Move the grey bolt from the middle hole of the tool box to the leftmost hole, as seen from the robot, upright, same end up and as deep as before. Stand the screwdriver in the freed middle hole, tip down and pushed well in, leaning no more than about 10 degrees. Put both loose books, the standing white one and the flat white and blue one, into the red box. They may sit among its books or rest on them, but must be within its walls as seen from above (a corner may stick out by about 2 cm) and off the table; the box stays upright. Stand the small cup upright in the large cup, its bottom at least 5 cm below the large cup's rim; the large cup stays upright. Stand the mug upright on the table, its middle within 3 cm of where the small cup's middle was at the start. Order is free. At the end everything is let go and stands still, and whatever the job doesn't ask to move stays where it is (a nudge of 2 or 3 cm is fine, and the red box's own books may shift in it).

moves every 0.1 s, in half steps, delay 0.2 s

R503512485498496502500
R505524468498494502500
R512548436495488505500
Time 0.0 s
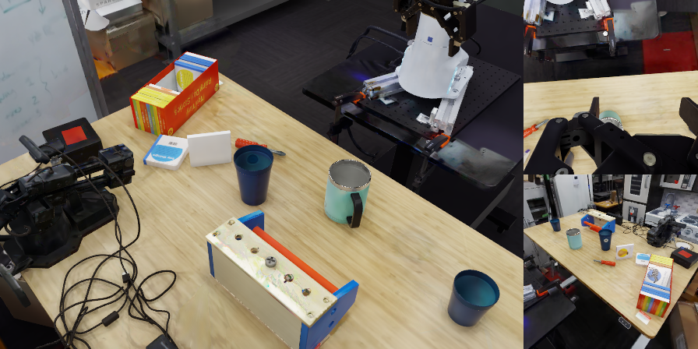C543 R578612450525595518562499422088e623521538

R516568408494482508500
R522586382492476510500
R523598366492474510500
R522602355492472510460
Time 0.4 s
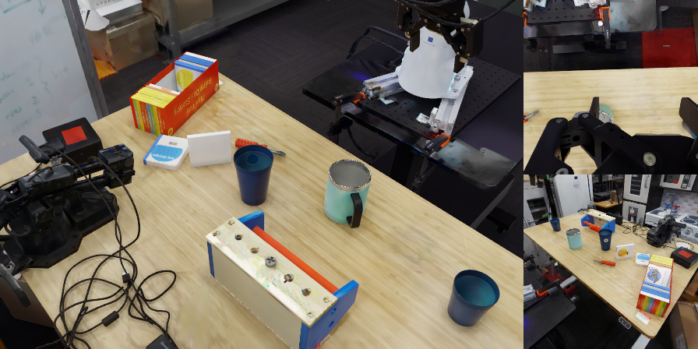C543 R581620440520597516568498426088e619520532

R519604348492472510460
R518604344490472510460
R517604342490474510460
R519604340488474511460
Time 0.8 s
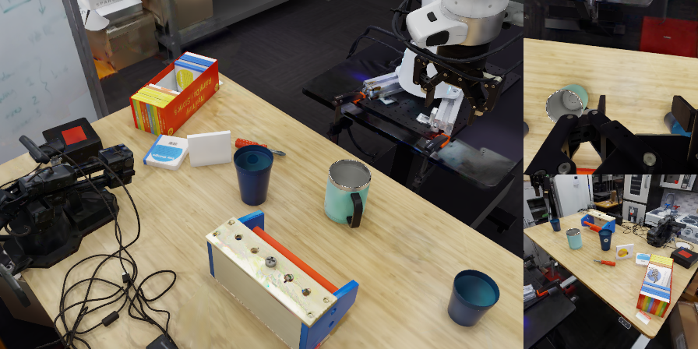C543 R585635420513598513578498438065e611522517

R519604340488472511460
R520606337488474509470
R522606337487476507479
R521602341489476507489
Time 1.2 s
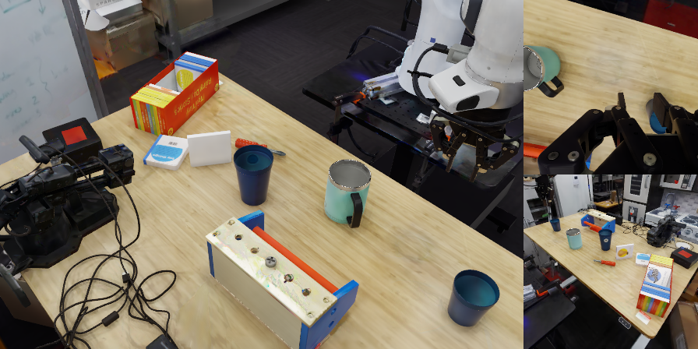C543 R588650400505600508587499450027e602529500

R518598346489478507500
R513588368489482507500
R507582386489484507500
R500566420493490506500
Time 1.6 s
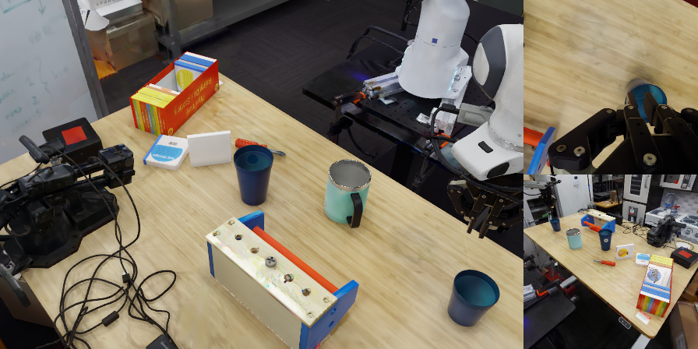C543 R592663383503600504592499460016e597538485

R494554446495496503500
R492532465
R488514476
R490502482
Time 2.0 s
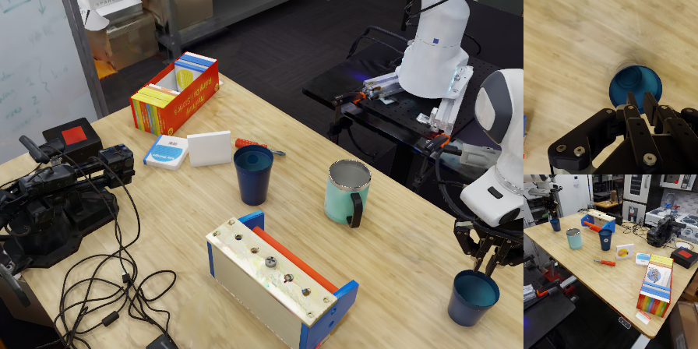C543 R594673373502600501594499465016e595547476

R490498484
R493498485
R493500487
R494500491
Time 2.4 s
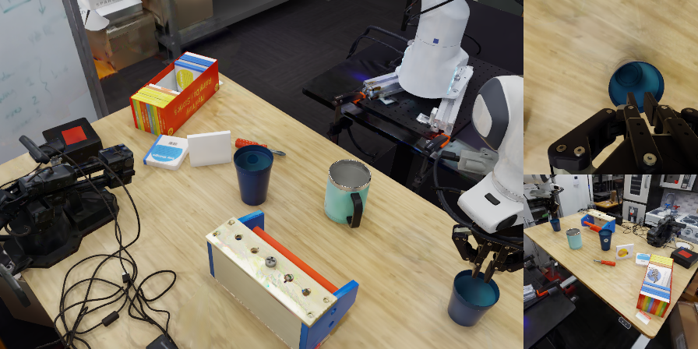C543 R594674371502600501594498465016e594549474

R496502493
R499502496
hold
hold
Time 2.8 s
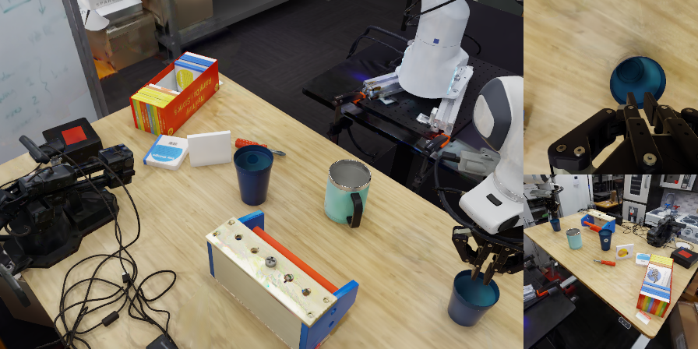C543 R593674370500600500594500466016e595549474

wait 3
R506520507
R511542512
R512562516
R512574518502498500500
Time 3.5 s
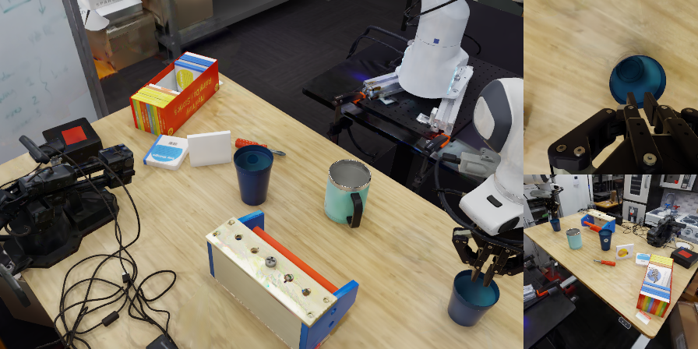C543 R593675370500600500594500465016e595550473

R509568514
R505558511
R501536506
R501516504
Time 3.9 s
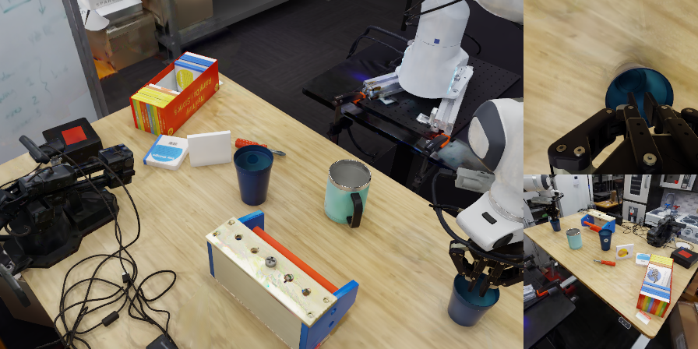C543 R595685371501600500594500466016e594554470

hold
hold
R500496500
R500496502
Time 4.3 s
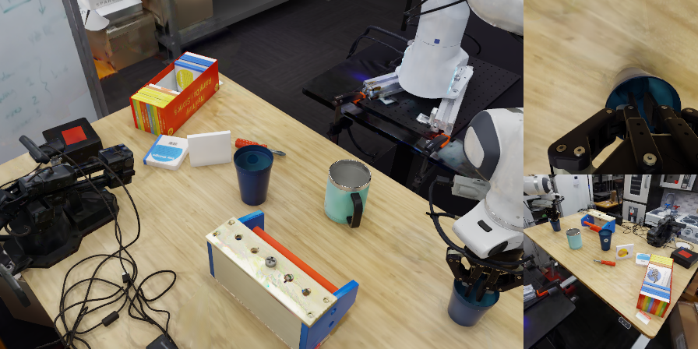C543 R595689372501600500594500466016e594556469

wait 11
R499500504
R499500504
R499500504
hold
hold
hold
hold
hold
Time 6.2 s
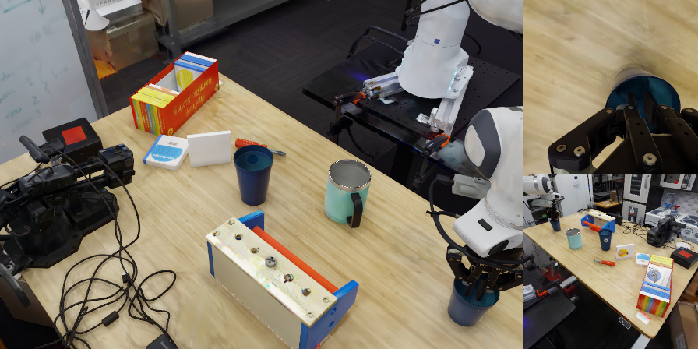C543 R595689372500600501594500466016e594555469

R500500500500500500540
R500500500500500500540
R500500500500500500540
R500500500500500500540
R500500500500500500533
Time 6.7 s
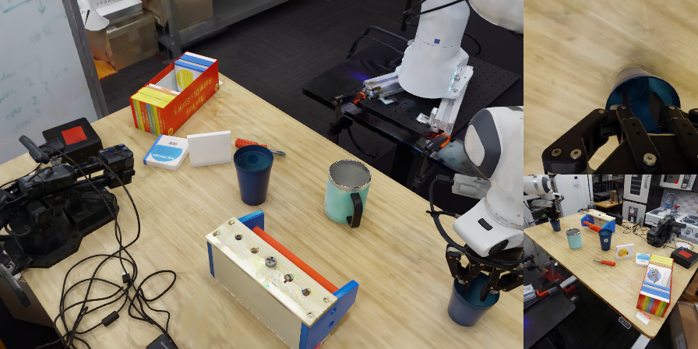C543 R595689372500600501594500466032e594555469

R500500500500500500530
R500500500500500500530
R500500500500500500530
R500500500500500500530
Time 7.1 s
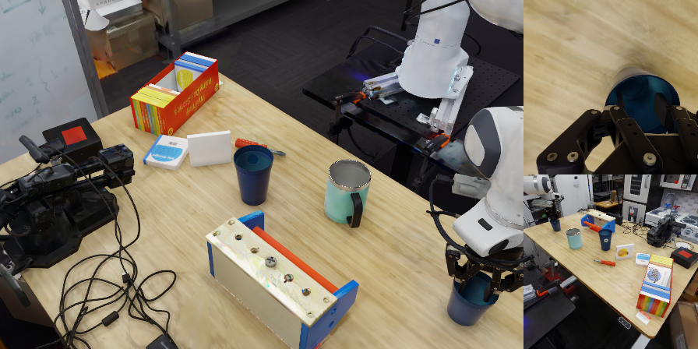C543 R595688372500600500594500466040e595554470

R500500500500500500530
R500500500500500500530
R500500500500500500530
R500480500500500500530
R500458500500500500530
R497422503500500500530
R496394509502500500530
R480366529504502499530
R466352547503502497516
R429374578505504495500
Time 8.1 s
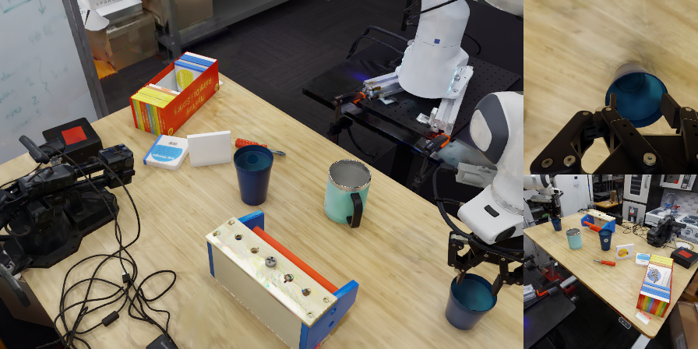C543 R593679371498600499594501466062e595550473

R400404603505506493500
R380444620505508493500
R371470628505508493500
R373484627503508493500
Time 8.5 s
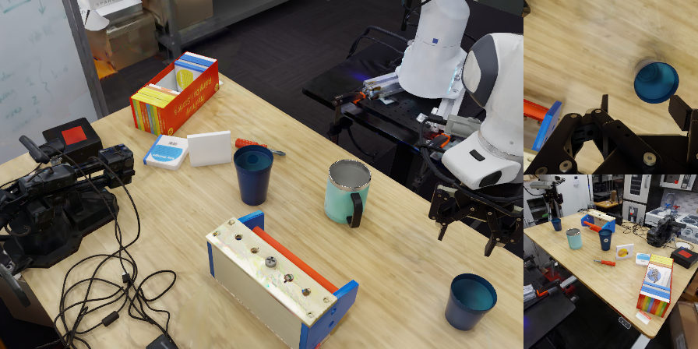C543 R581660379497600499592502461070e596539484

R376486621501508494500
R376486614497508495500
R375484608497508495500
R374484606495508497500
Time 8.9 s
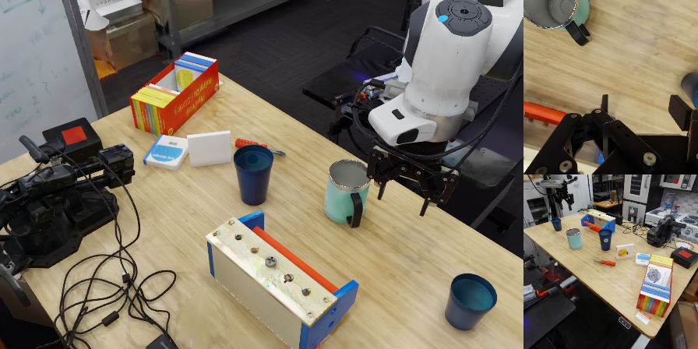C543 R556657400499600502589502455070e592532496

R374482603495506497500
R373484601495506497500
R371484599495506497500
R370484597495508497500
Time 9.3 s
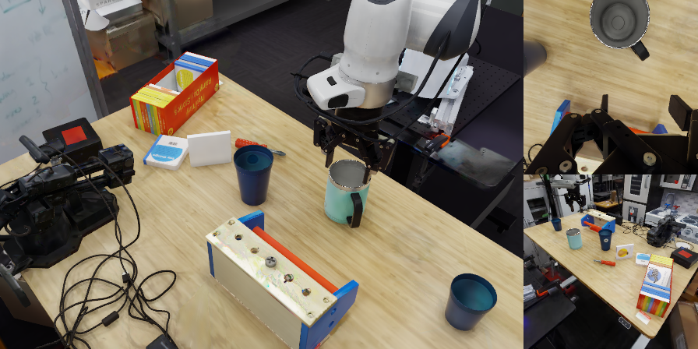C543 R535655418499600503586502449070e590529504

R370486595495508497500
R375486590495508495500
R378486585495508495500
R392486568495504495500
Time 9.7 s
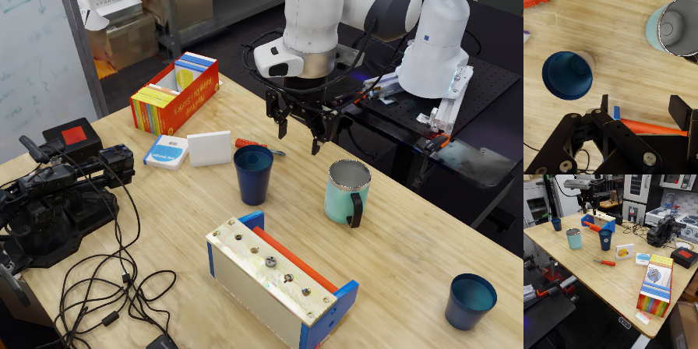C543 R514653435498600502582503443070e588528509

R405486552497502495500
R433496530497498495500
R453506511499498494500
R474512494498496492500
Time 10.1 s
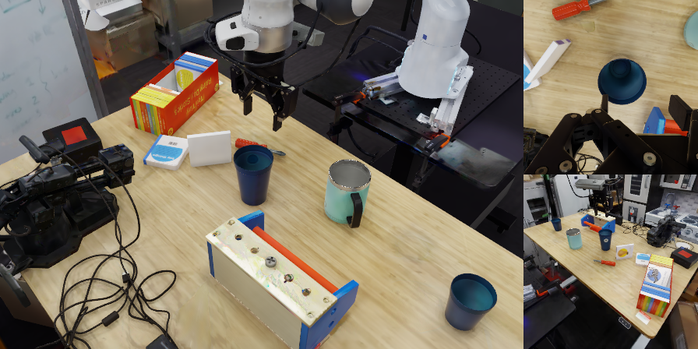C543 R499650448497600501580503440070e585528511

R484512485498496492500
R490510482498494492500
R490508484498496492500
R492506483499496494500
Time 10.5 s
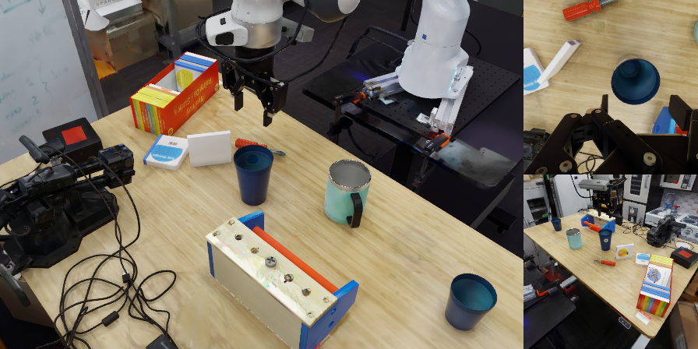C543 R497651449498600501579503439070e583529512

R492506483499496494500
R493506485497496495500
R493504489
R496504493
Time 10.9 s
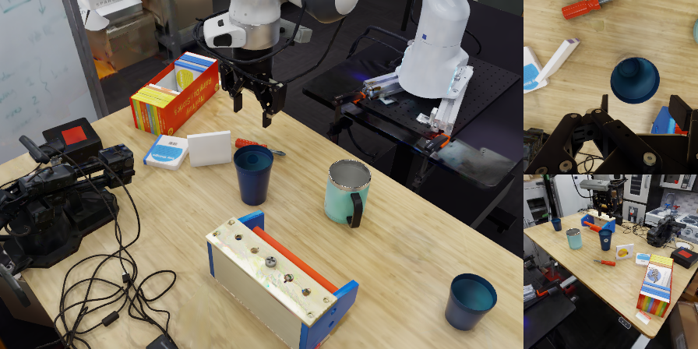C543 R496652448499600501580501440070e582529511

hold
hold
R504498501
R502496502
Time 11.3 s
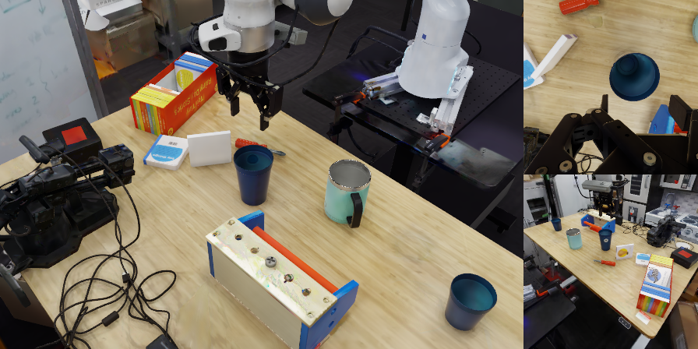C543 R496652447501600500581499441070e581530510

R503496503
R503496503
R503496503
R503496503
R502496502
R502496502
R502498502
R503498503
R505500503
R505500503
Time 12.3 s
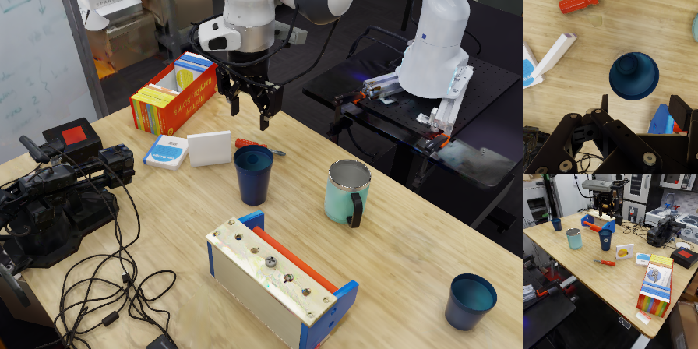C543 R495652447500600500581500441070e581530510

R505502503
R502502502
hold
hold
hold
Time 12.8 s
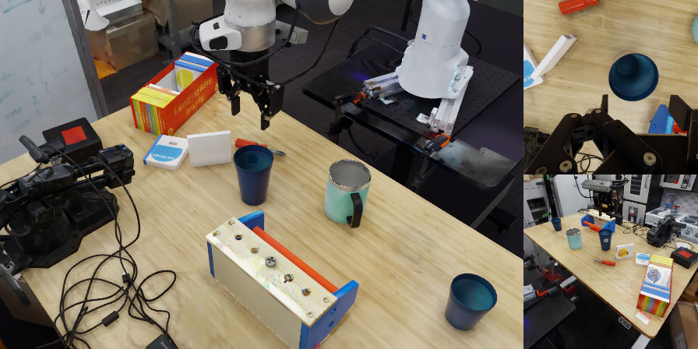C543 R496652447501600500581499441070e581530510

hold
R517502486
R535506472500498500500
R569512443500494500500
R597518421500492502500
R622522398500492502500
R634524387499490504500
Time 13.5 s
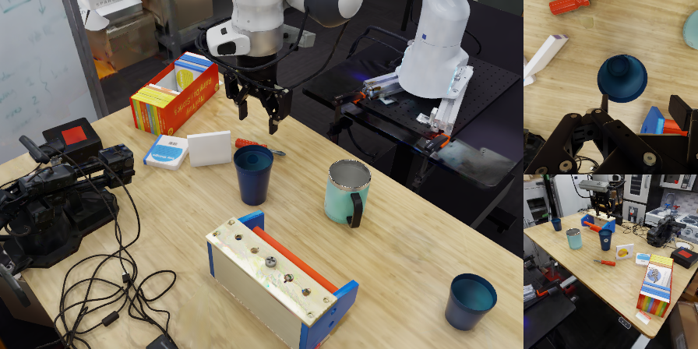C543 R502653443502600500582498443070e582530510

R638526385499490506460
R634526385499490506460
R630528388500490508460
R628530385500488508460
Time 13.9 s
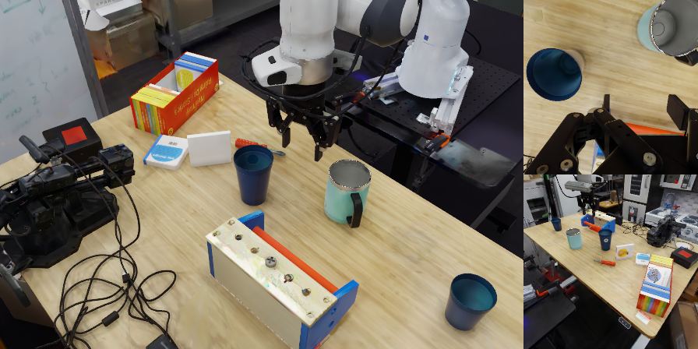C543 R524656426504600500585497447061e587530506

R625534383499488506469
R626540377499488504478
R623542372497490505488
R621542364497490505500
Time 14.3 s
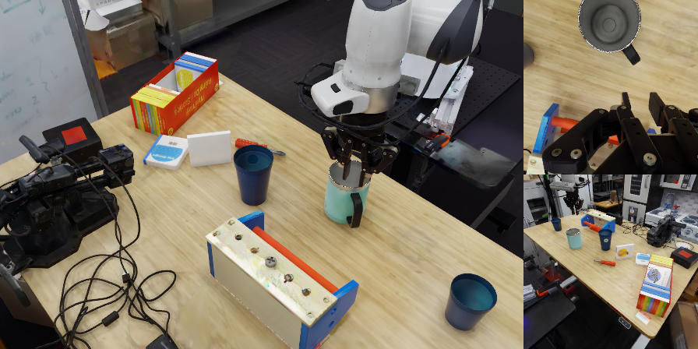C543 R547659411502600501588499453023e591530501

R622544359497490505500
R623544357499490504500
R622544359498490502500
R619544364500490502500
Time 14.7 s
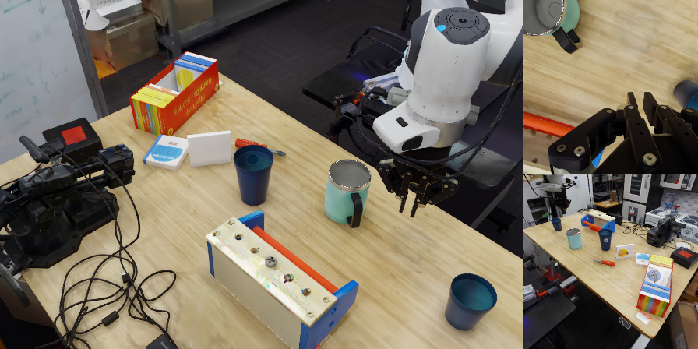C543 R569662395501600501591499459015e594534492

R600546381500492502500
R583546395503492503500
R548552423503496503500
R521556446
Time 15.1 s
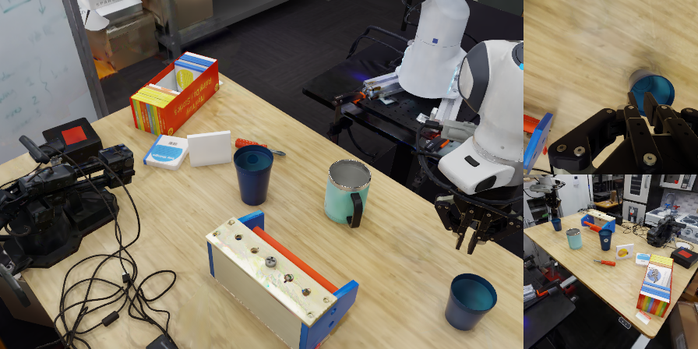C543 R588666378502600499593498464015e596541482

R498548466
R488536476
R487524480
R488516482
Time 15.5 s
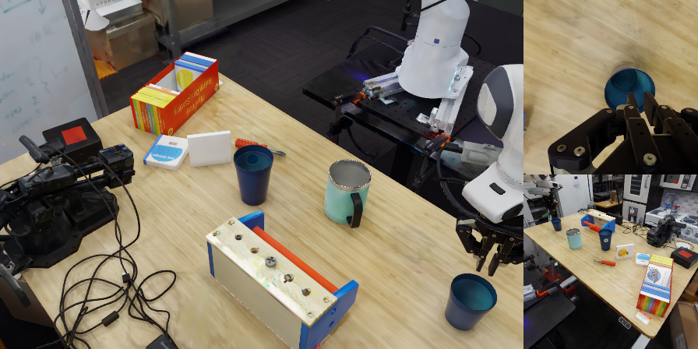C543 R594671372502600500594498466015e596546476

R488514484
R491514488
R496512493
R499508496
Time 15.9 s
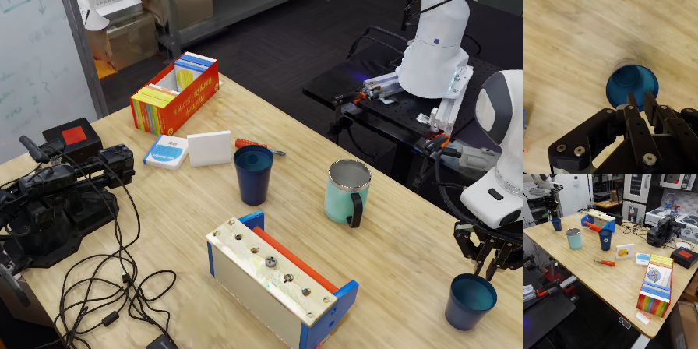C543 R593673370501600500594499466015e596548475

hold
hold
R500496502
R498496502
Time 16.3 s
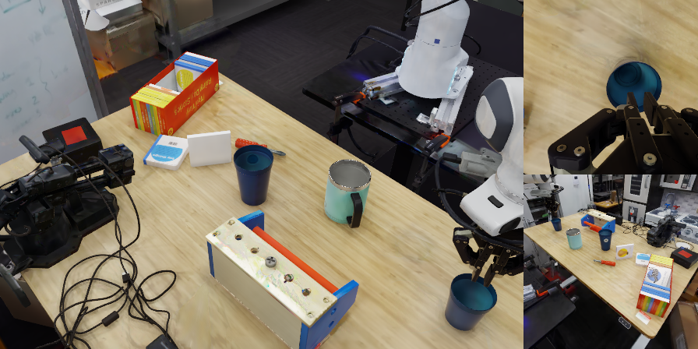C543 R593674369500600500594500466015e596549473

R499498504
R501498504
R501498504
R501498504
R501498504
R501498504
R501498504
R501498504
R501498504
R501498504
R501498504
R501498504
R501498504
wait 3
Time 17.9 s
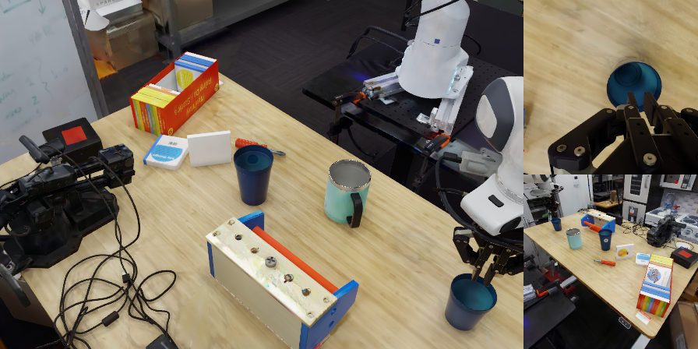C543 R593674370500600501594500466015e596549473

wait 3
R500524498
R500548500
R500570498
R500584492
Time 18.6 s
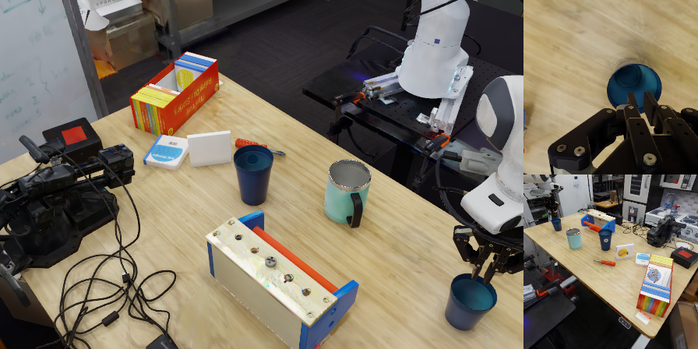C543 R593675371500600502594500466015e596550473

R499584486
R500578482
R501554479494500501540
R501534477494500501540
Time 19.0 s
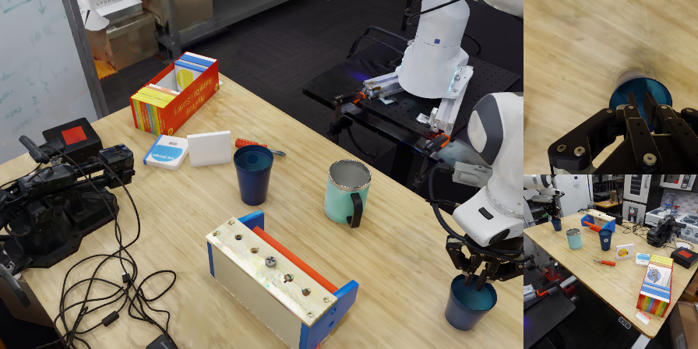C543 R593685373501600503594500466015e595553471

R499518476494500501540
R499512476496500501540
R497512476496500501533
R498514480496500501528
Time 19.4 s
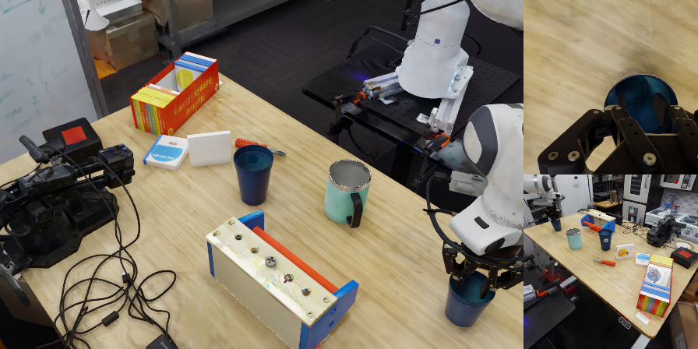C543 R593687373501600502594500466042e595555470

R498512480496500501528
R498512484496500501528
R499512488498500500528
R500512492498500500528
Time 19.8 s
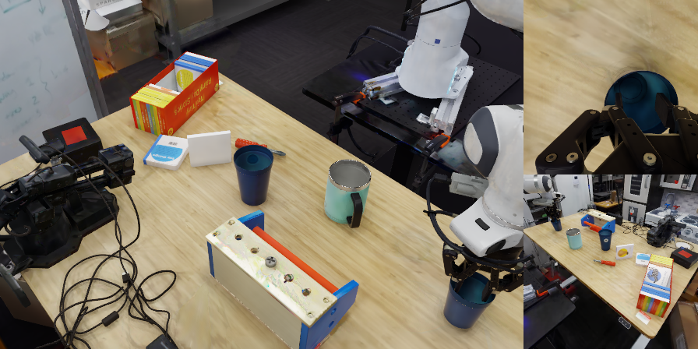C543 R593687371500600501594500466042e595555469

R501512494500502500528
R501512496500502500528
R502512498500500500528
R500512498500500500528
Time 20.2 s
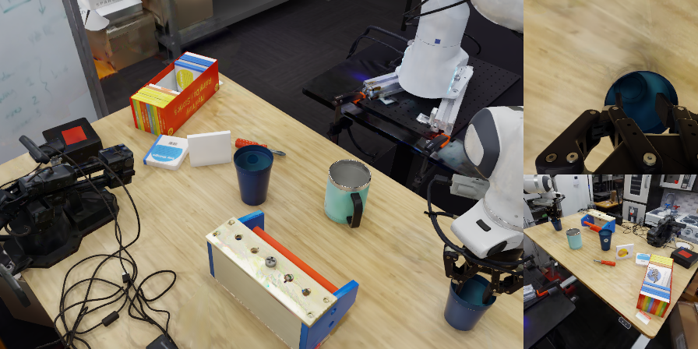C543 R593687370500600500594500466042e595555469

R500512498500500500528
R500512498500500500528
R500512498500500500528
R500512500500500500528
R500512500500500500528
R500512500500500500528
R500502500500500498528
R500490500500500498528
R500478500500500498528
R500466500500500498528
R500460502500500498528
R501456506502500498528
R502462510502500498528
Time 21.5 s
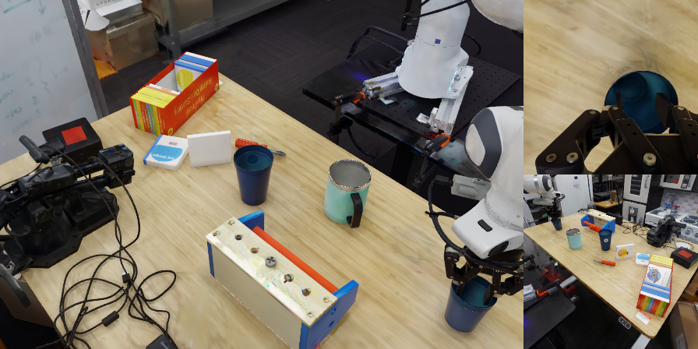C543 R593686369500600500594500466042e595555469

R505468513503500497528
R506474517505500497528
R506478519505500497528
R506480519505500497528
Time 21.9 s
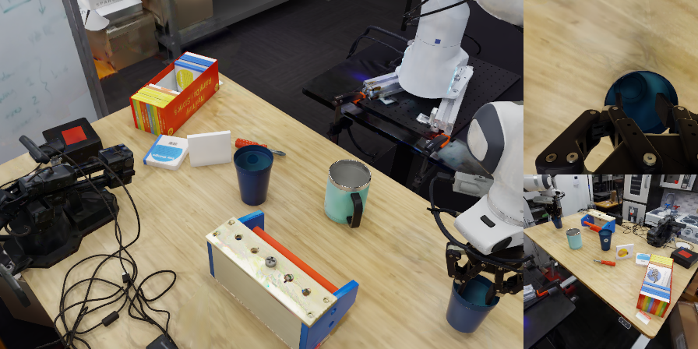C543 R592684368499600498594500466042e596554470

R506480519505500497528
R506482517505500497528
R505486515503500497528
R503492512502500498528
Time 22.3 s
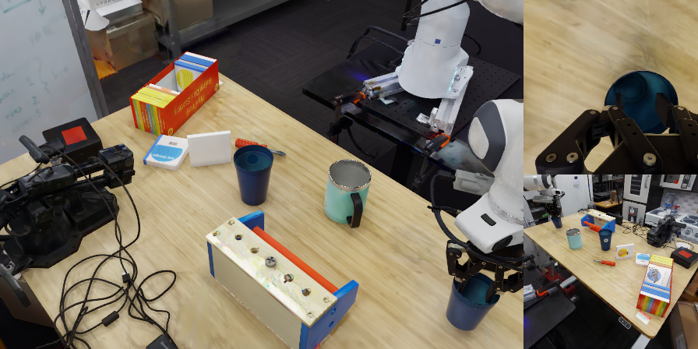C543 R592682368499600499594501466042e596554470

R500498510502498498528
R499502506500498498528
R498504502500498500528
R500502500500500500528
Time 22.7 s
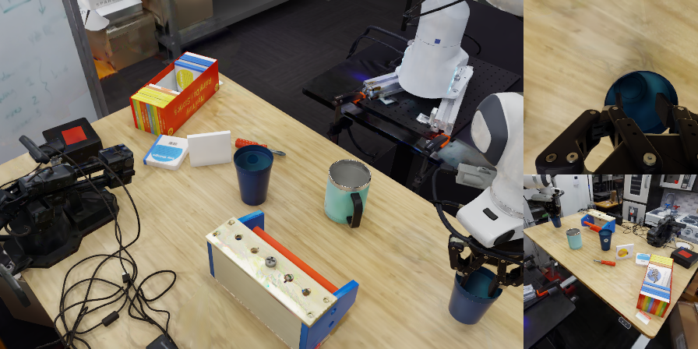C543 R593681370500600501594500465042e596552471

R501502496498500500528
R501500496498500500528
R501500496498500500528
R501500496498500500528
R501500496498500500528
R501500496498500500528
R501500496498500500528
R499500496498500500528
R500502498498500500528
R500502498500500500528
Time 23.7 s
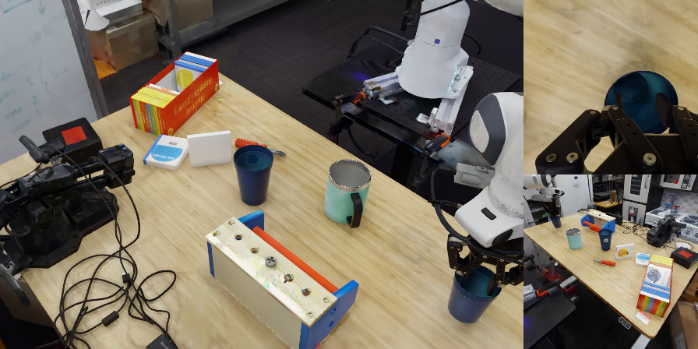C543 R593681370500600501594500466042e596552471

R500502500500500500528
R500502500500500500528
R495482503500500500528
R491462506500500500528
R470428523500502500528
R450400542502504500528
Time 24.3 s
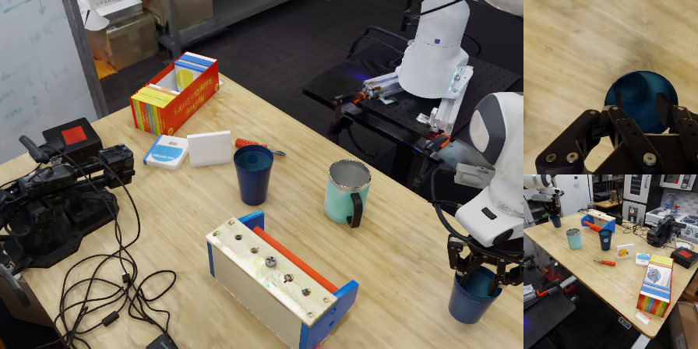C543 R593680370500600500594500466042e596551472

R420386574504506501528
R401382596506506501528
R385406618506508499528
R378430630506510499528
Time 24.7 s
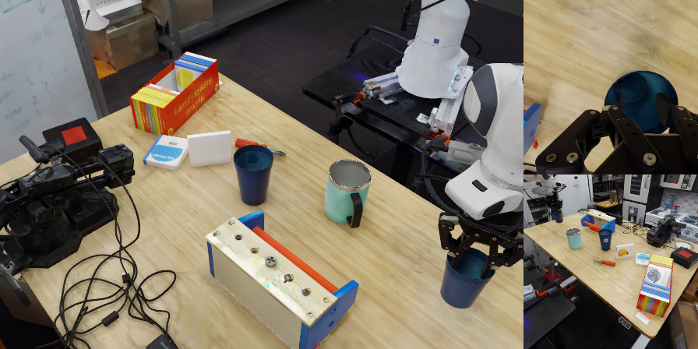C543 R583666374500600498593500463042e595543480

R373458636506512499528
R371474636506512499528
R370482632504512499528
R371484626502510500528
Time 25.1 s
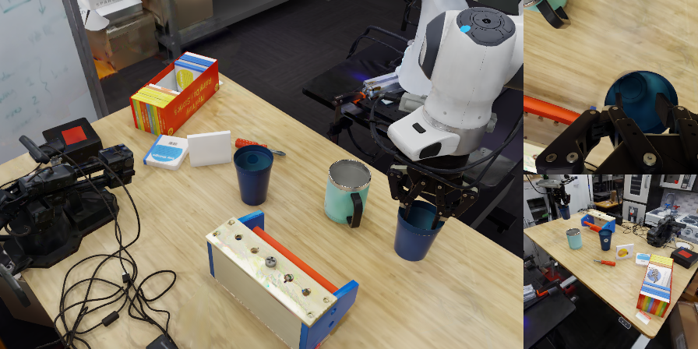C543 R563657392500600500591500457042e593534492

R369484620500510500528
R370484616498510498528
R370484612498510498528
R367484610498510500528
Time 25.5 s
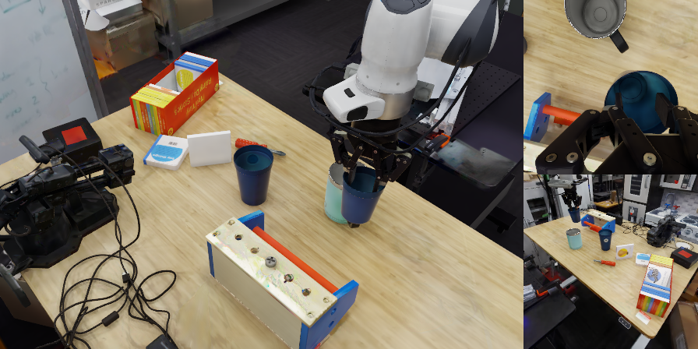C543 R542656410500600501588500452042e591530501

R367484608498512500528
R367484608498512500528
R371480601498510500528
R377478598498508500528
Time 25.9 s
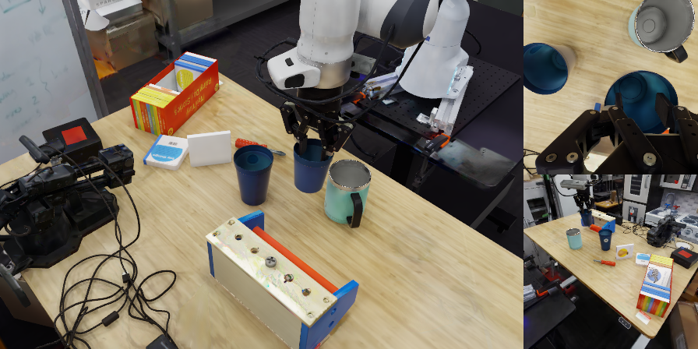C543 R521654428500600501584500446042e588529506

R395476579500508498528
R408472564500506498528
R433482540500504498528
R454492525501502496528
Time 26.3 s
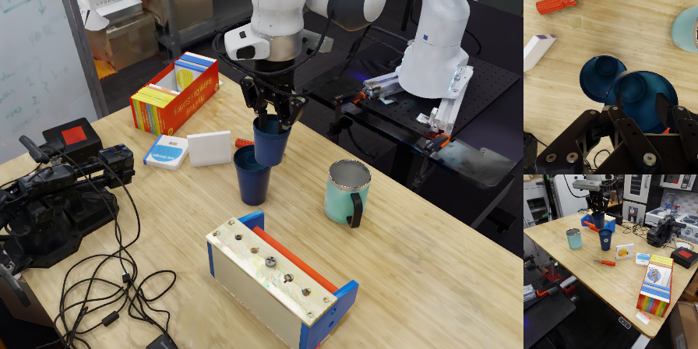C543 R505652442499600500582501442042e586528510

R476498510501500496528
R485500499503500495528
R490500494503498495528
R490500494503498495528
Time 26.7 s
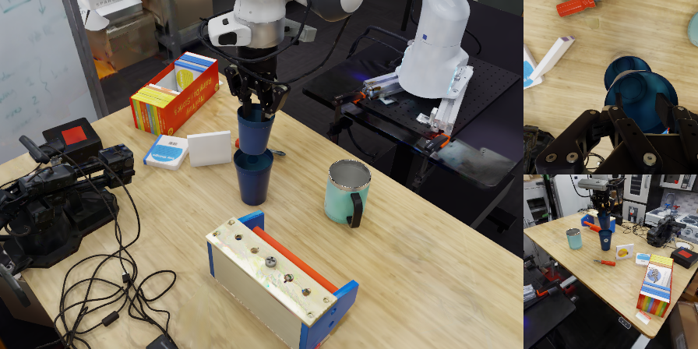C543 R499650447498600499581501441042e584528511

R490500494503498495528
R490500494503500495528
R490502494501500496528
R490504494502500498528
R493504497500500498528
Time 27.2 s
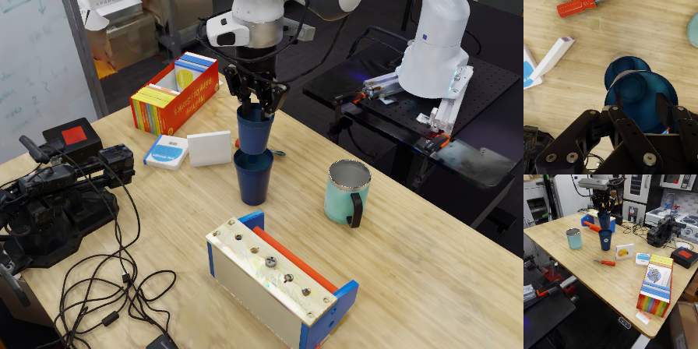C543 R498650447500600500581500441042e584529511

R496502501500500500528
R500500502500500500528
R503498503500500500528
R502498502500500500528
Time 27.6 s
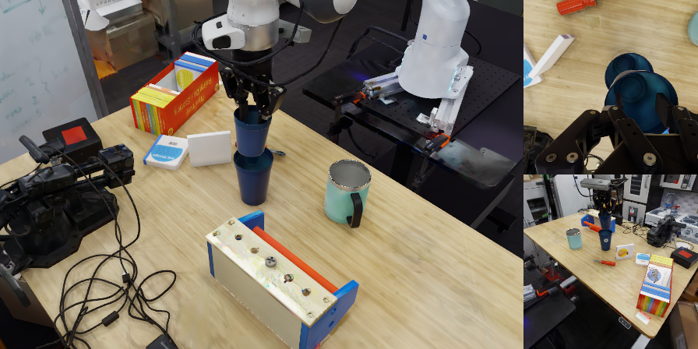C543 R497651446500600500581500441042e582530510

R502496502500500500528
R502496502500500500528
R502496502500500500528
R502498502500500500528
R502498502500500500528
R502498502500500500528
R502498502500500500528
R502498502500500500528
R502498502500500500528
R502498502500500500528
R500516500500500500528
R500536498500500500528
R499564496500500500528
R496588493498500502528
R491608490498500502528
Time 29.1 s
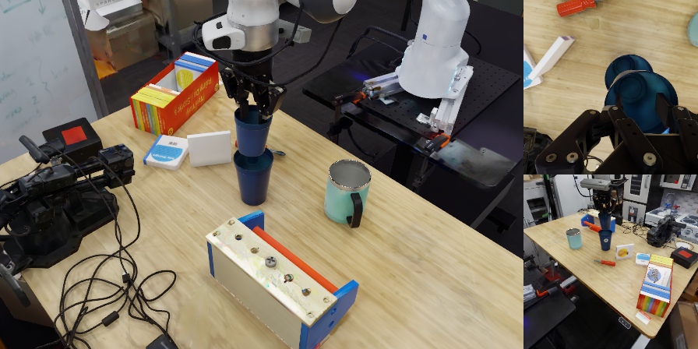C543 R498652447501600501581499441042e582530510

R490620490498500502528
R489614488499500504528
R489604488497500505528
R491588490497500505528
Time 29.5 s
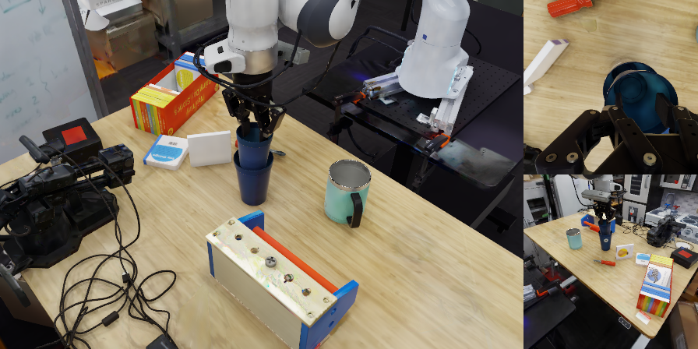C543 R498664447502600501581499441042e577534507

R494576491497500505528
R494562491497500505528
R494556491499500504528
R494540491499500504528
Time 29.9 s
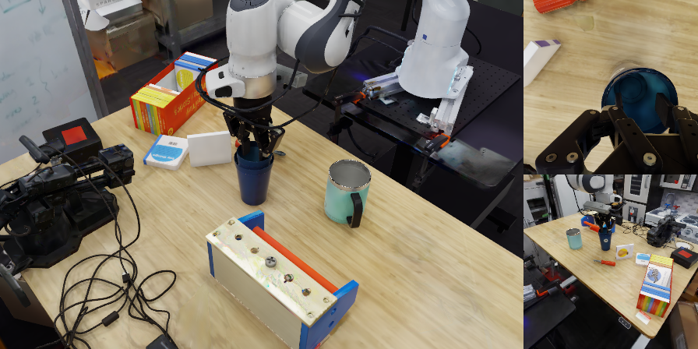C543 R498677447503600501581498441042e571539503

R494528491499498506528
R491520490497498507528
R491516490497498507528
R494514491499498506528
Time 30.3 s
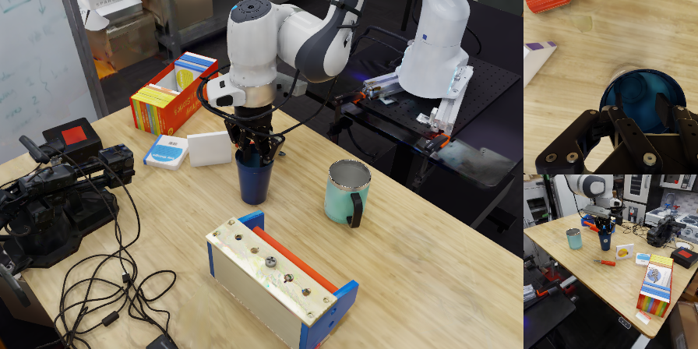C543 R498680447503600501581498441042e570540502

R494516491499498504528
R496514493499498504528
R497512495501500504528
R498508498500500502528
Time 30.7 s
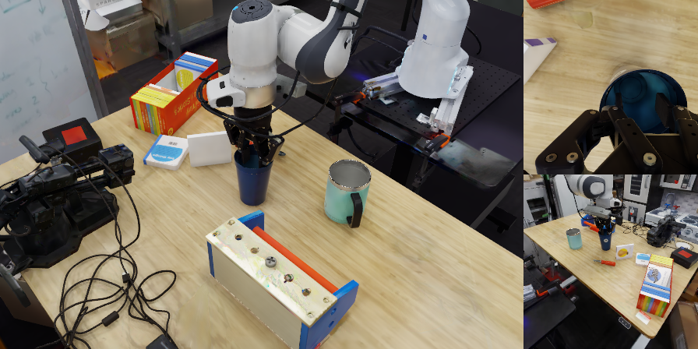C543 R498681446502600500581499441042e569541501

R498502500500502502528
R498498502500502500528
R498496502500502500528
R498496502500502500528
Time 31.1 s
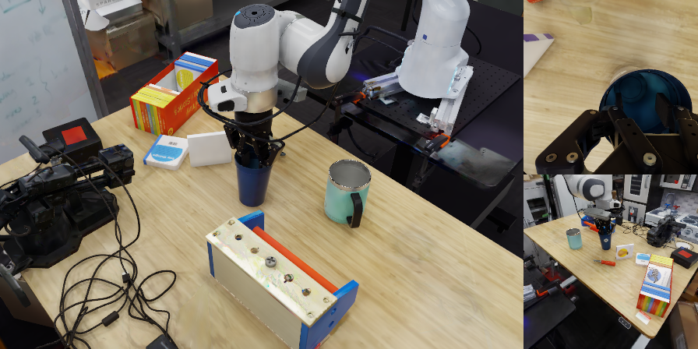C543 R497683446500600500581499442042e569541501

R498496502500502500528
R498496502500502500528
R500496502500500500528
R500496502500500500528
R500496500500500500528
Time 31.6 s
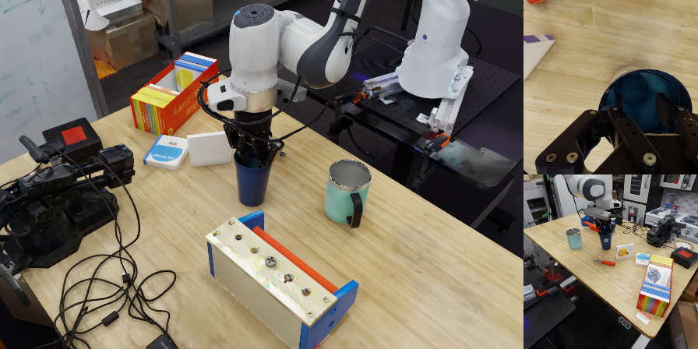C543 R497682446500600500581500441042e569541501

R500496500500500500528
R500496500500500500528
R500496500500500500528
R500496500500500500528
R502498502500500500528
R502500502502500500528
R502500502502500500528
R502500502502500500528
R502500502502500500496
hold
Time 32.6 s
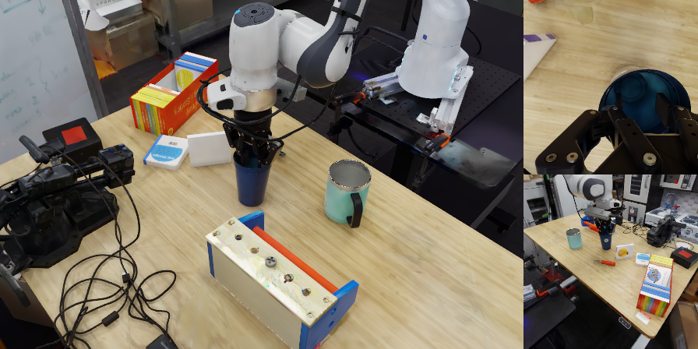C543 R497682446500600500581500441042e569541501

hold
hold
hold
hold
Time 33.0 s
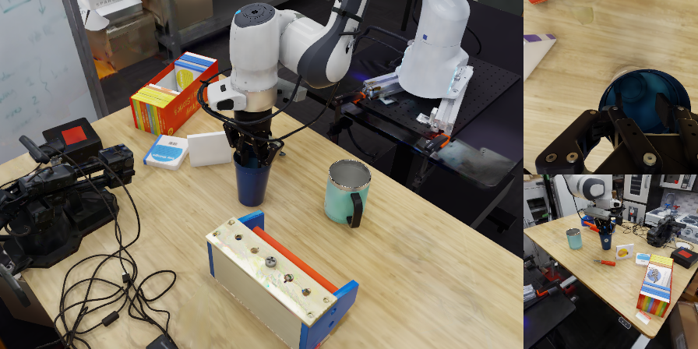C543 R497682446500600500581500441038e569541501

hold
hold
hold
hold
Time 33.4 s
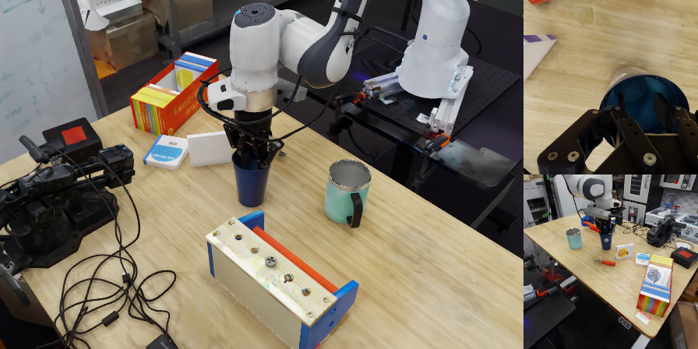C543 R497682446500600500581500441038e569541501

hold
hold
R498482498500500500486
R498464498500500500486
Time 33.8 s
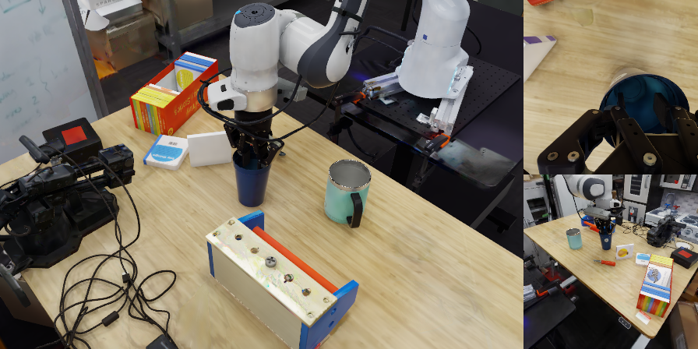C543 R497682446500600501581500441038e569541501

R502432500498500500489
R509406502
R553408498498500500520
R600422496498498500520
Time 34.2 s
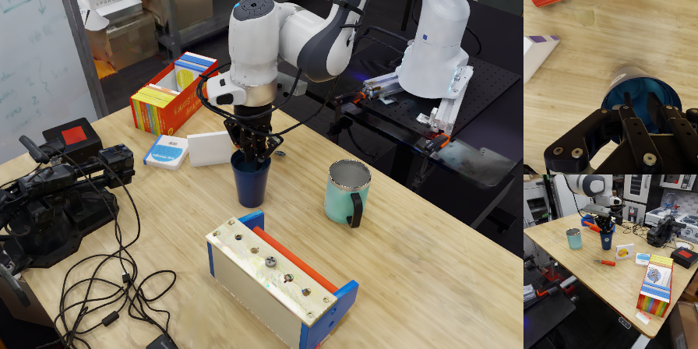C543 R497677446500600501581500441024e572539502

R646448491498498498517
R674466489498496498508
R672476492
R661480494
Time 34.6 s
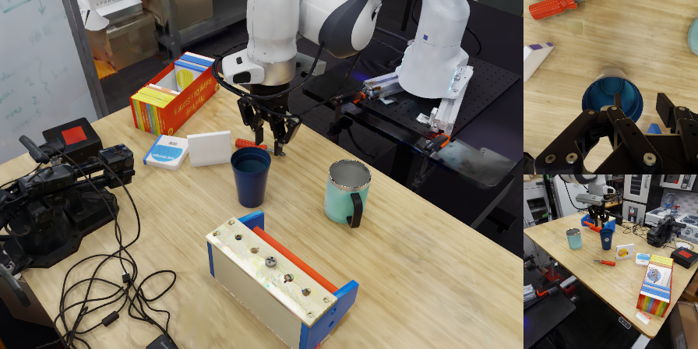C543 R512666444501600502581500442044e583531507

R630486495
R606492496495500503500
R565508498493500504500
R534520496493500504500
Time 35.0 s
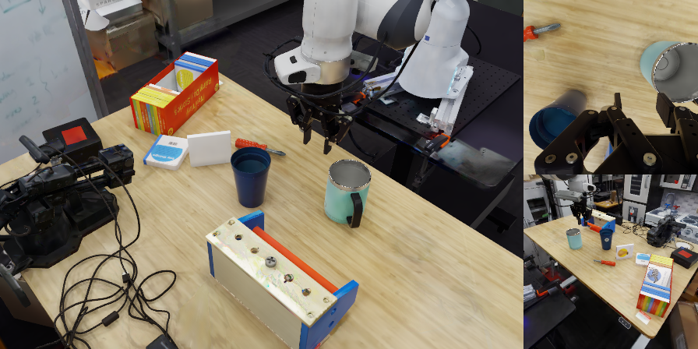C543 R534663443502600503582500443044e593526511

R511520495493500504500
R503516493493500504500
R498510490493500504500
R497508488493500504500
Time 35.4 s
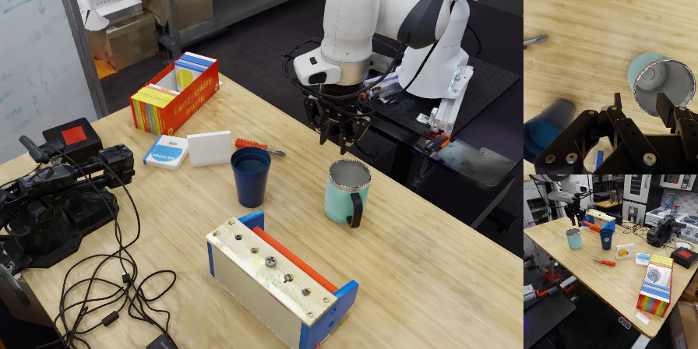C543 R538665444502600503582500443044e596525512

R497508488495500503500
R497506488495500503500
R498506490
R499506494
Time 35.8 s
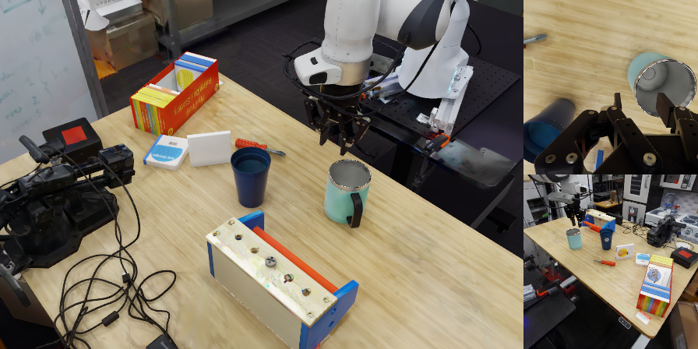C543 R538665443501600502582500443044e596525512

R499506496
R498504498
R496502501
hold
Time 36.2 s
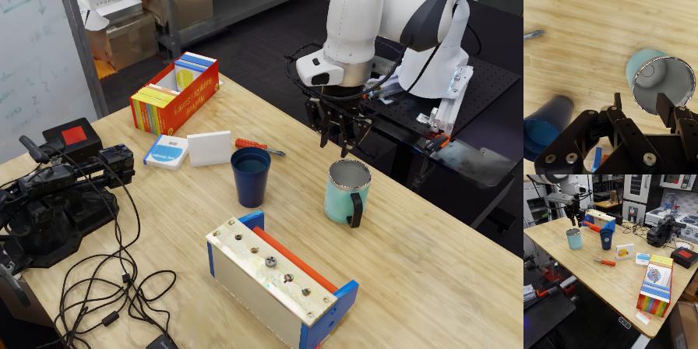C543 R539666442500600500583500444044e596525512

hold
hold
hold
hold
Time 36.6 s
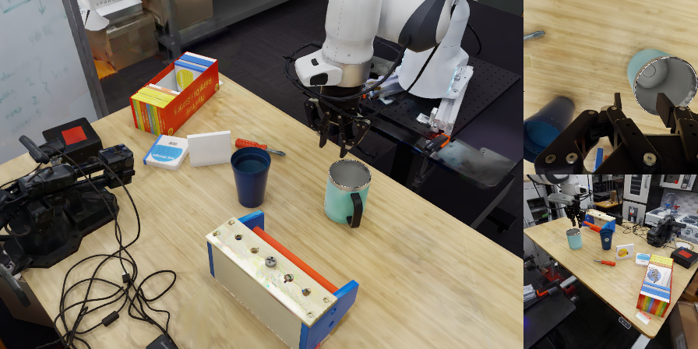C543 R538666442500600500582500443044e595525512

R502518498
R502538498
R504558499
R504570501
R502572502
R502568502
R500558502
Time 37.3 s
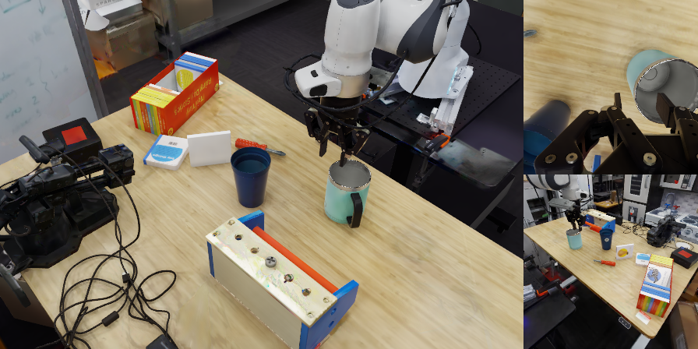C543 R539674442500600500582500443044e591528508

R498548502
R497528503
R495512505
R493502504500500502460
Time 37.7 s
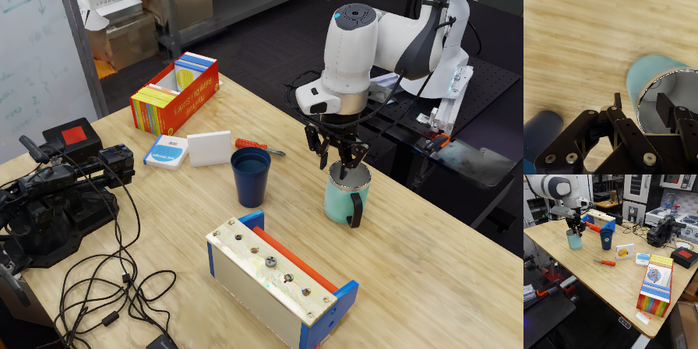C543 R540682442501600500583499443044e587530504

R493498504500500502460
R493498504500500502460
R493498504500500502469
R493498504500500502479
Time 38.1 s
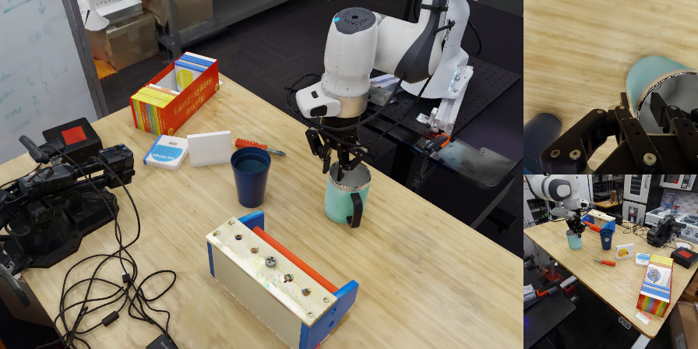C543 R540683442501600500582499443021e586531503

R495498503500500502488
R497500507502500502491
R497500505502500502491
R499500504502500500491
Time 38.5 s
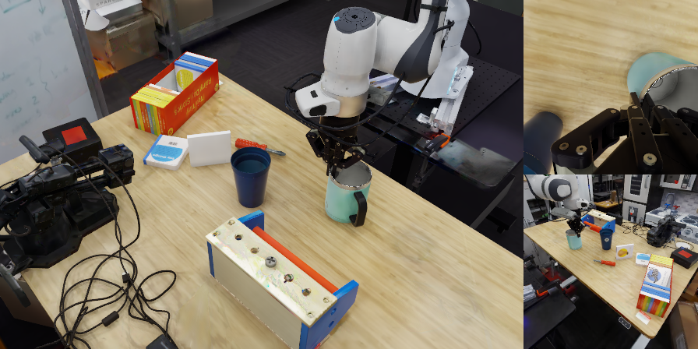C543 R539683442501600499582499443009e586531503

hold
hold
hold
hold
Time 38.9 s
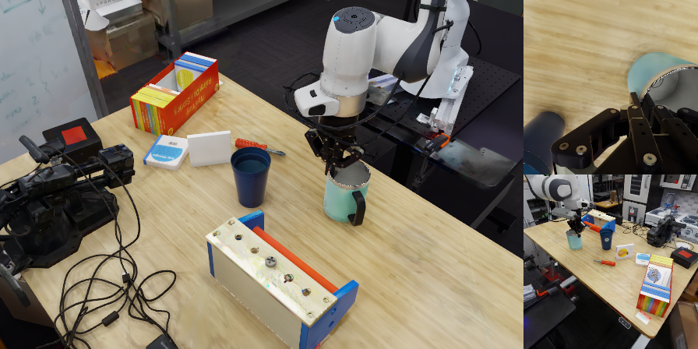C543 R539683442500600500582500443009e586531503

R504480499
R507460496
R527454467502498500491
R547450436500494500491
R571458398498490500491
R589468375498488500491
R593478366500488500491
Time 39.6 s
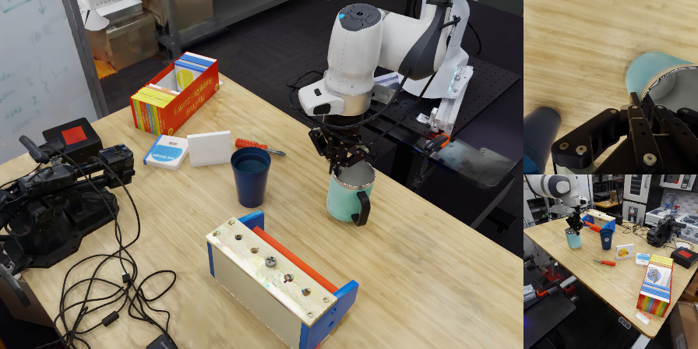C543 R543679437500600500584500445009e589530503

R592486362500488500491
R587494361502488498491
R583500360502488498491
R583502358502488498491
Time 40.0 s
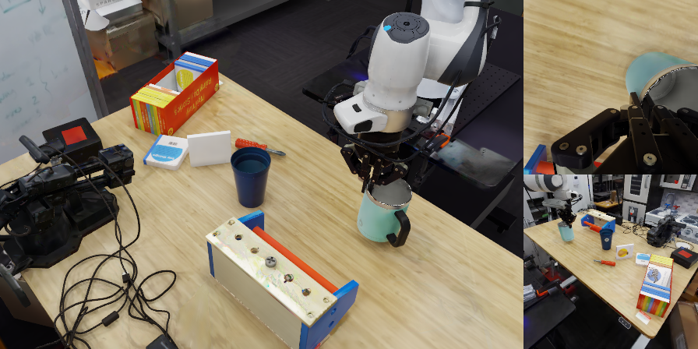C543 R558676418499600500588501452009e592532497

R582504356500488498491
R584502356500488498491
R584502356500488498491
R577502368502490498491
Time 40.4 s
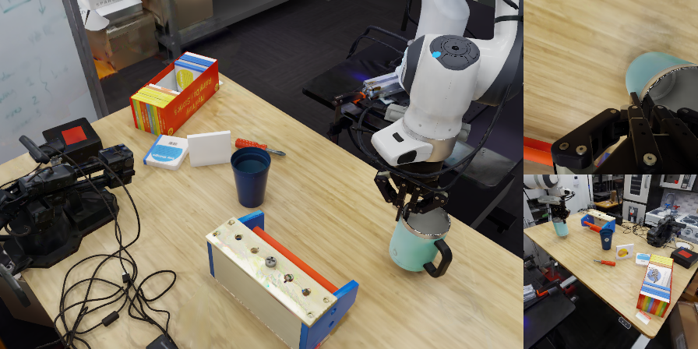C543 R569676402499600500590501457009e593536490

R569502378502492498491
R552514404502494498491
R537526426
R522534452
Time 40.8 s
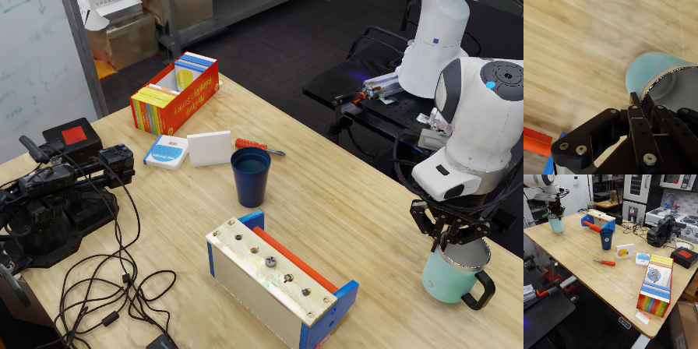C543 R581676385499600500593501463009e595542481

R512538471
R506524480
R504510483
R504502483
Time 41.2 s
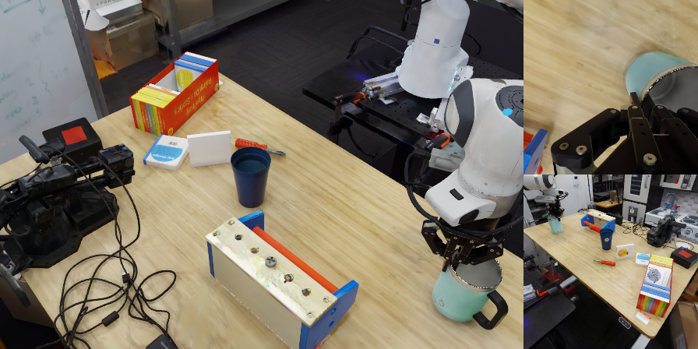C543 R584682380499600501593501464009e595548475

R507502484
R507502486
R506504490
R507504496
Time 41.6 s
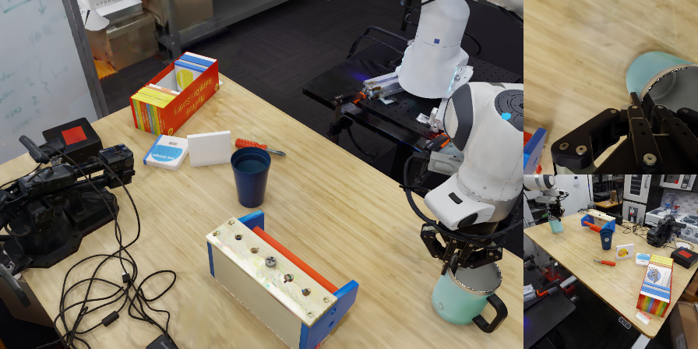C543 R584682378499600501593501464009e594549475

R506504501
R505502503
R503502505
R501502506
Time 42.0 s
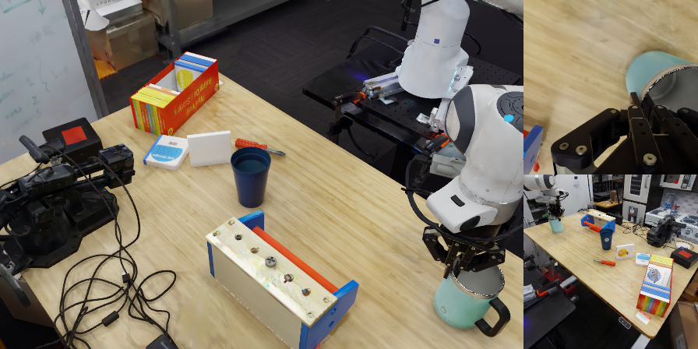C543 R584682377500600500593500463009e594549474

R499502506
R499502506
R499502506
R499502506
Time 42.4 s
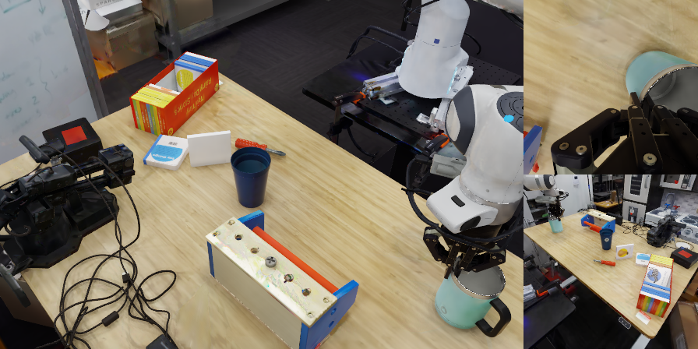C543 R584682377500600500593500463009e594549474

R501502506
R501502506500498500527
R501502506500498500527
R501502504500498500526
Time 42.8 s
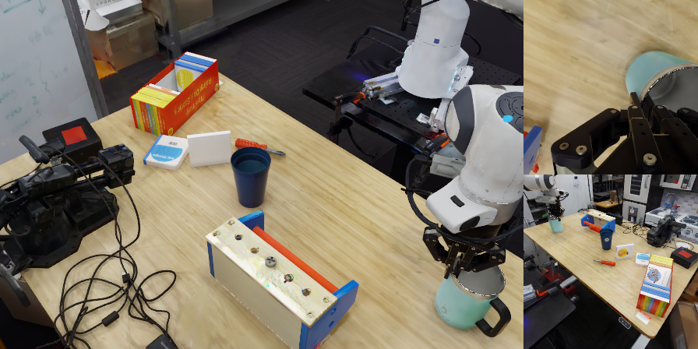C543 R584682377500600500593500463010e594549474

R498496500498498500517
R495490497498498500508
R495490495
R495490495
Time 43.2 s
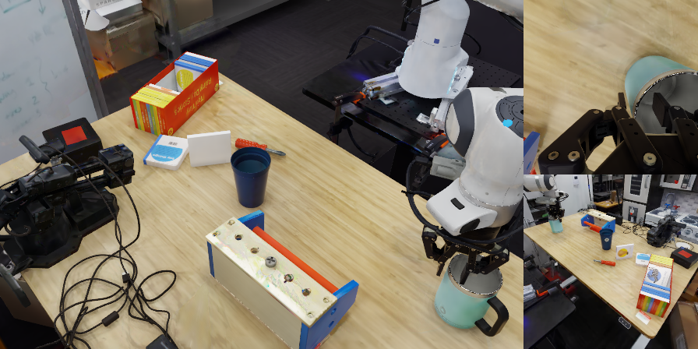C543 R585684378500600501593500464036e594550474

R495490497
R495490497
R497492497
hold
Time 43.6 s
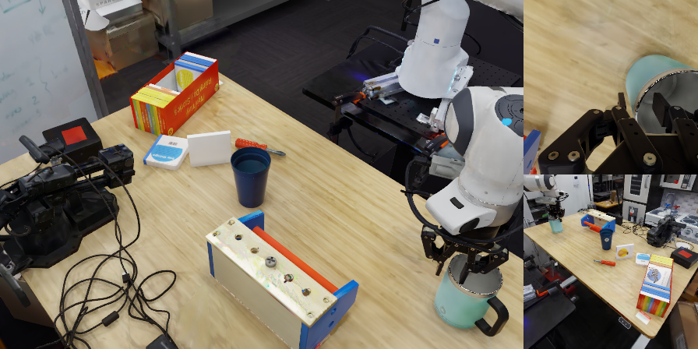C543 R585683378500600501593500464036e594550474

hold
R502480502
R502460502
R489428515500504500500
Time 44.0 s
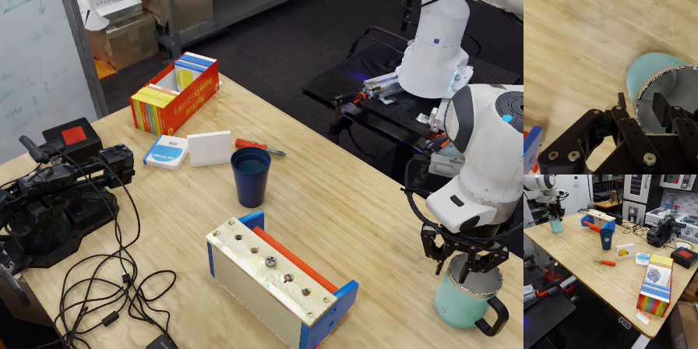C543 R584682377500600500593500465036e594548475

R474404530502506500500
R436418570503518497511
R405442604503528497511
R380474630503536497509
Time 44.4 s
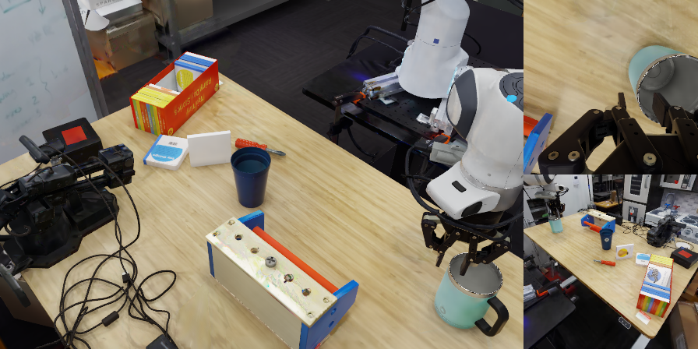C543 R581673377499600499593501463038e594545478

R368492643503538497500
R370500640500540498500
R372500632498538498500
R375498627496538499500
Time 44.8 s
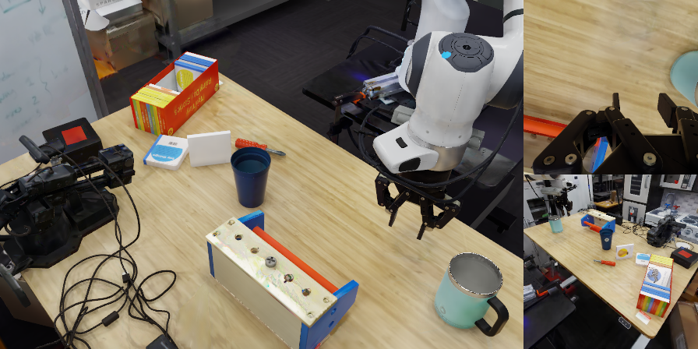C543 R559668396500600502584501446048e591537489

R377496624496538499500
R376494623496538499500
R376494621496538499500
R373496617496538501500
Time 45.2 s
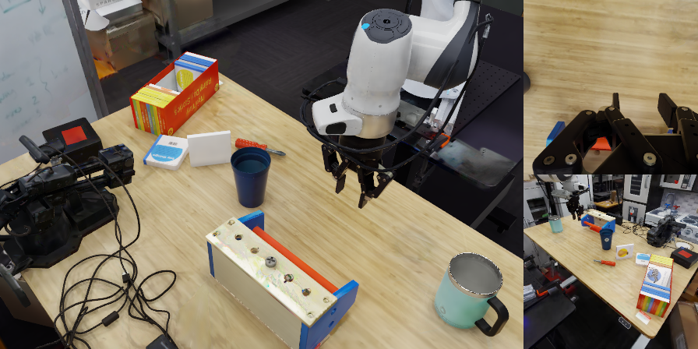C543 R541668413500600502574501433048e588534496

R372496615496538501500
R372498613496540501500
R371498611496540501500
R369500610496538501500
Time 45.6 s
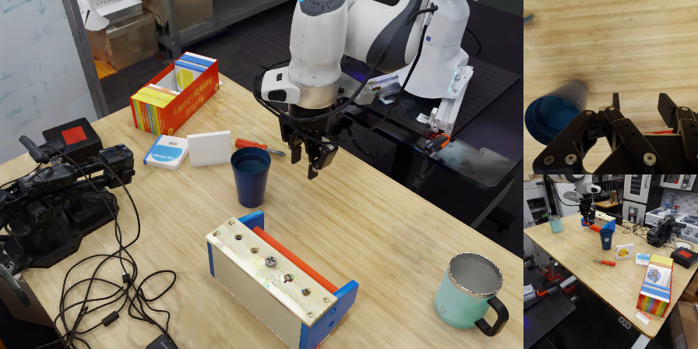C543 R518668434500600502558502418048e584532503

R365500609496538501500
R360502604496538501500
R357506602496538499500
R360510595498540498500
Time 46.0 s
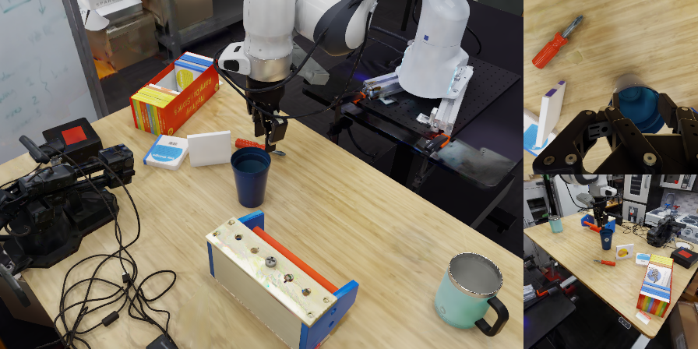C543 R498666454499600501540501409048e579533507

R363514593499542496500
R382524576499532496500
R397532560499524496500
R431544532499514496500
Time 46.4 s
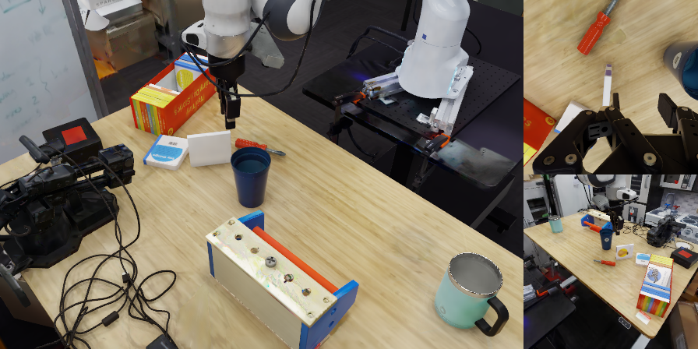C543 R479666471499600500522500402048e572536509

R457550510499508496500
R476540495
R485528487
R485516487
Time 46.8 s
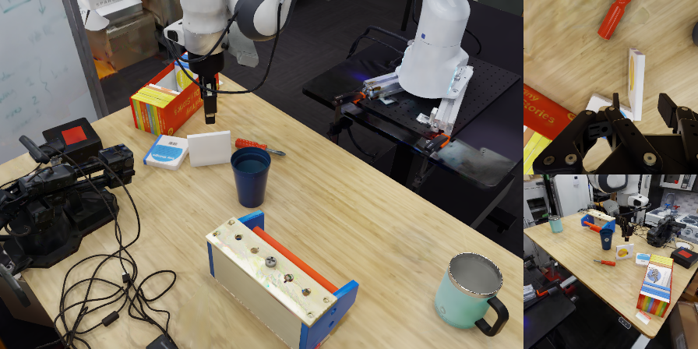C543 R472671477500600500516500401048e566539509

R487508487
R487508489
R489508488
R491508490
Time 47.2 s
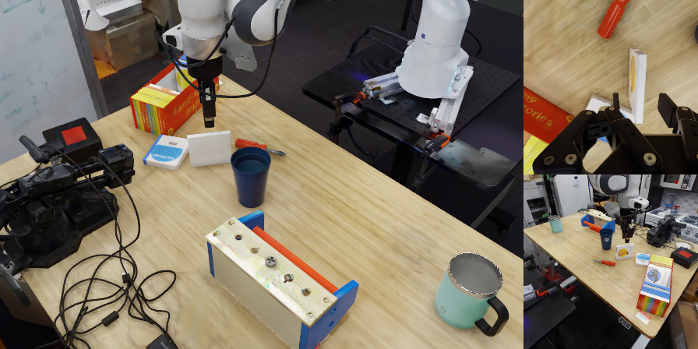C543 R471672476500600500516500401048e565541508

R494508493
R497506497
hold
hold
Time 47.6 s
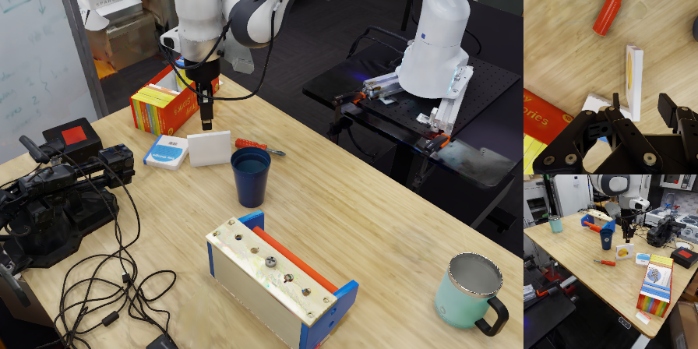C543 R470673475500600499516499401048e564542508

R501496504
R501496504
R503496503
R502496502
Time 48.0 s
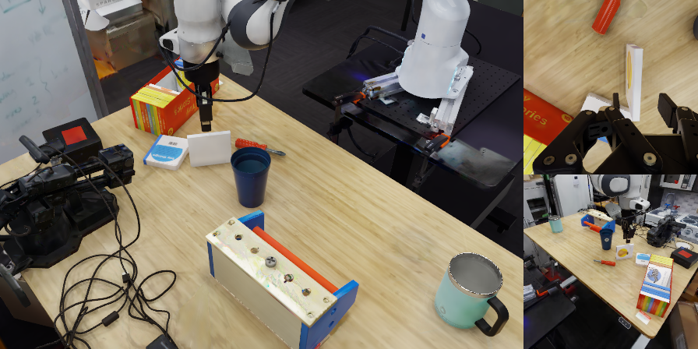C543 R470674475500600500516500401048e563542507

R504498501
R504498501
R504498501
R504498501
R502496502
R502496502
R502496502
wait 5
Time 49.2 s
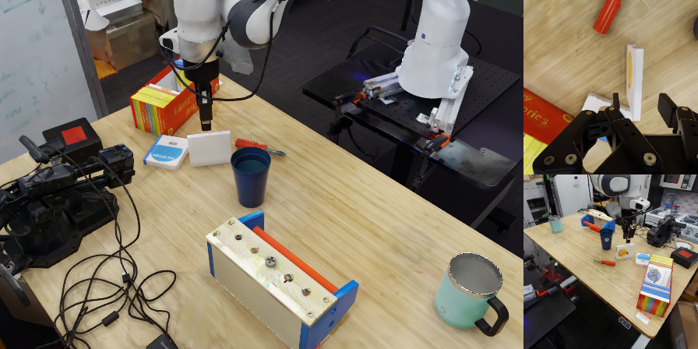C543 R470673475500600500516500401048e564542507

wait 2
R505524497500496500500
R509546494500492500500
R506564492500492500500
R499578488500494502500
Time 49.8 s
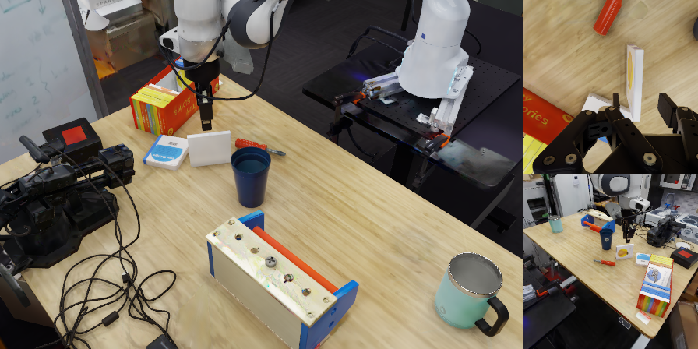C543 R471674475501600500517500401048e563543507

R491578486
R487576487
R487552487497498505500
R485532487497498505500
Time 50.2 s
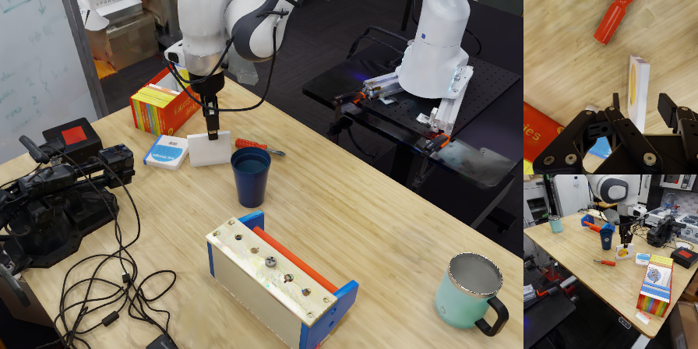C543 R473682476503600501519501402048e561545506

R485516487497500505460
R482510486497500505460
R482510486497500505460
R482510486497500505465
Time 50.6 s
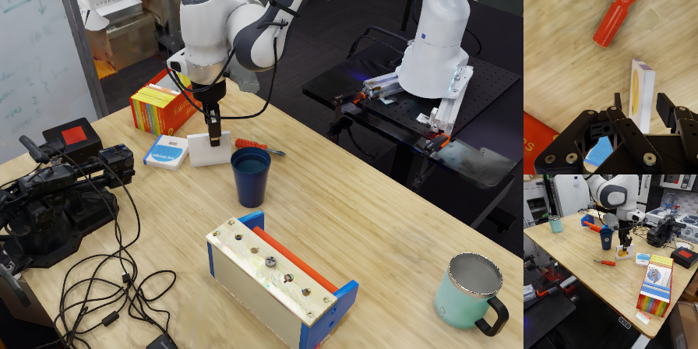C543 R474686476503600502520501402040e560547505

R482510486497500505474
R485510487497500505484
R488512492497500503488
R491510496498500502488
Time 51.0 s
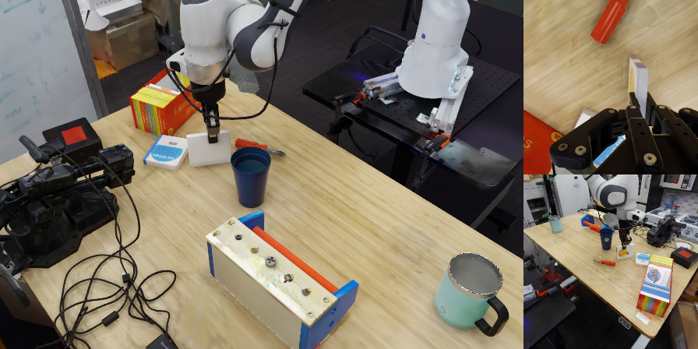C543 R473685475502600501520501402012e560547505

R493510497498500502488
R496510499
R496510501
R498510500
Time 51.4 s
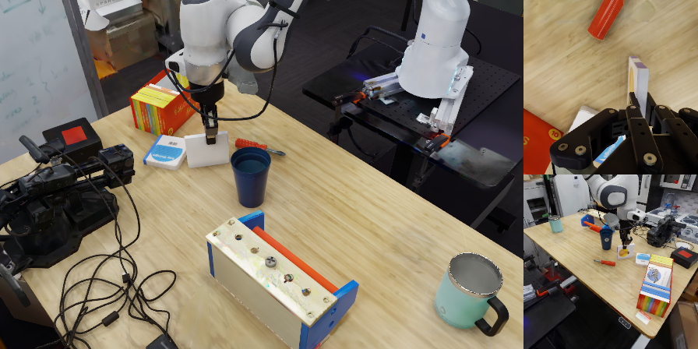C543 R472685474500600500520500402012e559547505

R498510500
R498490502
R498468502
R499434504
R499400506
R498360529
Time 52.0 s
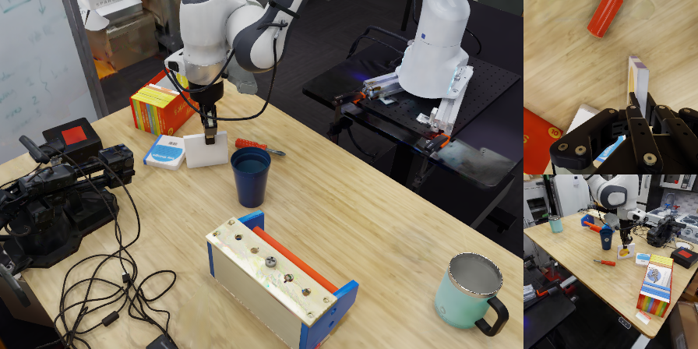C543 R470684473499600500520500402012e560546505

R499332551
R484346602505498495490
R473374644505496495490
R462420675505496495490
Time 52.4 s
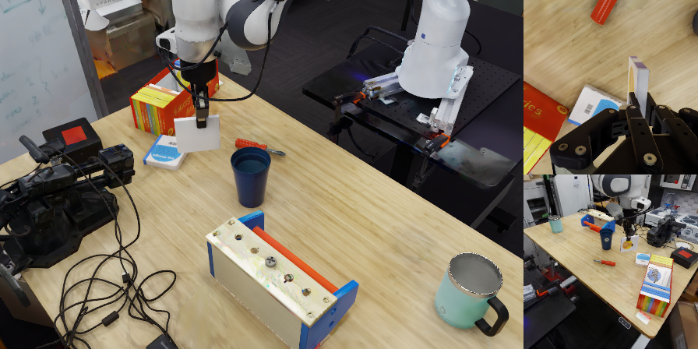C543 R467670475498600498520498402012e563542509

R456454686505496495490
R454472685505494493490
R454476675505494493490
R450478661503494493490
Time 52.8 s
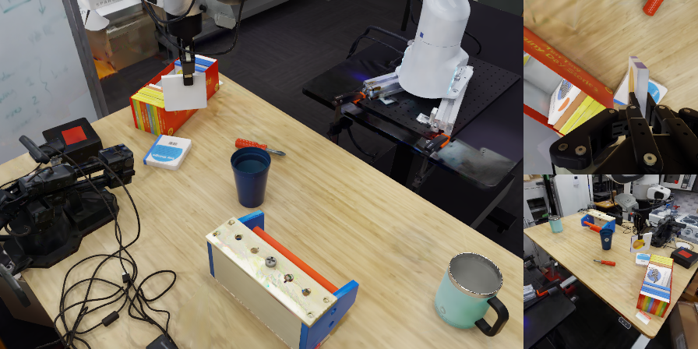C543 R458658499497600499521499402012e565538517

R448480649503494493490
R453482628501496494490
R457482610501496494490
R472490574501496494490
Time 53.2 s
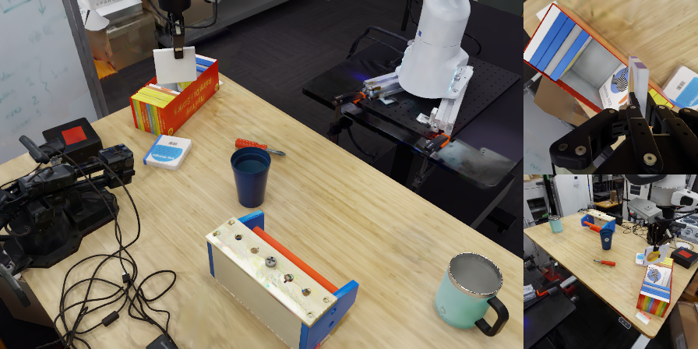C543 R449657524497600500523500403012e560540524

R484498547501496494490
R496498519501498494490
R505494505501498494490
R510488500501498494490
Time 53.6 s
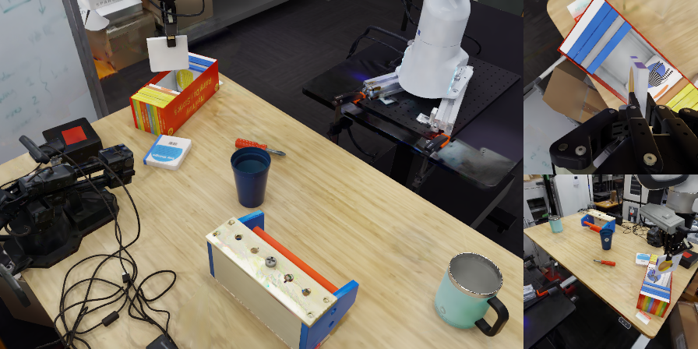C543 R443657537497600500524501403012e555544528

R512482499501498494490
R512480499501498494490
R514482499501500494490
R513484501
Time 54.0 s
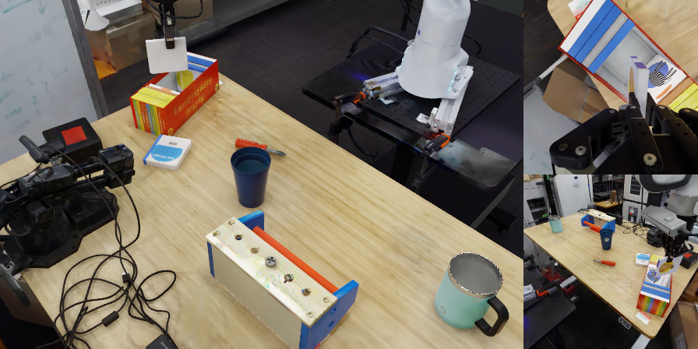C543 R443658537498600500524500403012e554545528

R511488502
R509490502
R506492501
R506494499
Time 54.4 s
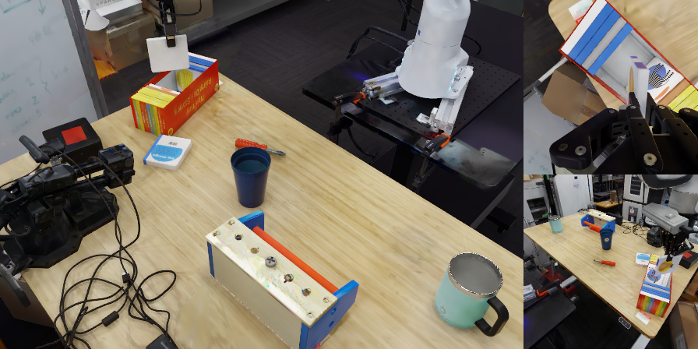C543 R443657537500600500524500403012e554545528

R504496499
R504500501
R504502501
R504502501
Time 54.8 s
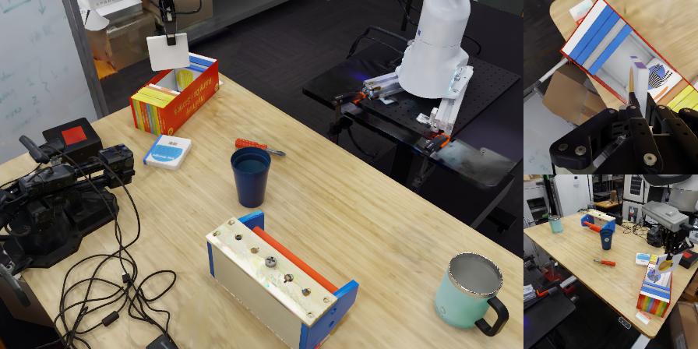C543 R444656537500600500524500403012e555544527

R504502499
R504502499
hold
hold
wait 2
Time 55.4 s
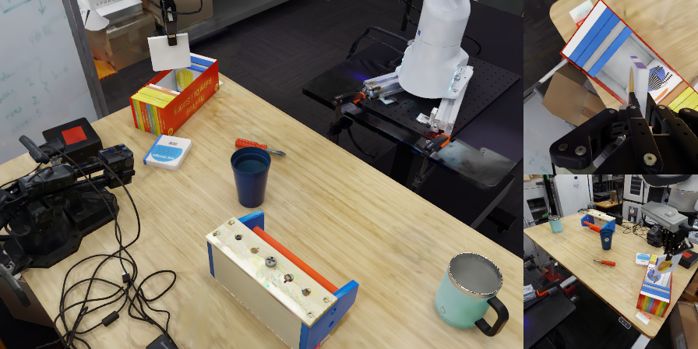C543 R444656537501600500524500403012e555544527

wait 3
R504516499
R512530497
R512552499
R508570500
R500584502
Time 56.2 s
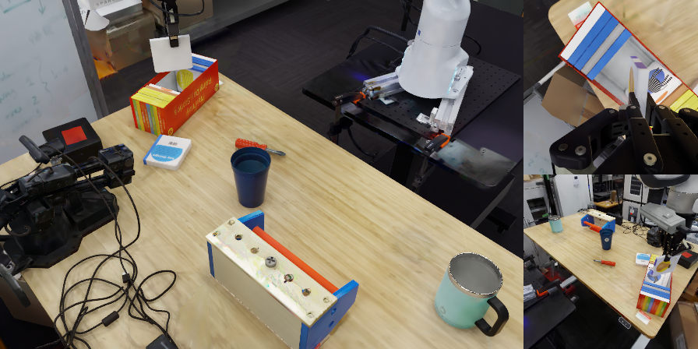C543 R446658537501600500524500403012e555544527

R495596503
R488598503
R486594503
R486582503
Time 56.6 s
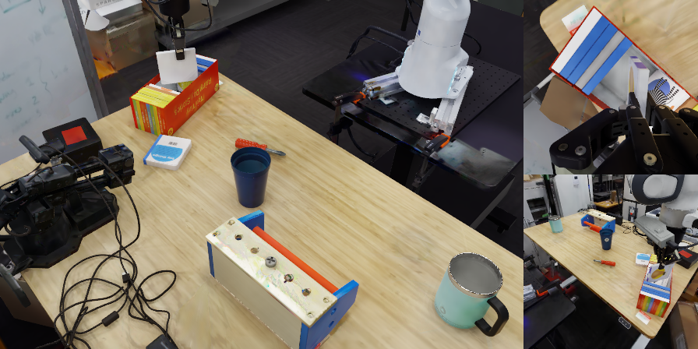C543 R448670537501600501523500403012e553547527

R486574503
R486562503
R486556503
R486540503
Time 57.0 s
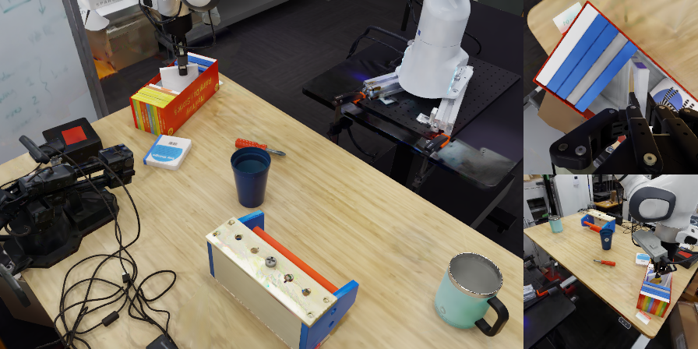C543 R449680537501600501522501403012e549551526

R484528504
R484518504
R484514502
R484512502
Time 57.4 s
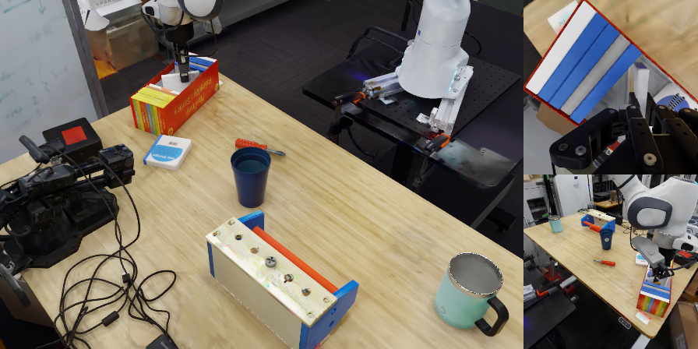C543 R449684538501600502522501403012e548553526

R484512502
R484512504
R486510503
R490506500
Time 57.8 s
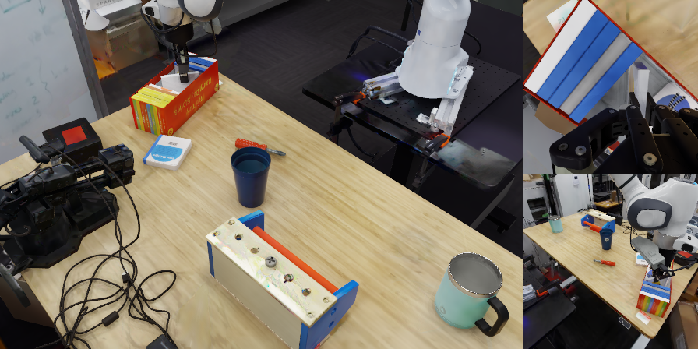C543 R448685538501600501523500403012e547554526

R491506498
R495506497
R498506498
R500506500
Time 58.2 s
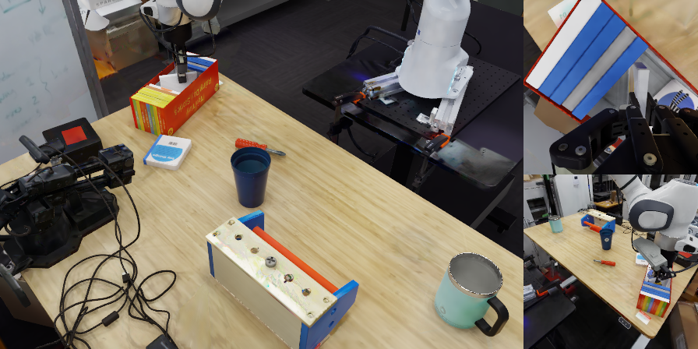C543 R447685538500600500524500403012e547554527

R502506500
R502506500
R502506500500500498518
R502506500500500498518
R502506500500500498518
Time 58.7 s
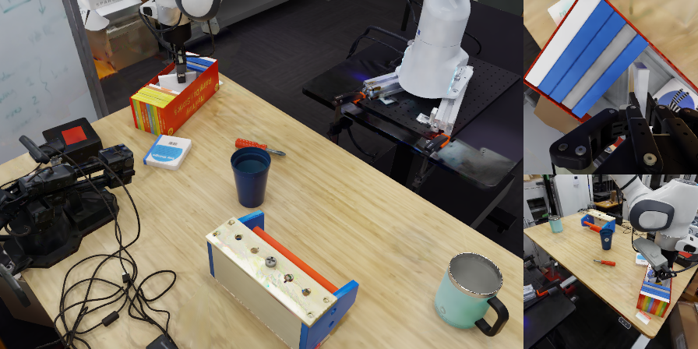C543 R447685538500600500524500403012e546555527

R502502502500500498509
R502496502
R502492502
R502492500
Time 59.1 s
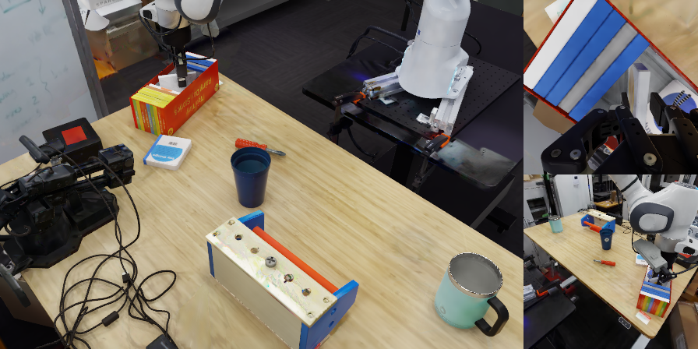C543 R447687538500600500524500403030e546556527

R504492499
R506494499
R506494499
R508496498
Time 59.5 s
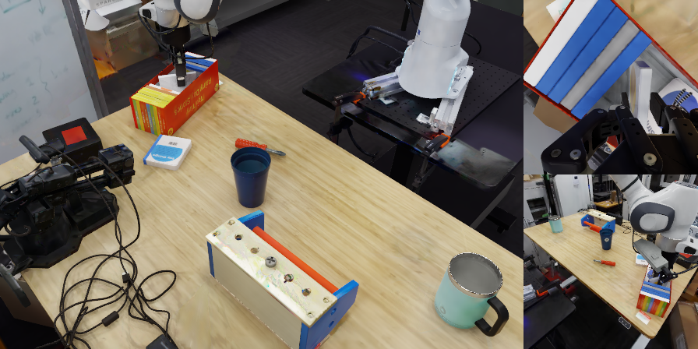C543 R446686538500600500524500403030e546555527

R506472499
R506450499
R505410497500498500500
R505378495502496502500
R513378466512486506500
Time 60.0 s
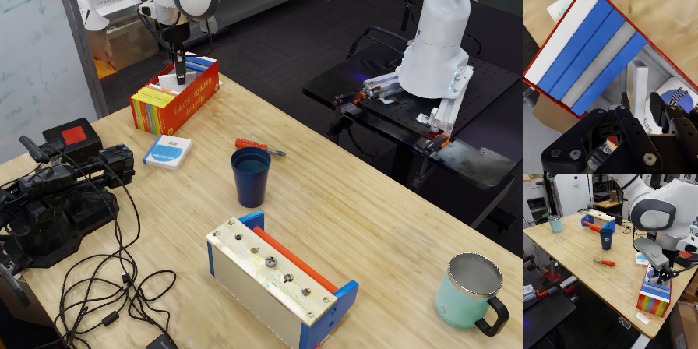C543 R446683537501600499524499403030e547554527

R523392439519478512500
R534432416532462522500
R541466402540450530500
R541490392544442539500
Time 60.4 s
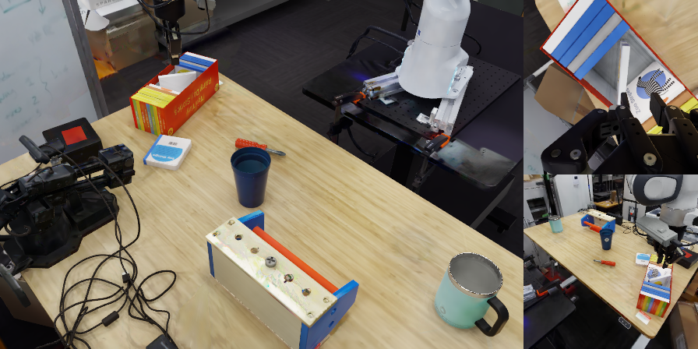C543 R445664530496600504535505406030e555545524

R542500386545440543500
R542500380541438544500
R543496373539436544500
R541496374536434543500
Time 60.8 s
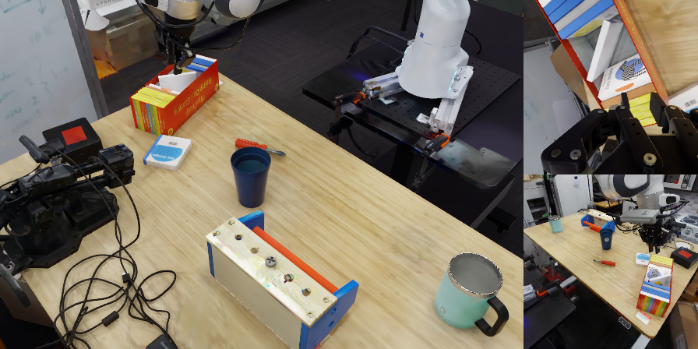C543 R448663515476595521556531423030e563540515

R538498377536434541500
R532508386536434541500
R522522399536436539500
R510520428525454529500
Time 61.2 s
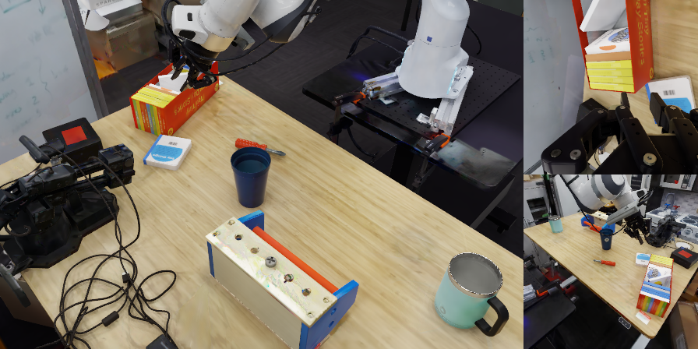C543 R454662494446580527568560458030e573542496

R503556432517468521500
R498588429509480514500
R493608442505484511500
R488614458504488509500
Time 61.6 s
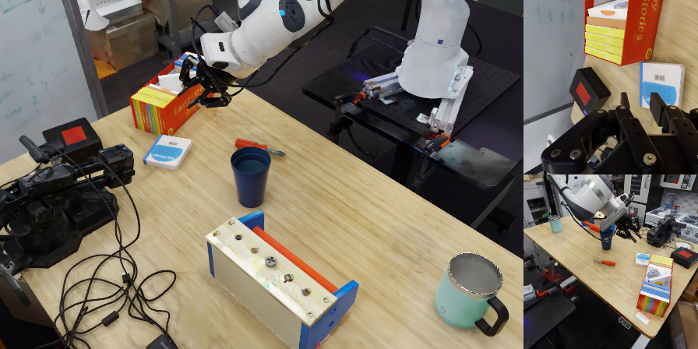C543 R457669484433570523567571477030e582557474

R486592473502490510500
R485568479502492508500
R485532479499492506500
R486506476497492505500
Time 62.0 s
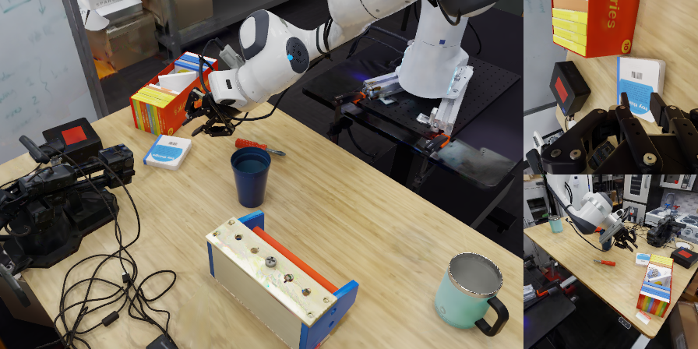C543 R458686482431568524566573481030e584576462

R490490476495494503500
R493484477495494503500
R497486476494494501500
R499488478494494501500
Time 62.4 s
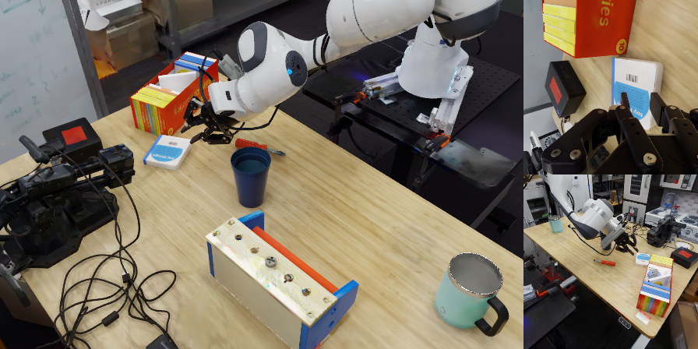C543 R456688482430567524565574482030e584583460

R500492484
R502498489
R503502495
hold
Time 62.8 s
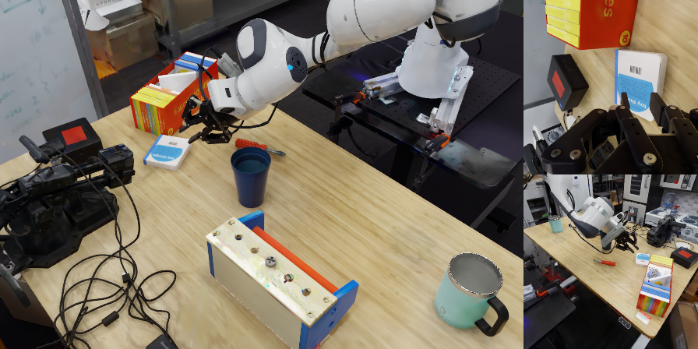C543 R456686479429567520565574482030e585584459

hold
hold
hold
hold
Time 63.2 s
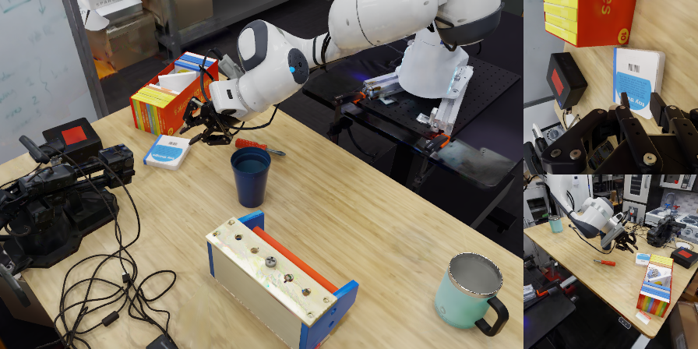C543 R456687479429567520565574482030e585585459

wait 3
R494520501
R490540502500498500500
R484556504
R479570507500496500500
R477568505
R477560505
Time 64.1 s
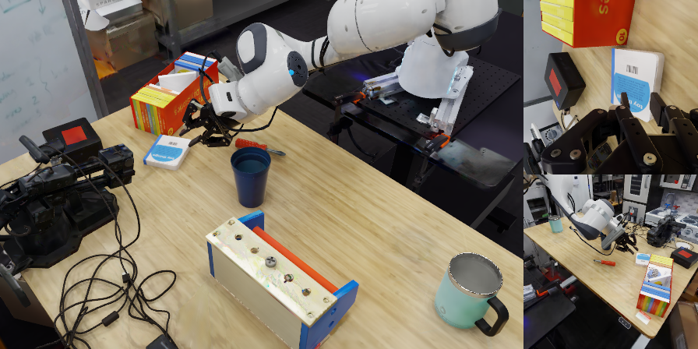C543 R456690479428567520565574483030e585589458

R482542502
R487524497
R491514496
R493508495
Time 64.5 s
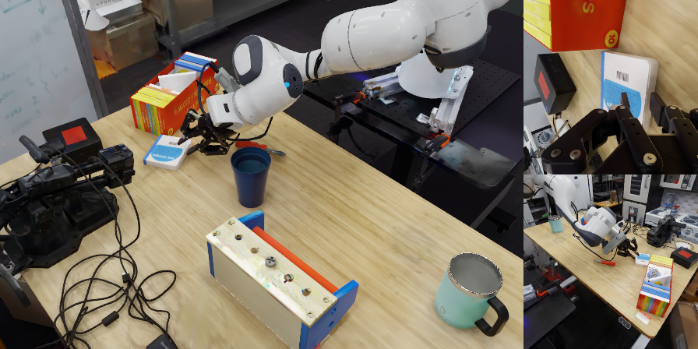C543 R454697481428567520565575485030e583597458

R495508497
R496508499
R496508501
R498508500
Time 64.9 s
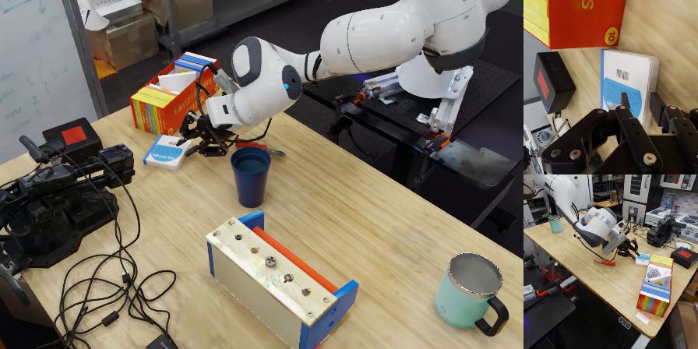C543 R453697480428567519565575484030e582598458

R498504500
hold
hold
hold
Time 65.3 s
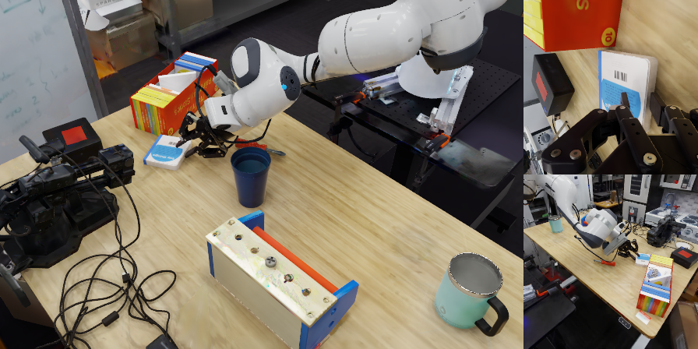C543 R452698480428567519565574483030e581598459

R494500501
R489500505
R479498507
R473496508
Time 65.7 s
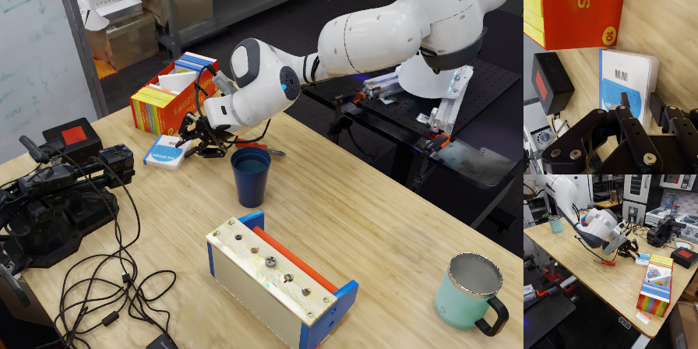C543 R452698480428567519565574484030e581598459

R469492509
R467488509
R467478508
R467470508
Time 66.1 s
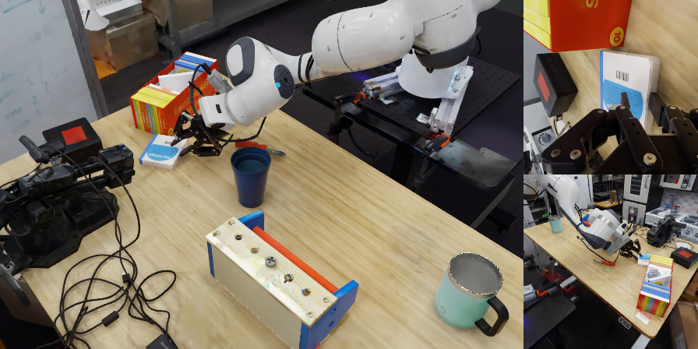C543 R448698482428567519565574484030e577598460

R469460507
R471450507
R469448507
R469450507
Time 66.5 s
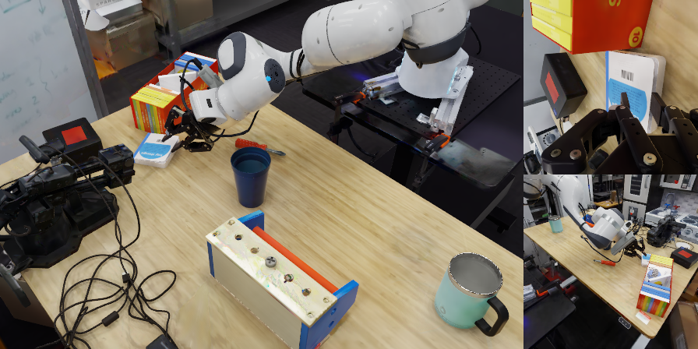C543 R443695483428567518565575484030e574596463

R469460507
R471470507
R479482507
R484488504
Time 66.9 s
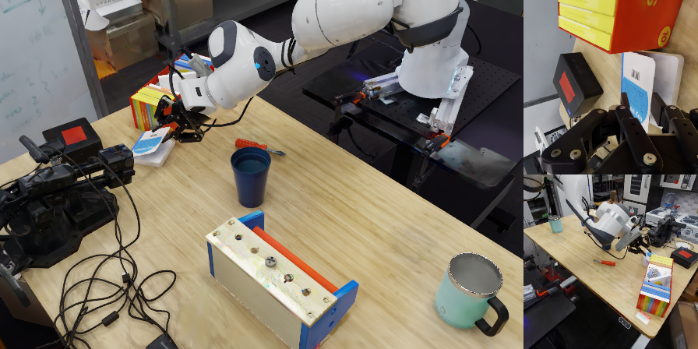C543 R438689484427567518564575484030e569589466

R494494501
hold
R504496499
R506496501
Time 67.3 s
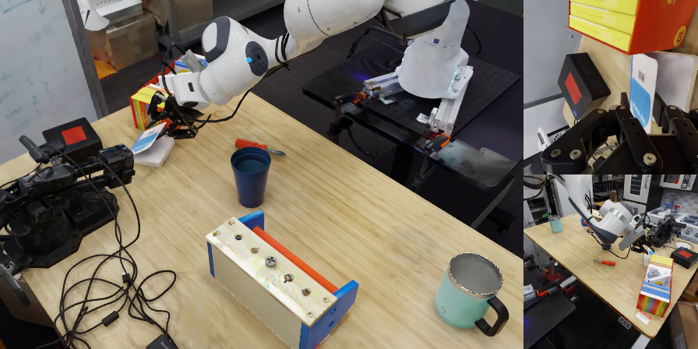C543 R435687485428567517565574483030e566587469

R507496503
R504496501
R504496501
R503498503
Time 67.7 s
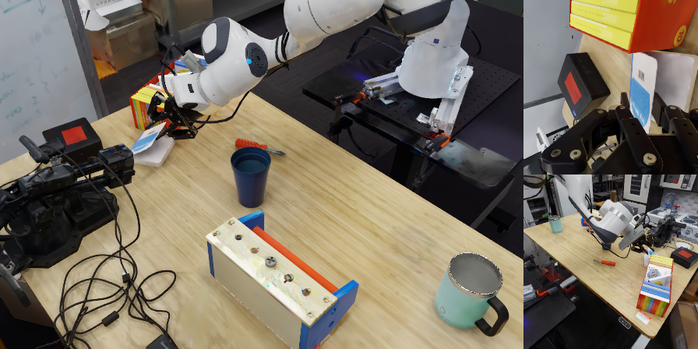C543 R435687484428567519565574484030e566585469

R503500503
R503502505
R503504503
R503504503
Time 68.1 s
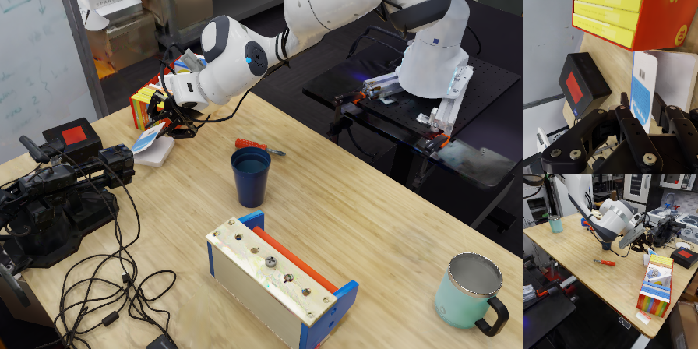C543 R435686484428567519565574484030e565584470

R502504502
R502502502
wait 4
R492504500498500500522
R485506499498500498522
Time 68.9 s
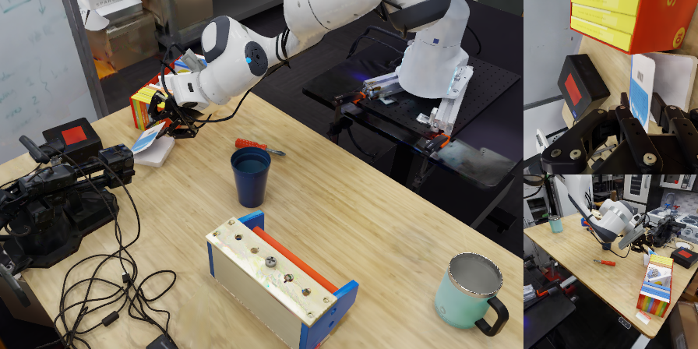C543 R435687485428567519565574484030e565584470

R477510499500498498519
R471512498499498496510
R472506496
R478498495
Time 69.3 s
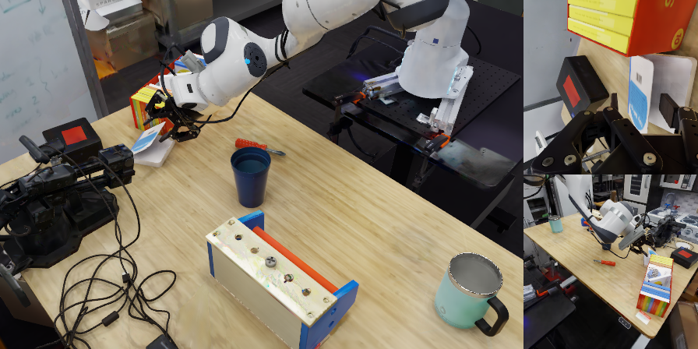C543 R435688485429568519565574483051e564584471

R484492493500496500460
R488494494500496500460
R492498494502496500460
R493500495502496500461
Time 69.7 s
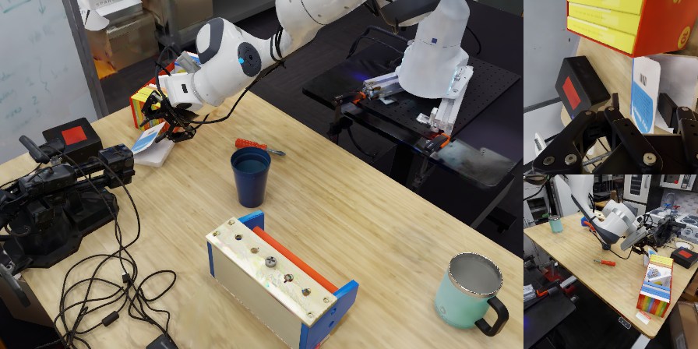C543 R433689485429568519566573482039e561583473

R493500497502496500470
R494500499502498500480
R496500501500498500490
hold
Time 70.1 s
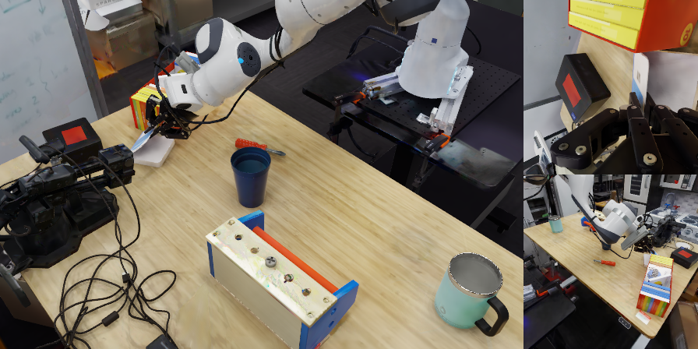C543 R432688485429568518566573483004e561583473

hold
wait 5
R494480493
R489462488
R487428487
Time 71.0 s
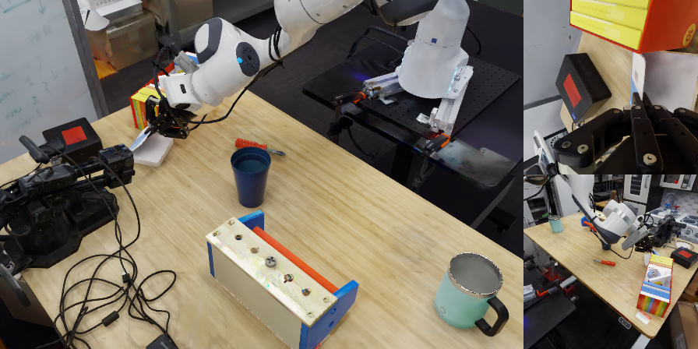C543 R432688485429568518566573484003e561582474

R487400489
R494364493
R503336497
R519320504499504496497
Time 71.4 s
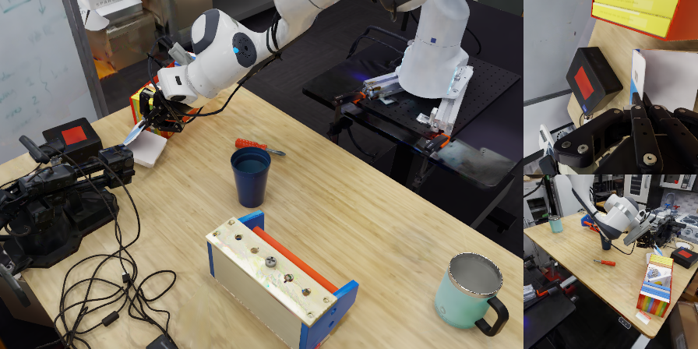C543 R429680483428567517566574485003e560575478

R533316509499504494497
R566328522500508492497
R596342534500510492497
R640394554500520490497
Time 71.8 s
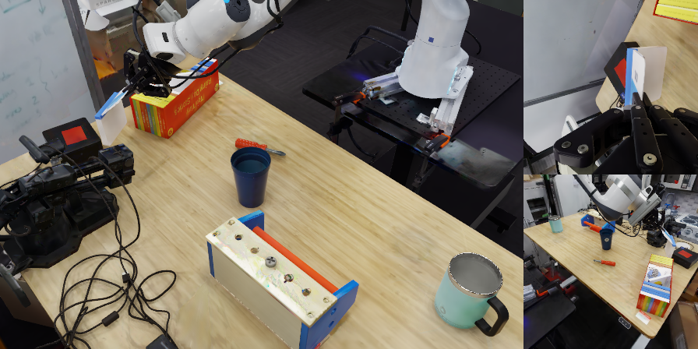C543 R425653482426566517564576484003e563555490

R674438569500528490497
R690494578500532490497
R692530577496536491497
R662562564496528493497
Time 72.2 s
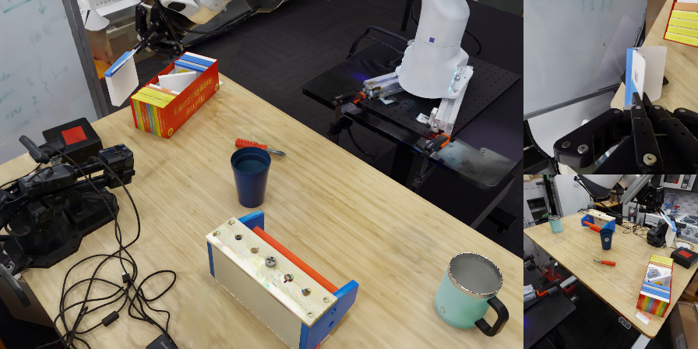C543 R440633491429566525562576479003e577535503

R628578551497520495497
R586572536497514497497
R553562525498510498497
R530536514498508500497
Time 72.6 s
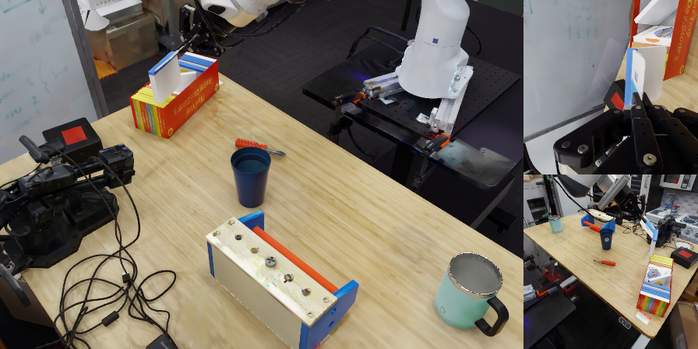C543 R459642499434568530563573473003e585529510

R516522507500506502497
R511514504
R509512502
R509512504
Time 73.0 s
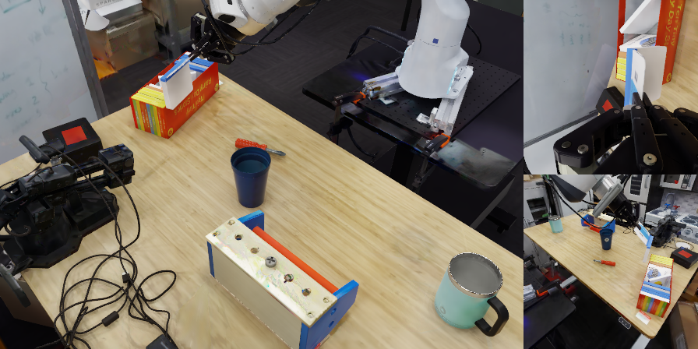C543 R461645500434569531562573472003e585529509

R509510504
R509510504
R507506503
R503502503
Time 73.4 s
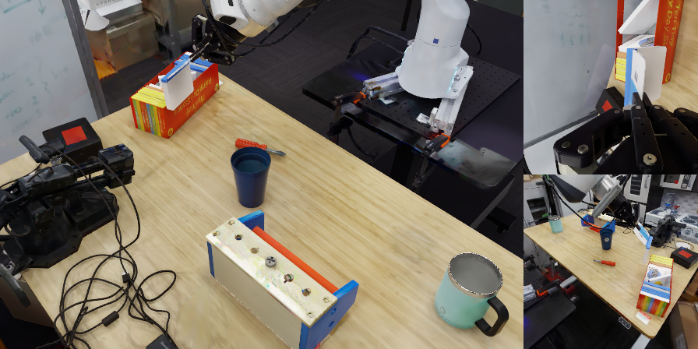C543 R462646500434568532562573471003e585529509

R501500504
R499498504
hold
hold
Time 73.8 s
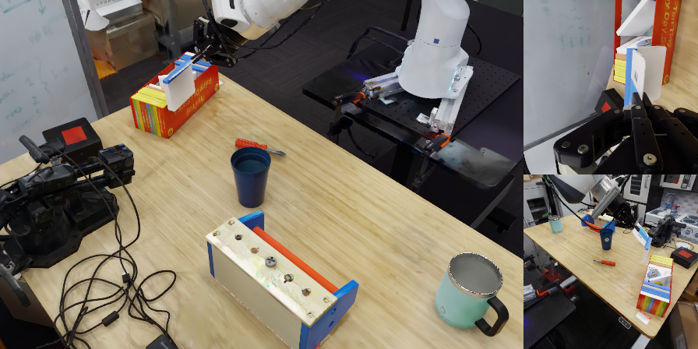C543 R463647500434568532561573470003e585529508

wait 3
R485508507
R473518514
R448526526
R427530531
R411534533
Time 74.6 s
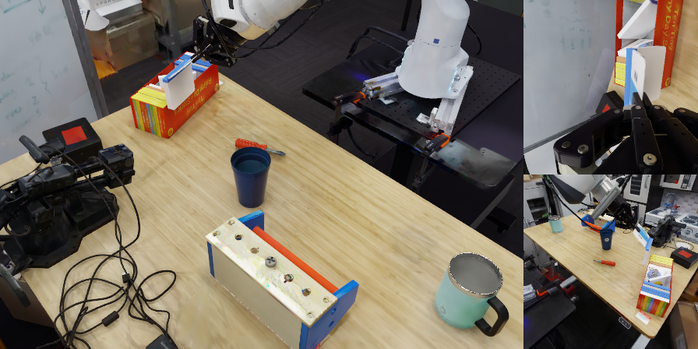C543 R461647503435568534561574471003e584531506

R402536530
R405544526
R408552521
R419558514
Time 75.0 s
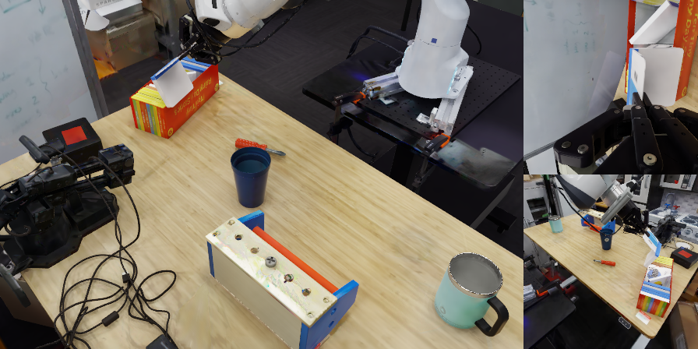C543 R452650509434567535560574470003e578535503

R430562510
R439564504495498497497
R447566502493498497497
R454562498493498497497
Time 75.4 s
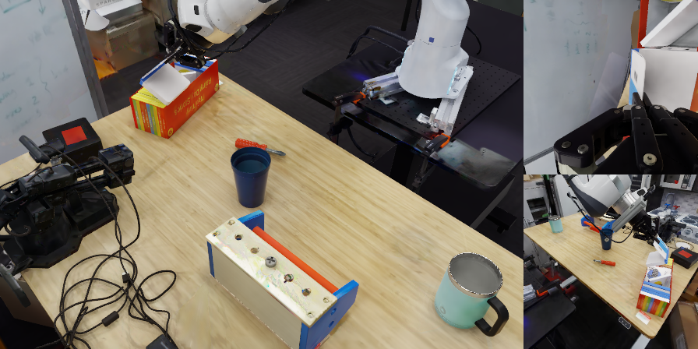C543 R442656514434567535560574472003e568543498

R460558497493498497497
R470546493493498497497
R477534491491498498497
R483524489491498498540
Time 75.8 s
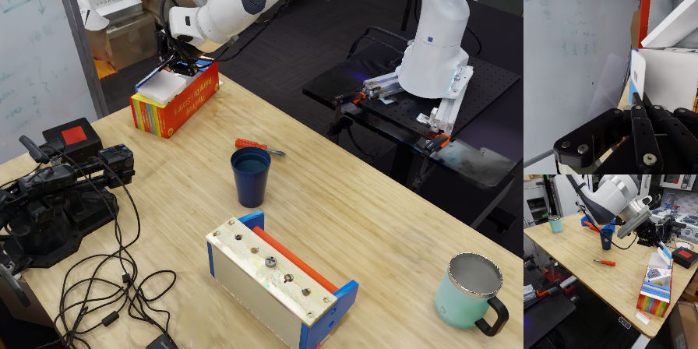C543 R438662515435567536561574472003e564549496

R487518489491498498540
R487516489491498498540
R491518488491498498540
R492518494493498497532
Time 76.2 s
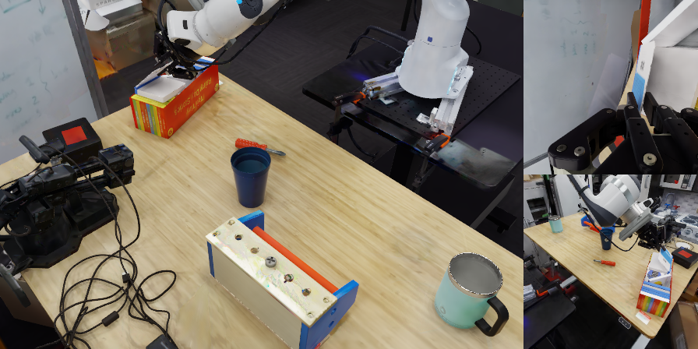C543 R437663515434567535561574472024e562551495

R495514495496498499523
R497508497498500500514
R499502496500500500505
hold
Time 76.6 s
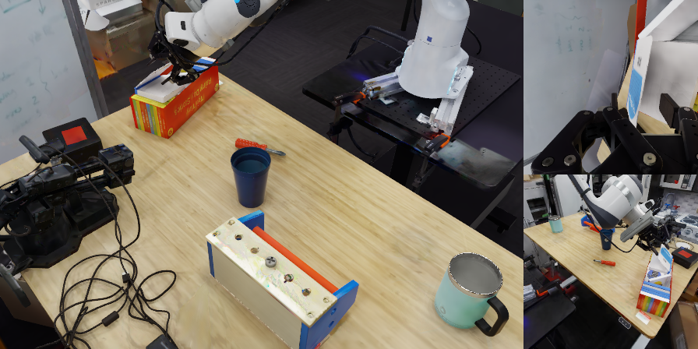C543 R436665514435569533561573470056e560552495

hold
R500496502
R503496503
R503496503
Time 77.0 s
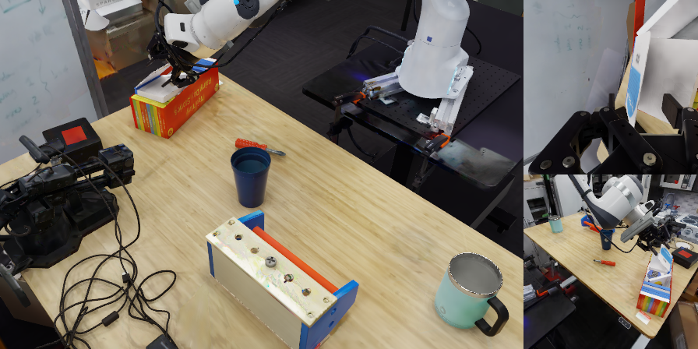C543 R435666514435569532561573470056e560553495

R503496503
R503496503
R516504496
R529512491
R542526484
R551538480
R547546483
R540552487
R529554493
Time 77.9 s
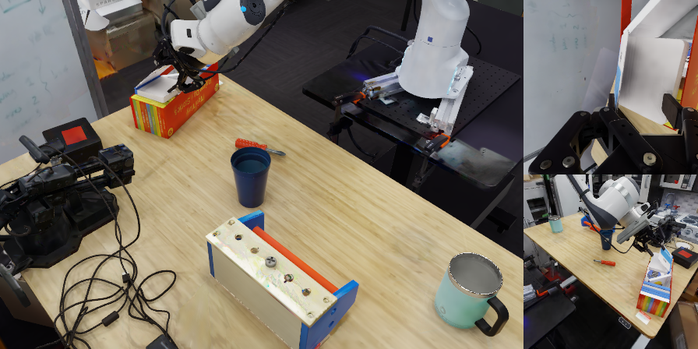C543 R441670510435569532562572470056e561554492

R520554498
R511548502
R504542499
R499528496
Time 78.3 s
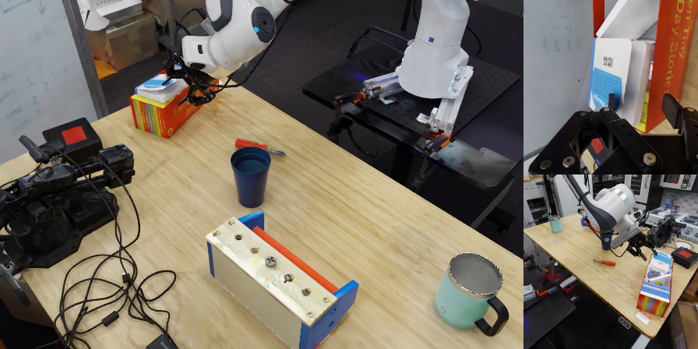C543 R445678510436569533562572470056e562557488

R497518495
R497512495
R499512496
R499510496
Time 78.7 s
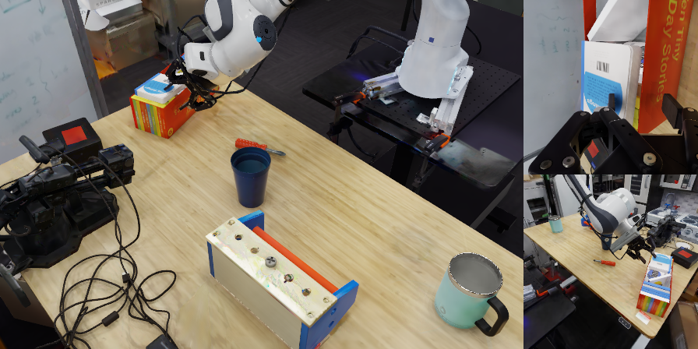C543 R445680510435569533561573470056e561560487

R499510496
R499510496
R500510498
R502510498
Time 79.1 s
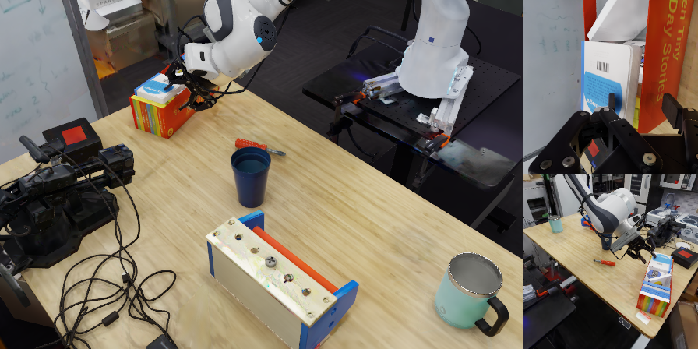C543 R445680510435568533561573470056e561560486

R502510498
R503488497
R507466494
R517446476498506498500
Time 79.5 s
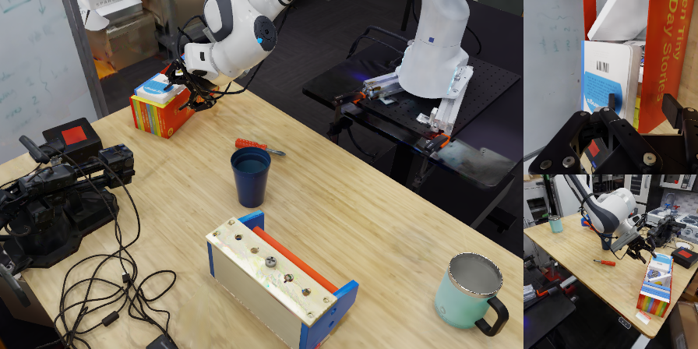C543 R445680510435568533561573470056e561560486

R522442472497508497500
R542424458494516493500
R566434428493534487500
R568450437493532485500
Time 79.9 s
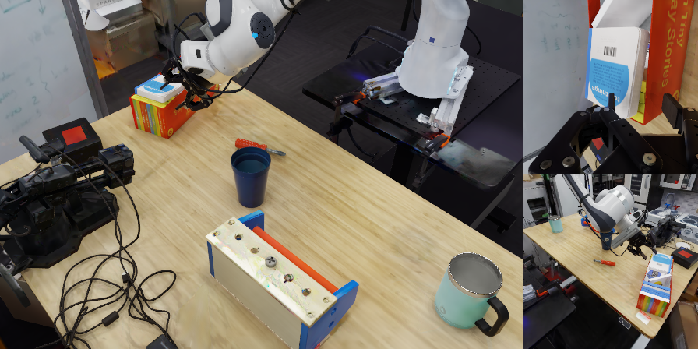C543 R444676505435569533560573467056e563557487

R589462406489542478500
R598470390484552473500
R603472368481564470500
R599472350477568470483
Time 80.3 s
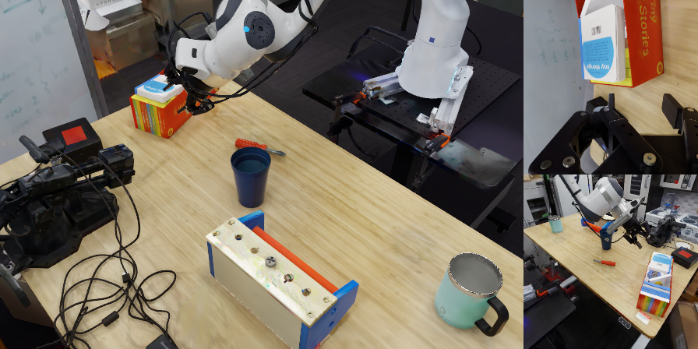C543 R450670491445573541555569452056e568549490

R593474341476568475483
R587478341473568480487
R581484342472570484500
R577490341473574488500
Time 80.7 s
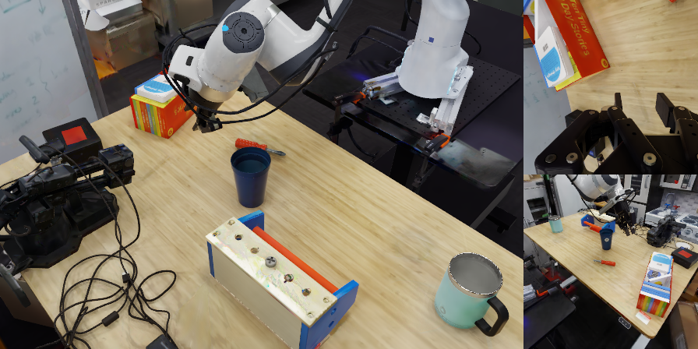C543 R466665464472585544539552424039e572548489

R574494338473574488500
R574496331473574490500
R576496327473574490500
R577494325472574492500
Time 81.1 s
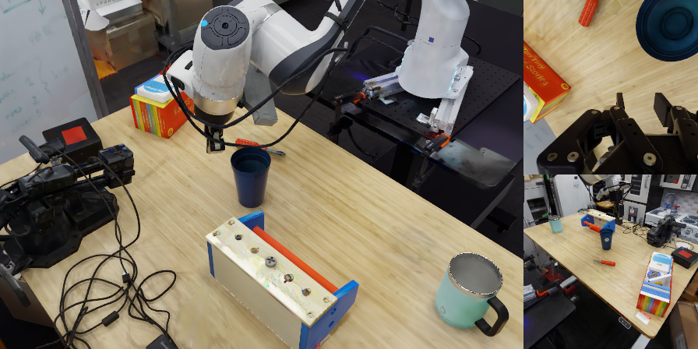C543 R478662439491593536510536407039e571552484

R579494322472574494500
R580492322473574500500
R580490322474574504500
R581490326477570507500
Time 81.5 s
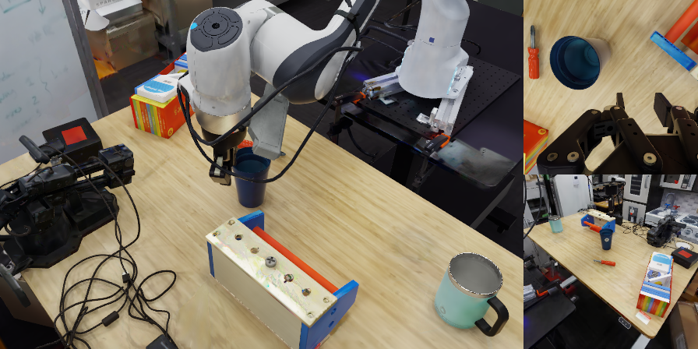C543 R489660412502598520474520406039e571559478

R580490330477568507500
R569496351479562507500
R555500371479554507500
R533518412485538505500
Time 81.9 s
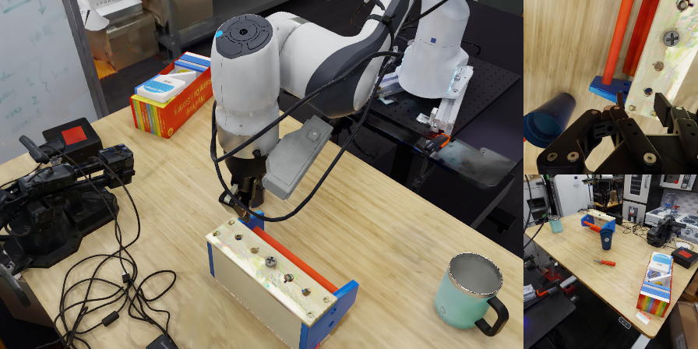C543 R501658387502600507442507419039e574564473

R518532445490522502500
R508530472496512499500
R503522485498506498500
R504510489
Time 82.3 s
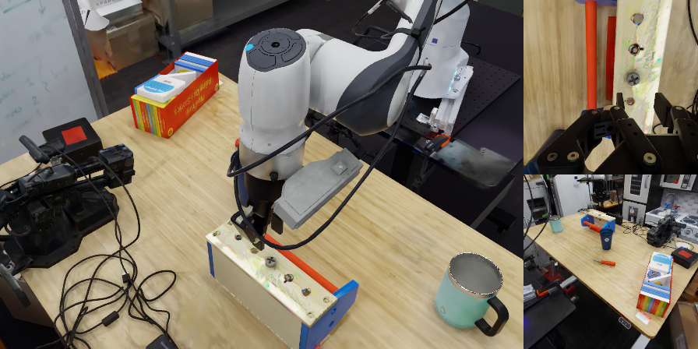C543 R505660377500600501431501428039e576567470

R504504491
R505502493
R505504493
R505504495
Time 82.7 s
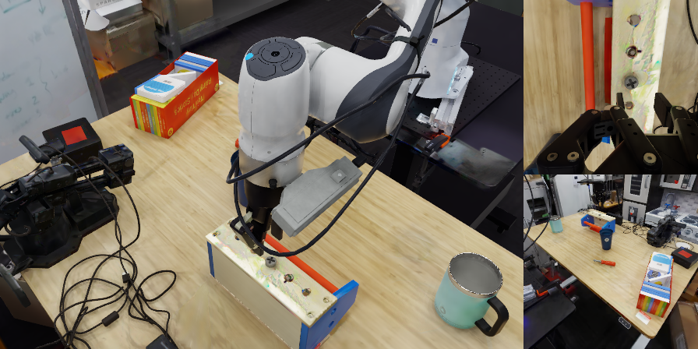C543 R504661377499600501430500429039e576569469

R503504497
R503502497
hold
hold
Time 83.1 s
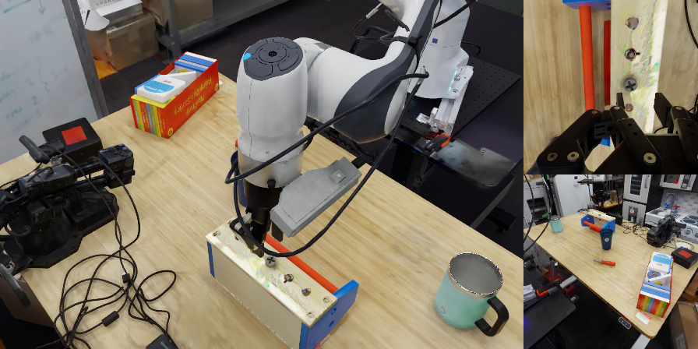C543 R505661376500600500429500430039e576569469

hold
hold
hold
hold
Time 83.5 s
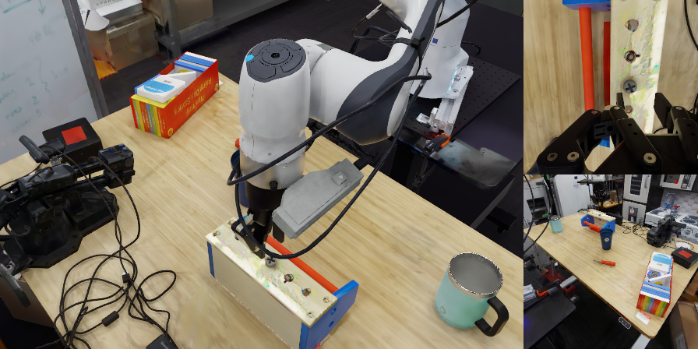C543 R505661376500600500429500429039e576570468

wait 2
R506520501
R513540501
R515554501
R515558501
R511552502
R509544502
R507526503
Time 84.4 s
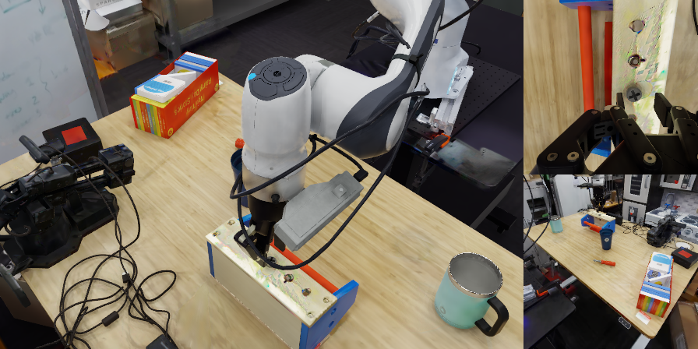C543 R506669376500600501430501429039e576572467

R506514501
R506504501
R506500501
R506500501
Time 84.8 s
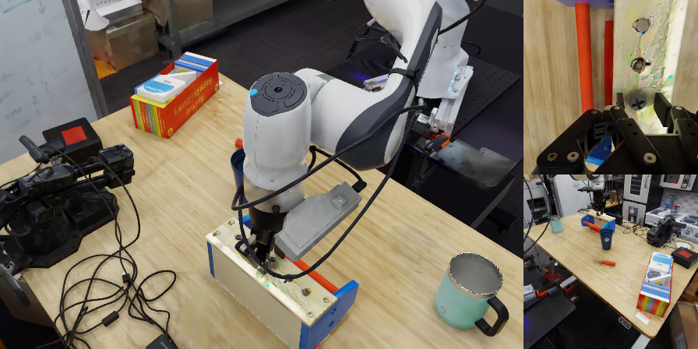C543 R506672376500600501430501429039e576574467

R506500501
R509500502
R509500502
R509498504
R507494505
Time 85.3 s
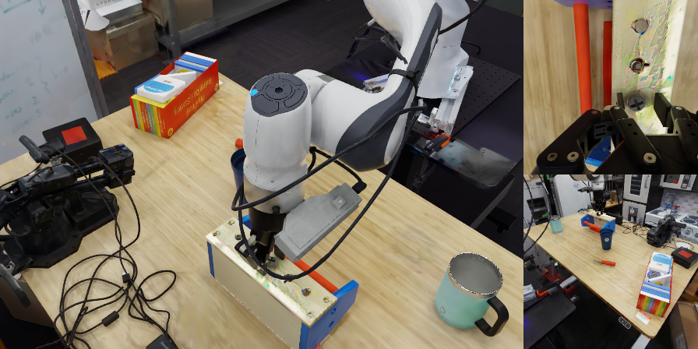C543 R506673375500600501430500429039e576574467

R505496505
R503496503
R498496502
hold
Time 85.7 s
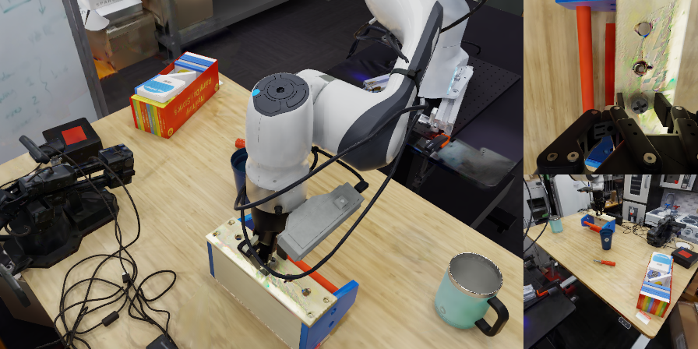C543 R507673376500600500430500429039e576573467

hold
hold
hold
R498502500500500500460
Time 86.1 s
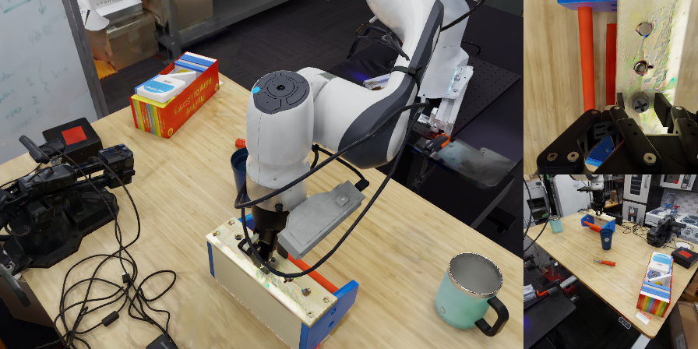C543 R507672376500600500429501429039e576572467

R498502500500500500460
R498502500500500500464
R498500500500500500474
R498502502500500500481
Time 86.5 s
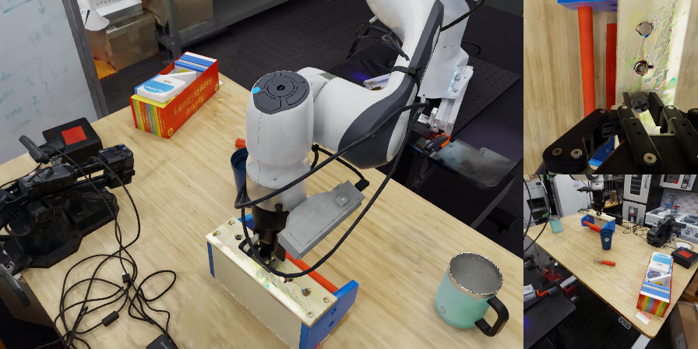C543 R507672376500600500429500429018e576572467

R500502502500500500481
R500502502500500500481
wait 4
R500498502
R503494503
R503484505
R504474507
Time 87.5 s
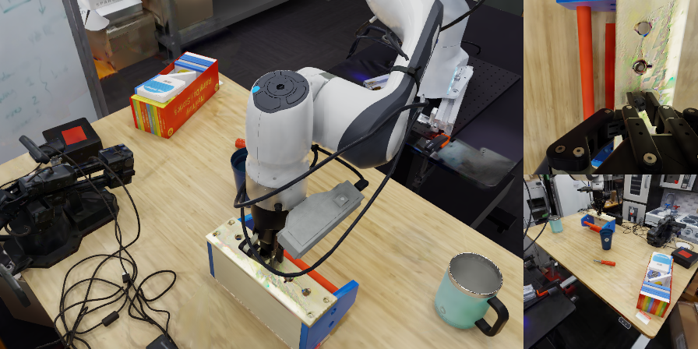C543 R507672376500600500429500429018e576572467

R504460507
R504448507
R506438507
R506434509
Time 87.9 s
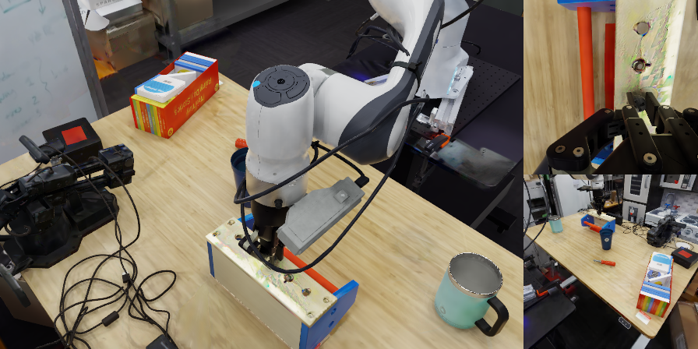C543 R507669376500600499429499429018e577570468

R506432509
R504434509
R504442507
R501450504506500501490
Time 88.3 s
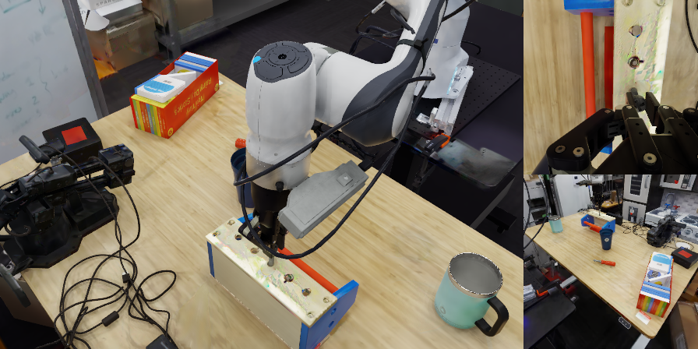C543 R507662375500600498429498429018e577566469

R512466489506500501490
R522480472
R539498454
R547508444
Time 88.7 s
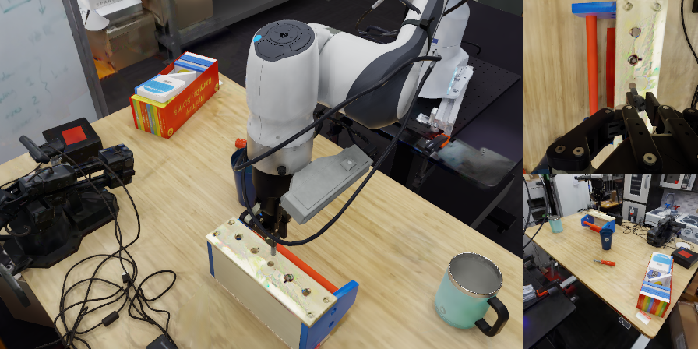C543 R508656375501600498430499429018e578564470

R544518443505502503490
R534518451505504503490
R524518460505504503490
R515514468505504503490
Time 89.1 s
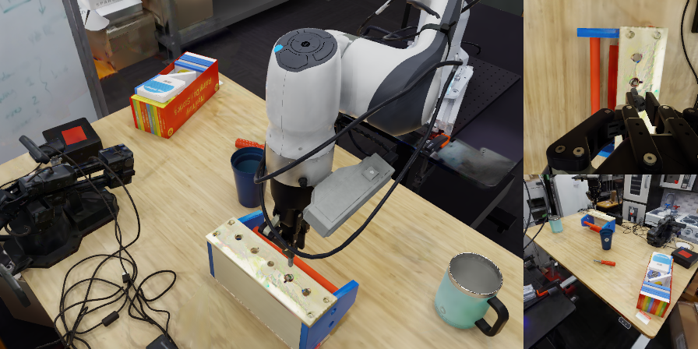C543 R516657369502600498431500428018e580566468

R512512471505504503490
R510510473505504503490
R511508475505504505490
R511508475505504505490
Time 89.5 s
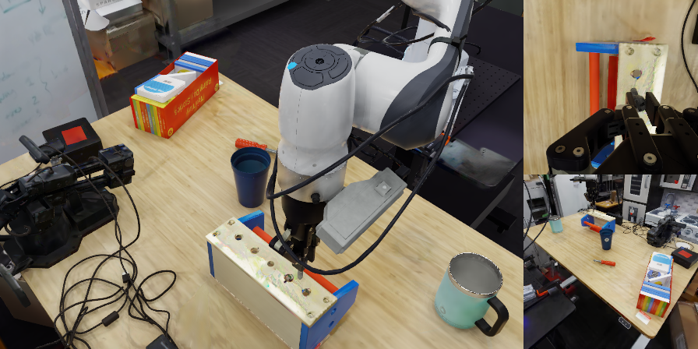C543 R519659366502600498431500428018e581569466

R510506479505504505490
R508506480505504503490
R506508482505504503490
R505506485505504503490
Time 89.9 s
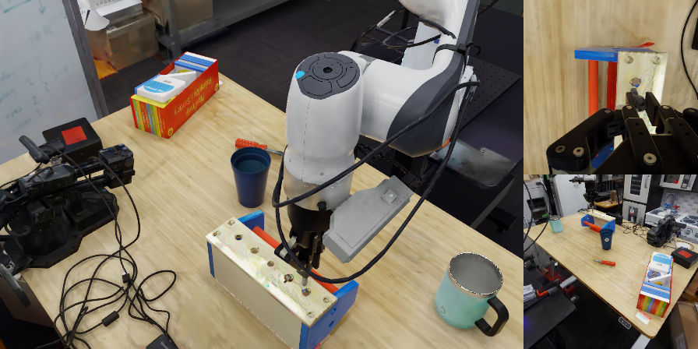C543 R520661364502600498431500428018e581571465

R503504487505504503490
R501500487505504503490
R502498489505504503490
R502498489505504503490
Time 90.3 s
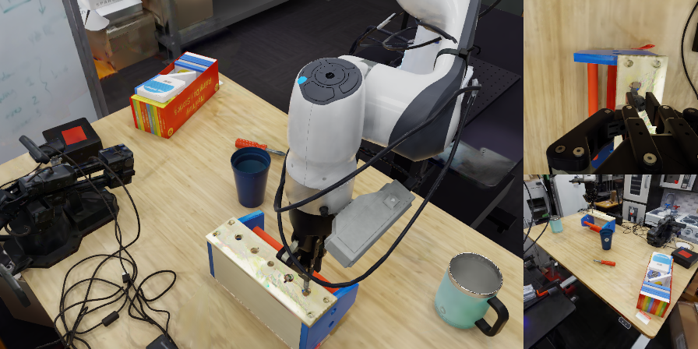C543 R521662363502600498431500428018e581572465

R499496486503502503490
R497494486
R497494486
R495494489
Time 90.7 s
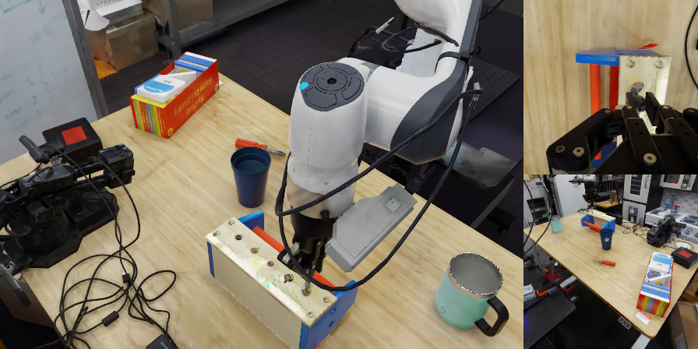C543 R522662363502600501430502429018e581574464

R496494493
R497494497
R496494501
R498494502
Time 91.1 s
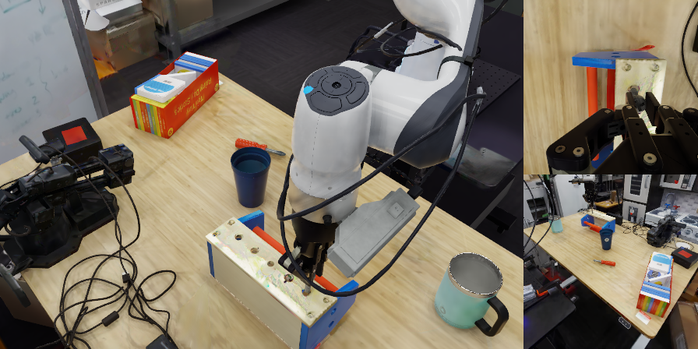C543 R521662361500600500430501429018e581576463

R498494502
R500494502
R502496502
R502496502
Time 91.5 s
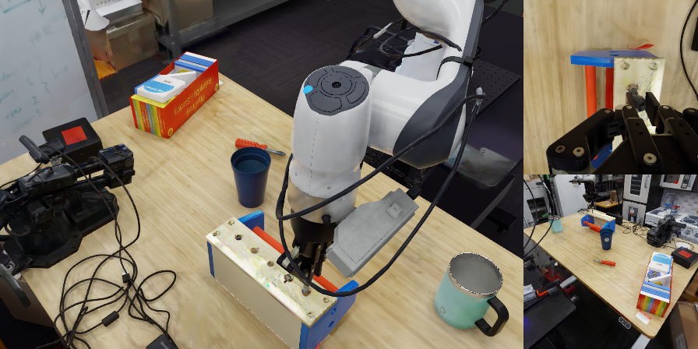C543 R521662362500600500430500429018e581576463

R502496502
R502496502
R502496502
R502496502
R502498502
R503500503
R503502503
R503502503
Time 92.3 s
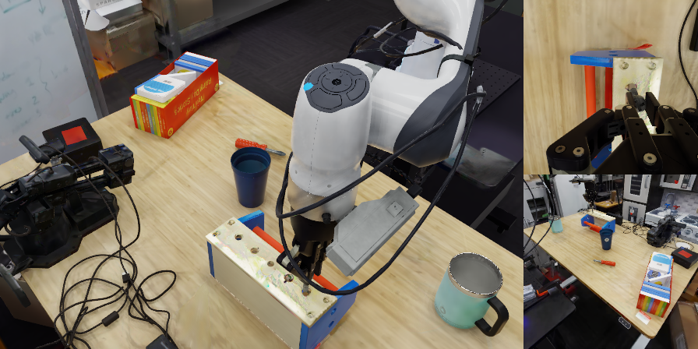C543 R521661361500600500430500429018e581576463

R502502502
hold
hold
hold
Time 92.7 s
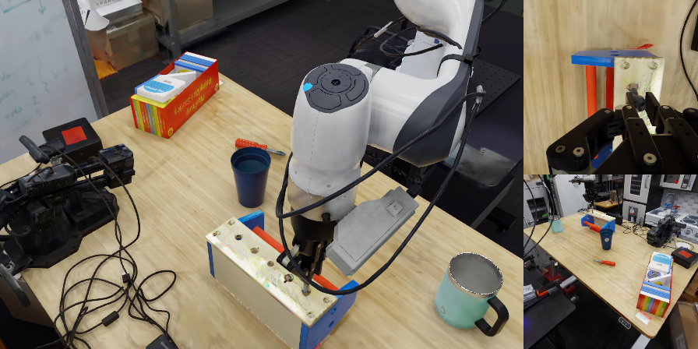C543 R521661362500600500430500429018e581576463

hold
R499504496
R496510493
R496512493
R496516493
R496516493
R496516493
R496514493
R496512493
R494510491
R494510491
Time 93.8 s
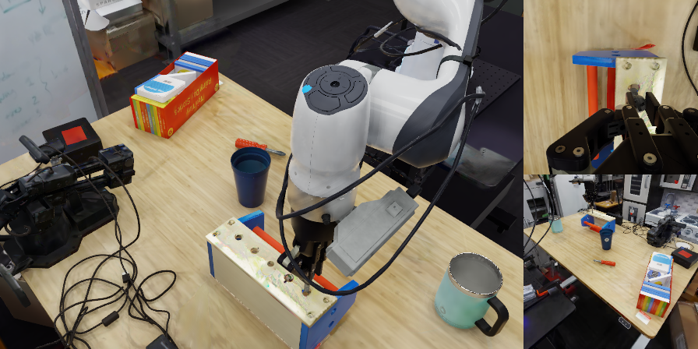C543 R521662362501600501430501429018e581576463

R494510491
R496510493
R497510495
R497502495
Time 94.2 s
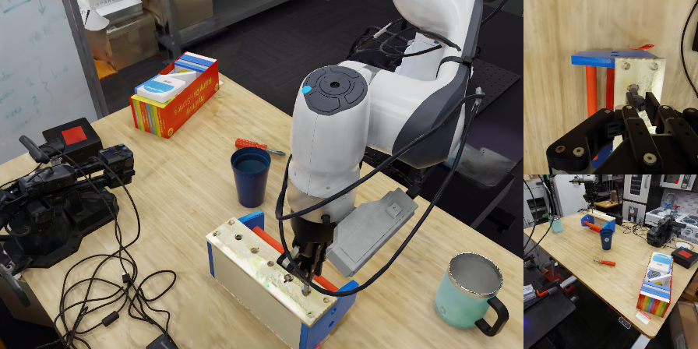C543 R521663362501600501430501429018e580577463

R497494495
R497490497
R500490498
R500492500
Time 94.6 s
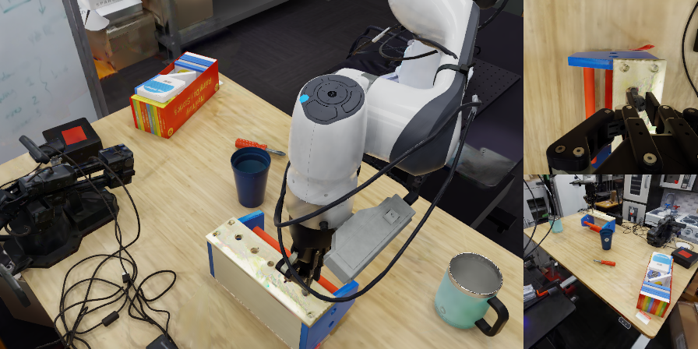C543 R521664361501600500430501429018e580579463

R500492500
R500500498
R499510496
R499518496
R499528496
R499534496
R499536496
R499534496
R500532498
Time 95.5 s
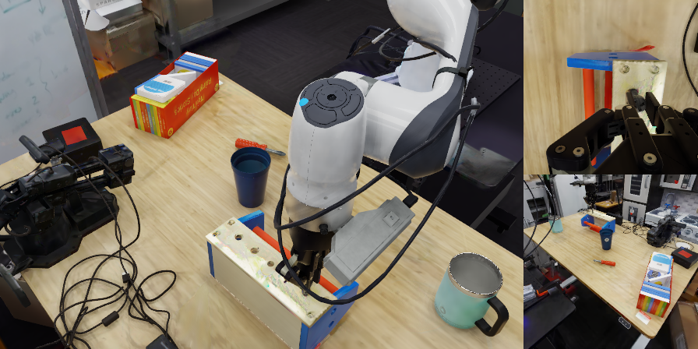C543 R521667361501600500430501429018e580580463

R500530500
R500530502
R500526502
R500522502
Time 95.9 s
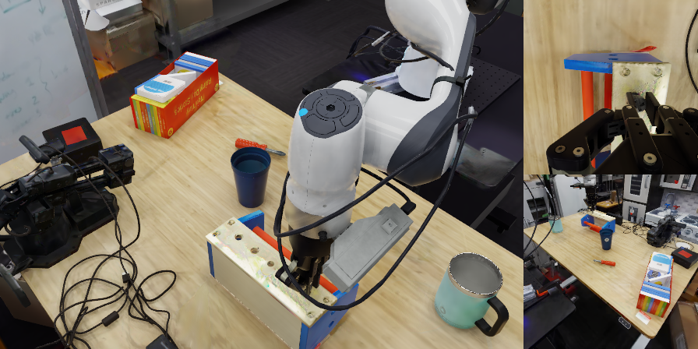C543 R521669361501600500430501429018e580581462

R502518502
R502514502
R502512502
R502508502
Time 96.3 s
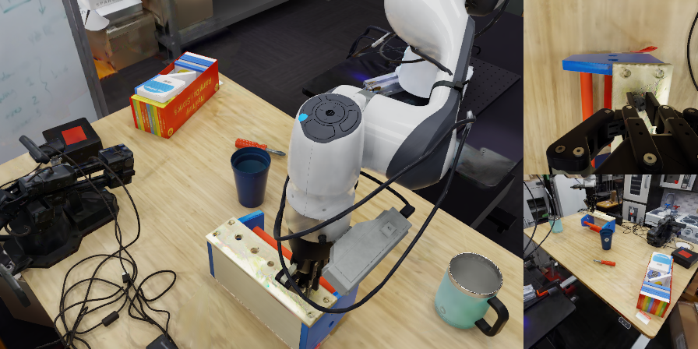C543 R521671361501600500430501429018e580582462

hold
hold
hold
hold
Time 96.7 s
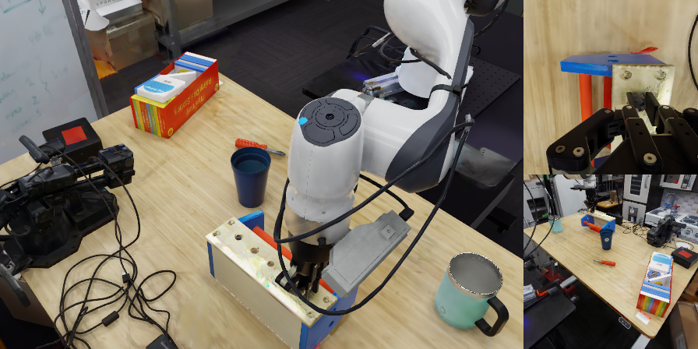C543 R521672361500600500430500429018e580582462

R502498502500500502521
R502500502502500502521
R502500502502500502522
R503498503502500500513
R501496504
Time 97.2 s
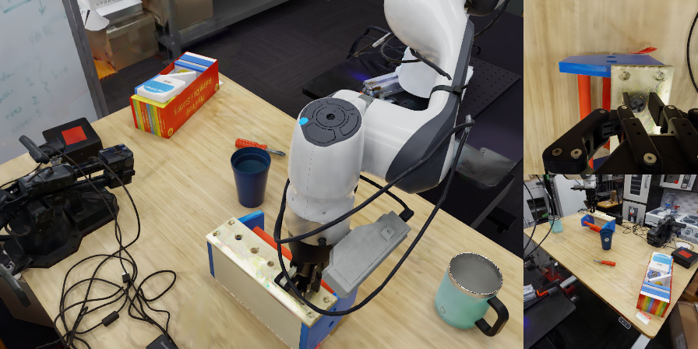C543 R521672361500600499430500429031e580581462

R499496506
R499496506
R499496506
R499496506
R499496506
R499496504
R501496504
R501476504
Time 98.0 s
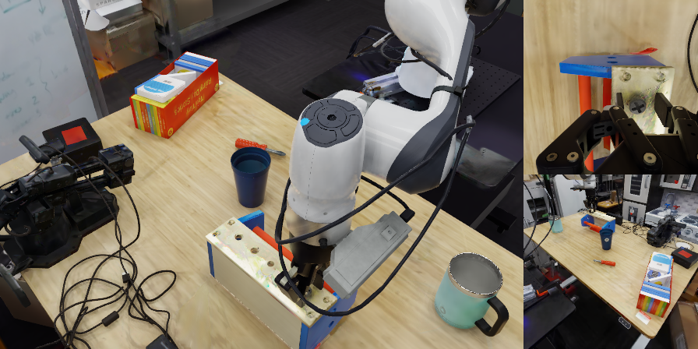C543 R521673361500600499430500429040e580581462

R501456506
R491454543497498495500
R482462582494494491500
R471484632488488484500
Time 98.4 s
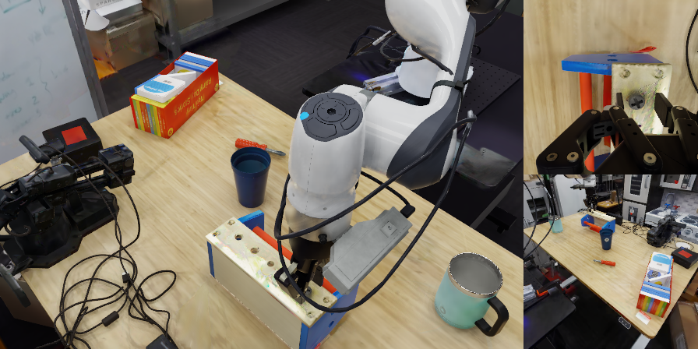C543 R520670361500600500430500429040e580579463

R464498664485486481500
R466504686482484475500
R476502690480482474500
R481498685478480474500
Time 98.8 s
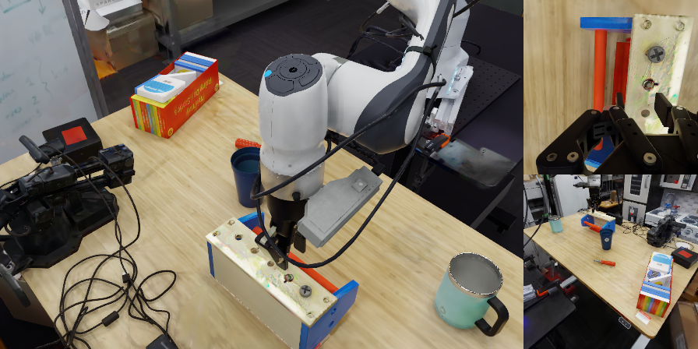C543 R512667382508600496434502425040e577563472

R481492679478480476500
R479490671476482477500
R474490666477482479500
R469492663477482479500
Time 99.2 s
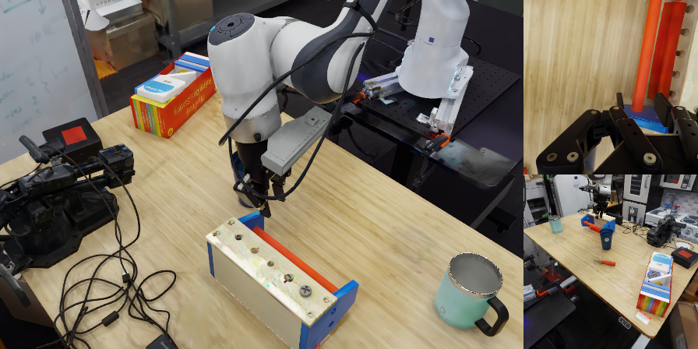C543 R507668408521597491440506420040e573551484

R469492663479482478500
R467490661478482476500
R462490658480482476500
R458494657478482476500
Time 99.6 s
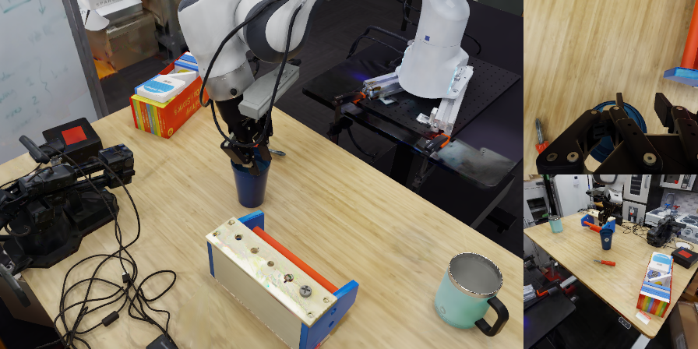C543 R501668439535592484449505414040e567544498

R452498657479482478500
R449518653481482478500
R444540650483482477500
R441576628485484481500
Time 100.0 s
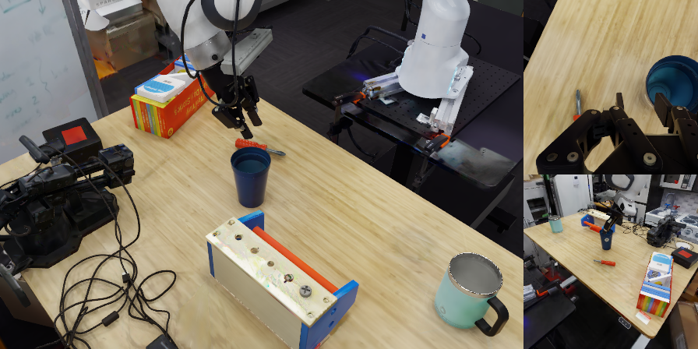C543 R497667466548585479457503410040e561545508

R438608615490484484500
R444618587495486487500
R449618565497486488500
R457598536499488494500
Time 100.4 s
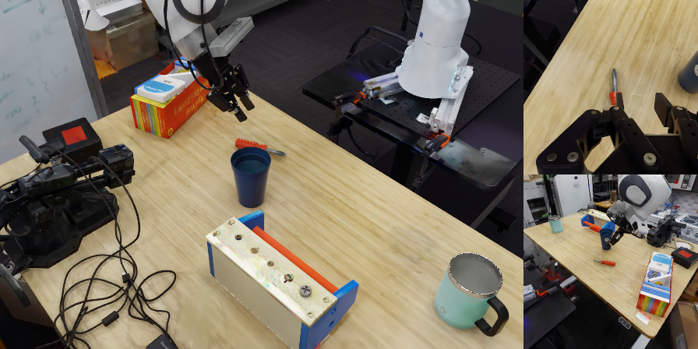C543 R493675484556579476461500408040e553550513

R461576519500492498500
R464548506502494500500
R466526502
R467514501
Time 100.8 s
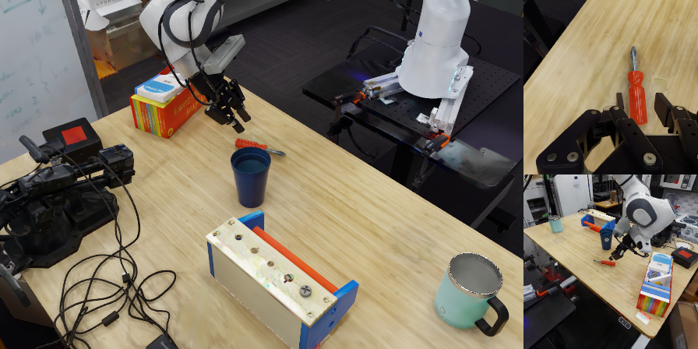C543 R492688491561576476464500407040e545561514

R471508500
R474510502
R478510503
R482508500
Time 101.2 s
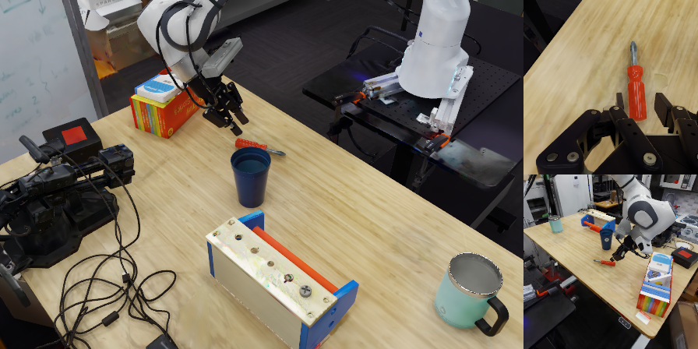C543 R490690491561576477465500406040e543563514

R485504499
R491500498
R495496497
R502496498
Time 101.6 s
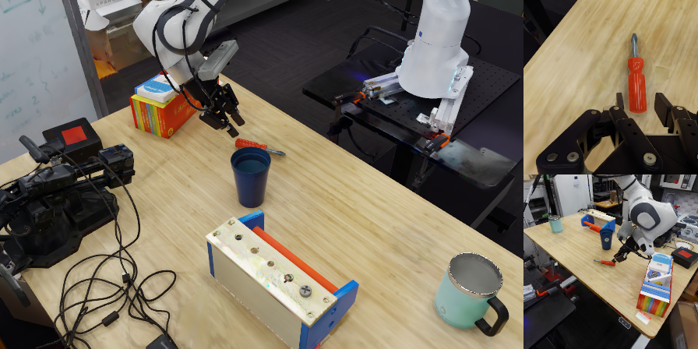C543 R487691491561576478466501406040e542566514

R503496497
R504498499
R504498499
R504498501
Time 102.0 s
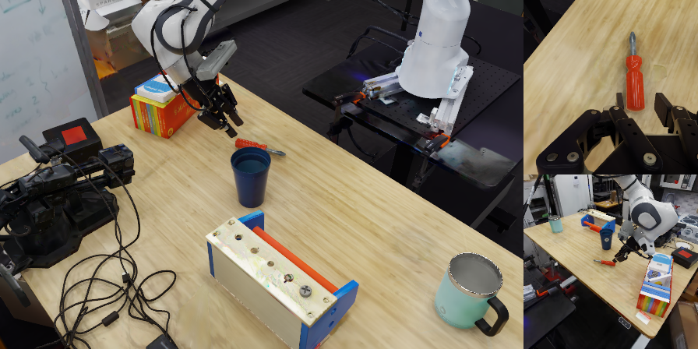C543 R487691491561576478466500406040e542566515

R504498501
R504498501
R504498501
R504498501
R504498501
R502496502
R502496502
R502496500
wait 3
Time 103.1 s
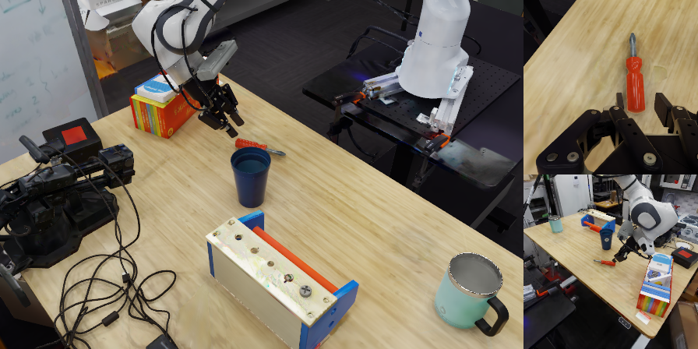C543 R487691491561576478466501406040e542566515

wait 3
R509514494
R522526487500498502500
R530538481
R536544477
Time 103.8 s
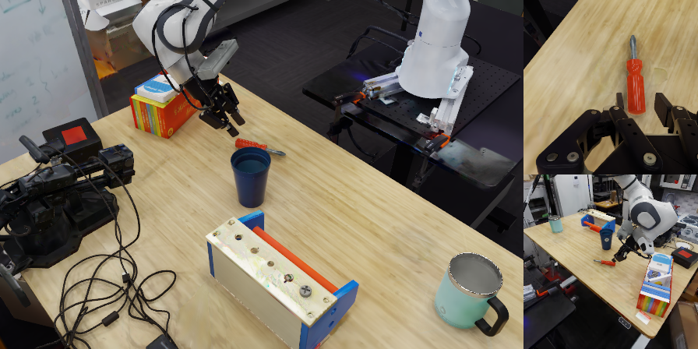C543 R489691491561576478466501406040e542565514

R536544477
R530542481
R525536484
R520532487
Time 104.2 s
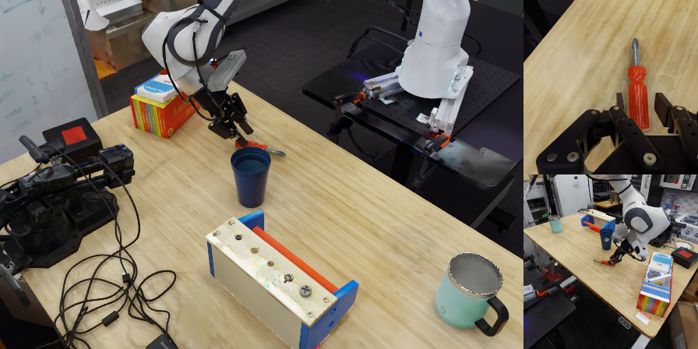C543 R495697488562576480467502406040e543565513

R510522490
R502514491
R496508493
R492506492495502503500
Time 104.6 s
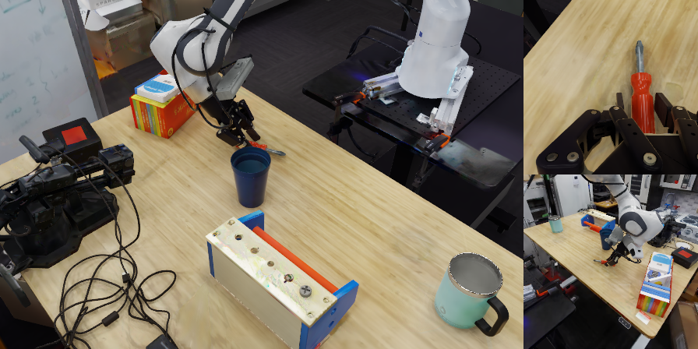C543 R498701487562576481467503406040e543565512

R494504493
R495504497
R498504500
R498502502
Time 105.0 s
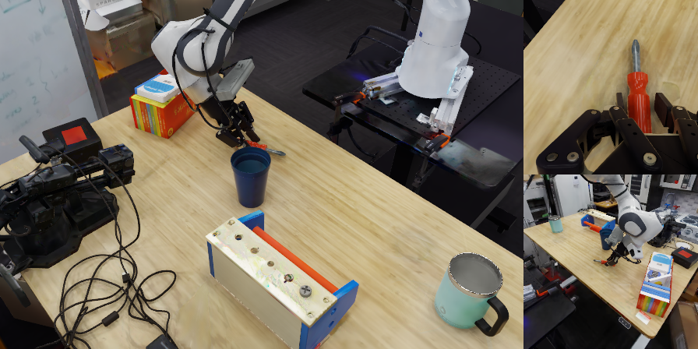C543 R497701486561576479466501406040e543565512

R499502504
R499502504
hold
hold
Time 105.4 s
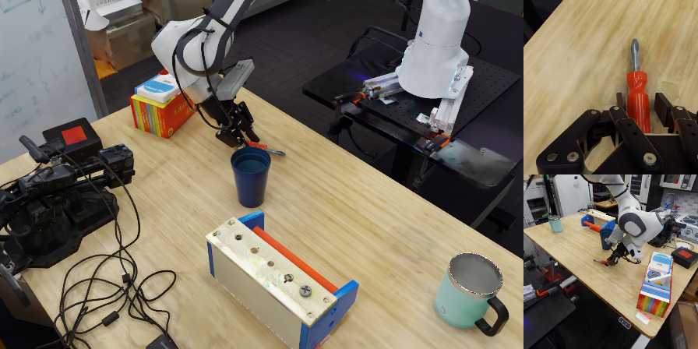C543 R497701486560577478466500406040e543565512

hold
hold
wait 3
R500502500500500498460
R500502500500500498460
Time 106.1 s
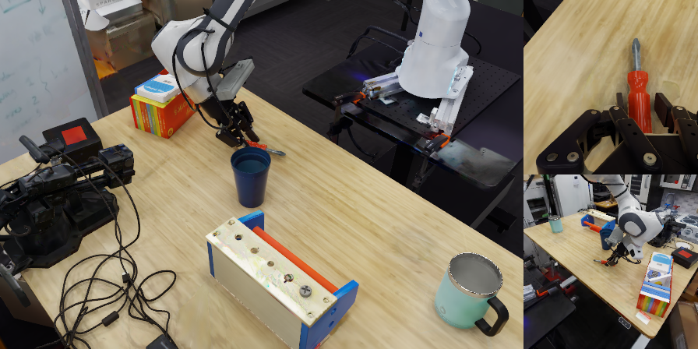C543 R497701486560577479466500406040e543565511

R500502498500500498463
R500500498500500500473
R498500498500500500476
R498500498500500500476
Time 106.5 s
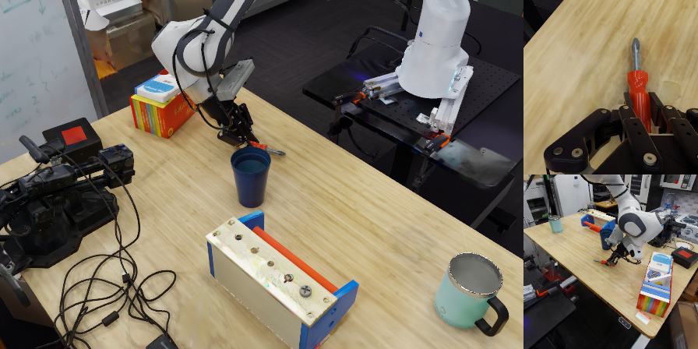C543 R497701487561577479466500406024e543566511

R498500498500500500476
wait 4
R492480502
R486462503
R481434506
R481412508
R488380503502496502490
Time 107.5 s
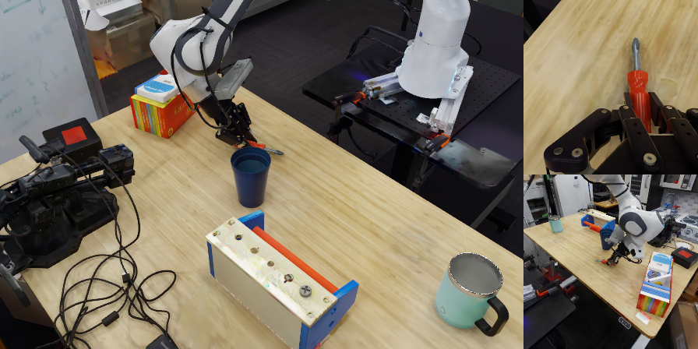C543 R495699486560577478467499406024e544564512

R497358495505494503490
R510352465505488511490
R523354437504484520490
R535382410498474535490
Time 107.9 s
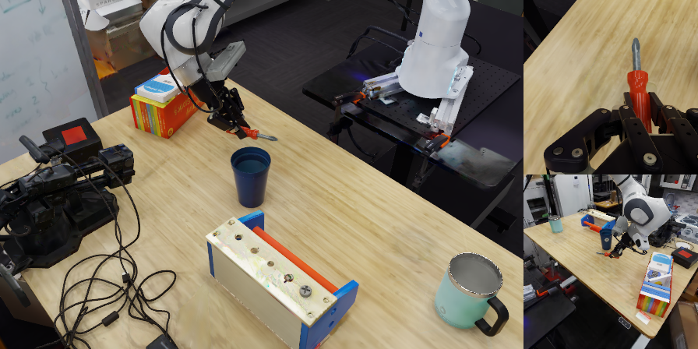C543 R491686485559578478468497405024e547559512

R545406393493464549490
R548432378488458562490
R552446369484454567490
R552450367481452570490
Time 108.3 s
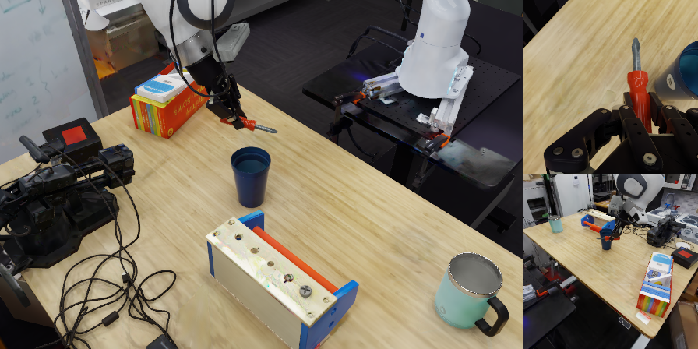C543 R491669465544588482484487402024e559546508

R550450368481450570490
R546448369481450570490
R542448369481450570490
R537448366481450572490
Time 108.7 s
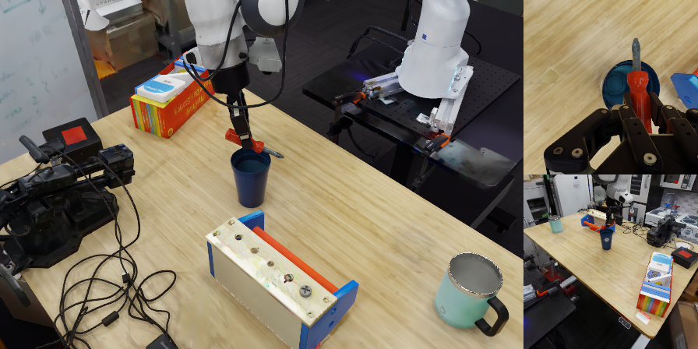C543 R496663440517596478514476404024e572537505

R535448365481450572490
R534448363481450572490
R534448359479450570490
R530450360479450570490
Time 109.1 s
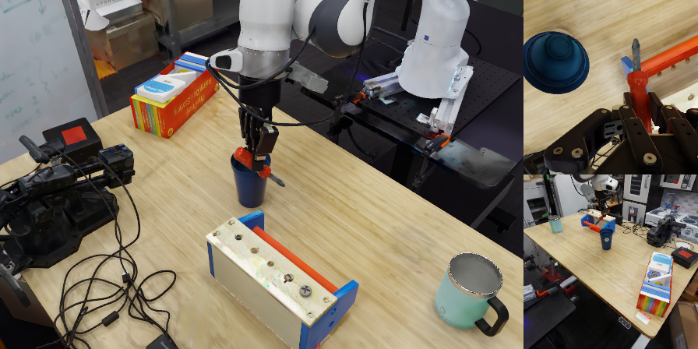C543 R500656415488594468545476414024e580534501

R525454357479450570490
R520462372481452568490
R515470386482454566490
R508472400485464551490
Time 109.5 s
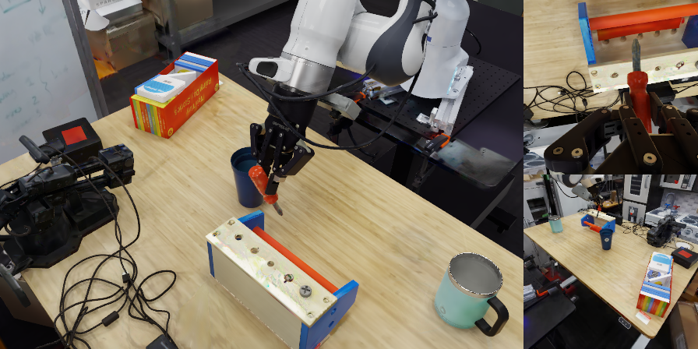C543 R505649393467582452570487430024e583537495

R503472407488474536490
R498484427491480523490
R495494444491484516490
R494510466492490512490
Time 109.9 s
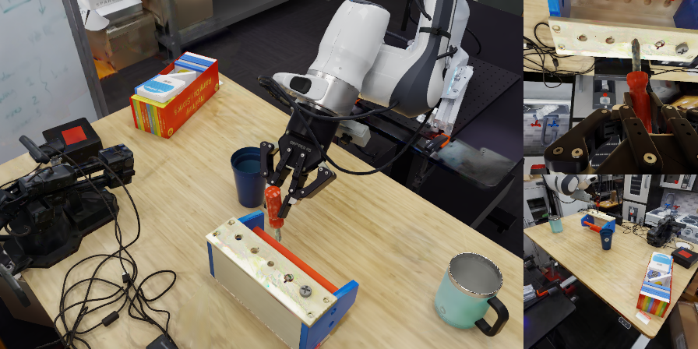C543 R507647379460571442581497441024e582542488

R496520480494492510490
R497514488495494507490
R498504490497494507490
R500492492497494505490
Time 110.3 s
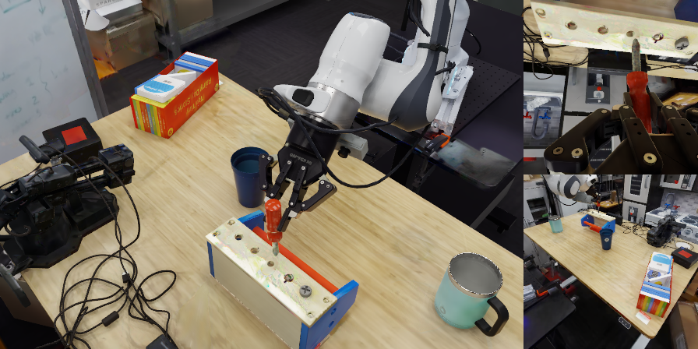C543 R506649376460569440582499443024e580545485

R500486492497494505490
R501486494497494505490
R501486494497496505490
R501490496497496505490
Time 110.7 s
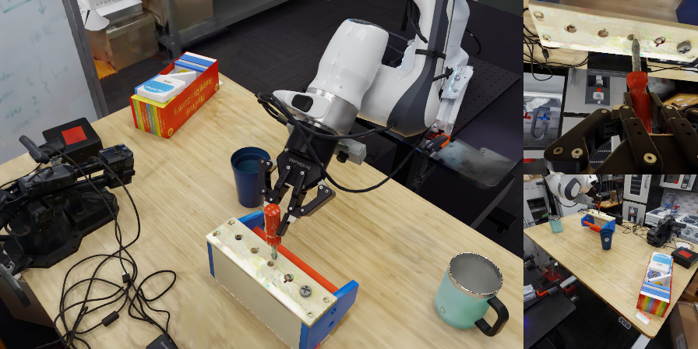C543 R506650375460569440583499444024e579546484

R502492498
R504496499
hold
R503502503
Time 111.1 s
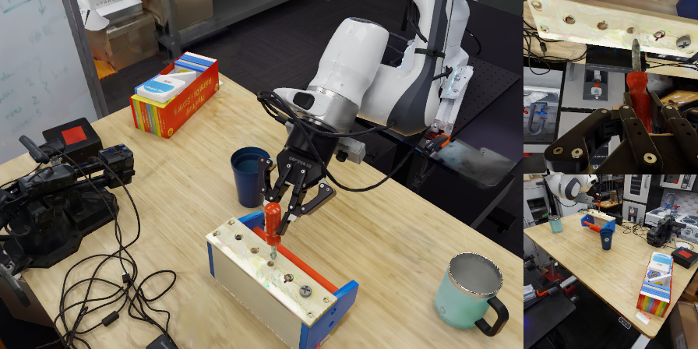C543 R506649375459567438584500445024e579546485

R503502503
R503504503
R501502504
R501502504
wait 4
R494500501
R490500502
R490500502
R494500499
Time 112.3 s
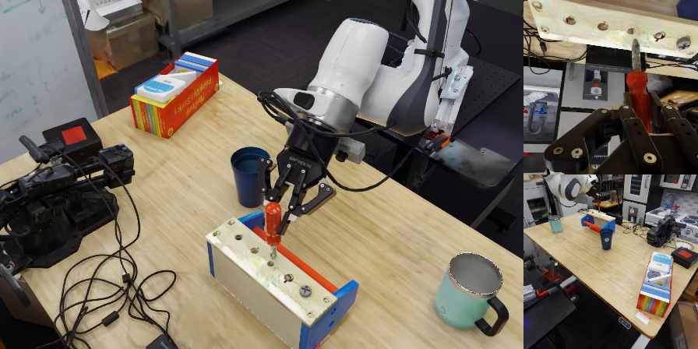C543 R506649375459567438584501445024e578546485

hold
R501500496
R501500496
hold
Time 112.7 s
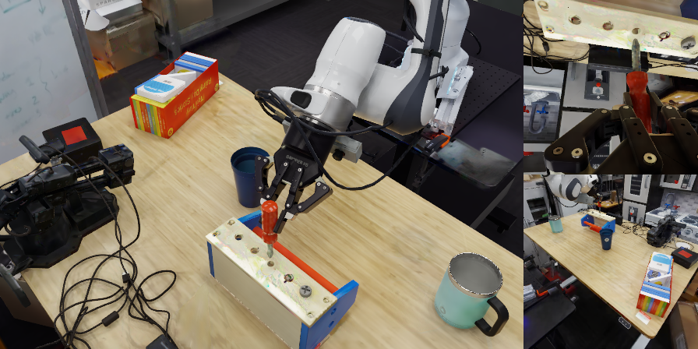C543 R505649376459567438584501445024e578546485

hold
hold
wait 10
R500510500
R500514500
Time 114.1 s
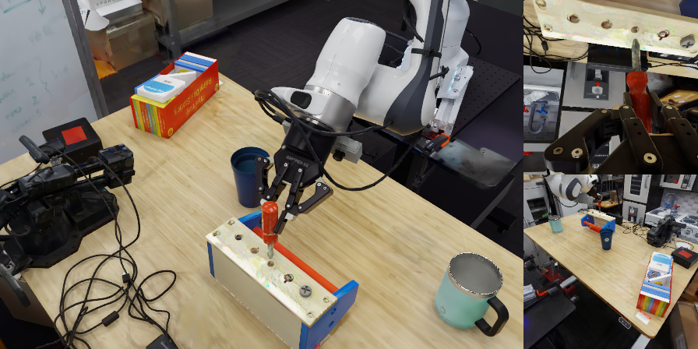C543 R505649375459567438584501445024e577547485

R500520500
R500518500
R500518498
R500516498
R500512498
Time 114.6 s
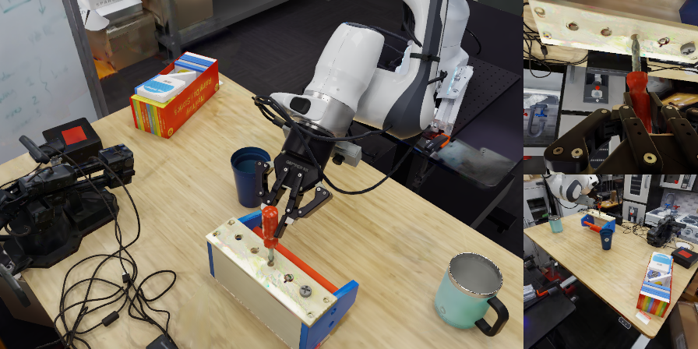C543 R505652375460568439584500446024e577548484

R500506498
hold
R498496498
R498494498
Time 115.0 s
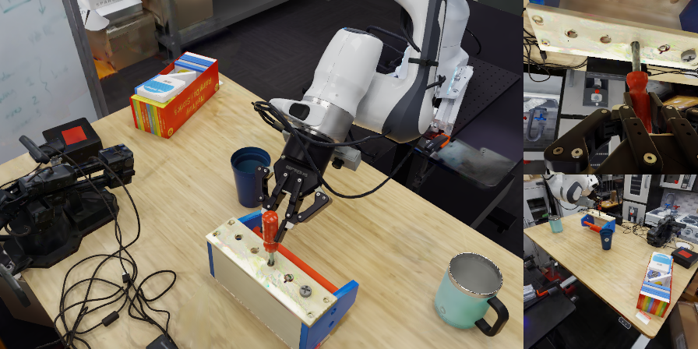C543 R505655375460569439584500446024e576549484

R500496500
hold
hold
hold
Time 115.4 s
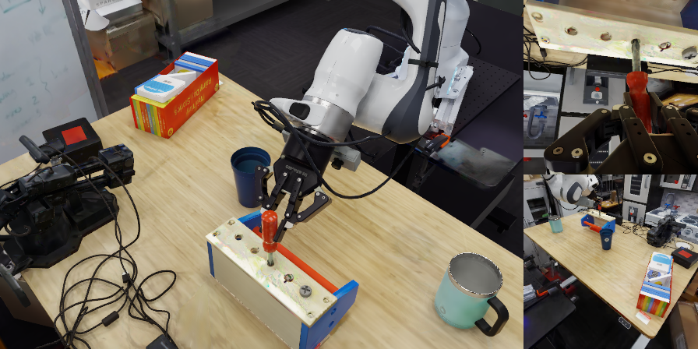C543 R505654375459567438584500445024e576549483

R500510500
R499522496
R500530498
R499536496
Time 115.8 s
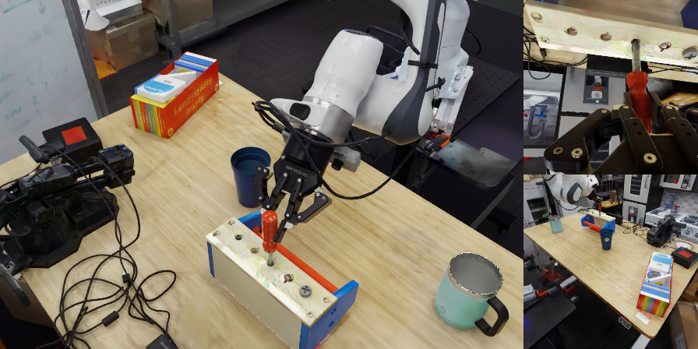C543 R505654375459567438584500445024e576550483

R497534497
R497530495
R497526495
R497520495
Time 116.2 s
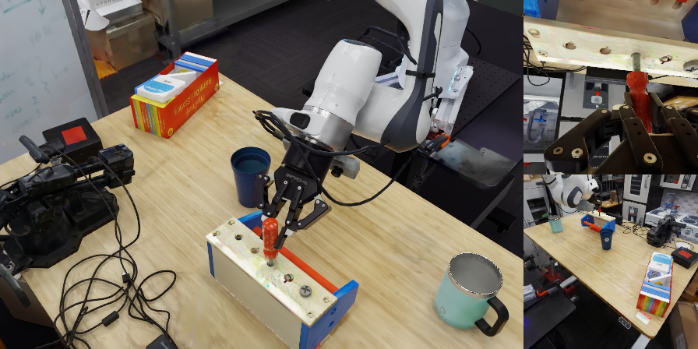C543 R505660376459567438584500445024e574552481

R497518497
R500518498
R500516498
R500510498
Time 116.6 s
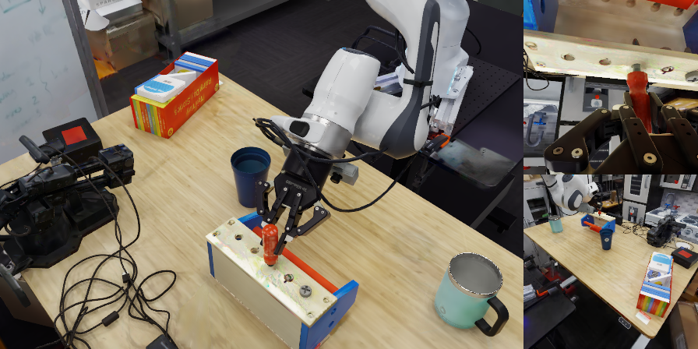C543 R505663376459567438584500445024e573554480

R497506497
R497502497
hold
hold
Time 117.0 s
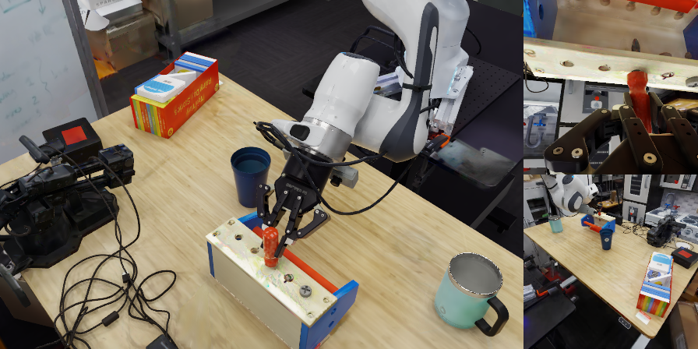C543 R505665376459567438584500445024e573555480

hold
hold
hold
hold
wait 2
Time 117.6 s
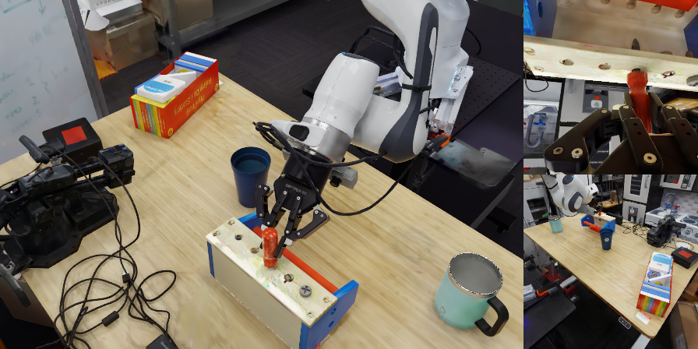C543 R505664375459567438584500445024e573556480

R500502502500500498530
R500500502500500500530
R500500502500500500530
R500500502500500500521
R500500502500500500512
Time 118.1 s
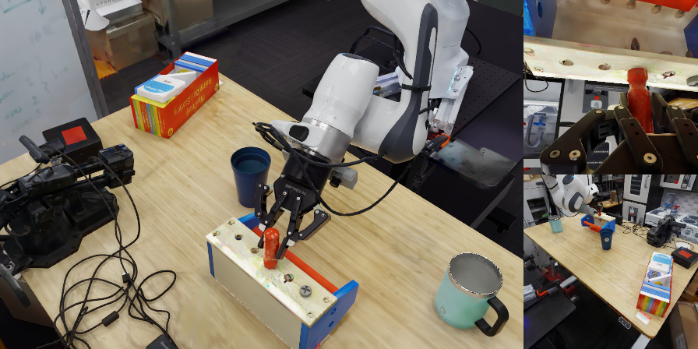C543 R505665375459567438584500445037e573556479

hold
hold
hold
hold
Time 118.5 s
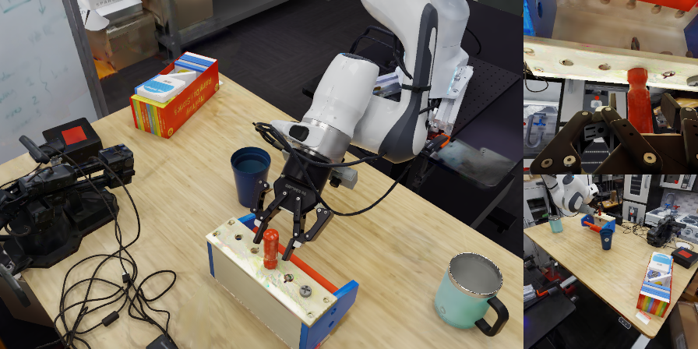C543 R505665375459567438584500445054e573555480

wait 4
R509486512
R516472523
R528446541502500500534
R538422559502500500534
R550398575502500500531
R557382588502500498522
R559386589502500498513
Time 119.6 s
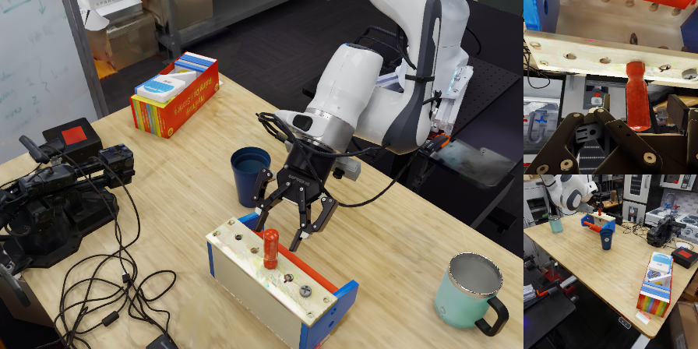C543 R507658379459566437584500445075e575549484

R557396590
R548422577505502497500
R539444565507502496500
R529468547507502496500
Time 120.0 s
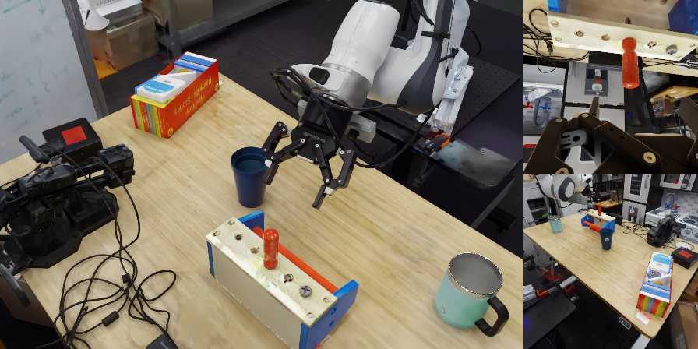C543 R512643386459565436584500446088e581539493

R520484532505502497500
R514494524505502495500
R510498518505502495500
R507498515503502495500
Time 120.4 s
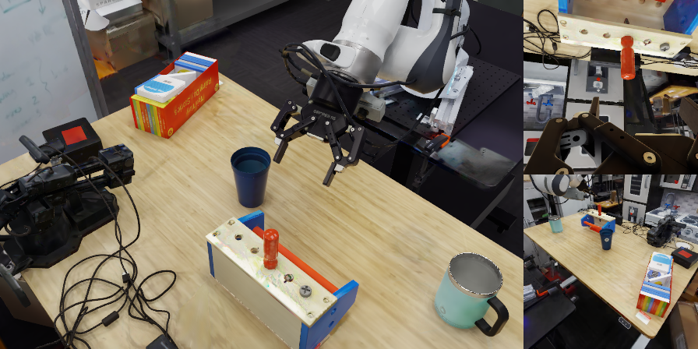C543 R516638391459565437584501446088e586533498

R505496515
R505494513
R504494509
R503496505
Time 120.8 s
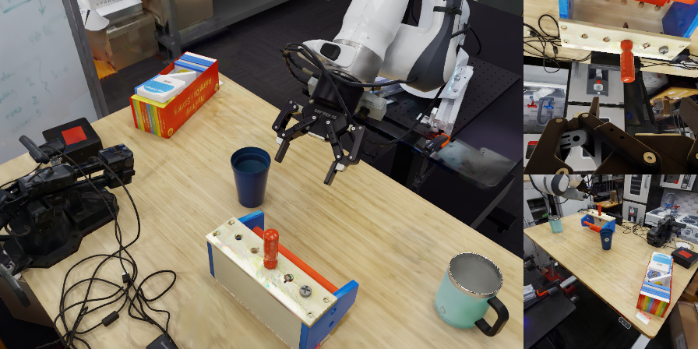C543 R516638393459567437584500445088e587532499

hold
hold
hold
R497502497
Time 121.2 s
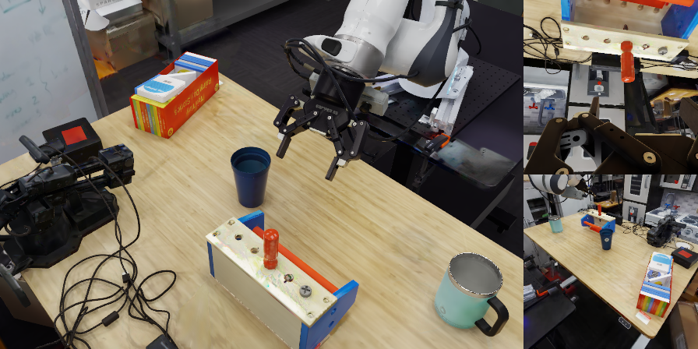C543 R517638394460567438584500445088e587532500

R497502497
R497502497
R499502496
R499502496
R499502496
R497502497
R497502497
R497502497
R497502497
R497502497
R497500497
R497500497
R497498497
R497498497
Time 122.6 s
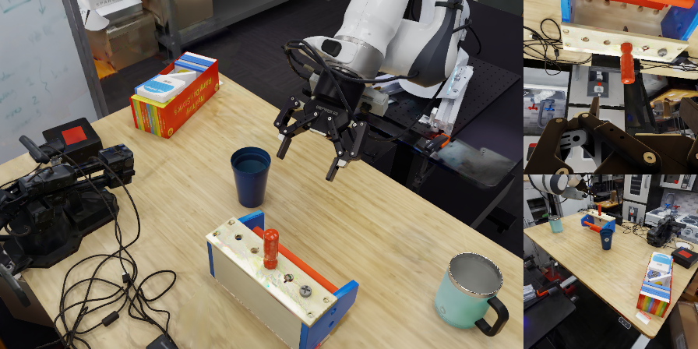C543 R517638394460567438584500445088e587532500

hold
hold
hold
hold
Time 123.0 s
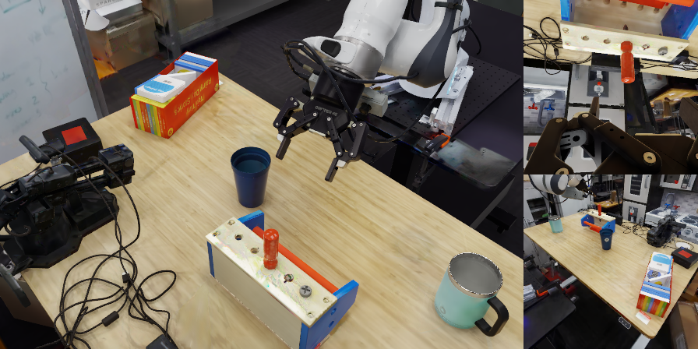C543 R517638393460567438584499445088e587532500

hold
hold
hold
hold
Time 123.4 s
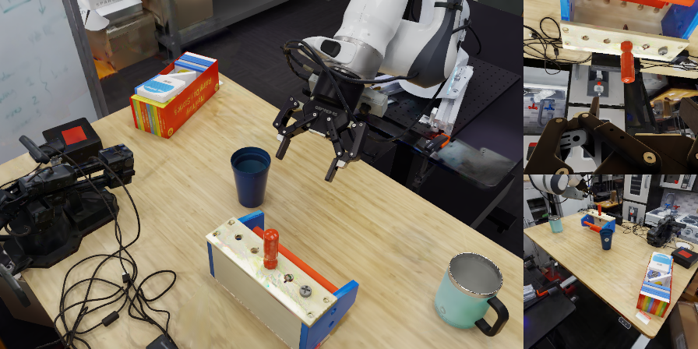C543 R517638393460567438584499445088e587532500

hold
hold
hold
hold
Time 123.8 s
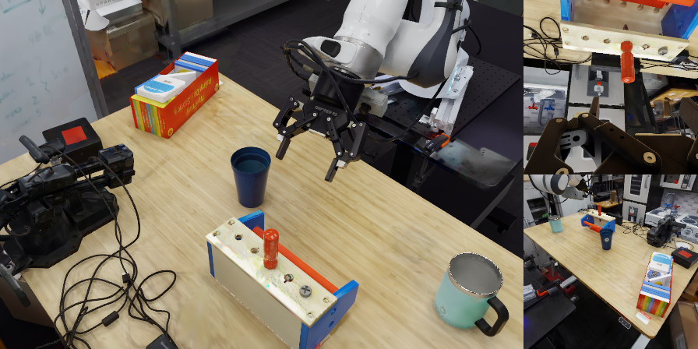C543 R517638393460567438584499445088e587532500

hold
hold
hold
hold
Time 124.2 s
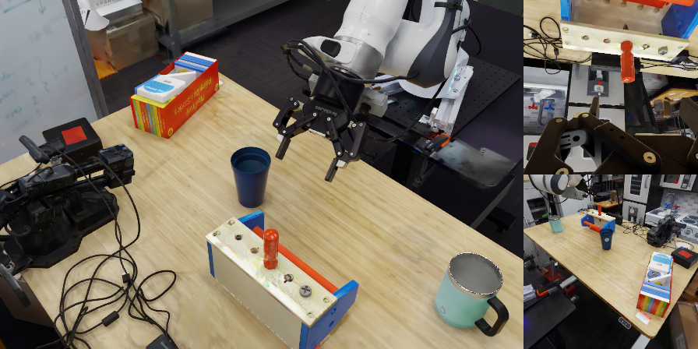C543 R517638393460567438584499445088e587532500

done
